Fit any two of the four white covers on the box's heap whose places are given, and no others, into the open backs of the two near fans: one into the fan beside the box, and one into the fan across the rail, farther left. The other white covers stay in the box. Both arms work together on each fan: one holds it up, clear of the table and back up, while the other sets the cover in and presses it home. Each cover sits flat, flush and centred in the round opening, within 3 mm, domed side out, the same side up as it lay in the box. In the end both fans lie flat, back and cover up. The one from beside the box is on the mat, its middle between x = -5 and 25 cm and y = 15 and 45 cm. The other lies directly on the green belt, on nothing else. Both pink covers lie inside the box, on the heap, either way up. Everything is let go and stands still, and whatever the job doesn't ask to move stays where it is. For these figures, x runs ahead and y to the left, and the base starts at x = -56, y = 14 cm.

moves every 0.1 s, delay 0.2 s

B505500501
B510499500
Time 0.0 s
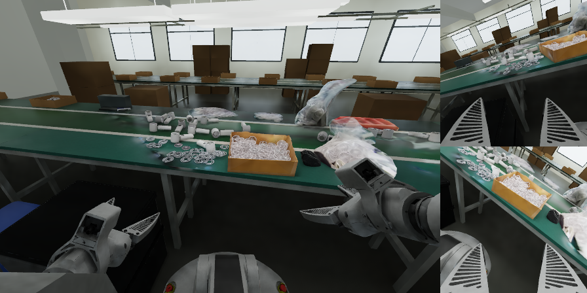C527 R570589342494563577586463536119e633556231 L443600343497535594594533491119e392538200 E500527

B515499500
B519499500
B521499500
B522498500
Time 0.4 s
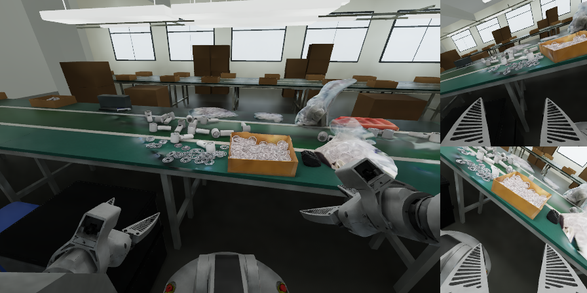C527 R570589342494563577586463536119e633556232 L443600343497535594594533491119e392538200 E500527

B522498500
B522498500
B522498500
B522498500
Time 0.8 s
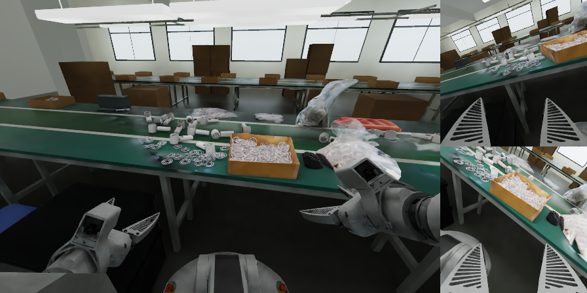C528 R568590341496563577586463535119e629556229 L441600344498535594594533489119e388538202 E500527

B522498500
B522498500
B522498500
B522498500
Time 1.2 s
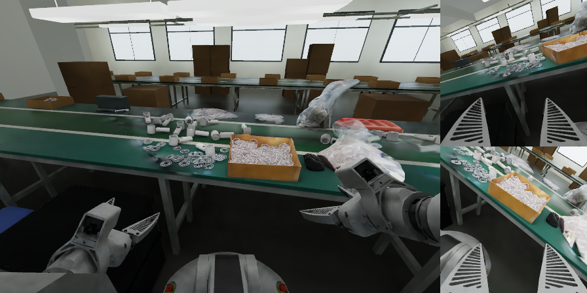C527 R568588343495563577586463536119e629555232 L440599345498535594594533490119e388537203 E500527

B522498500
B522498500
B523498500
B523497500
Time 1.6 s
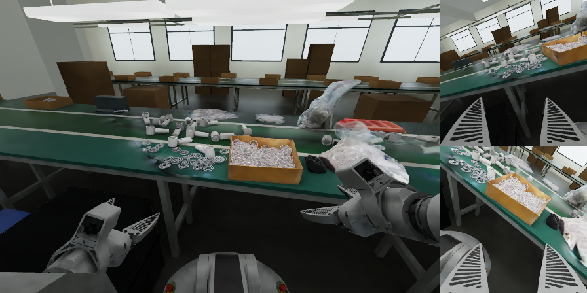C527 R570591344495563577586463536119e631557233 L443601346498535594594533490119e391539203 E500527

B523497500
B522497500
B522498500
B522498500
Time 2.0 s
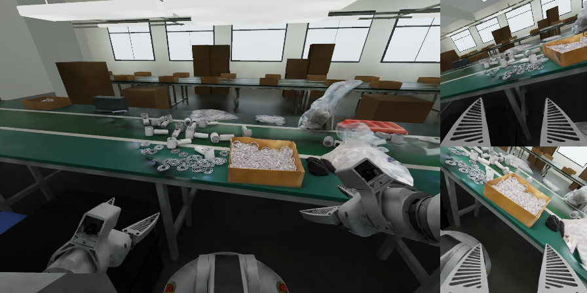C527 R571587347495563577586463536119e633553236 L444597349497535594594533490119e392536206 E500527

B522498500
B522498500
B522498500
B522498500
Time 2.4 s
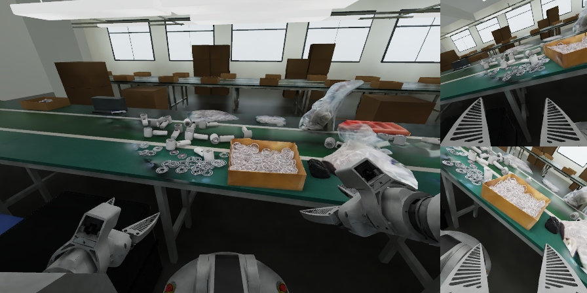C527 R568586342495563577586463536119e629552231 L441596344498535594594533490119e388534201 E500527

B522498500
B522498500
B522498500
B522498500
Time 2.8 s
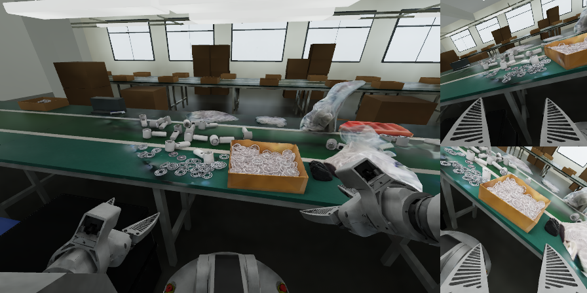C527 R572586343495563577586463536119e633552232 L444596345497535594594533490119e392534202 E500527

B522498500
B522498500
B522498500
B522497500
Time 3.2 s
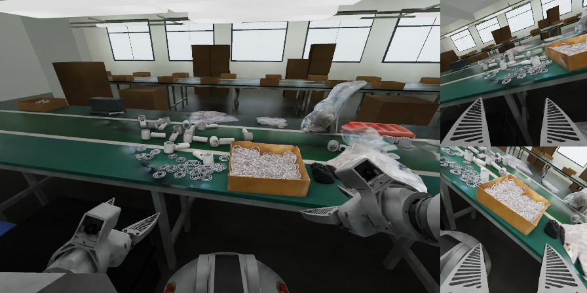C527 R571589343495563577586463535119e632555232 L444599345498535594594533490119e391537203 E500527

B522497500
B522497500
B523498500
B523498500
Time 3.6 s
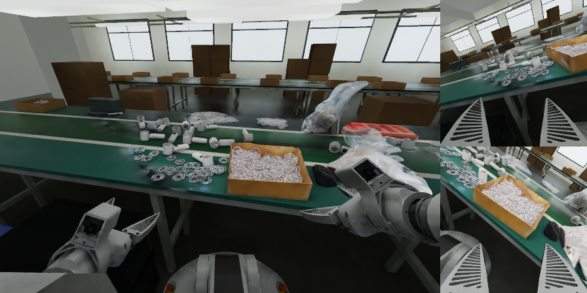C528 R569587339496563577586463535119e629553227 L442597342499535594594533489119e388536200 E500527

B523498500
B522498500
B522498500
B522498500
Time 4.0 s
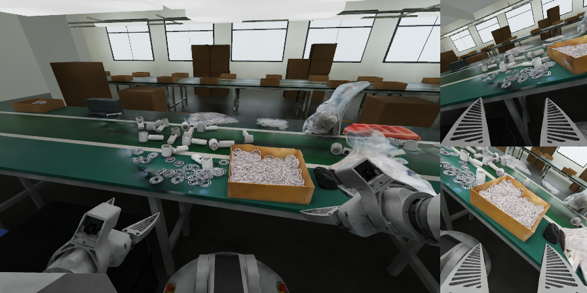C527 R569587343495563577586463535119e630553232 L442598346498535594594533490119e389536204 E500527

B522498500
B522498500
B522498500
B522498500
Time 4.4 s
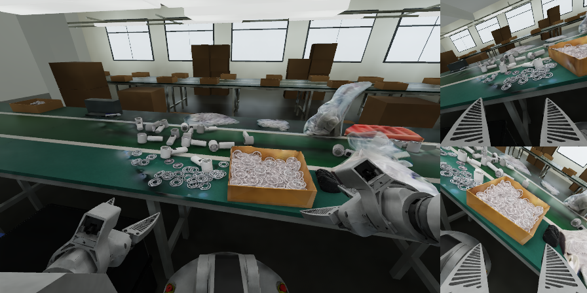C527 R570588343495563577586463535119e630554231 L442598345498535594594533490119e389537203 E500527

B522498500
B522498500
B522498500
B522497500
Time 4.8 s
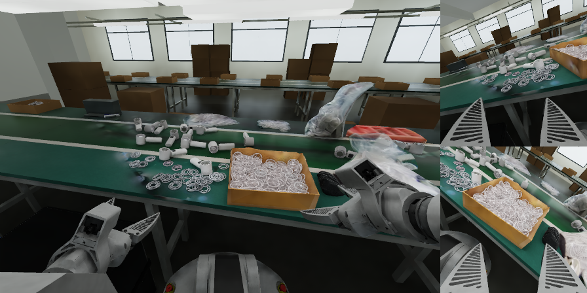C527 R569588342495563577586463535119e630555230 L442599344498535594594533490119e389537202 E500527

B522497500
B522497500
B522498500
B522498500
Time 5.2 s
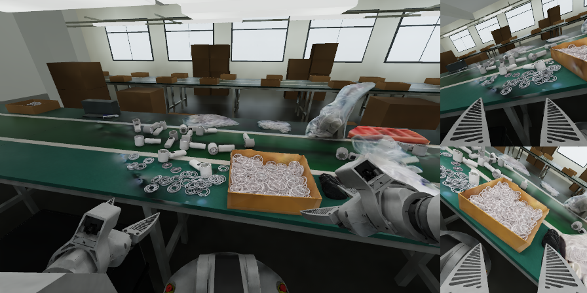C528 R569589339496563577586463535119e629556228 L442600342499535594594533489119e388538200 E500527

B522498500
B522498500
B523498500
B523498500
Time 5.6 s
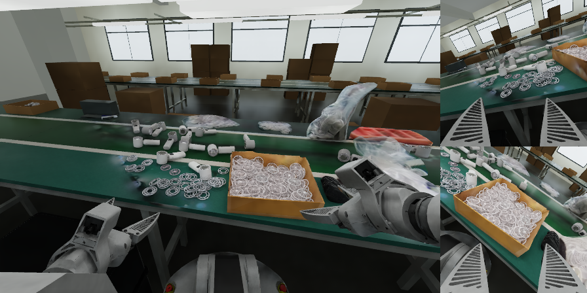C528 R569590342495563577586463535119e630556231 L442600345498535594594533490119e389538202 E500527

B523498500
B522498500
B522498500
B522498500
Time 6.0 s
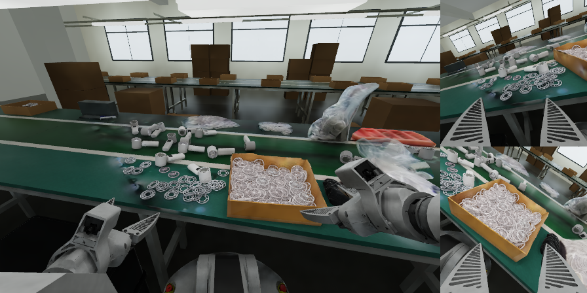C527 R569588342495563577586463536119e631555231 L442599344498535594594533490119e390537202 E500527

B522498500
B522498500
B522498500
B522497500
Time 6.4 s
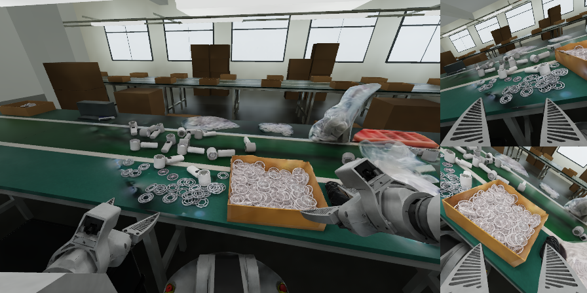C527 R569589342495563577586463535119e630555231 L442599345498535594594533490119e389537202 E500527

B522497500
B522497500
B522498500
B522498500
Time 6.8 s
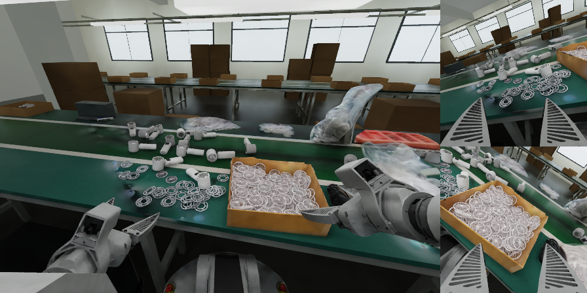C527 R567592338496563578586463534119e626558226 L440602342499535594594533489119e385540201 E500527

B522498500
B522498500
B522498500
B522498500
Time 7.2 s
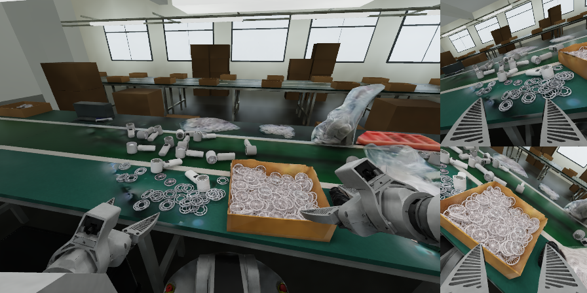C528 R570590342495563577586463536119e631556231 L442600343498535594594533490119e390538201 E500527

B522498500
B522498500
B522498500
B522498500
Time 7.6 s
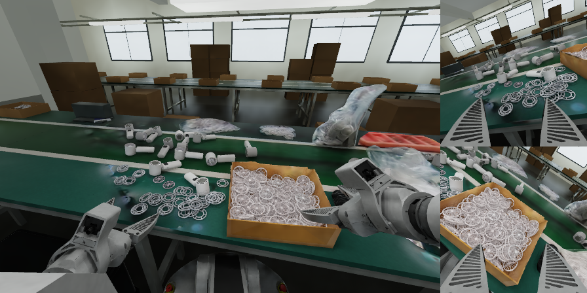C528 R570589342495563577586463536119e631555231 L443599344498535594594533490119e391537202 E500527

B522498500
B523498500
B523498500
B523497500
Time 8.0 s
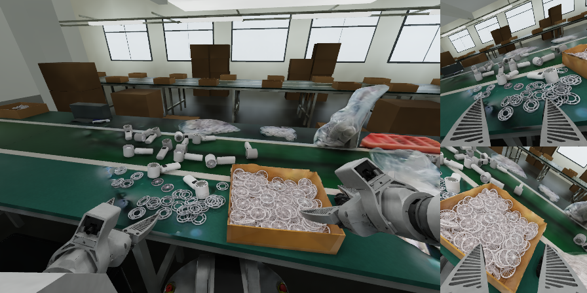C528 R568589340496563577586463535119e629556229 L441600343498535594594533489119e388538202 E500527

B522497500
B522497500
B522498500
B522498500
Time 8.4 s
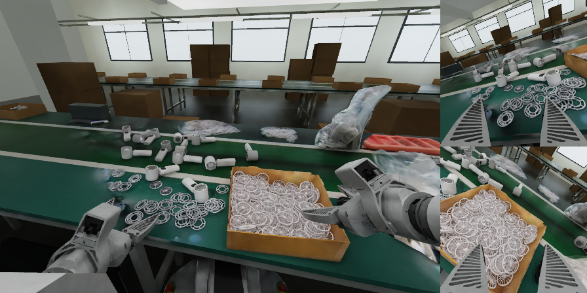C527 R570588344495563577586463535119e630554233 L442598347498535594594533490119e389537205 E500527

B522498500
B517498500
B512498500
B507499500
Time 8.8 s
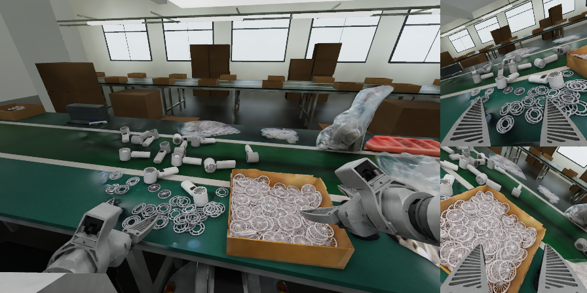C527 R566588341495563577586463535119e627555230 L439599344498535594594533490119e386537201 E500527

hold
hold
hold
hold
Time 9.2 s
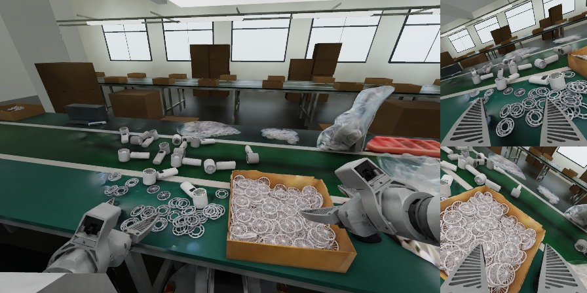C527 R569588342496563578586463534119e628554230 L442598347499534594594533489119e387537205 E500527

L500501501e500501500
L499503506500502501500e500505501
L498507512500503502500e501509502
L495510518500504504500e501515504
L494511523500505504500e502519506
L489512529500506505500e503523507
L484512534500506505500e503526510
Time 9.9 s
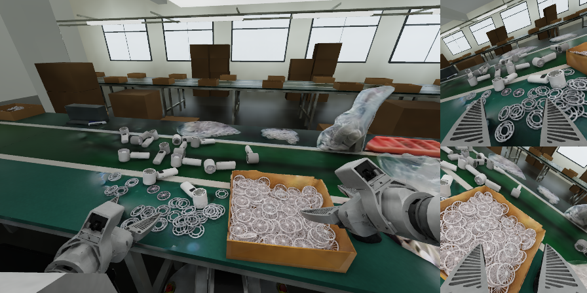C527 R569588342496563578586463534119e628554230 L442602352504535593592536482119e388542207 E500527

L480512537500505504500e503529514
L476510540499505504500e503531517
L472508542498505503500e503532521
L470504543498504501500e504532524
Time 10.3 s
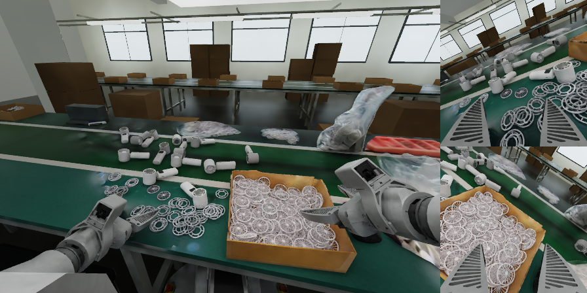C527 R569588342496563578586463534119e628554230 L436609366511538592587541473119e389552212 E500527

L469500543497503499500e504531528
L470495542497502497500e504529531
L472490540498502495500e504527533
L475486536498502493500e504524534
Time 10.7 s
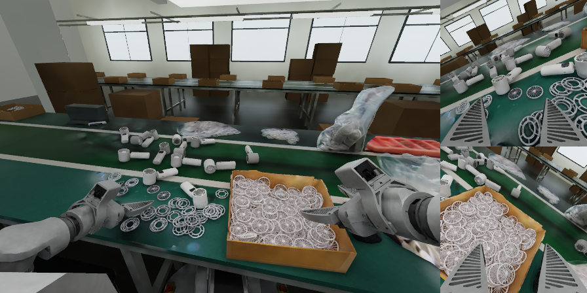C527 R569588342496563578586463534119e628554230 L427612379516542589586539466119e390563220 E500527

L479481533498503492500e504521536
L484477530498503490500e504518537
L489473526499503489500e504515536
L493471522500504489500e503511533
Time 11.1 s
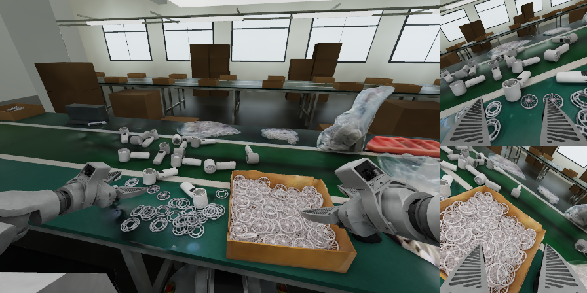C527 R569588342496563578586463534119e628554230 L418607393527545585587526459119e392572235 E500527

L497471519500504490500e503508531
L499473515500503491500e503506527
L500475511500503492500e502504522
L500481508501502494500e502502516
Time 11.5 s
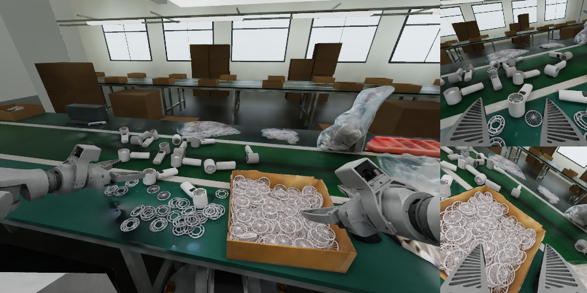C527 R569588342496563578586463534119e628554230 L418596399538541583588512453119e393576246 E500527

L500488506501501496500e501501510
L500495502e501501505
L500498500
hold
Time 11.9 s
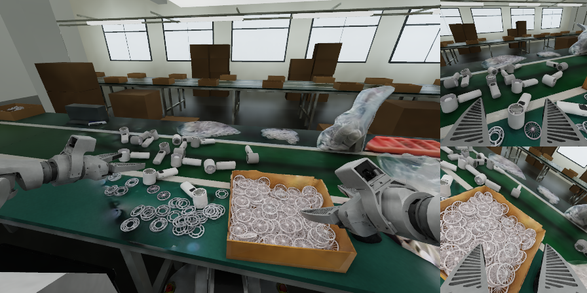C527 R569588342496563578586463534119e628554230 L418591401543538582587508451119e394577251 E500527

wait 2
L503504505500501500500e498497503
L514515514500503501500e493491508
L524527524501504501500e488484512
L521537527e485479514
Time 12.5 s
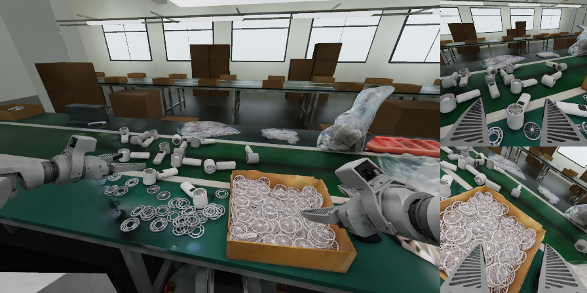C527 R569588342496563578586463534119e628554230 L420593403544539581586507450119e393576252 E500527

L508543524501498501500e486478514
L495540518500496501500e488480511
L489528509500496501500e492486507
L491510504e497494503
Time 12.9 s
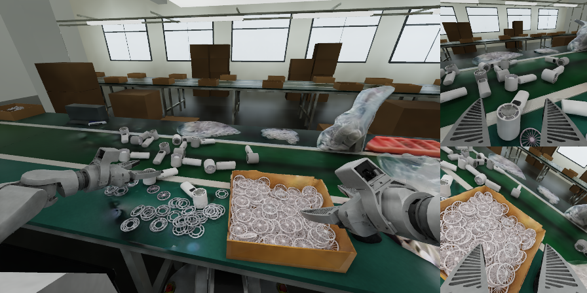C527 R569588342496563578586463534119e628554230 L428612413544539581586507450119e389569257 E500527

L498502501
hold
hold
hold
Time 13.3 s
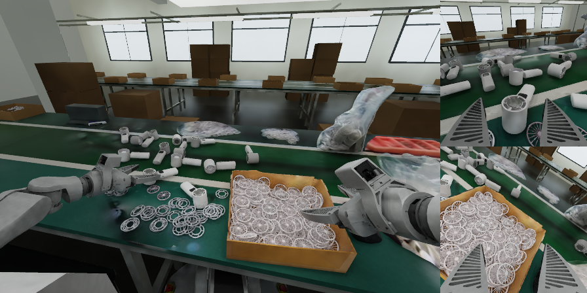C527 R569588342496563578586463534119e628554230 L426614414542538582587508452119e387566259 E500527

R500500500500500500460 L501500500500500500460
R500500500500500500460 L500500500500500500460
R500500500500500500465 L500500500500500500460
R500500500500500500489 L501500500500500500460
R500500500500500500495 L501500500500500500460
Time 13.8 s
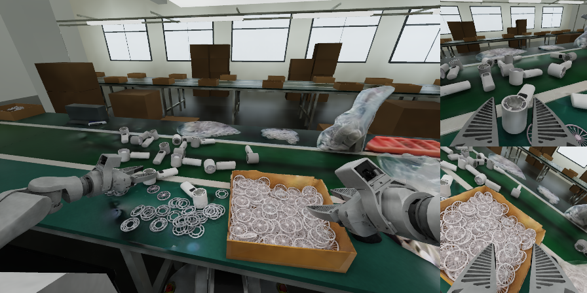C527 R569588342496563578586463534069e628554230 L426614414542538582587508452066e387566259 E500527

L501500500500500500460
L501500500500500500460
L501500500500500500460
hold
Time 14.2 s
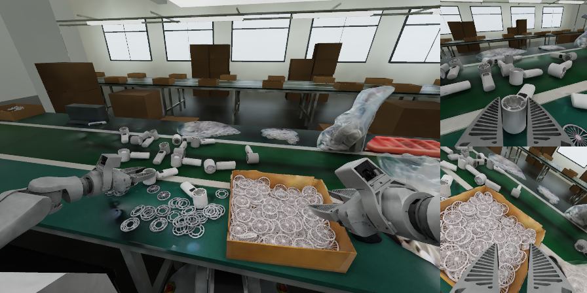C527 R569588342496563578586463534063e628554230 L425614414542538582587508452051e387566258 E500527

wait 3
L504487496501501499490
L509475491503502498490
L517473484508506496490
L525478477513510494490
L527479474516511493490
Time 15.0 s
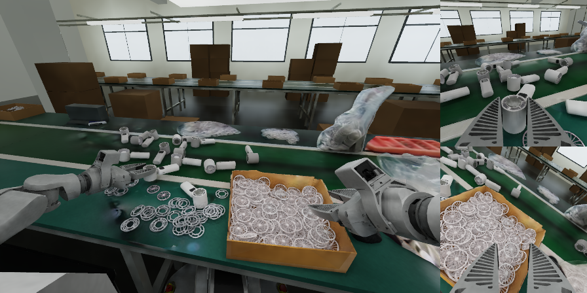C527 R569588342496563578587463534063e628554230 L429607412545534583586508450051e387567256 E500527

L525480475516510492490
L524479476515510492490
L524479477515510493490
L517484484511507495490
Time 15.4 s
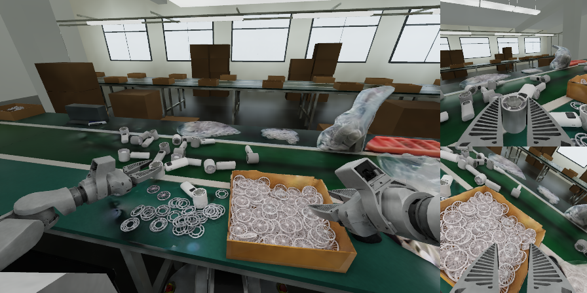C527 R569588342496563578587463534063e628554230 L441596400562508578577512438051e391573250 E500527

L510488491508504496490
L504493496520501516490
L501496499533498534490
L499493501538498539490
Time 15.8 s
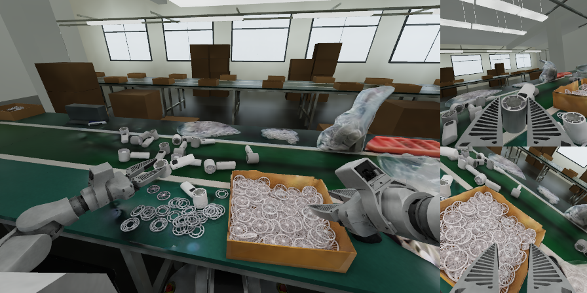C527 R569588342496563578586463534063e628554230 L447593395567497574573521435051e394577251 E500527

L499493501539498540490
L498491501539498540490
L500491500540498541490
L502493500543498543490
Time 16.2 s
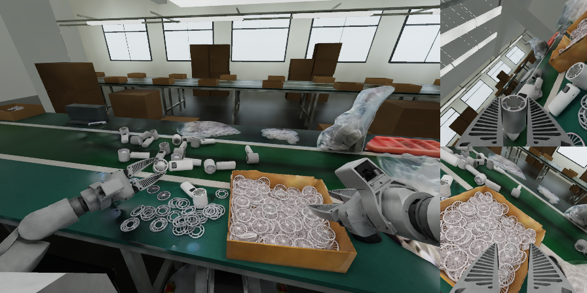C527 R569588342496563578586463534063e628554230 L446594396567497574544582464051e397580256 E500527

L504496499547498548490e514513498
L505499497552498556490e501502486
L503501493558498565490e492494478
L501500490565499573490e487489473
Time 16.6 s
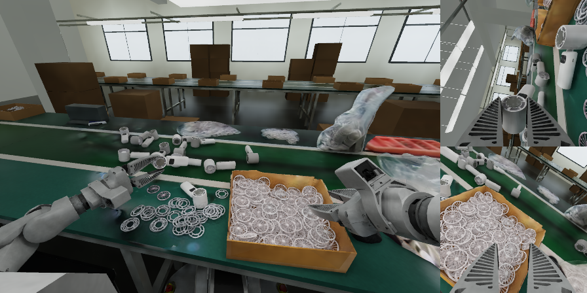C527 R569588342496563578586463534063e628554230 L445592399565494576505600503051e400583257 E500527

L506495484571501581490e486487472
L515491477575504587490e486487476
L523487473576506591490e488487481
L530487470574507590490e490489490
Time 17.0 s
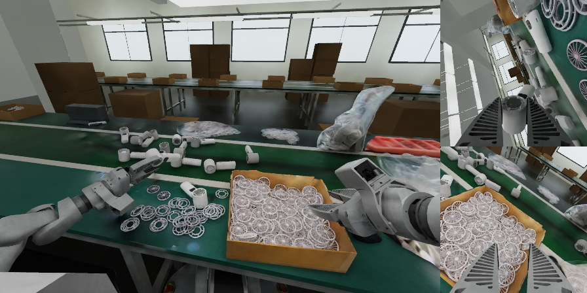C527 R569588342496563578586463534063e628554230 L437595405559495581454580538051e398581253 E500527

L533489470571507588490e491490499
L533492472554508567490e494493501
L532496474537508547490
L524498480521507526490
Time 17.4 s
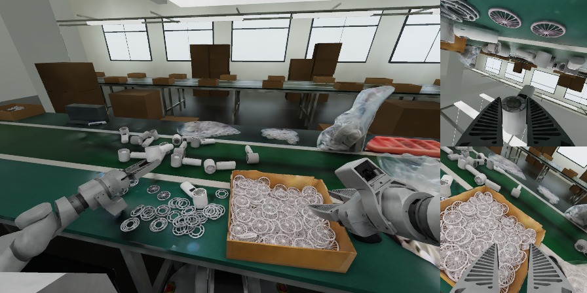C527 R569588342496563578586463534063e628554230 L437591403562493578422512562051e396579250 E500527

L507498493506502506490
L498500500
hold
L498500501
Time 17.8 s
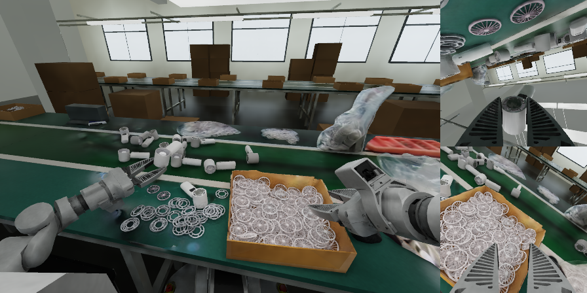C527 R569588342496563578586463534063e628554230 L445590397569494572430472565051e396579251 E500527

L498499502
L498499501
L498499501
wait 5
R499500501e500500501
R496501502500499501500e500502503
R492502503499499503500e499505506
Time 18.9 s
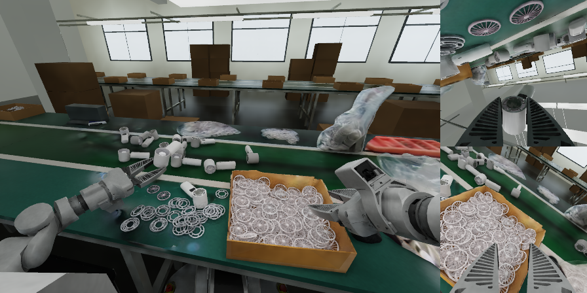C527 R569588342496563577586463534063e628554231 L444590397569494572429472565050e396579251 E500527

R489502506499498504500e499508510
R484502507499497504500e498509513
R481503509499496504500e498510517
R478502511499495505500e498511519
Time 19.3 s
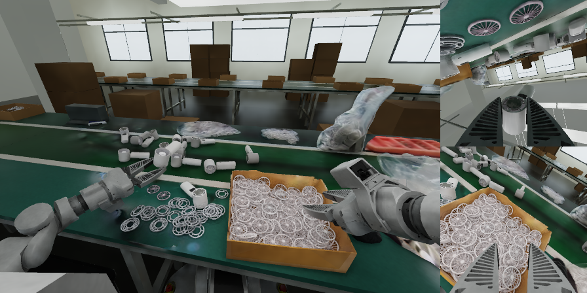C527 R565589343491564576587468537063e628556233 L444590397569494572429472565050e396579251 E500527

R475502511499495506500e497512522
R473501513499494505500e497511526
R471500514498493505500e497509530
R470499514498492505500e497508532
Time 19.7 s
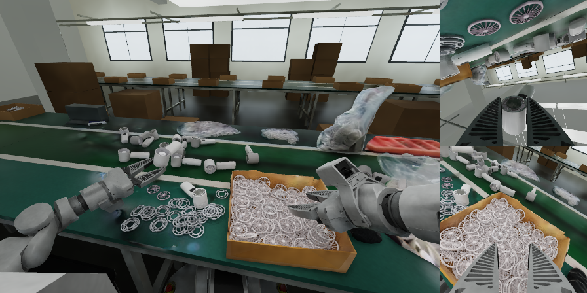C527 R555592346481566573587476544063e627561240 L444590397569494572429472565050e396579251 E500527

R469499513498492504500e497506532
R471499513498492503500e497503534
R471498512498491503500e497500534
R473498511497491502500e497498535
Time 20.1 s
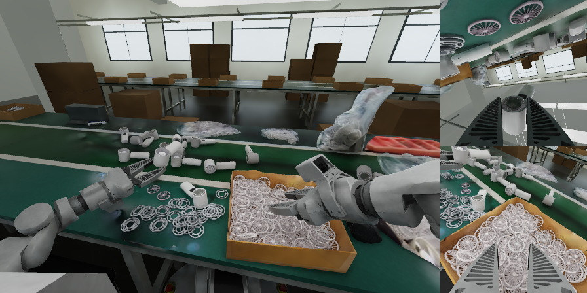C527 R542595350468568566582485555063e625564253 L444590397569494572429472565050e396579251 E500527

R477499512497492500500e497494536
R480498511497492500500e498490535
R484498511497492499500e499487532
R489500511497493498500e499484532
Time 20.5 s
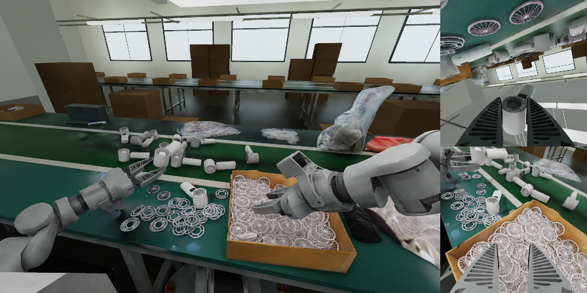C527 R530598351458571556575492566063e624564266 L444590397569494572429472565050e396579251 E500527

R495498513497495497500e500481530
R499499512497496496500e500479528
R502497512497496496500e501477526
R506497511496497496500e501476523
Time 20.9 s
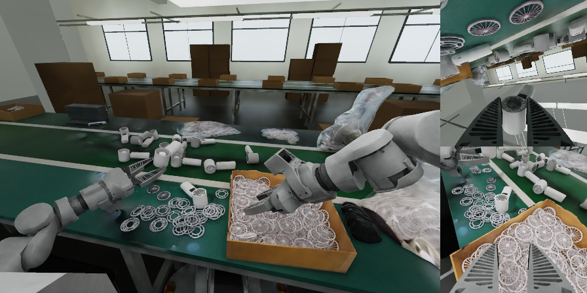C527 R525601353455576546568496573063e624558278 L444590397569494572429472565050e396579251 E500527

R511497513496498495500e502475520
R514496512497499495500e502475516
R516493513498500496500e503475512
R517495510497501496500e503476509
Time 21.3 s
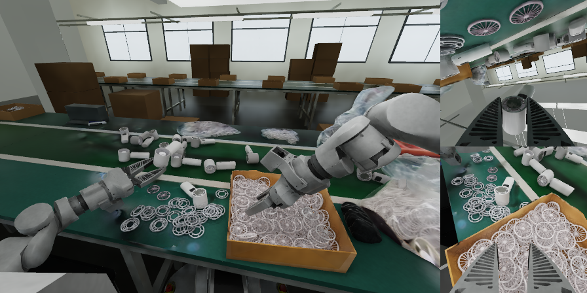C527 R527603356458583537564498577063e624549286 L444590397569494572429472565050e396579251 E500527

R520494511497502496500e503477508
R519492511497502497500e503479506
R518493509497502497500e503481504
R517492508498503497500e503483502
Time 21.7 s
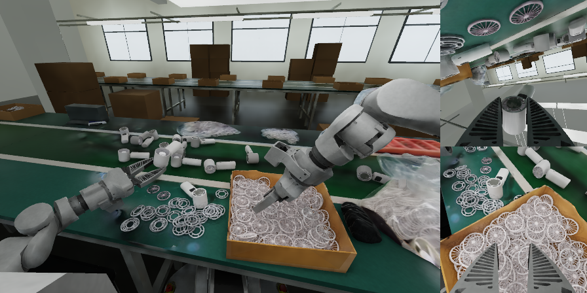C527 R533604357463587532565499576063e625541290 L444590397569494572429472565050e396579251 E500527

R516492507499503498500e503485500
R515493507499502499500e503487498
R512495505499502499500e502490499
R510495505e501493500
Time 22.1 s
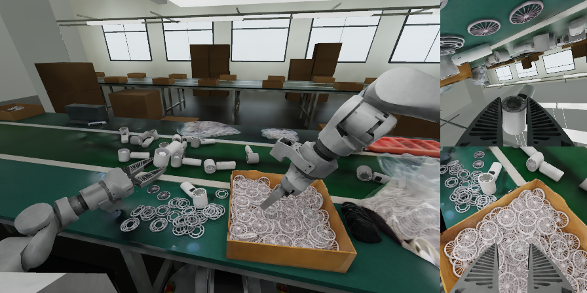C527 R539603359466589530567501574063e626535291 L444590397569494572429472565050e396579251 E500527

R506497502e501495500
R504500501e500497500
R502499502
hold
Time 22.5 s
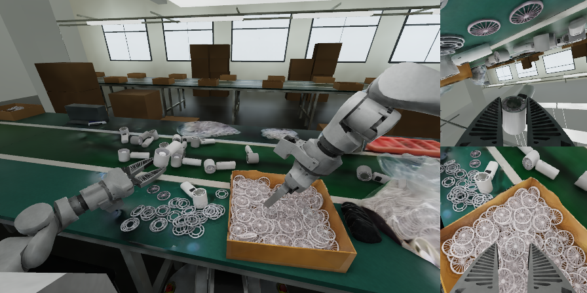C527 R542602360467590530568500574063e627533290 L444590397569494572429472565050e396579251 E500527

hold
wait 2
R499511502e498505502
R496532505e497515502
R492538503e496517502
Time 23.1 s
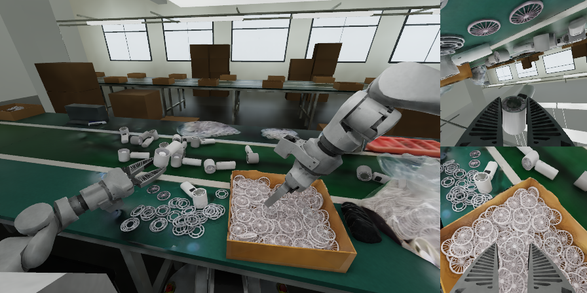C527 R543603361468590530568499573063e627534290 L444590397569494572429472565050e396579251 E500527

R493524497e497510502
R496507498
R498502500
hold
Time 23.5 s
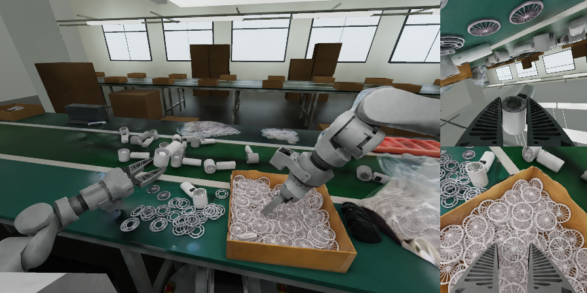C527 R541612362468590530568500573063e626537290 L444590397569494572429472565050e396579251 E500527

hold
R499501500499500500495
R499500500499500500495
R500500499500500500494
R501500498500500500494
R501500499500500500494
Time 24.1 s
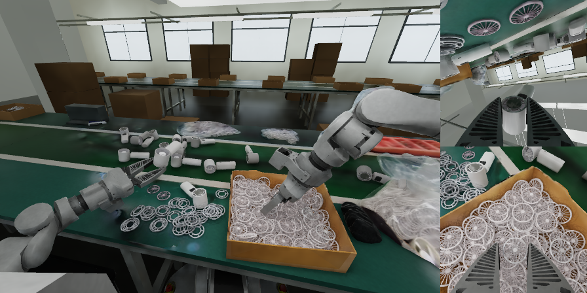C527 R541613362468590530568500573056e626538290 L444590397569494572429472565050e396579251 E500527

R500500500500500500494
R500500500500500500494
R500500500500500500494
R500500500499500500494
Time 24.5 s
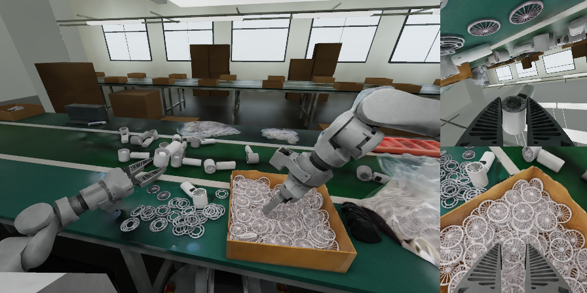C527 R541612362468590530568500573049e626538290 L444590397569494572429472565050e396579251 E500527

R500500500499500500494
R500500499500500500495
R500500499500500500495
R500500500500500500507
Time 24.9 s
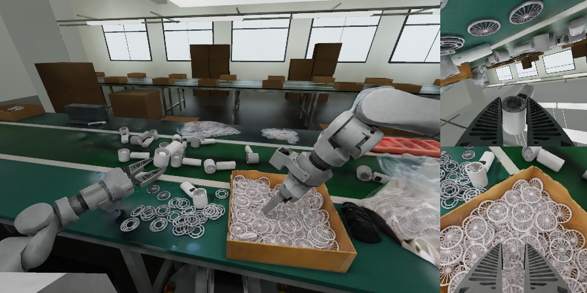C527 R541612362468590530568501573045e626538290 L444590397569494572429472565050e396579251 E500527

hold
hold
hold
R498491500e499495504
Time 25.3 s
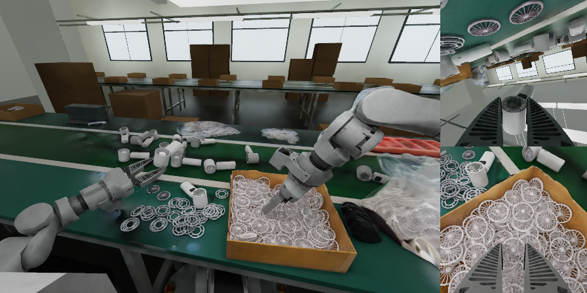C527 R541612362468590530568500573045e626536291 L444590397569494572429472565050e396579251 E500527

R494470500e498482509
R493452501e498471513
R495454506e498473510
R499474507503500499500e499485505
R501491504
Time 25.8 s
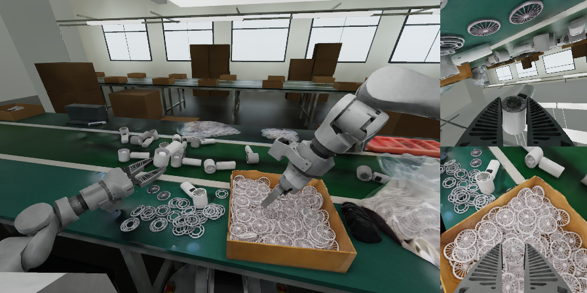C527 R538602360467590528568502573045e625532293 L444590397569494572429472565050e396579251 E500527

R501498501
hold
hold
hold
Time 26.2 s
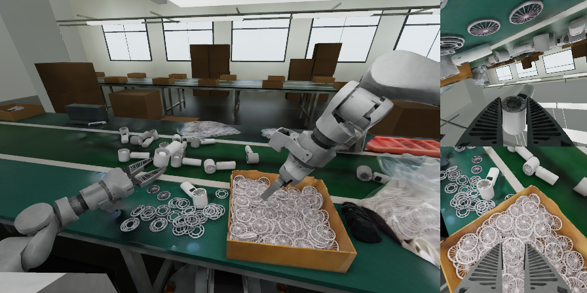C527 R538597361468590530568500573045e624528295 L444590397569494572429472565050e396579251 E500527

hold
R494498503500500501500e498500503
R477493511500499504500e492499513
R454486522501498508500e483496526
R431478530501498511500e473493537
R417472535502497512500e463490544
R405467533502496512500e454487546
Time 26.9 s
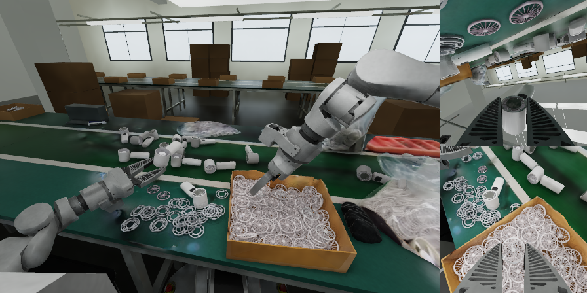C527 R523593369460587529567506574045e618527304 L444590397569494572429472565050e396579251 E500527

R401466531502496511500e448485544
R401467525502496511500e446483538
R408469518503496510500e448484529
R421472513503497508500e453485522
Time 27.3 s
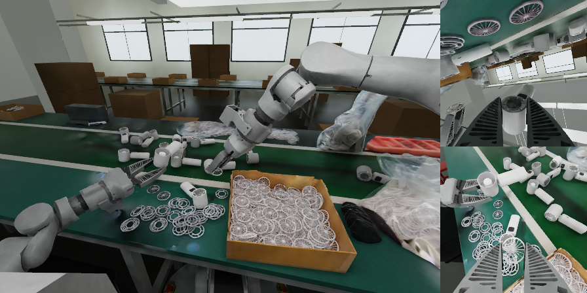C527 R486582381446579528562515577045e600522319 L444590397569494572429472565050e396579251 E500527

R439479508502498506500e462488515
R461486504502498503500e476492508
R482493501e489496503
R493496500
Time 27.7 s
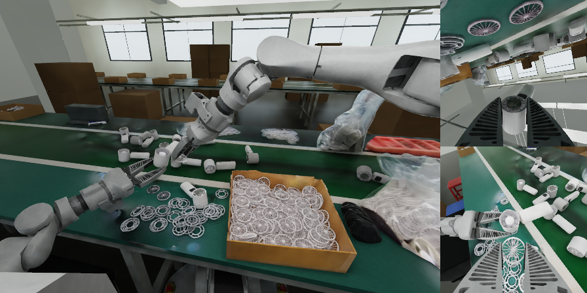C527 R464575385439574529559517579045e587518326 L444590397569494572429472565050e396579251 E500527

R497498501
R498498501
R498498501
R498498501
R499499501
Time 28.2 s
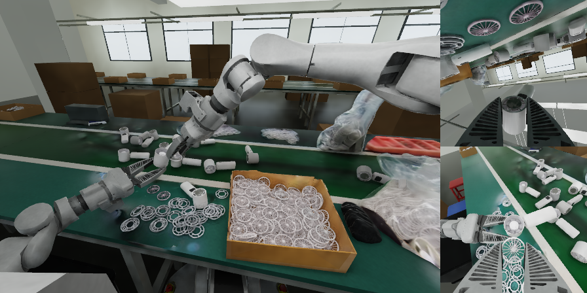C527 R461574385439574529558516580045e584517327 L444590397569494572429472565050e396579251 E500527

hold
hold
hold
hold
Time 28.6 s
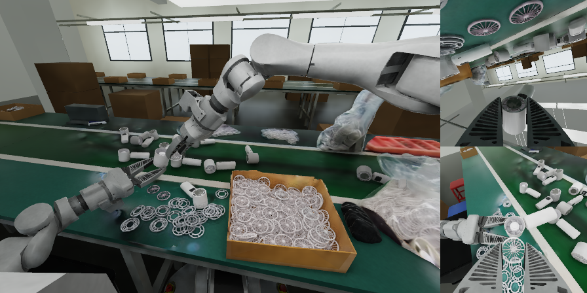C527 R461573385439573529558517580045e583516327 L444590397569494572429472565050e396579251 E500527

R497499504e496500501
R487499511e483498504
R477498517500500499500e467495507
R473498518500499498500e458493507
R474498515500499497500e459493505
R482500508e470495502
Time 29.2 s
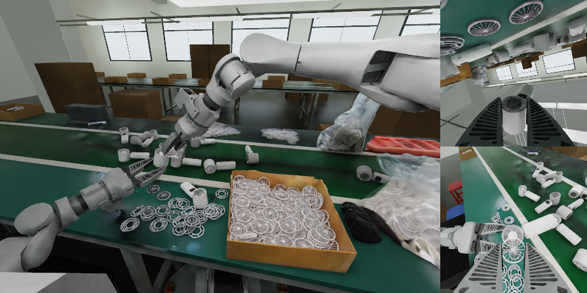C527 R455572391439573529558517580045e577516329 L444590397569494572429472565050e396579251 E500527

R491500501e486497501
R499501499
hold
R501502499
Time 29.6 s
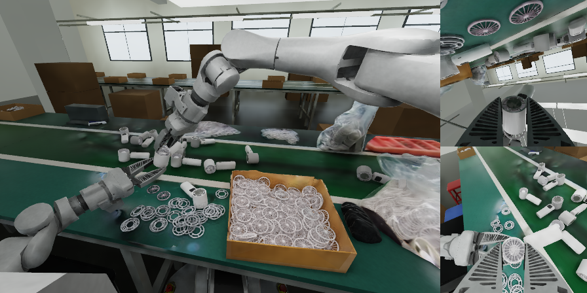C527 R448572394440574529558516580045e567514330 L444590397569494572429472565050e396579251 E500527

R501501499
R501501499
hold
hold
hold
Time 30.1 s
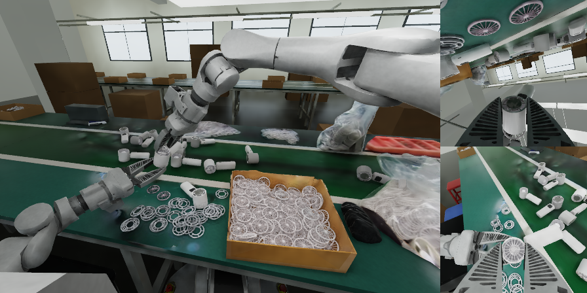C527 R449572394440575529558516580045e566514330 L444590397569494572429472565050e396579251 E500527

R500502500e499501500
R498506501e498503500
R497508500e497504500
R497506500e498503500
R498502500
hold
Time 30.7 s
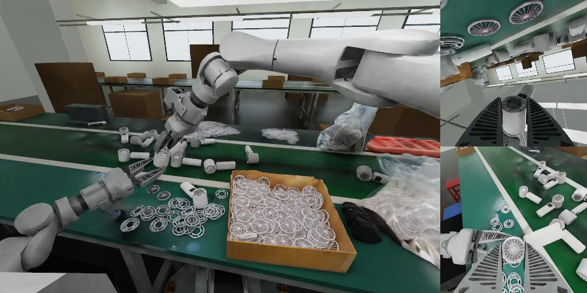C527 R449574394441575529558515580045e566515330 L444590397569494572429472565050e396579251 E500527

hold
hold
hold
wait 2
R500500500500500500514
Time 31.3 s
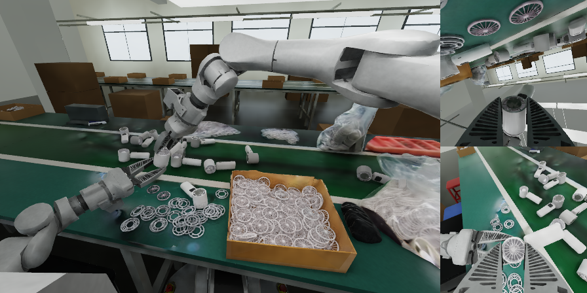C527 R448574394440575529558515580045e566515330 L444590397569494572429472565050e396579251 E500527

R500500500500500500511
R500500500500500500506
hold
hold
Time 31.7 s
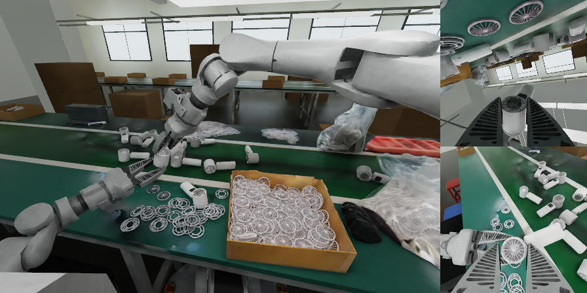C527 R448574394440575529558515580055e566515330 L444590397569494572429472565050e396579251 E500527

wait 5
R498498497e499499500
R496493490e500497500
R494490487e501496500
R496492493e500497500
R498495498
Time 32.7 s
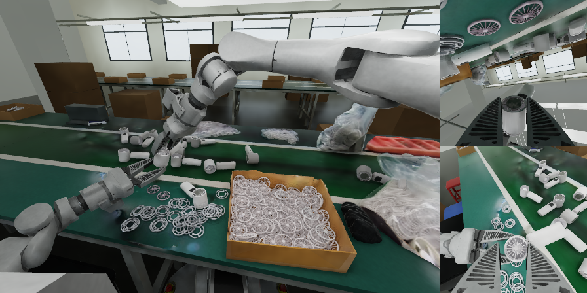C527 R447574392441575529558515580055e566515330 L444590397569494572429472565050e396579251 E500527

R499496500
R498496500
R498496499
R498496499
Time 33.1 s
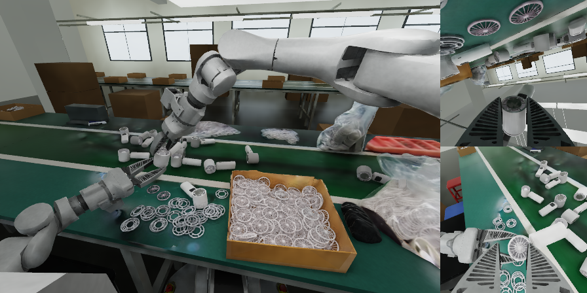C527 R447573391441575529558515580055e566514330 L444590397569494572429472565050e396579251 E500527

R499497500
R499497500
R499498500
hold
hold
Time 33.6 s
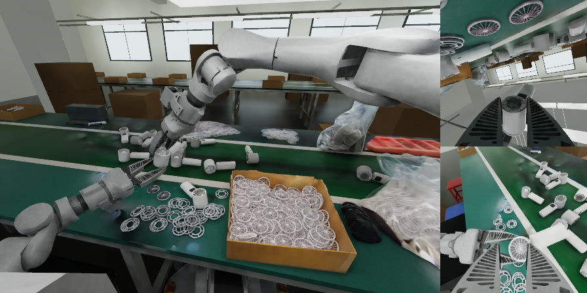C527 R447572391440575529558515580055e566514330 L444590397569494572429472565050e396579251 E500527

hold
R500500500499500500460
R500500500499500500460
R501501498500500500471
R501501498500500500495
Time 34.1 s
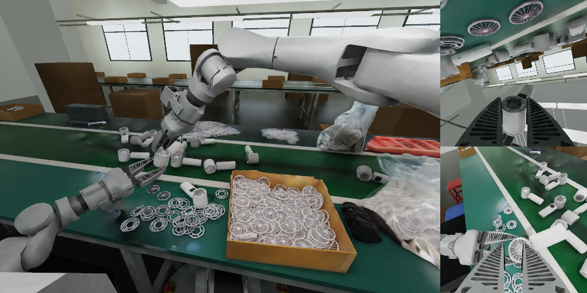C527 R447571391440575529558516580011e566514330 L444590397569494572429472565050e396579251 E500527

hold
hold
hold
hold
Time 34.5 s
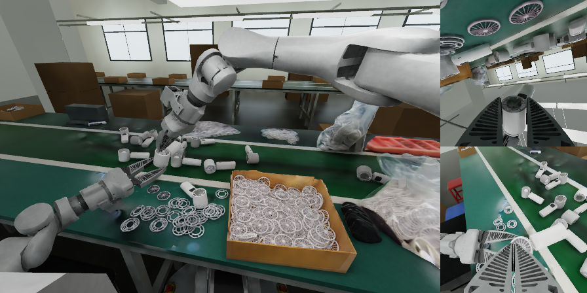C527 R447572391440575529558516580002e566514330 L444590397569494572429472565050e396579251 E500527

R499501500
R499502500
R499503500
R500503500
R500503500
R500504501
R500504501
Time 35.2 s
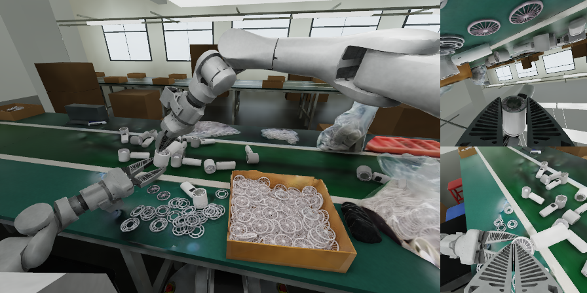C527 R446572391440575529558516580002e566514330 L444590397569494572429472565050e396579251 E500527

R500504501
R501504502
R501504502
R501505502
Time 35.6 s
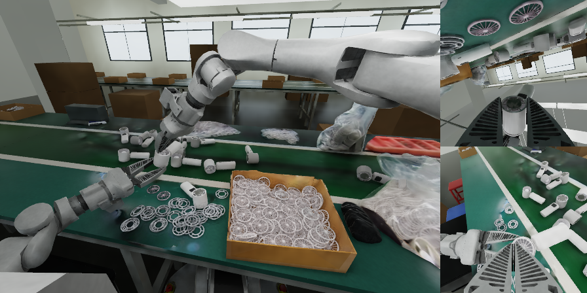C527 R446572390440574528558517580002e566515330 L444590397569494572429472565050e396579251 E500527

R501505502
R502505503
R500500500500500500500
hold
R501500500
R501499500
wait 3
R501500501
R500501503
R500502504
R499504504
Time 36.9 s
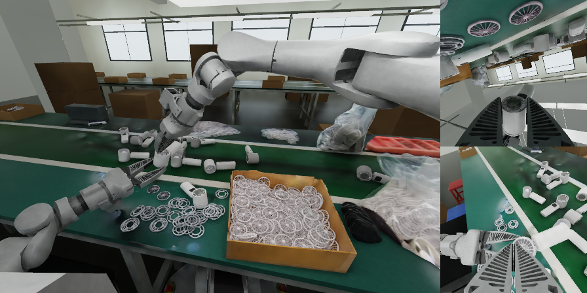C527 R445573391439574528558517580002e566515330 L444590397569494573429472565050e396579251 E500527

R500505504
R500506504
R501506502
R502506501
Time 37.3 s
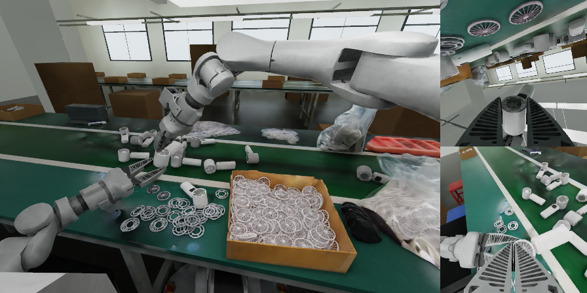C527 R444572392439574528558517580002e565515330 L444590397569494573429472565050e396579251 E500527

R503506501
R503506501
R500500500500500500500
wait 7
R506494505500500500540
R511488509500500500540
R509489508501500500540
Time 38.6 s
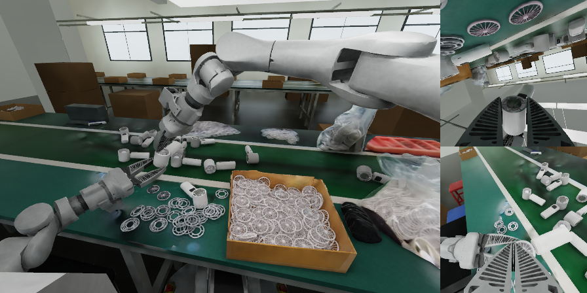C527 R444572392439574528558518580011e565515330 L444590397569494573429472565050e396579251 E500527

R504494504501500500528
R501498501500500500516
R500498501500500500505
R500498501
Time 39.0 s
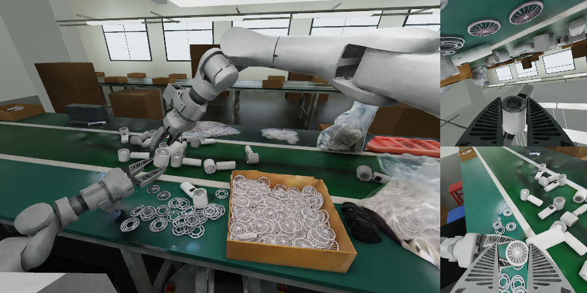C527 R447570394439574528558518579062e566514330 L444590397569494572429472565050e396579251 E500527

R500498500
hold
hold
hold
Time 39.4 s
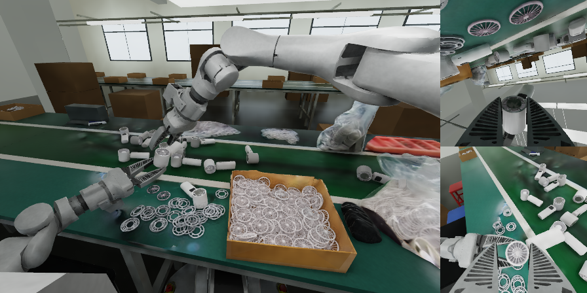C527 R447570394439574528558518579065e566514330 L444590397569494572429472565050e396579251 E500527

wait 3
R500507501500500499500e498502500
R499521502501500498500e497508501
R499526501e497511501
R498516499e498508500
R500507500
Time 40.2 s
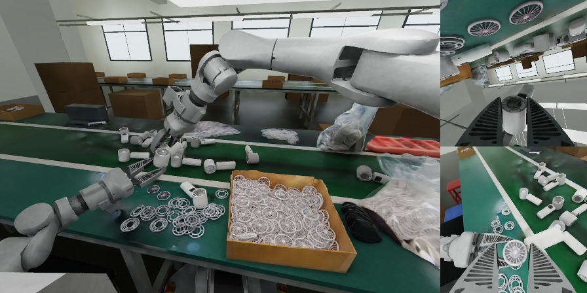C527 R447573395440574529558516580065e565515330 L444590397569494572429472565050e396579251 E500527

R500503501
R500503502
R500503502
R500503502
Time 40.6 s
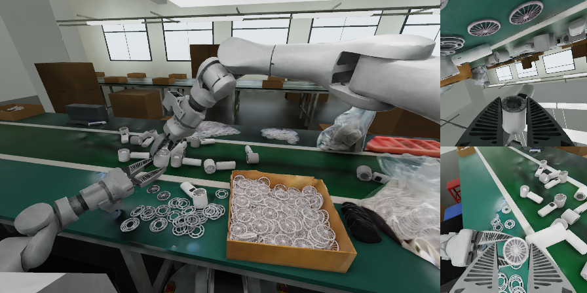C527 R447576394440575529558516580065e565516330 L444590397569494572429472565050e396579251 E500527

R501502502
hold
hold
R500501500500500499460
R500500500500500499460
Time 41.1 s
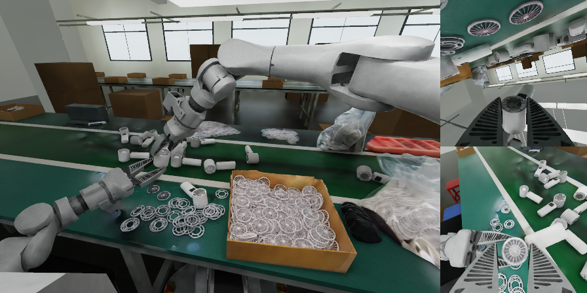C527 R447576395440574529558516580065e565516330 L444590397569494572429472565050e396579251 E500527

R499500498500499500460
R500500498500499500460
R500500497499499500460
R500500498
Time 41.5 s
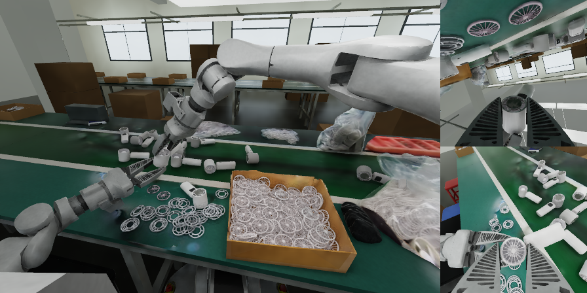C527 R447576395440575530559515580054e565516330 L444590397568494573429472565050e396579251 E500527

R499500498
R499500498
R500500497
R500500497
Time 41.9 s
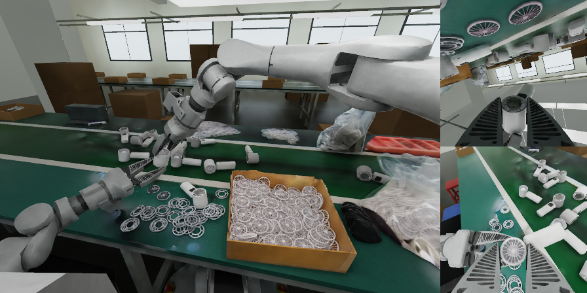C527 R447576396440575529558516580054e565516330 L444590397568494573429472565050e396579251 E500527

R499500498
R499500498
R499500498
R499500498 L501500500500500500540
R499500498 L501500500500500500540
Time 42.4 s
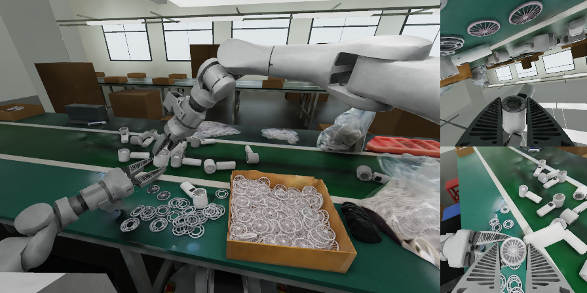C527 R447576395440575529558516580054e565516330 L444590397569494573429472565050e396579251 E500527

L500500500500500500540
L499501500500500500514
L500501500500500500505
hold
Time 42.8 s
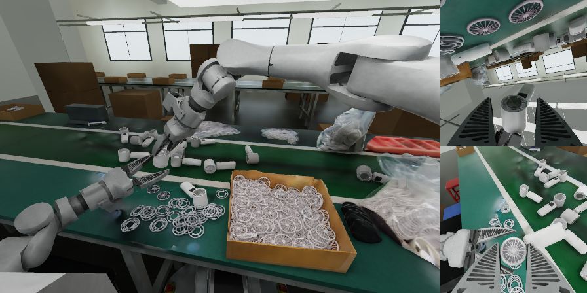C527 R447577395440575528558516580054e565516330 L444589397569494572429471565093e396579251 E500527

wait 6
R529508520499507497490e509499500
R605529562494523492490e530498498
R591524554495519493490e526498498
R641525563492528491490e535497495
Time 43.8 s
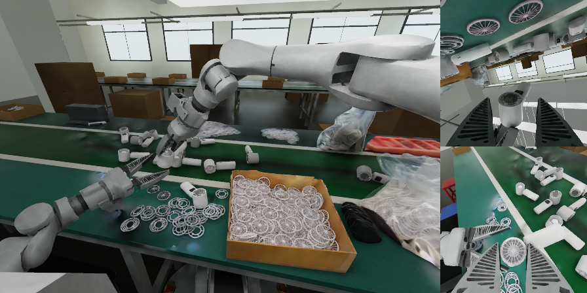C527 R457580400445578531564516575054e567516330 L444589397569494573429471565093e396579251 E500527

R604518540493521494490e526498496
R656521543492531492490e540498490
R604513522493521497490e528498493
R634512520494525495490e533499489
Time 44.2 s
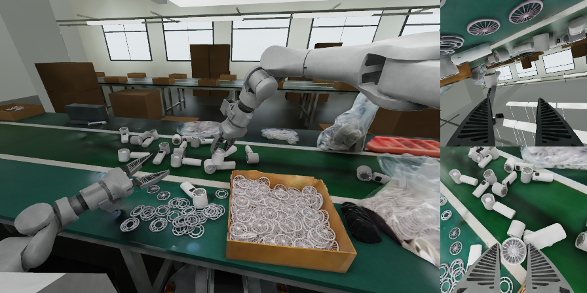C527 R511592421468587536589515543054e581516328 L444589397569494573429471565093e396579251 E500527

R612509506493522497490e528499489
R573505504497514497490e517499493
R513497501500503500490
hold
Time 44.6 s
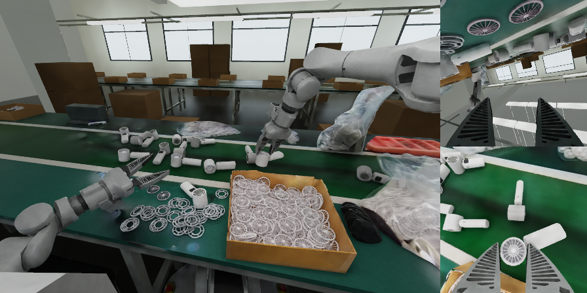C527 R553596426483592536598512516054e591515324 L445589397569494572429471565093e396579251 E500527

R500499502
hold
R500499502
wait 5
R500517501e501509500
R500550501e504524499
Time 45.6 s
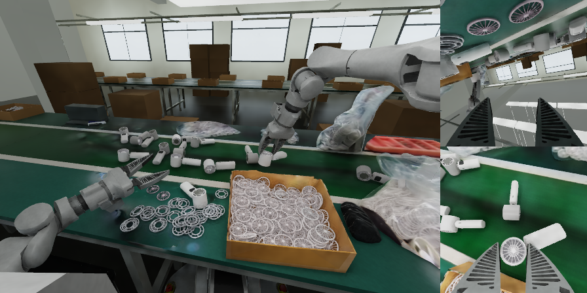C527 R553596426483591537598512516054e592517324 L444589397569494572429471565093e396579251 E500527

R502562497e505529498
R502540494e503518498
R502515496
R502505498
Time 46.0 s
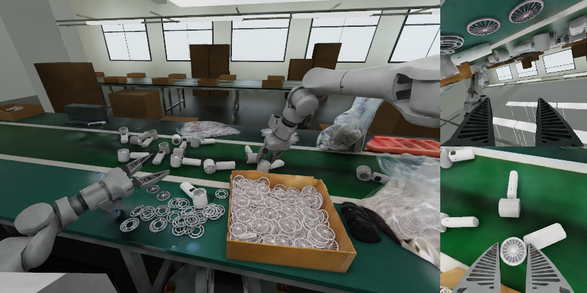C527 R552611427483591537598512516054e593522324 L444589397569494572429471565093e396579251 E500527

R503504498
R503504498
R503504498
R501503498
R501502499
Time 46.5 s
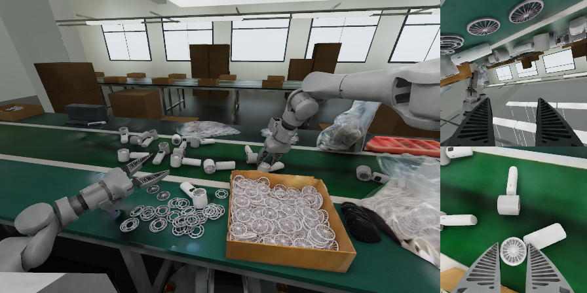C527 R552612426483591537598512516054e593523324 L444589397569494572429471565093e396579251 E500527

hold
hold
R501494499500500500518
R501487498500500500518
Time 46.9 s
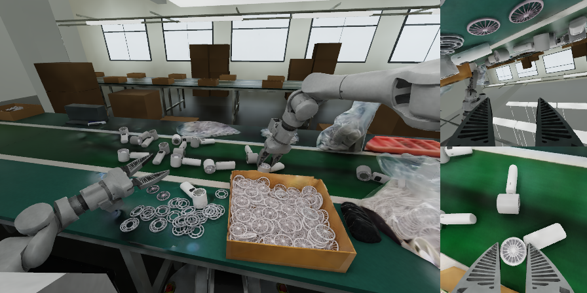C527 R552613426483591537598512516054e593523323 L444589397569494572429471565093e396579251 E500527

R502469495500500500517
R502456492
R503449492
R503449492
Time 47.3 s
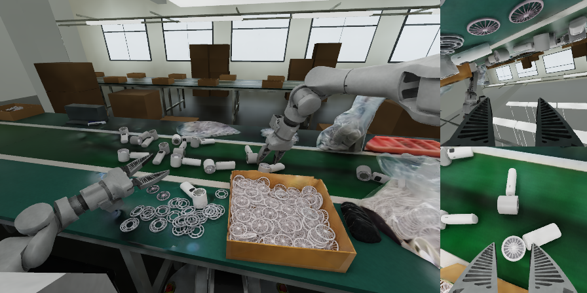C527 R554606425483592537598512515070e595520323 L444589397569494572429471565093e396579251 E500527

R501461494
R500473496
R499486497
R498492498
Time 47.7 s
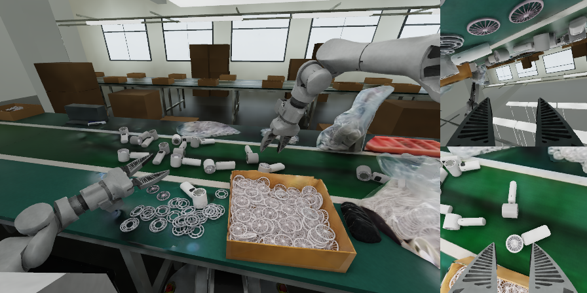C527 R555590422483591537598512515070e597512321 L444589397569494572429471565093e396579251 E500527

R497496499
R497496499
R497497498
R497497498
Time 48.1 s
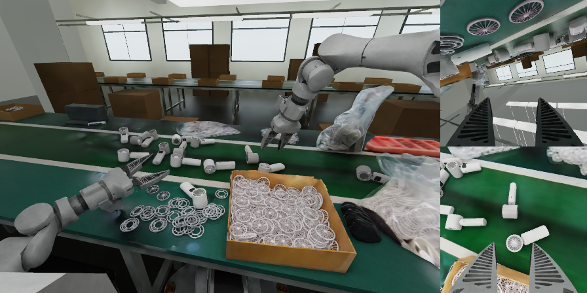C527 R556589422483591537598512515070e597511321 L444589397569494572429471565093e396579251 E500527

R498497499
R499498499
hold
hold
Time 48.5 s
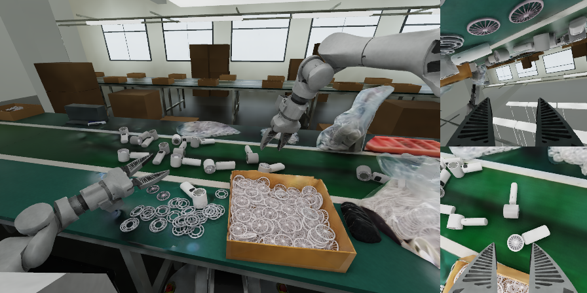C527 R555588422483591537598512516070e597511321 L444589397569494572429471565093e396579251 E500527

hold
L500500500484501483465
L500500500468503466465
L502505498462504460483e486483497
L502505497461504460500e485482501
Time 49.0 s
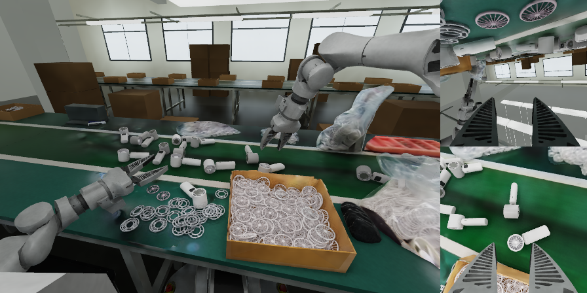C527 R555588422483591537598512516070e597511321 L444589398568493573427504568055e394577250 E500527

L502508497461504461500
L502505498462504461500
L502504499462504460500
L501502499462504460500e500499516
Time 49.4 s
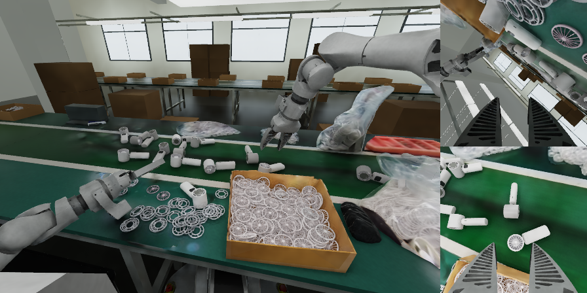C527 R555588422483591537598512516070e597511321 L444591397567493574456576548057e391573251 E500527

L502501499463504460500e500498517
L501502499461505458500
L501501498458505454500
L500499498460505455500e491485510
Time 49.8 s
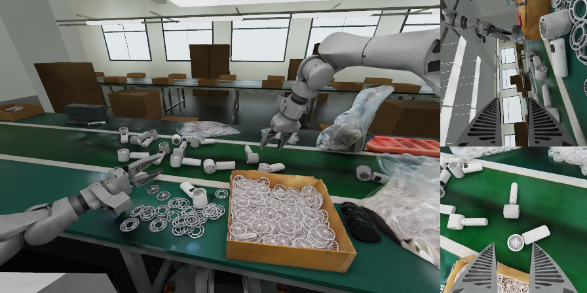C527 R555588422483591537598512516070e597511321 L445592397566494575504600505057e391573255 E500527

L499501496464505461500e491485507
L496504498462504460500e490484503
L497507496467504467500e491487500
L500508495464505463500e491486496
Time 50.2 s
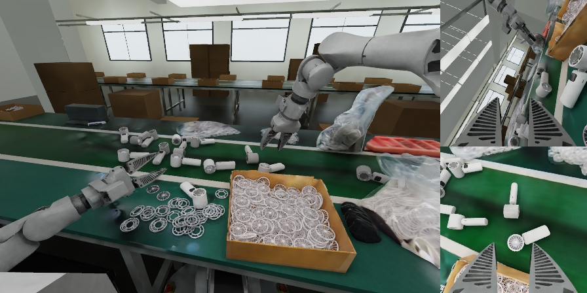C527 R555588422483591537598512516070e597511321 L446590397566493575538589475057e390570258 E500527

L503507495473504473500
L504507495470504469500
L503506496464504463500
L505508496477504478500
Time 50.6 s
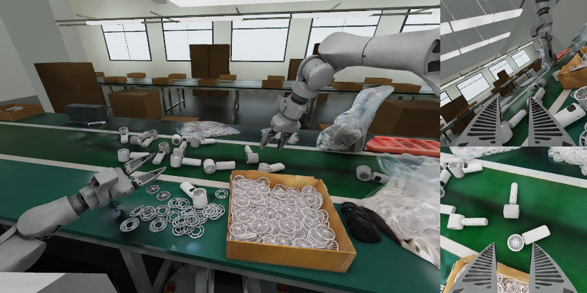C527 R555588422483591537598512516070e597511321 L445590397566493575570541442057e387566257 E500527

L505506496493502495500
L501499498
hold
hold
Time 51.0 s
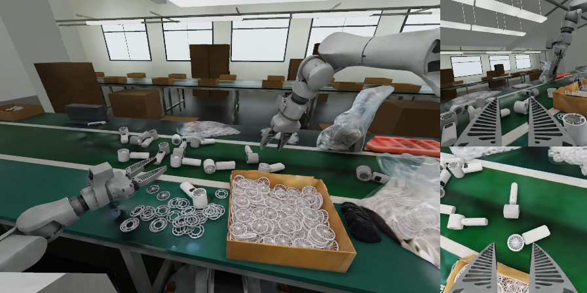C527 R555588422483591537598512516070e597511321 L447592395567496574573515434057e386564256 E500527

hold
hold
hold
L499498503e500500501
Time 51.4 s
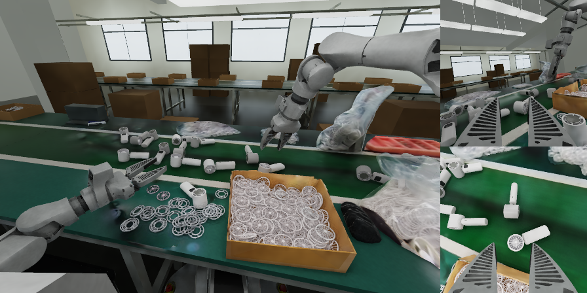C527 R555588422483591537598512516070e597511321 L447592395567496574573515434057e385564255 E500527

L495494511499497497500e500500502
L489488521497493494500e499498503
L487486528495491492500e499497503
L485486533492489491500e498496504
L483488537490487491500e497494505
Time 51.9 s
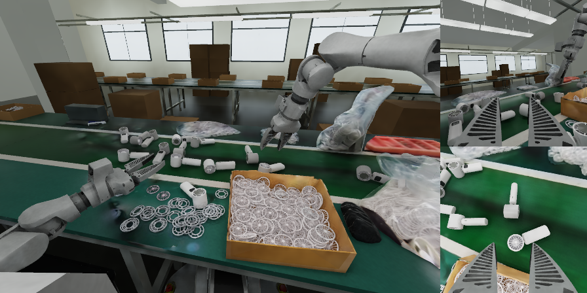C527 R555588422483591537598512516070e597511321 L443589401562495579579508439057e385563256 E500527

L485493535488487491500e497493506
L489500531486487491500e497493506
L495508524483488492500e497493507
L502516515481490495500e497492506
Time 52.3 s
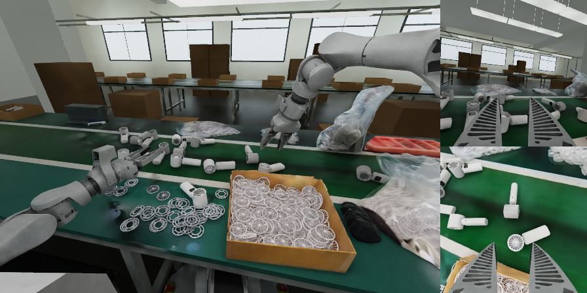C527 R555588422483591537598512516070e597511321 L435586418542503591590485459057e384561258 E500527

L509522504480492498500e497491507
L515527493480494501500e497491507
L519530482480496505500e497491506
L520529472480499508500e497491506
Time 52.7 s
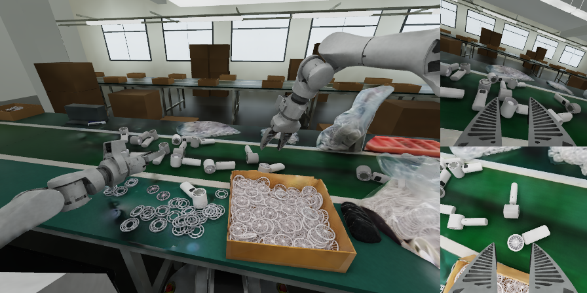C527 R555588422483591537598512516070e597511321 L436595421531525592593472476057e383558260 E500527

L519526465482501511500e497491506
L516522461485502513500e498492505
L511518461487504514500e498492505
L506513463489505514500e498493505
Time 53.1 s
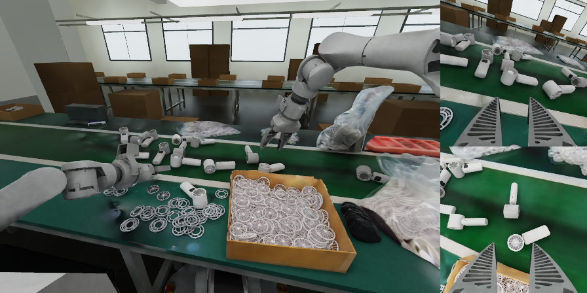C527 R555588422483591537598512516070e597511321 L444610406523556580597480486057e382554263 E500527

L502507468492504514500e498494504
L500504474495504512500e499495503
L500502481497504509500e499496502
L499500489498502505500e499497502
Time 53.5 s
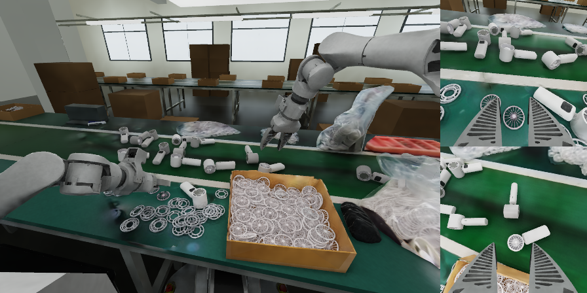C527 R555588422483591537598512516070e597511321 L445615391515570570598497482057e381552264 E500527

L500499497e500499502
L500497501
L500498501
hold
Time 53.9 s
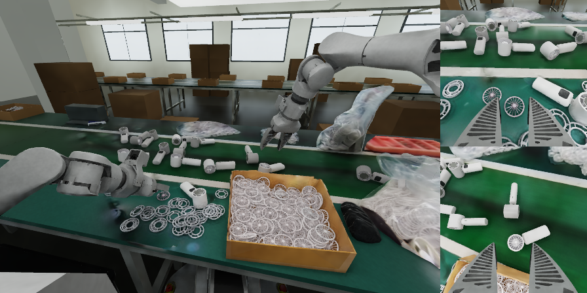C527 R555588422483591537598512516070e597511321 L444616388513571569598501481057e381552264 E500527

hold
L500510503500499500500e502506502
L502531506500496500500e507518504
L504535507500495499500e509521505
L502516505501496499500e505512502
L499501504
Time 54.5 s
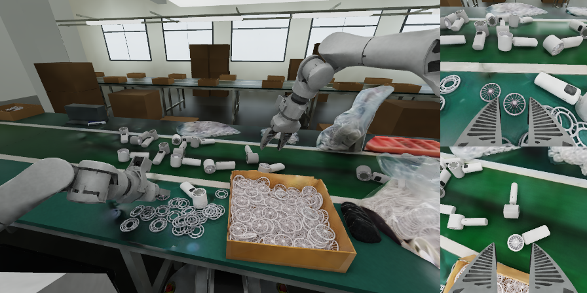C527 R555588422483591537598512516070e597511321 L445624389511572568599502483057e382555265 E500527

L499503504
L501501502
hold
hold
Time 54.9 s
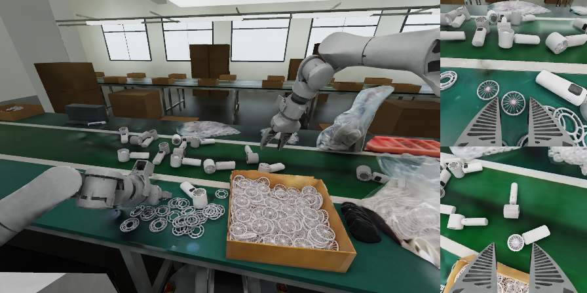C527 R555588422483591537598512516070e597511321 L445626390509572569599501485057e384557265 E500527

hold
hold
hold
hold
hold
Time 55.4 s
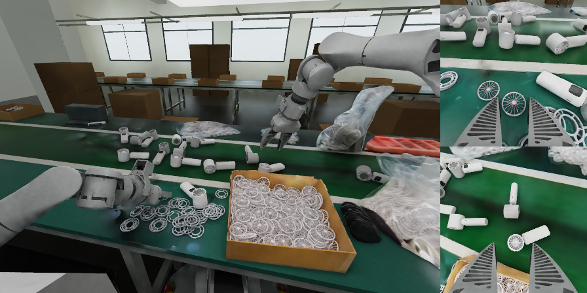C527 R555588422483591537598512516070e597511321 L445626390509571569599501486057e384558265 E500527

L499501501500500500495
L499500501500500500495
L500500500500500500494
L501500500500500500494
L501500500500500500494
L500499500500500500494
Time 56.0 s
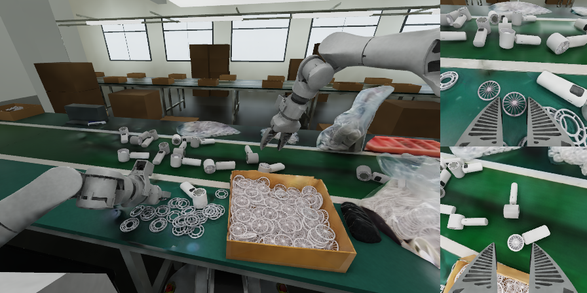C527 R555588422483591537598512516070e597511321 L445626390509571570599501486050e384558265 E500527

L500499500500500500494
L500500500500500500494
L500500500500500500494
L500500500500500500494
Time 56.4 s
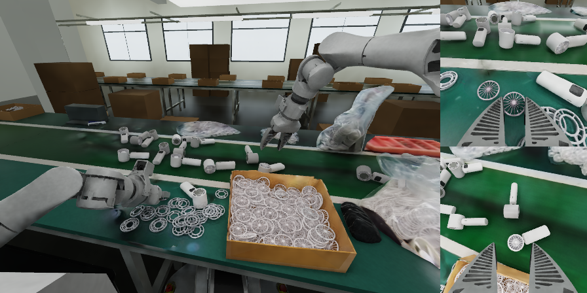C527 R555588422483591537598512516070e597511321 L445626390509571569599501486041e384558265 E500527

L500500500500500500495
L500500500500500500495
L500500500500500500507
hold
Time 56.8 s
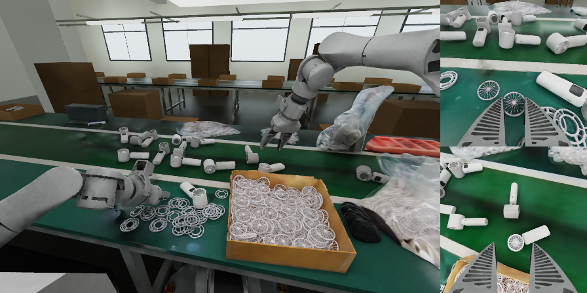C527 R555588422483591537598512516070e597511321 L445626390509571569599501486040e384558265 E500527

hold
hold
L504493502501501500500e499495503
L516476507502503499500e496484512
L527456511503505499500e493468522
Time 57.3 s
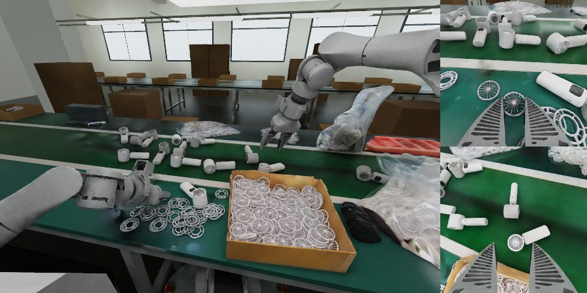C527 R555588422483591537598512516070e597511321 L445626390509571570599501485040e383556266 E500527

L525441513504504500500e492454526
L515436510504502501500e492445521
L502440504503499502500e493442512
L490450499501496503500e495445504
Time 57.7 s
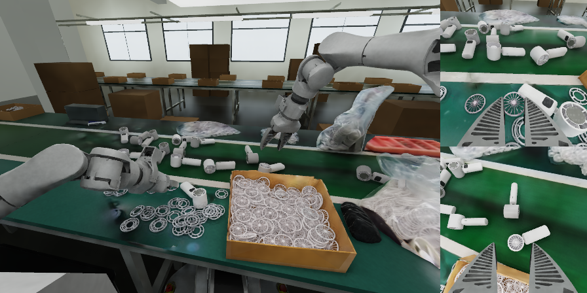C527 R555588422483591537598512516070e597511321 L457609391515571569598499480040e381542273 E500527

L483461497500495502500e497456498
L485471500501496502500e498472495
L492488500e500488498
L499495501
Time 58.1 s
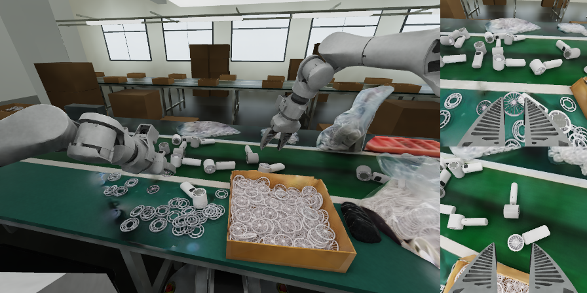C527 R555588422483591537598512516070e597511321 L453595389510572569599501485040e379526275 E500527

L500499500
hold
hold
hold
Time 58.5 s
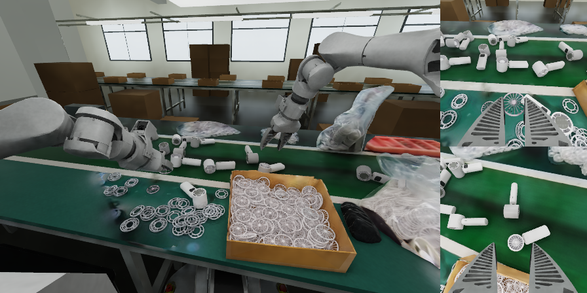C527 R555588422483591537598512516070e597511321 L452593390509571570599502485040e380524276 E500527

hold
L511501501500502498500e501504504
L540503504500509495500e503514516
L579501505501519492500e509525533
L614494499502528492500e518529548
L638489485503536493500e530525562
L645485468504540497500e540514568
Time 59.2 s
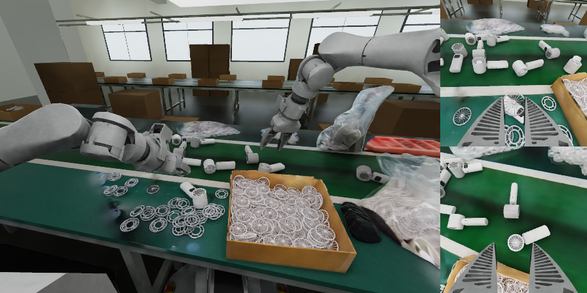C527 R555588422483591537598512516070e597511321 L474596389527571565594494468040e383530284 E500527

L633488452504541502500e549502568
L610491446505538506500e550490559
L577497452505530507500e544485544
L543498470505518506500e529487526
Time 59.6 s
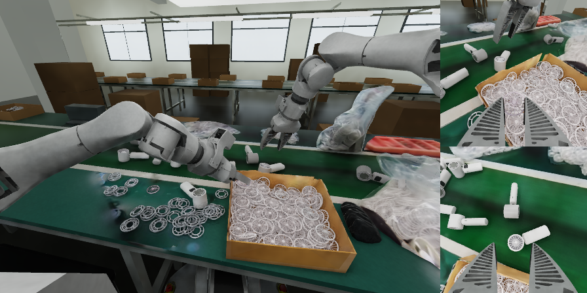C527 R555588422483591537598512516070e597511321 L528596371558569542563494423040e397536308 E500527

L516498489503507503500e512493510
L503498499
L498500502
L498502501
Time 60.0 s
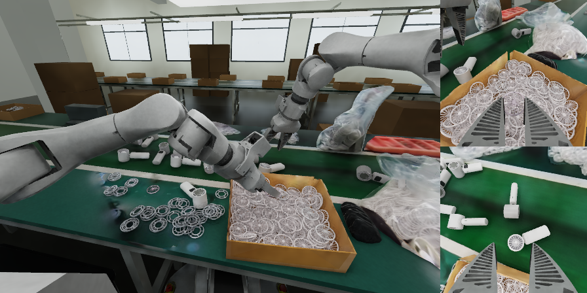C527 R555588422483591537598512516070e597511321 L543596359563571532545501411040e408532319 E500527

L499502501
L499502501
hold
hold
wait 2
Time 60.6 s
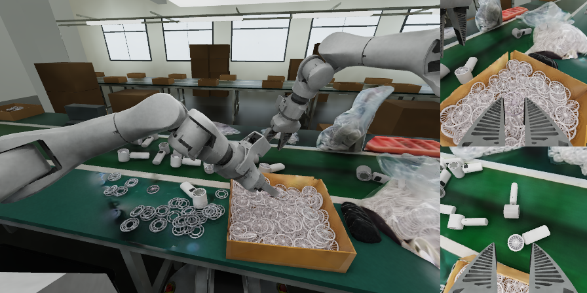C527 R555588422483591537598512516070e597511321 L543596360562571532545501411040e408532318 E500527

L500511501e499506498
L500535502e499520495
L500554499e499531492
L500547494e499527492
L501523494e499514495
L501505498
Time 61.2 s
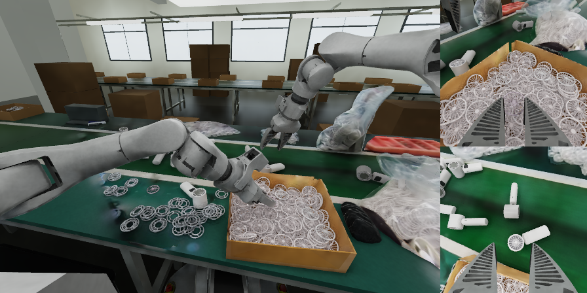C527 R555588422483591537598512516070e597511321 L543610361562571533544503410040e408538317 E500527

hold
L501498501
L502498501
L502498501
L501499500
hold
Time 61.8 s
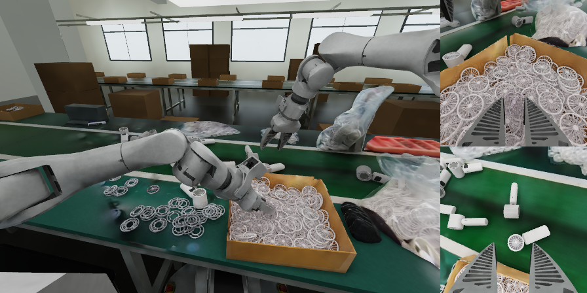C527 R555588422483591537598512516070e597511321 L543614360562572532545501411040e408541316 E500527

hold
L499493500500500500519
L498487499500500500519
L494473498501500500512
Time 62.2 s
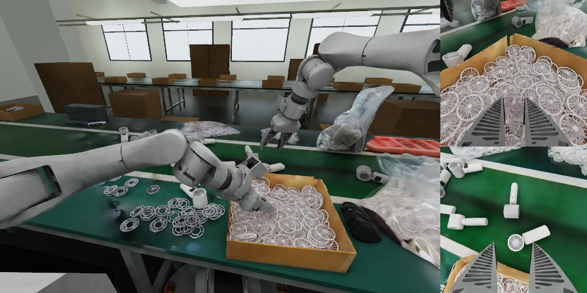C527 R555588422483591537598512516070e597511321 L543613360562571532545501411043e408541316 E500527

L491462497
L489457498
L489456498
L492468500
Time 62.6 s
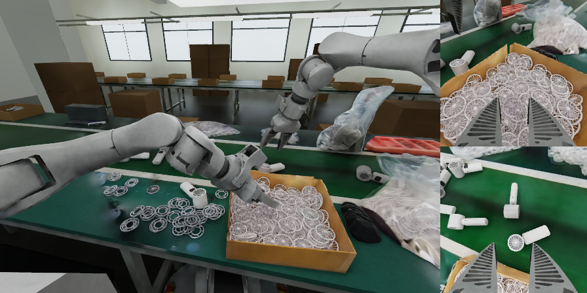C527 R555588422483591537598512516071e597511321 L541602358563571532545500411057e406536316 E500527

L494479501
L496491500
L498497501
hold
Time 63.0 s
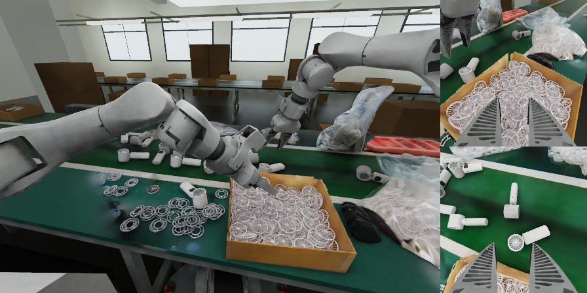C527 R555588422483591537598512516071e597511321 L539590358563571532545500411057e404529316 E500527

hold
hold
hold
hold
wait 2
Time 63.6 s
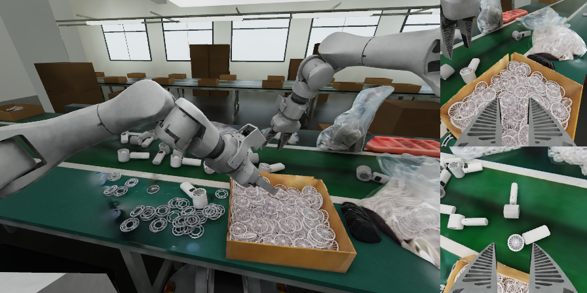C527 R555588422483591537598512516071e597511321 L539590358562571532545501411057e404529316 E500527

L499499502e499501499
L495498510499497498500e496507495
L490498521498494494500e490515489
L481503530497491492500e485523482
L469508538496488492500e482528476
L455515543495485492500e480530470
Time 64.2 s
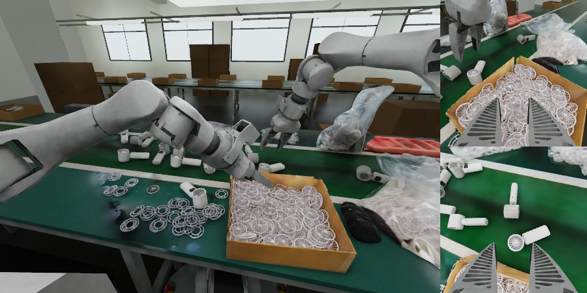C527 R555588422483591537598512516071e597511321 L536587364564568536550499413057e401532313 E500527

L440524545495484493500e478529463
L426533543495483495500e478526458
L412540538495482498500e478522455
L402545529496482501500e479516452
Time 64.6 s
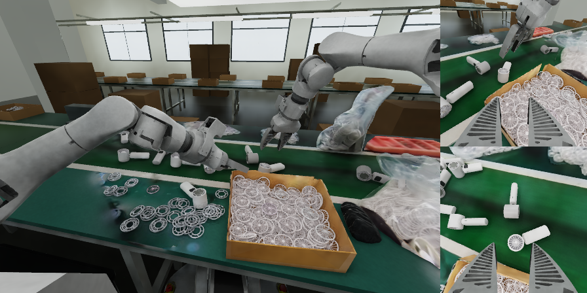C527 R555588422483591537598512516071e597511321 L512590388561561549568490428057e392543298 E500527

L397548519496483503500e481509452
L396547509496485505500e483503454
L400542501496487506500e486498458
L409537493496489507500e488493464
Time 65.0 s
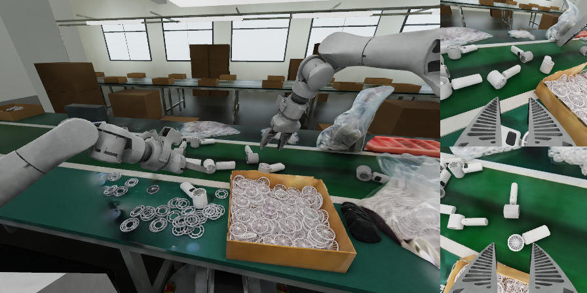C527 R555588422483591537598512516071e597511321 L471603400546564562584492447057e384547281 E500527

L421530489496491507500e491491470
L437523488497494507500e493491477
L454517489497496505500e496492484
L474512492498498503500e498495491
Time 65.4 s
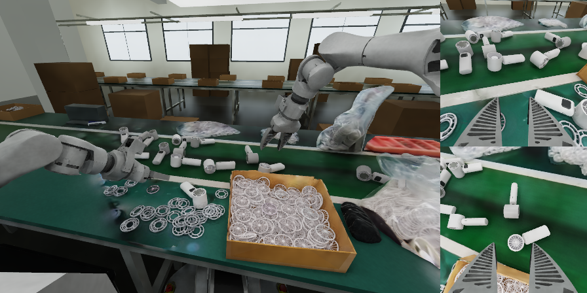C527 R555588422483591537598512516071e597511321 L437612400530569565591500458057e380545269 E500527

L489507496e499498496
L498503498
hold
hold
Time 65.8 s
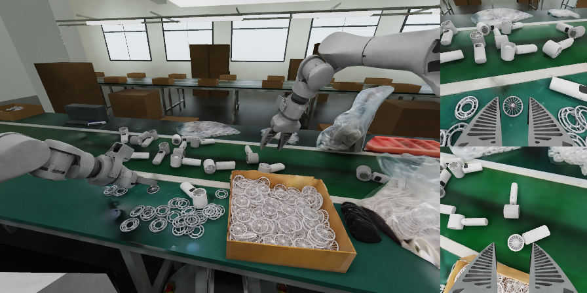C527 R555588422483591537598512516071e597511321 L431616397527572564592501460057e379544266 E500527

hold
L500510504e501504502
L501531508e504512506
L504535507e504514507
L503515505e502507504
L501501503
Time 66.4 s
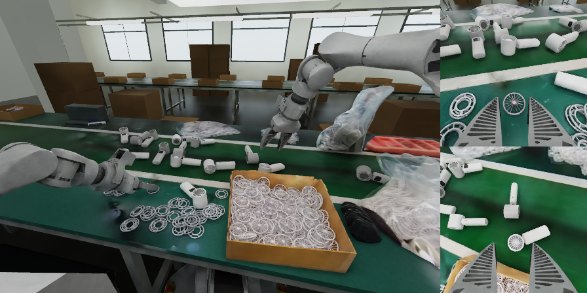C527 R555588422483591537598512516071e597511321 L431624399527572564592502460057e380545266 E500527

L503504502
L502501502
hold
hold
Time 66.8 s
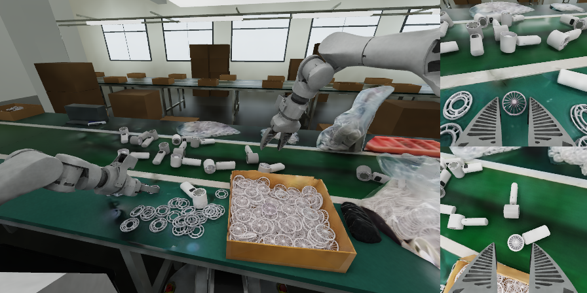C527 R555588422483591537598512516071e597511321 L431626400527572565592502460057e380547267 E500527

hold
L501499500500500500495
L501500500500500500495
L501500500500500500494
L501500500500500500494
L500500500500500500494
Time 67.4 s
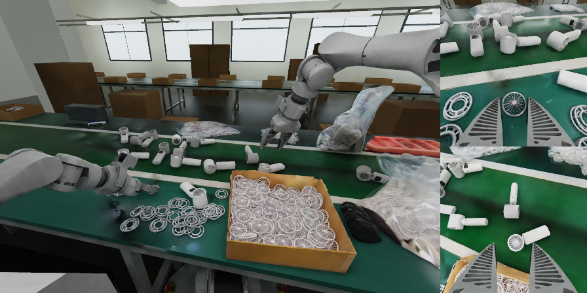C527 R555588422483591537598512516071e597511321 L431626400527571565592501460052e380547267 E500527

L500500500500500500494
L500500500500500500494
L500500500500500500494
L500500500500500500494
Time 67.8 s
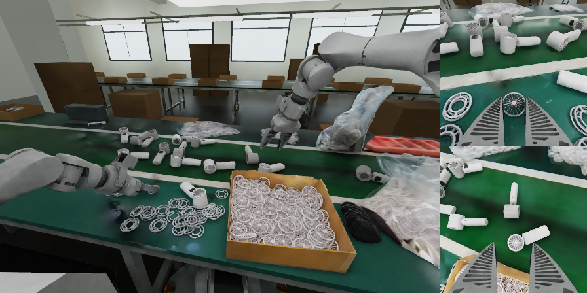C527 R555588422483591537598512516071e597511321 L431626400527571565592501460041e380547267 E500527

L500500500500500500494
L500500500500500500495
L500500500500500500507
hold
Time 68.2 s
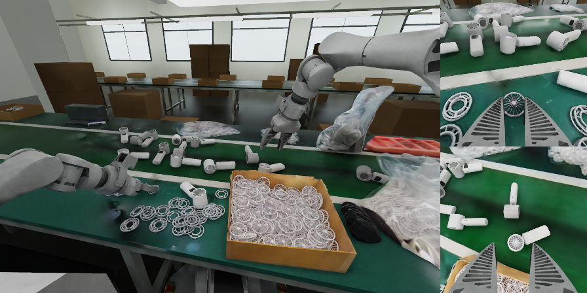C527 R555588422483591537598512516071e597511321 L431626400527571565592501460040e380547267 E500527

hold
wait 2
L501492502e500497501
L506472505500499499500e498489506
L511450507e497478509
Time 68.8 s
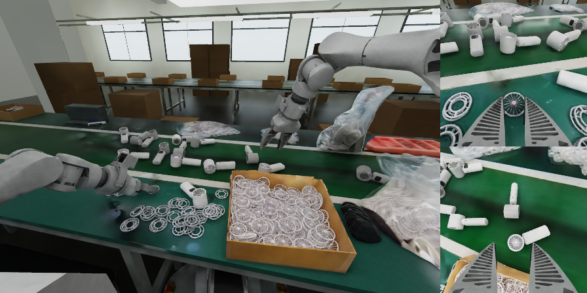C527 R555588422483591537598512516071e597511321 L432625400527571565592501460040e380545268 E500527

L512435505e496470510
L511431500e496468507
L509441495e497472503
L504461495501501503500e498481501
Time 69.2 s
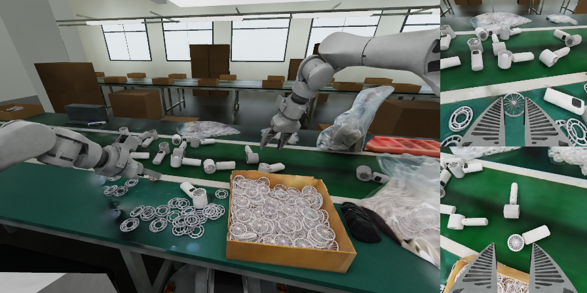C527 R555588422483591537598512516071e597511321 L437606401528571564592499461040e380539271 E500527

L500482498e499491500
L500495499
hold
L500501498
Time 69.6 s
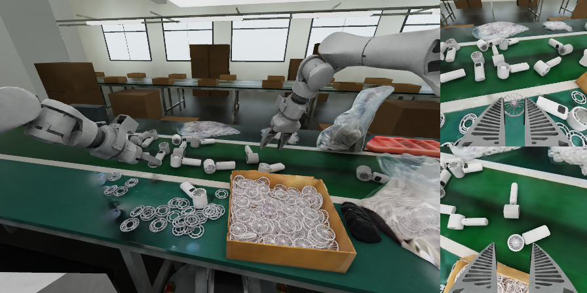C527 R555588422483591537598512516071e597511321 L439593400527571565592501461040e379532272 E500527

L500501498
L500501498
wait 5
L505502500500501499500e500502501
L520505500499503497500e502507506
L542509499499505495500e504514515
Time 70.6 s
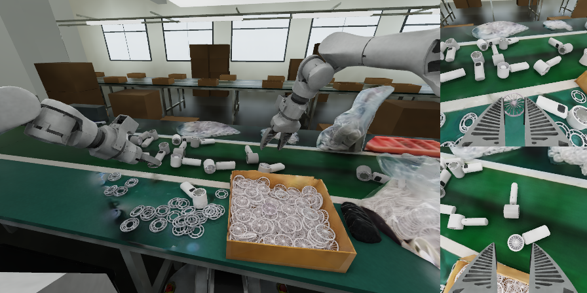C527 R555588422483591537598512516071e597511321 L439593399527571565592502460040e379532272 E500527

L564506499500507494500e508519523
L586503496500510493500e512521531
L604495492501514492500e517521539
L616486485502517493500e523518545
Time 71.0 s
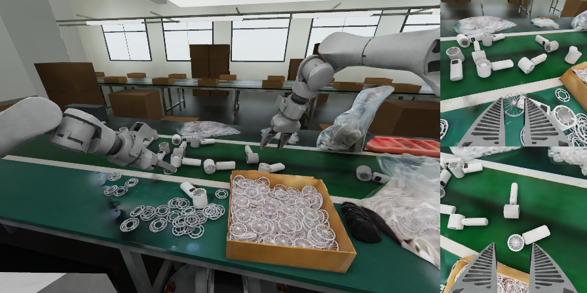C527 R555588422483591537598512516071e597511321 L458600396536572559588494453040e382538279 E500527

L623481473503520495500e528512550
L623476462504522496500e533505552
L616475452505522498500e537498551
L603477444506522501500e540491549
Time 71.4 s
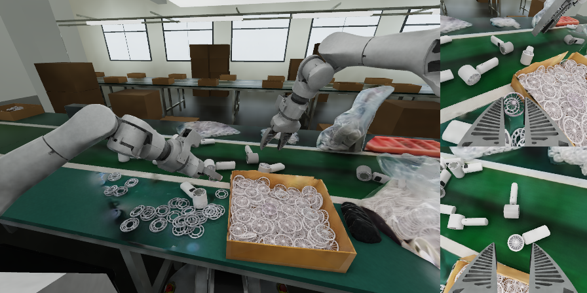C527 R555588422483591537598512516071e597511321 L504600384555570546572488432040e391544297 E500527

L587480441507521503500e540485544
L569485444507519504500e538482537
L551490451506516504500e532482529
L534494463505512503500e525485520
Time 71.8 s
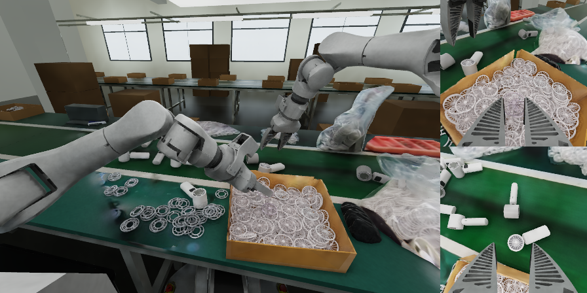C527 R555588422483591537598512516071e597511321 L541597358564570531549494413040e406542314 E500527

L519495479504507502500e515490511
L508496493502503501500e507495505
L503497500
hold
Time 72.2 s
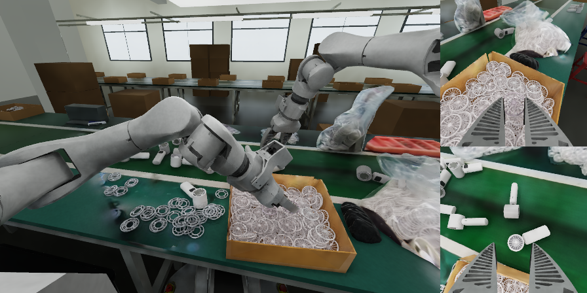C527 R555588422483591537598512516071e597511321 L553596344565571525536501407040e415537322 E500527

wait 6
L501505501e500504499
L501518502e499513496
L500534501e498523493
L499543497e497527490
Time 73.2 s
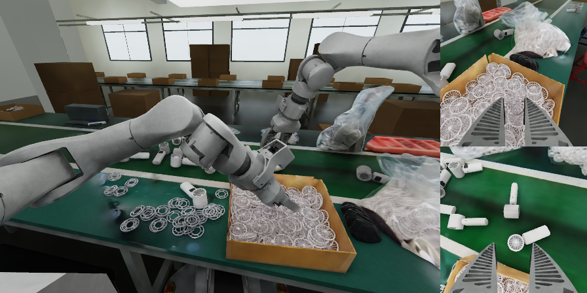C527 R555588422483591537598512516071e597511321 L554596345565571526535502406040e416538322 E500527

L499541494e497526489
L500527494e497518492
L501512495e498509495
L501502498
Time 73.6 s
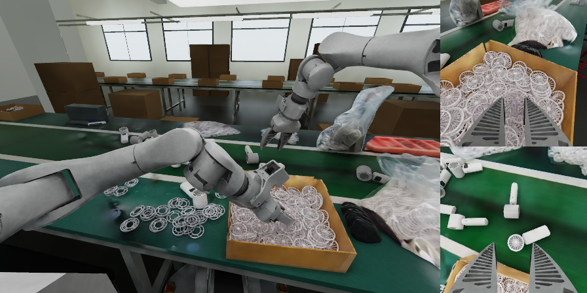C527 R555588422483591537598512516071e597511321 L553612345565572526535502406040e415547319 E500527

hold
hold
hold
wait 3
L499491499500500499532
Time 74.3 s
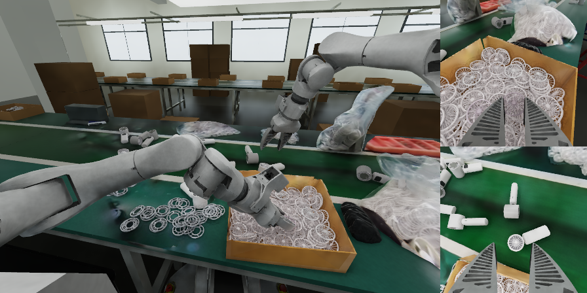C527 R555588422483591537598512516071e597511321 L553613344565572525535501406040e415548318 E500527

L496483499500500499532
L491468498500500500519
L487455498
L488462500e492465505
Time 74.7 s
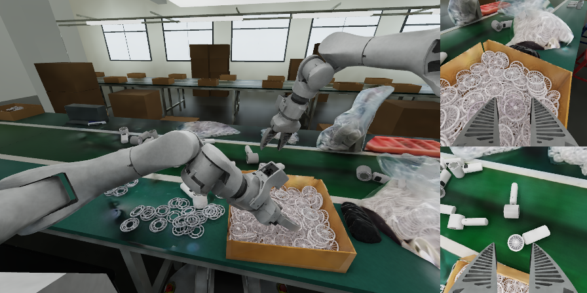C527 R555588422483591537598512516071e597511321 L553608343566571524535499406069e413546318 E500527

L491474502e493469504
L495485505
L498494504
hold
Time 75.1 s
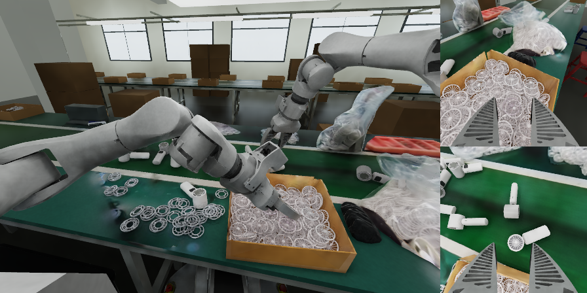C527 R555588422483591537598512516071e597511321 L549595342566571524535500406070e411536319 E500527

hold
hold
L500500500e500501500
L504498501499498497500e499506498
L509494503498497494500e498513495
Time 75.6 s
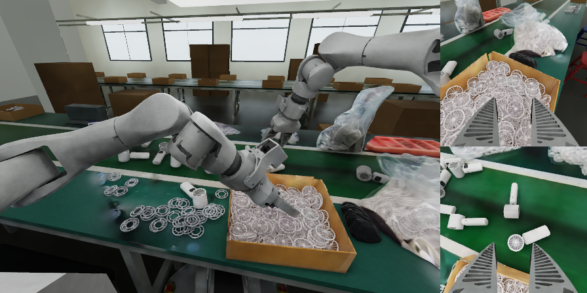C527 R555588422483591537598512516071e597511321 L549594343566571525535501406070e410535319 E500527

L514491506496496490500e496521492
L516489507495496487500e495527488
L515488512494494485500e494533484
L511488516493492484500e493537480
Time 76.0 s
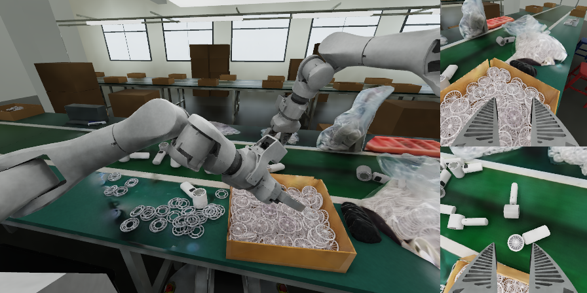C527 R555588422483591537598512516071e597511321 L553590345572564526538494408070e409540317 E500527

L507488521493491483500e492539474
L500489526494490482500e491541469
L490492531494488481500e489541462
L480497534495487482500e489540456
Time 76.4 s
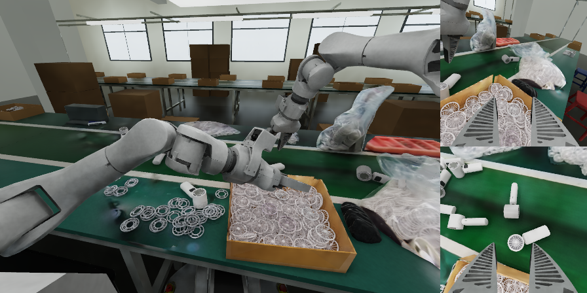C527 R555588422483591537598512516071e597511321 L558581354582548531545479413070e406554308 E500527

L469503536496486484500e489537452
L458509535497485486500e489533447
L448516532499485488500e488528442
L440523526501486491500e488522439
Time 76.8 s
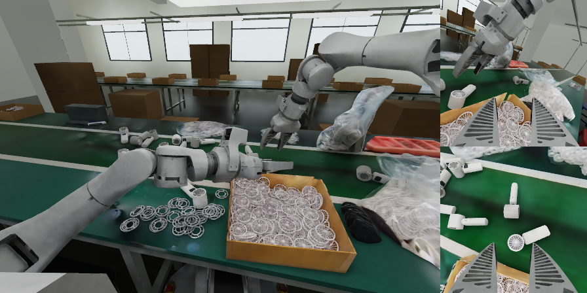C527 R555588422483591537598512516071e597511321 L548575371584527546554464424070e401568291 E500527

L434530519501486494500e489516438
L432535511502487498500e490510438
L432538502503489501500e490503440
L434539493503490503500e491497442
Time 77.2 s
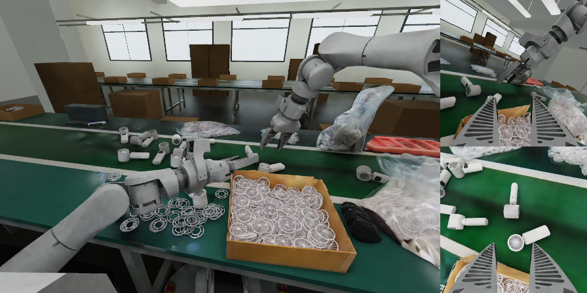C527 R555588422483591537598512516071e597511321 L523580384575515564564461434070e397576269 E500527

L438539486503492506500e491492445
L445538480502495508500e492488450
L451535476502496508500e493485455
L458532473501498509500e494483459
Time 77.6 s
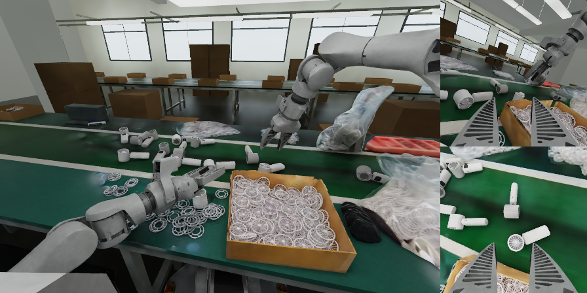C527 R555588422483591537598512516071e597511321 L493592382565514575575472440070e392574245 E500527

L465529472501499509500e495483465
L473525474501500508500e496484472
L479521478500501507500e497486479
L485516483499501506500e498489485
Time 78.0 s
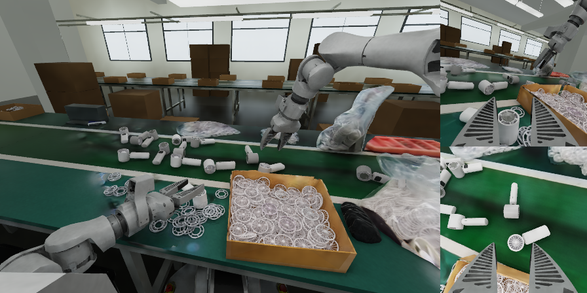C527 R555588422483591537598512516071e597511321 L479602373561518577579483441070e390568231 E500527

L491511489499501503500e499493491
L497505494e499497496
L498503498
L498502500
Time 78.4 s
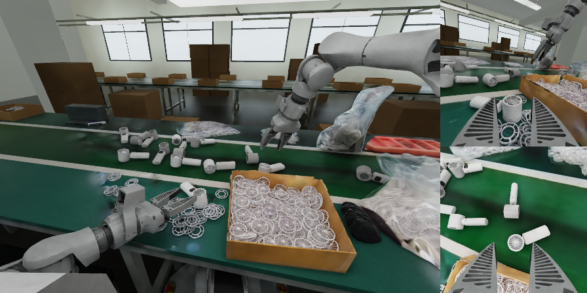C527 R555588422483591537598512516071e597511321 L475606369561521576579487440070e389565226 E500527

L498502500
L498502500
L499502500
hold
hold
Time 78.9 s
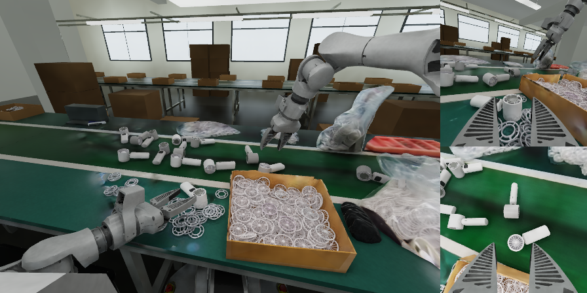C527 R555588422483591537598512516071e597511321 L474606368561522576579487440070e389565228 E500527

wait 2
L506504507e500505509
L519514523e501515531
L527520537e502519548
L520512536e501514543
L506499522503499501500e500505523
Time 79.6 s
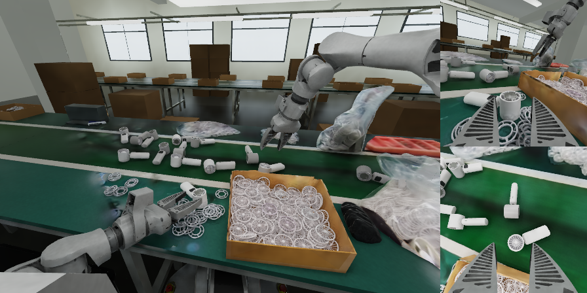C527 R555588422483591537598512516071e597511321 L482614374562523575579485440070e390568234 E500527

L499495509
L499499502
hold
hold
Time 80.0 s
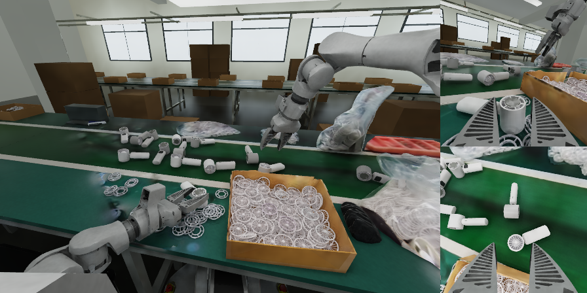C527 R555588422483591537598512516071e597511321 L484614379561521576579487440070e390571242 E500527

R500500500500500500493 L499500501500499500460
R500500500500500500493 L500500501500500500460
L501500500500500500460
L501500500500500500460
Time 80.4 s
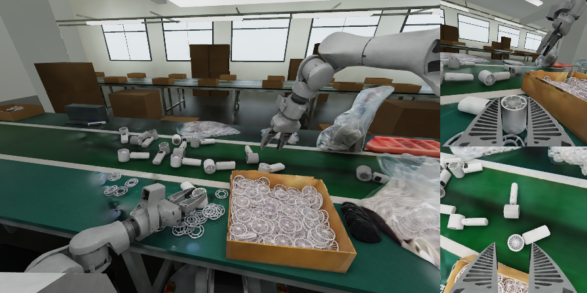C527 R555588422483591537598512516065e597511321 L484614380561522576579487440052e390571242 E500527

L500500499500500500460
L500500499500500500460
hold
hold
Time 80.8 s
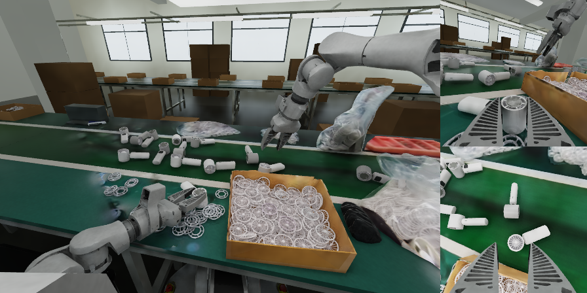C527 R555588422483591537598512516063e597511321 L484614380561521576579488440051e389570242 E500527

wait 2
L499489500501500501490
L497477501
L494477501507502505490
L493484500512503509490
L491485500514503510490
L490484501514503510490
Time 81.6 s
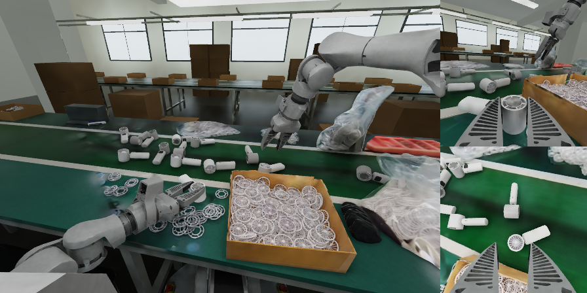C527 R555588422483591537598512516063e597511321 L482606380561519577579496439051e388568241 E500527

L490485501514503510490
L490485501515503510490
L490485501515503510490
L490484502515503510490
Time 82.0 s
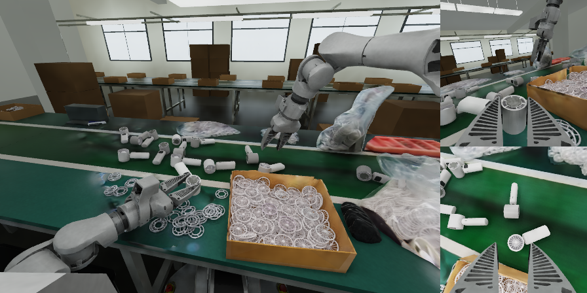C527 R555588422483591537598512516063e597511321 L478600381562512578575521437051e387565241 E500527

L491484502514503510490
L491484502513503510490
L493488502510502507490
L495492501507501504490
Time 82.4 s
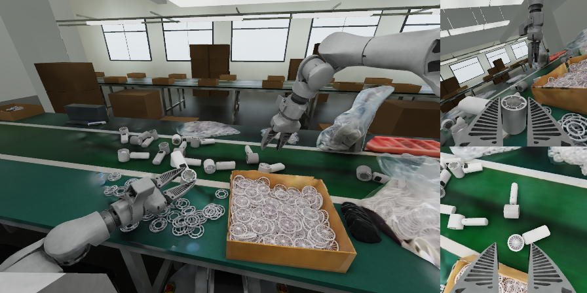C527 R555588422483591537598512516063e597511321 L475595381564505577568544441051e386564242 E500527

L497495501518501520490
L498496502532501536490
L499495502536501540490
L498495502536501541490
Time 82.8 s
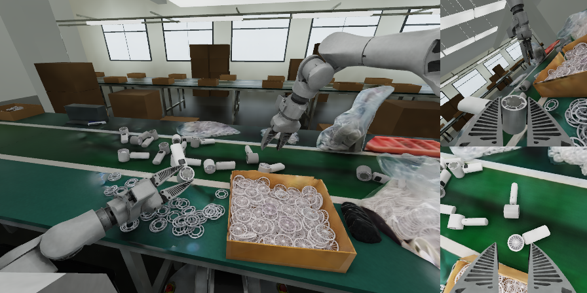C527 R555588422483591537598512516063e597511321 L473594381565503576546578457051e385563242 E500527

L499494502535501540490
L499496502522501524490
L498496502522500524490
L497498502532500536490
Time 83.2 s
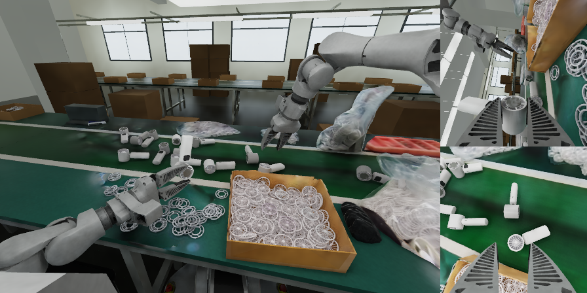C527 R555588422483591537598512516063e597511321 L472593382565502576499600498051e384561243 E500527

L498495502536501541490
L499495501536501541490
L500495500536501541490
L500495500536501540490
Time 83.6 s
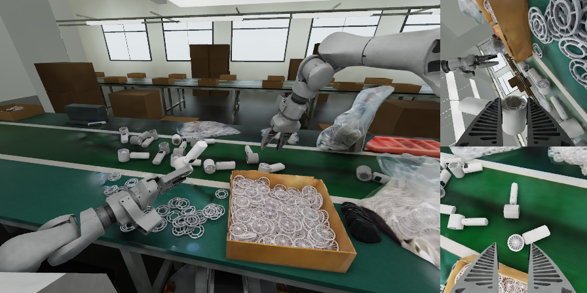C527 R555588422483591537598512516063e597511321 L471593384566502575453579539051e383559243 E500527

L500494501537501540490
L497496502537501541490
L496494503537500540490
L497494503521500522490
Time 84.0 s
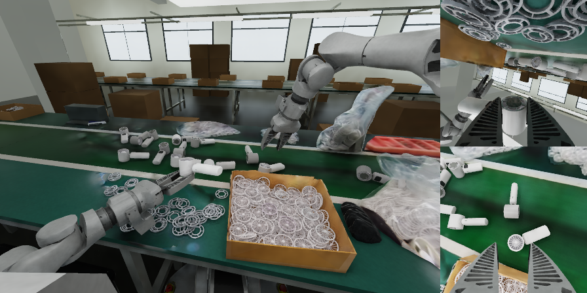C527 R555588422483591537598512516063e597511321 L472592383567502575426509566051e382557245 E500527

L498494503506500505490
L498496503
L498496503
L498496502
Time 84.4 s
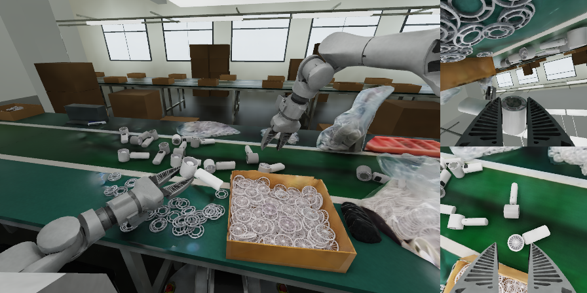C527 R555588422483591537598512516063e597511321 L472591383567502574429472565051e382556247 E500527

L498496502
L499498501
L499498501
hold
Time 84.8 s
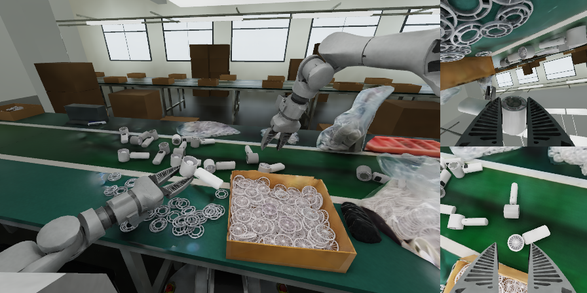C527 R555588422483591537598512516063e598510320 L471590383566501575429472564051e382556247 E500527

hold
R503500500e501499499
R509502498501498498500e507498496
R519503495503495496500e515495490
R524503492504492495500e523493485
R527504488504490495500e527492480
R525506481504488495500e530492475
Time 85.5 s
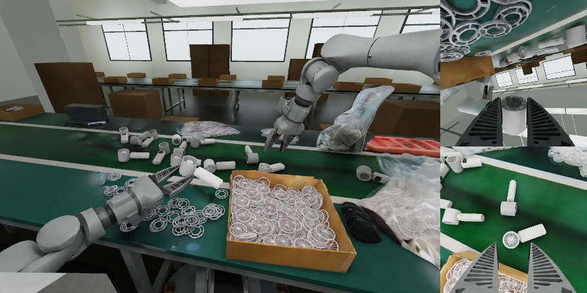C527 R560590419485591537597508521063e602510318 L471590383566501575429472564051e382556247 E500527

R520508474504486496500e533493471
R512509467503484498500e532496468
R503511460502482499500e530499466
R494511456501481500500e527502466
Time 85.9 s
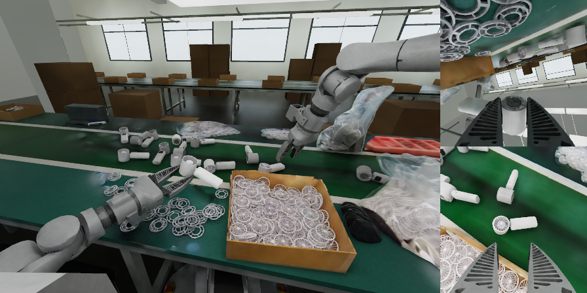C527 R569595409484591538592499540063e613507308 L471590383566501575428472564051e382556247 E500527

R486510454501482502500e524504467
R482508455501483503500e520505469
R479505461501485503500e515506475
R481502470501488503500e510505482
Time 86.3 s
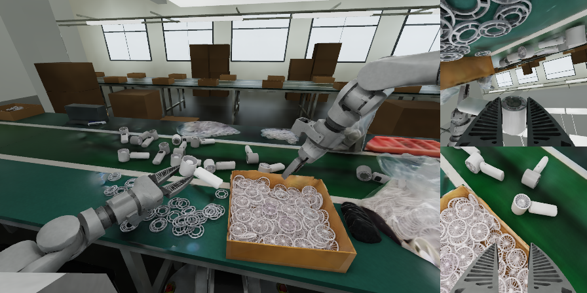C527 R567601390475591533578499562063e623508296 L471590383566501575428472564051e382556247 E500527

R488500482500493502500e506503489
R494497494501497501500e502501496
R499498500
hold
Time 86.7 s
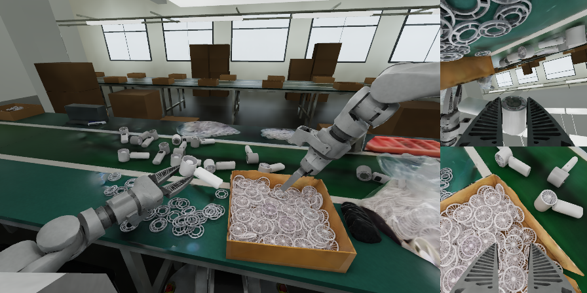C527 R561603379468590529569501573063e627510289 L471590383566501575428472564051e382556247 E500527

hold
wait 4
R497513503e498503505
R493538507e495510512
R494548505e495514513
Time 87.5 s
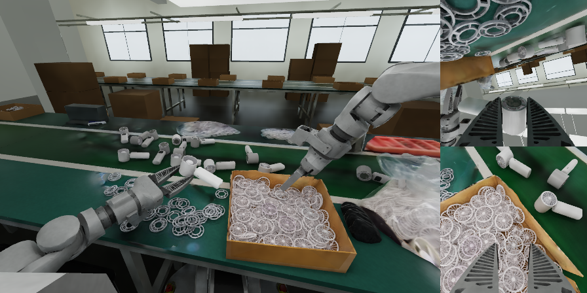C527 R560604380468590530568500573063e627511289 L471590383566501575428472564051e382556247 E500527

R497531499e497509508
R500511498
R501503500
R501502501
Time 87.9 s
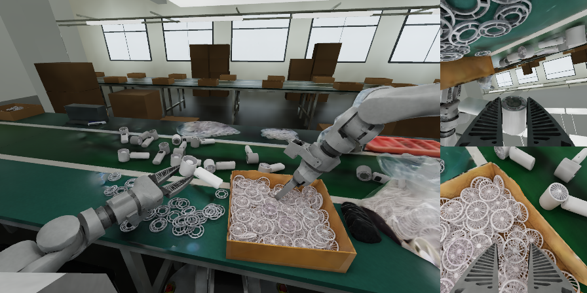C527 R558615381468590530568500573063e626514292 L471590383566501575428472564051e382556247 E500527

R501502501
R501502500
hold
hold
hold
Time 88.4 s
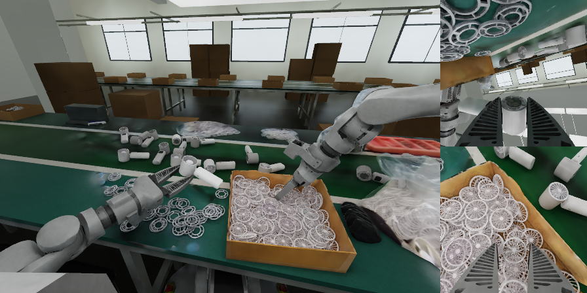C527 R558616381468590530568500573063e626514292 L471590383566501575428472564051e382556247 E500527

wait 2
R500500500500500500495
R500500500500500500495
R500500500500500500494
R500500500500500500494
R500500500500500500494
R500500500500500500494
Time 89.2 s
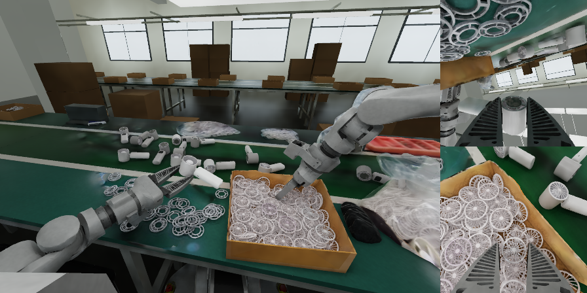C527 R558616381468590530568500573054e626514292 L471590383566501575428472564051e382556247 E500527

R500500500500500500494
R500500500500500500494
R500500500499500500494
R500500500499500500494
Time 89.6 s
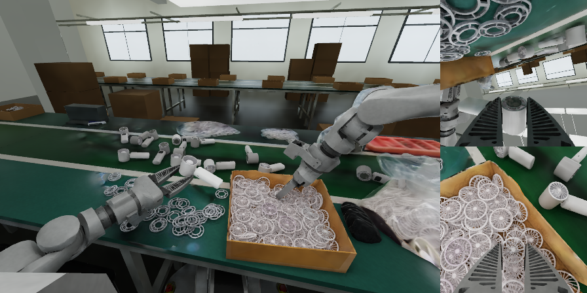C527 R559616382468590530568500573046e626514292 L471590383566501575428472564051e382556247 E500527

R500500499500500500495
R499500499500500500507
R500500499
hold
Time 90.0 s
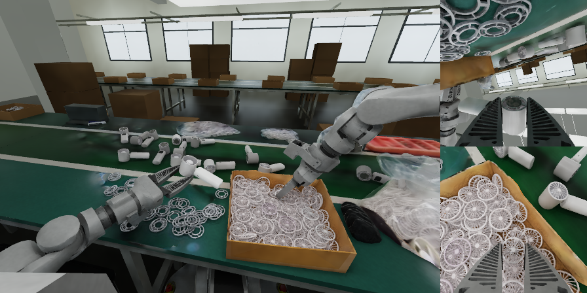C527 R559616382468590530568500573046e626513292 L471590383566501575428472564051e382556247 E500527

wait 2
R497484500e500494500
R492455499e498482500
R491446500e498479499
R496468502e499487499
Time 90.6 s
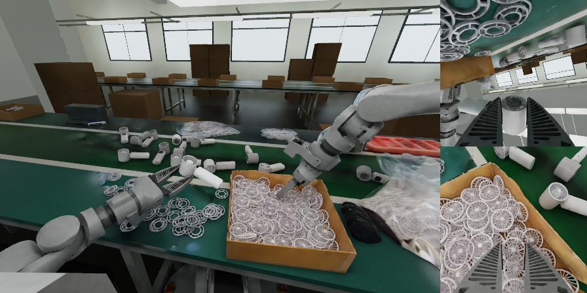C527 R557609381468590529568501573046e625512292 L471590383566501575428472564051e382556247 E500527

R500490502
R500498500
hold
hold
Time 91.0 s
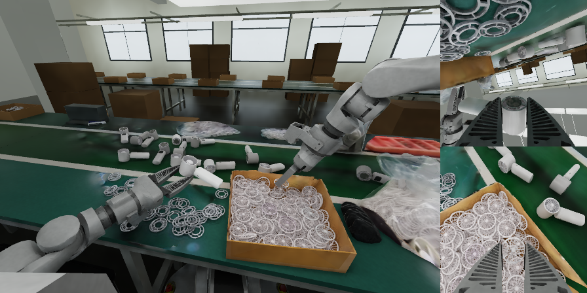C527 R556601381468590530568500573046e625508293 L471590383566501575428472564051e382556247 E500527

R491496502501499501500e499500502
R464487505503498504500e495499509
R429476506505496508500e489500519
R403468500505495512500e483502527
R391466489503495514500e480505530
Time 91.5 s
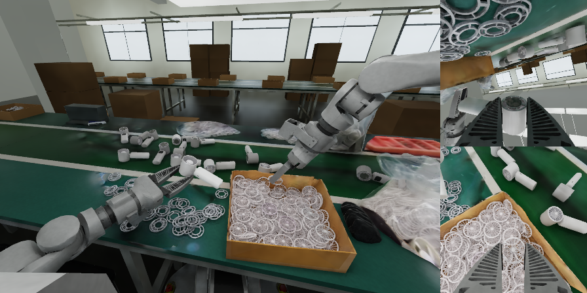C527 R541594383462587532566501575046e622508296 L471590383566501575428472564051e382556247 E500527

R392465479501495514500e478508530
R405468471499496513500e478510527
R427476471498497511500e483510520
R455486479498498507500e489508512
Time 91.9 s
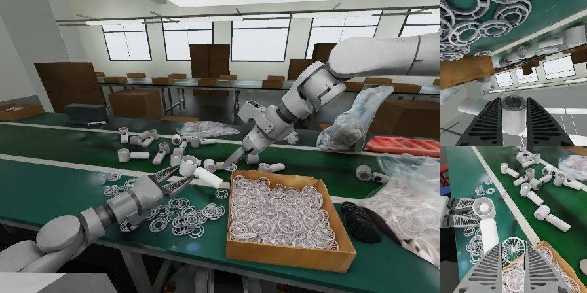C527 R503579378445577533561510579046e616508306 L471590383566501575428472564051e382556247 E500527

R481495492499499503500e495504505
R495500499
R499500502
R499500502
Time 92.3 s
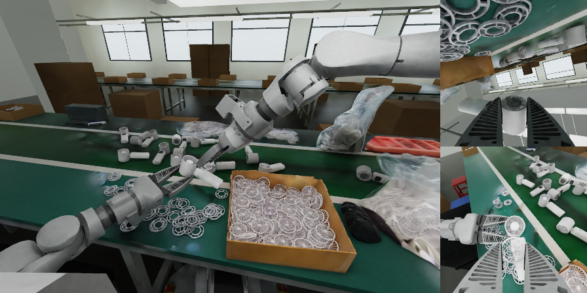C527 R488573371438573529558517580046e611511311 L471590383566501575428472564051e382556247 E500527

R499499502
R499499502
hold
hold
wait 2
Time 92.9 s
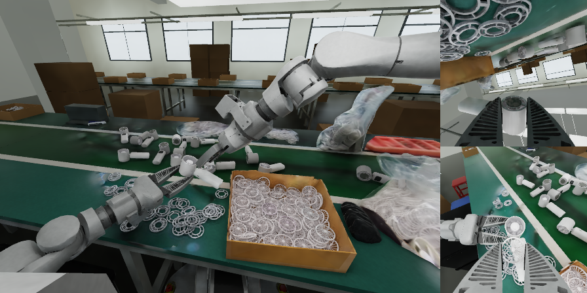C527 R487573371438573529558517580046e611511311 L471590383566501575428472564051e382556247 E500527

R494499507e493498506
R479498519e476495519
R465498527499500499500e462493528
R467499520e464494524
R481500505e481497511
R494501497
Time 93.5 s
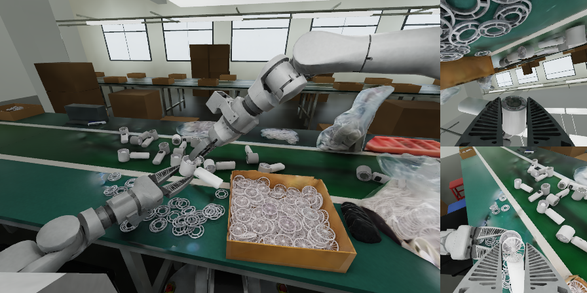C527 R478572381439573530559516579046e603509317 L471590383566501575428472564051e382556247 E500527

R499501496
R500501496
R500501496
R500501497
R500501498
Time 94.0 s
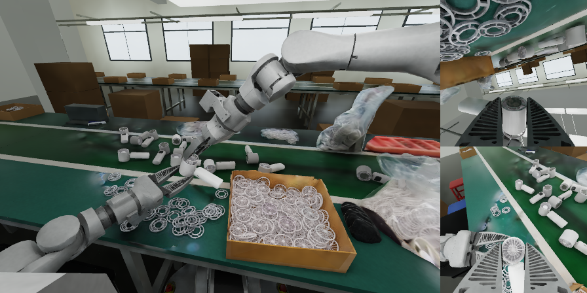C527 R476572381438573530558517580046e599509319 L471590383566501575428472564051e382556247 E500527

hold
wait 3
R499502500e499501501
R498505500e498502501
R498506501e498503501
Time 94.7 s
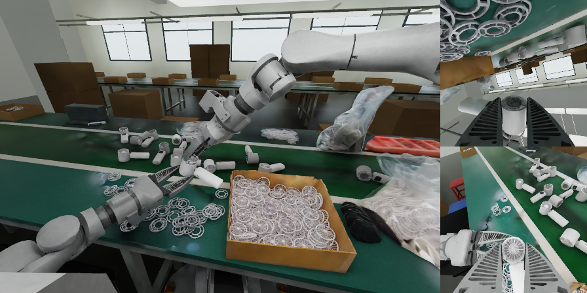C527 R476573380439573529558517580046e599509320 L471590383566501575428472564051e382556247 E500527

R499504503e499502501
R500502503
R501501504
R501501504
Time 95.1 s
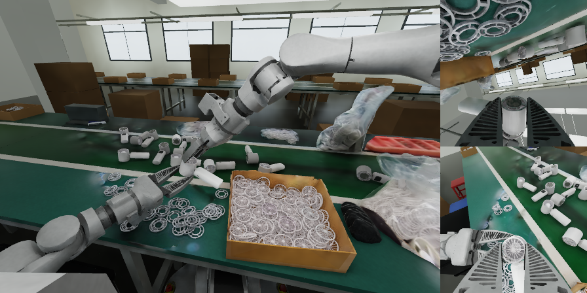C527 R475574380438574528558518580046e599509320 L471590383566501575428472564051e382556247 E500527

R501501504
R501501504
R500500502
hold
hold
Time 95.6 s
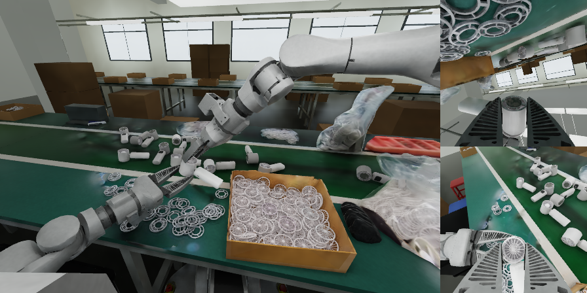C527 R475574380438573529558517580045e599510320 L471590383566501575428472564051e382556247 E500527

R500500501500500500514
R500500501500500500511
R500500500500499500506
hold
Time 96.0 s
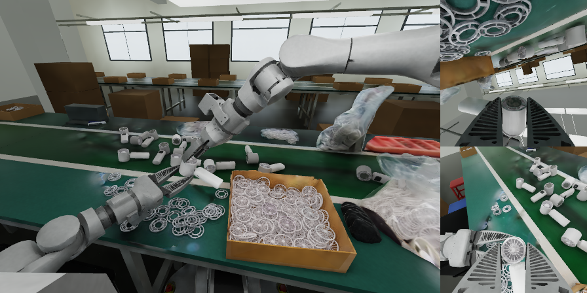C527 R475574381439573529558517580056e599510320 L471590383566501575428472564051e382556247 E500527

hold
hold
hold
hold
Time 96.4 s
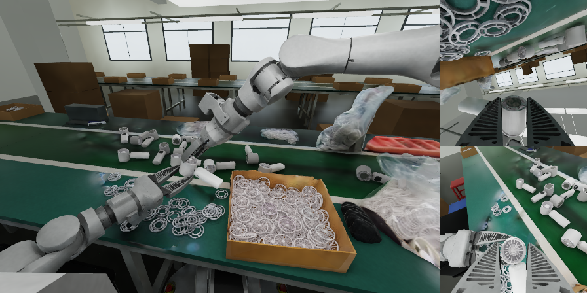C527 R475574381438573529558517580056e599510320 L471590383566501575428472564051e382556247 E500527

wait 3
R500498496e501498499
R499494489e503496498
R499492488e504495497
R499493495e502497498
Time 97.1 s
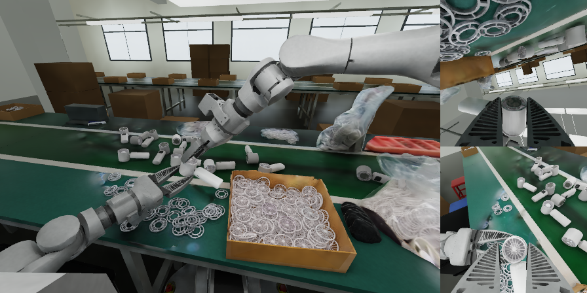C527 R475575379438574528557517580056e599509320 L471590383566501575428472564051e382556247 E500527

R498494500
R498494501
R498494501
R498494502
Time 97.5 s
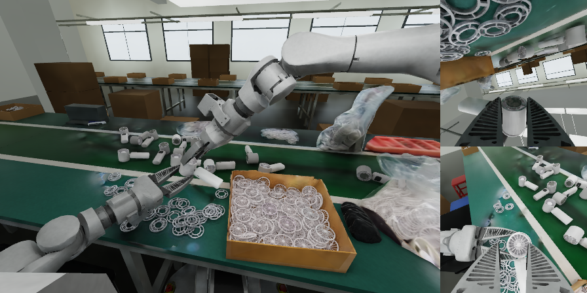C527 R476574377439574528557517580056e600509319 L471590383566501575428472564051e382556247 E500527

R498494502
R498496501
R499498501
hold
hold
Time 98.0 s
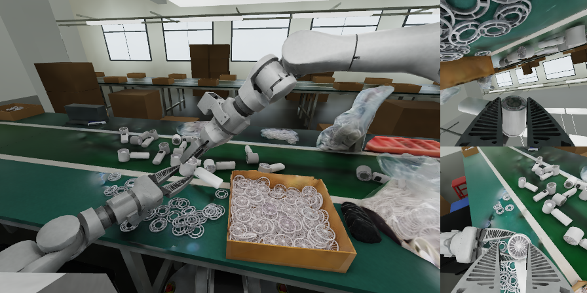C527 R475573377438574528557517580056e600509319 L471590383566501575428472564051e382556247 E500527

hold
R500499500500500500460
R500499500500500500460
R500500500500500500470
R500501500500500500494
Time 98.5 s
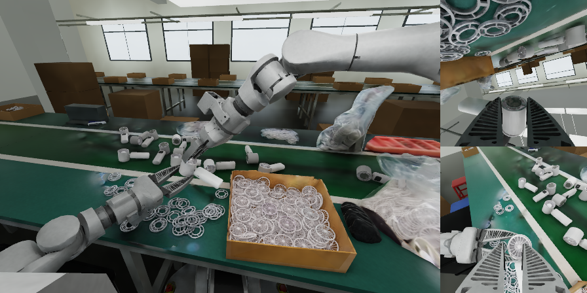C527 R475573377438573528557517580024e600508319 L471590383566501575428472564051e382556247 E500527

hold
R500500500500500500505
R500500500500500500505
R500501500500500500505
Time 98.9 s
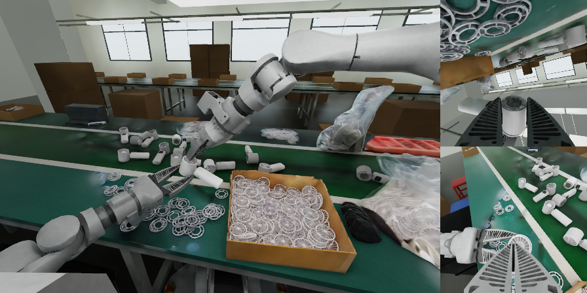C527 R475573377438573528557517580001e600508319 L471590383566501575428472564051e382556247 E500527

R500501500500500500505
R500502500500500500505
R499503500500500500505
R499503500500500500505
R500504500500500499505
R500504500500500499505
R500505500500500500505
R501505500500500500505
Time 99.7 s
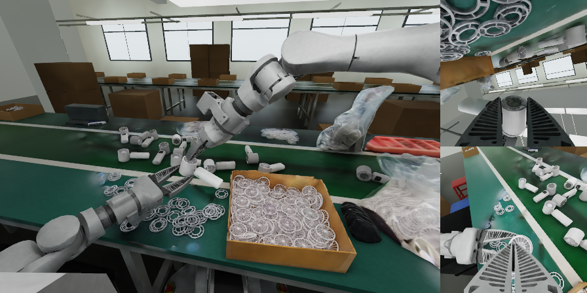C527 R474573377438573528557517580001e600509319 L471590383566501575428472564051e382556247 E500527

R501505500500500499505
R500505500500500499505
R501505501500500499505
R501505501500501500505
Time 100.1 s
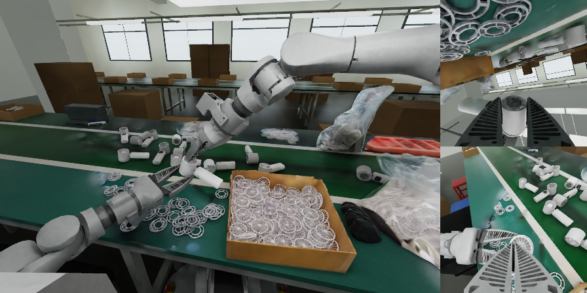C527 R474574377438573529557517580001e600509319 L471590383566501575428472564051e382556247 E500527

R501506500500501500505
R500500500500500500505
R500500500500500500505
R501500499500500500505
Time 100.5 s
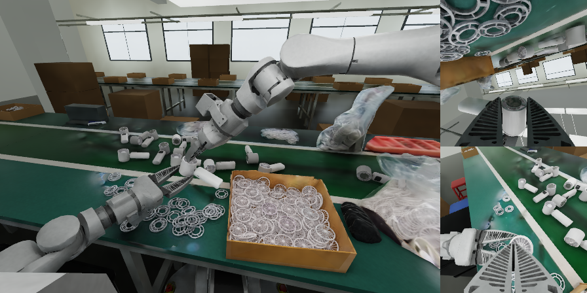C527 R474574377438573529558517580001e600509319 L471590384566501575428472564051e382556247 E500527

R501500499500500500505
R501500500500500500505
R500500500500500500505
R499502500500500500505
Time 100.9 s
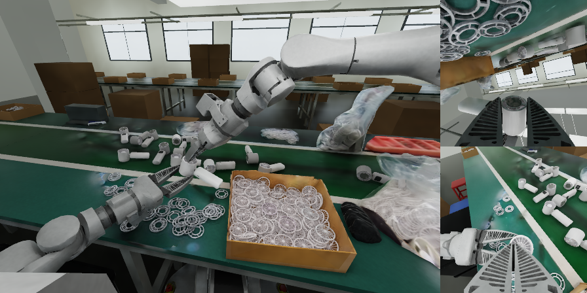C527 R474574377438573529558517580001e600509319 L471590384566501575428472564051e382556247 E500527

R498502502500500500505
R498503503500500500505
R498505503500500500505
R498505503500500499505
R498505504500500499505
R500505503500500500505
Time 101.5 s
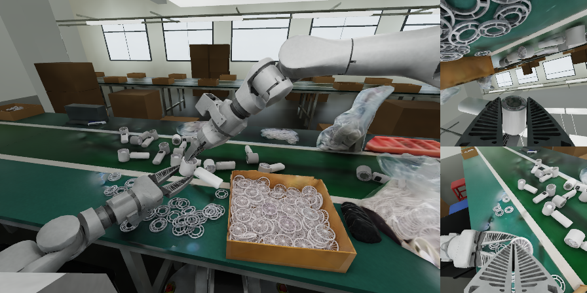C527 R473574378438572530558517580001e599510320 L471590384566501575428472564051e382556247 E500527

R501505501499500500505
R502504501499500499505
R502504500500500499505
R503504499500500499505
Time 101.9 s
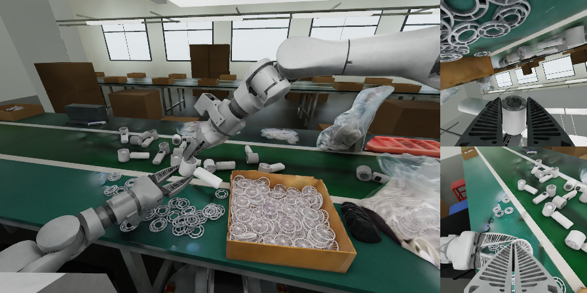C527 R472574379438572530558517580001e598510320 L471590384566502575428472564051e382556247 E500527

R500500500500500500505
R500500500500500500505
R500501500500500500505
R501501500500500500505
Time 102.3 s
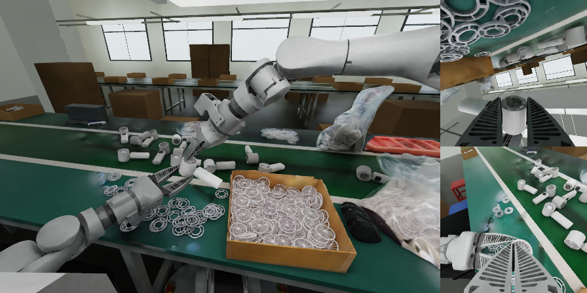C527 R472574379438572530558517580001e598510320 L471590384566502575428472564051e382556247 E500527

R500501500500500500505
R500501500500500500505
R500501500500500500505
R500501500500500500505
R506494504500500500540
R512487508500500500540
R512491509500500499540
R505496504501500499529 L498503501
R502500500501500499518 L498503501
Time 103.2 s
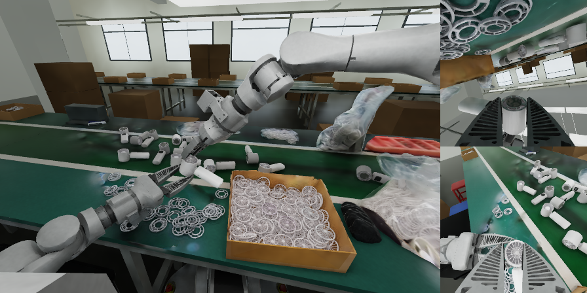C527 R474571381437572529558518580042e599509320 L471589383567501575429472564051e382556247 E500527

R501500500500500500507 L498503501
L498503501
L499503501
L499502501
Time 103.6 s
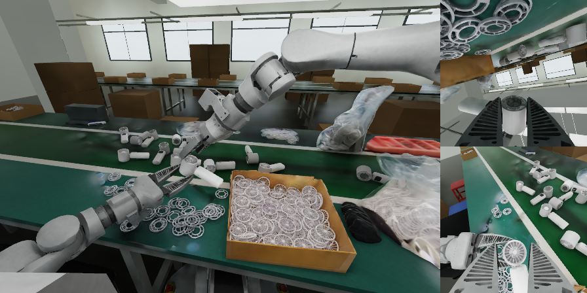C527 R475571381438572530558517580065e599508320 L471589383567501575429472564051e382556247 E500527

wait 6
R499507500e498502502
R496518500499499498500e494506504
R494523499e492508505
R496516498e496506503
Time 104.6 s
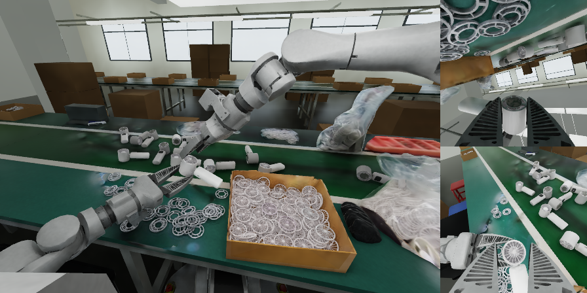C527 R475572382438572530558517580065e599509320 L471590384566501575428472564051e382556247 E500527

R498506498
R499502500
hold
hold
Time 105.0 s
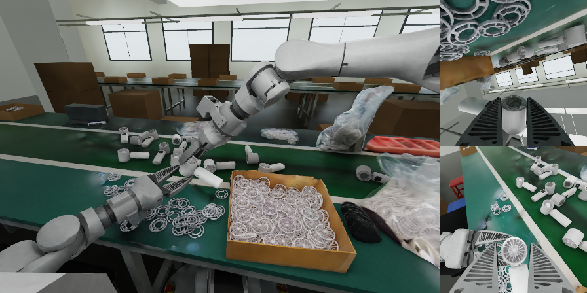C527 R474577381439574529558517580065e597510321 L471590384566501575428472564051e382556247 E500527

R499501500500500500460
R500501500500500500460
R499501499500500500460
R499501499500500500460
R499500499500500500460
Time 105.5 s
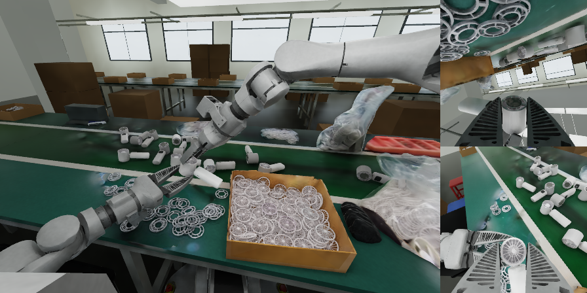C527 R474577382439574529558517580054e597511321 L471590384566501575428472564051e382556247 E500527

R500500499
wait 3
L501499499500500500540
L501499499500500500540
L500500500500500500539
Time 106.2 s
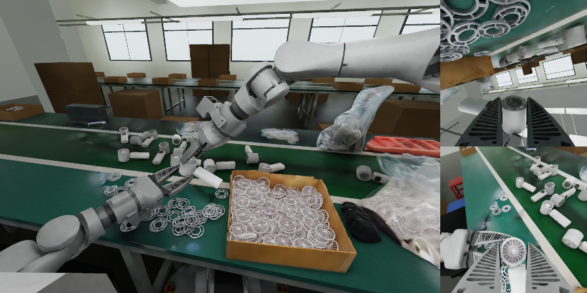C527 R474577382439573529558517580054e597511321 L471590384566501575428472564053e382556247 E500527

L499500500500500500513
L499500500500500500505
hold
hold
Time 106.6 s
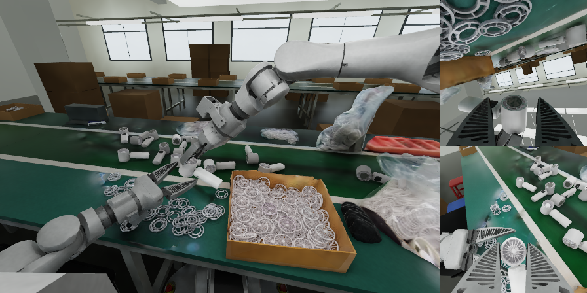C527 R474577381439574529558517580054e597511321 L471590383566501575429472564093e382556247 E500527

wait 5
L498500497e500499497
L491501490500500499500e499496490
L482503480e498493481
L476506471499499499500e498488474
L473509465e498484471
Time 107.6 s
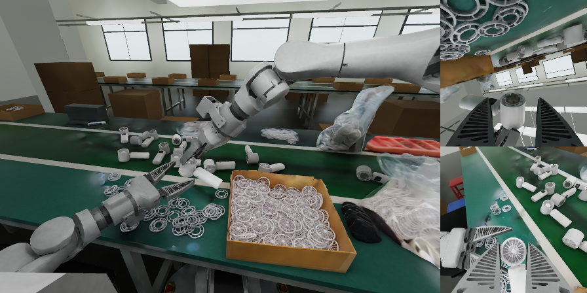C527 R474577381439574529558517580054e597511321 L468588381567500575428471564094e381554245 E500527

L473509462e498482471
L475508464e498481474
L481507469498501501500e499483480
L489506480e499489488
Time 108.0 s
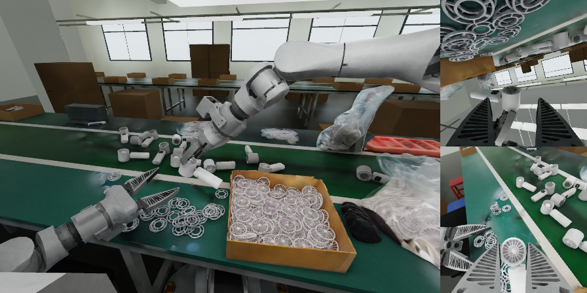C527 R474577381439574529558517580054e597511321 L456588368566500575428472563094e380548234 E500527

L496505491e500495495
L499502497
hold
hold
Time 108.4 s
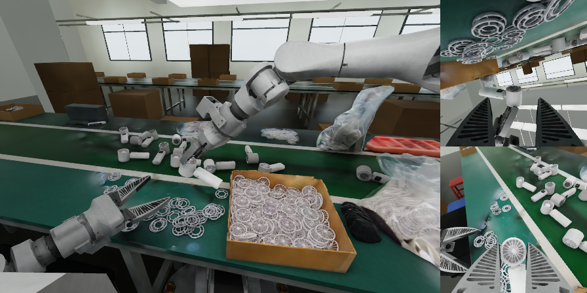C527 R474577381439574529558517580054e597511321 L453590363567501575429472564094e380544230 E500527

hold
R498501502e498501501
R493504508500499499490e491501505
R486509514501497498490e481503510
R481516520502495497490e472505513
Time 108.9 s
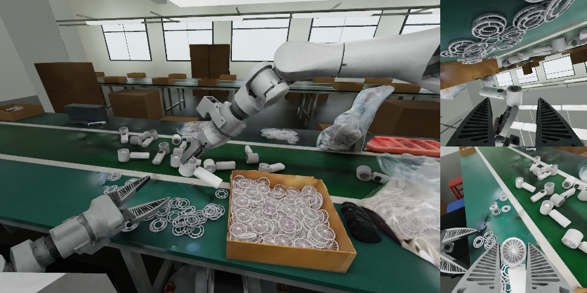C527 R473577383439573529558517580054e596511322 L453590363567501575429472564094e380544230 E500527

R477521521502494496490e464507514
R474525522502493495490e457509514
R471527520502493494490e451511513
R470529517502493494490e447513510
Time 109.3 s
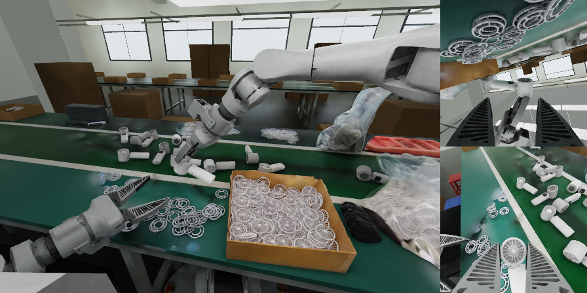C527 R464583393440575527552512584053e582513327 L453590363567501575429472564094e380544230 E500527

R470530512501493493490e446515506
R472530507501493493490e446515502
R474527502500494494490e450515498
R478523499500495494490e456514495
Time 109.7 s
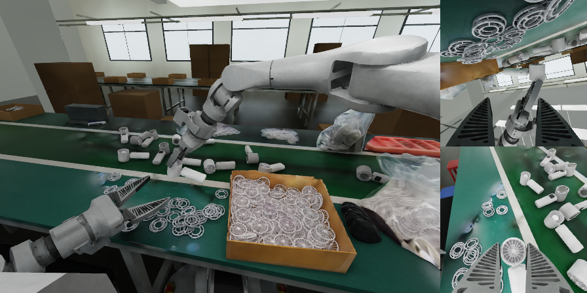C527 R454592400443579524546506589053e564517330 L453590363567501575429472564094e380544230 E500527

R483519496500496494490e463512494
R487515494500497496490e473509494
R493510496500498497490e484506496
R498506498e493503498
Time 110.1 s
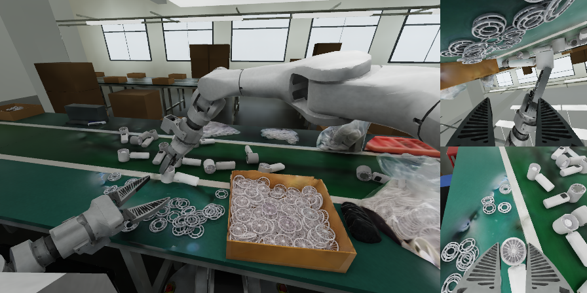C527 R445600400448583521540503591053e548522329 L453590363567501575429472564094e380544230 E500527

R501504499
R502503499
R502502499
R502502499
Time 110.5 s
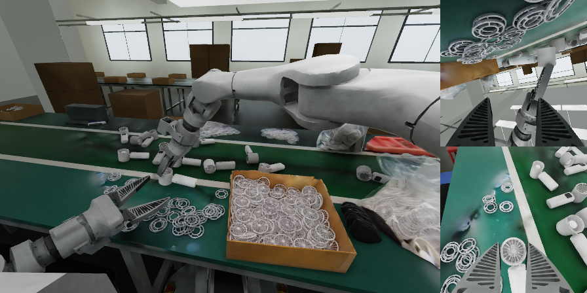C527 R445601400449583520540502592053e545523328 L453590363567501575429472564094e380544230 E500527

R502502500
R501502500
hold
hold
hold
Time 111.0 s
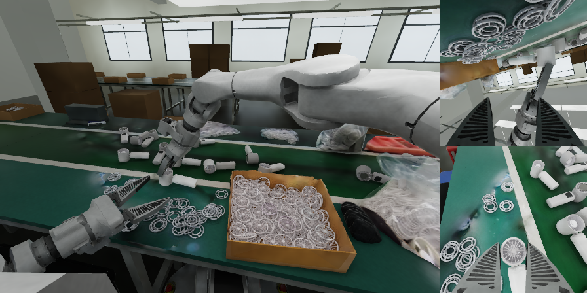C527 R445602400449584520540502592053e545523328 L453590363567501575429472564094e380544230 E500527

hold
R500510501e501506500
R500528501e501516499
R498531500e501519499
R498517499e502511499
R498504500
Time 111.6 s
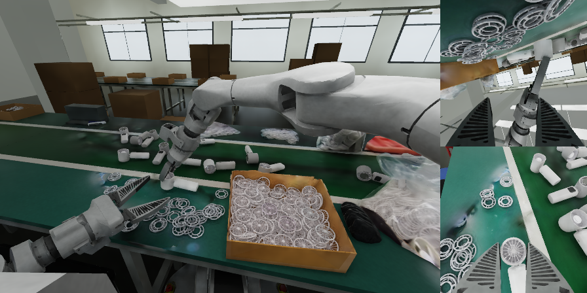C527 R446610399450584520540502592053e544526327 L453590363567501575429472564094e380544230 E500527

R498499502
R498499502
R498499502
R498499501
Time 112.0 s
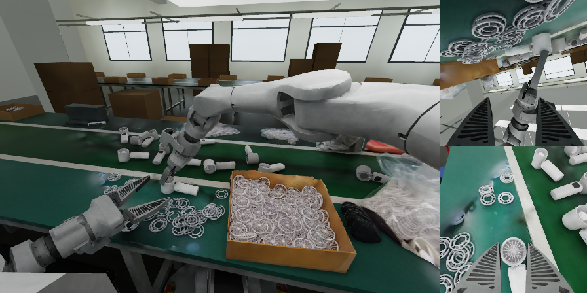C527 R445612399450584520540502592053e544529327 L453590363567501575429472564094e380544230 E500527

hold
hold
R501494500500501501519
R502489499500501501519
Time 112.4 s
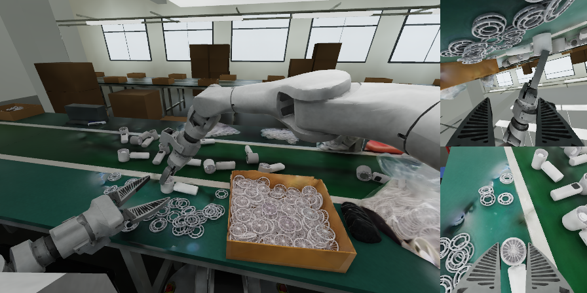C527 R445611399449584520540502592053e545528327 L453590363567501575429472564094e380544230 E500527

R505475498500500500518
R509465497
R509459497
R510459497
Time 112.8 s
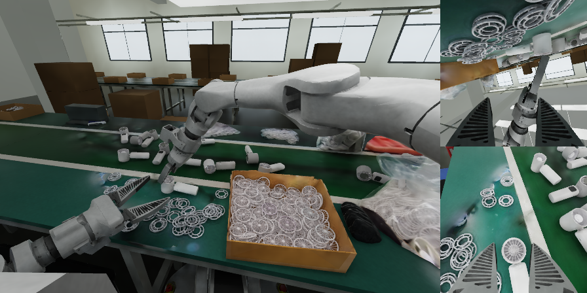C527 R446606399449584520540502592071e547525328 L453590363567501575429472564094e380544230 E500527

R508469498
R506480499
R503490499
R501494499
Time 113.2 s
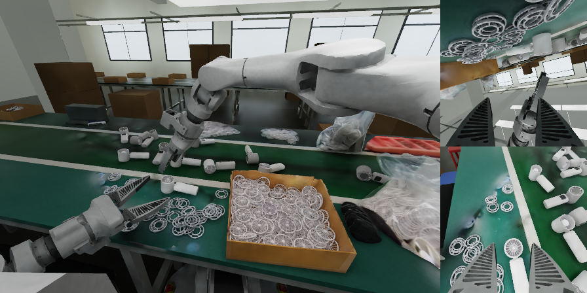C527 R449593398449584521540501592071e551518329 L453590363567501575429472564094e380544230 E500527

R500497498
R500497498
R500497498
R500498498
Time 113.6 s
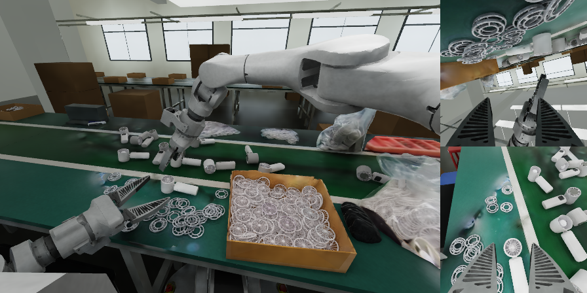C527 R450592398449584521540501592071e552516329 L453590363567501575429472564094e380544230 E500527

hold
hold
hold
hold
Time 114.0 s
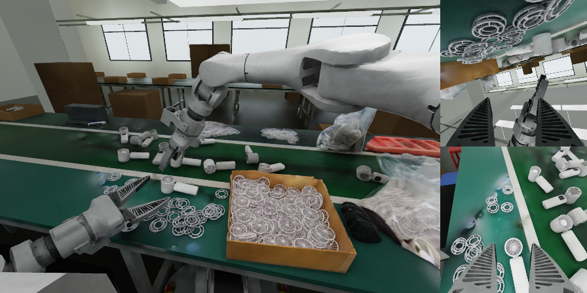C527 R450592398449584520540502592071e552516329 L453590363567501575429472564094e380544230 E500527

hold
hold
hold
hold
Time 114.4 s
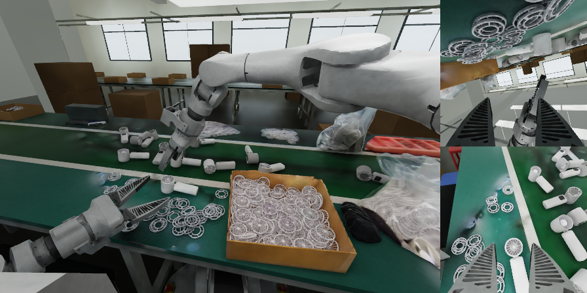C527 R450592398449584520540502592071e552516329 L453590363567501575429472564094e380544230 E500527

hold
hold
hold
hold
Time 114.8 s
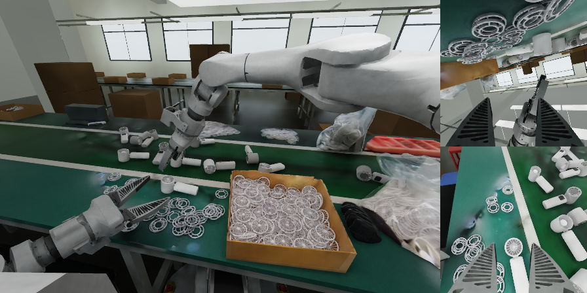C527 R450592398449584520540502592071e552516329 L453590363567501575429472564094e380544230 E500527

hold
hold
hold
hold
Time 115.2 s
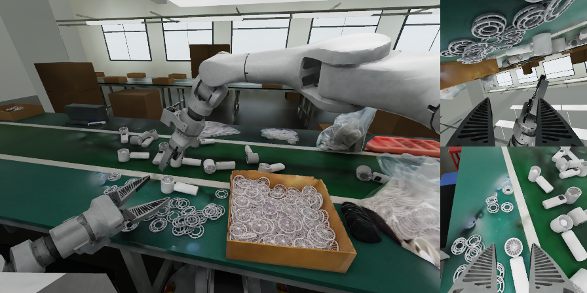C527 R450592398449584520540502592071e552516329 L453590363567501575429472564094e380544230 E500527

done
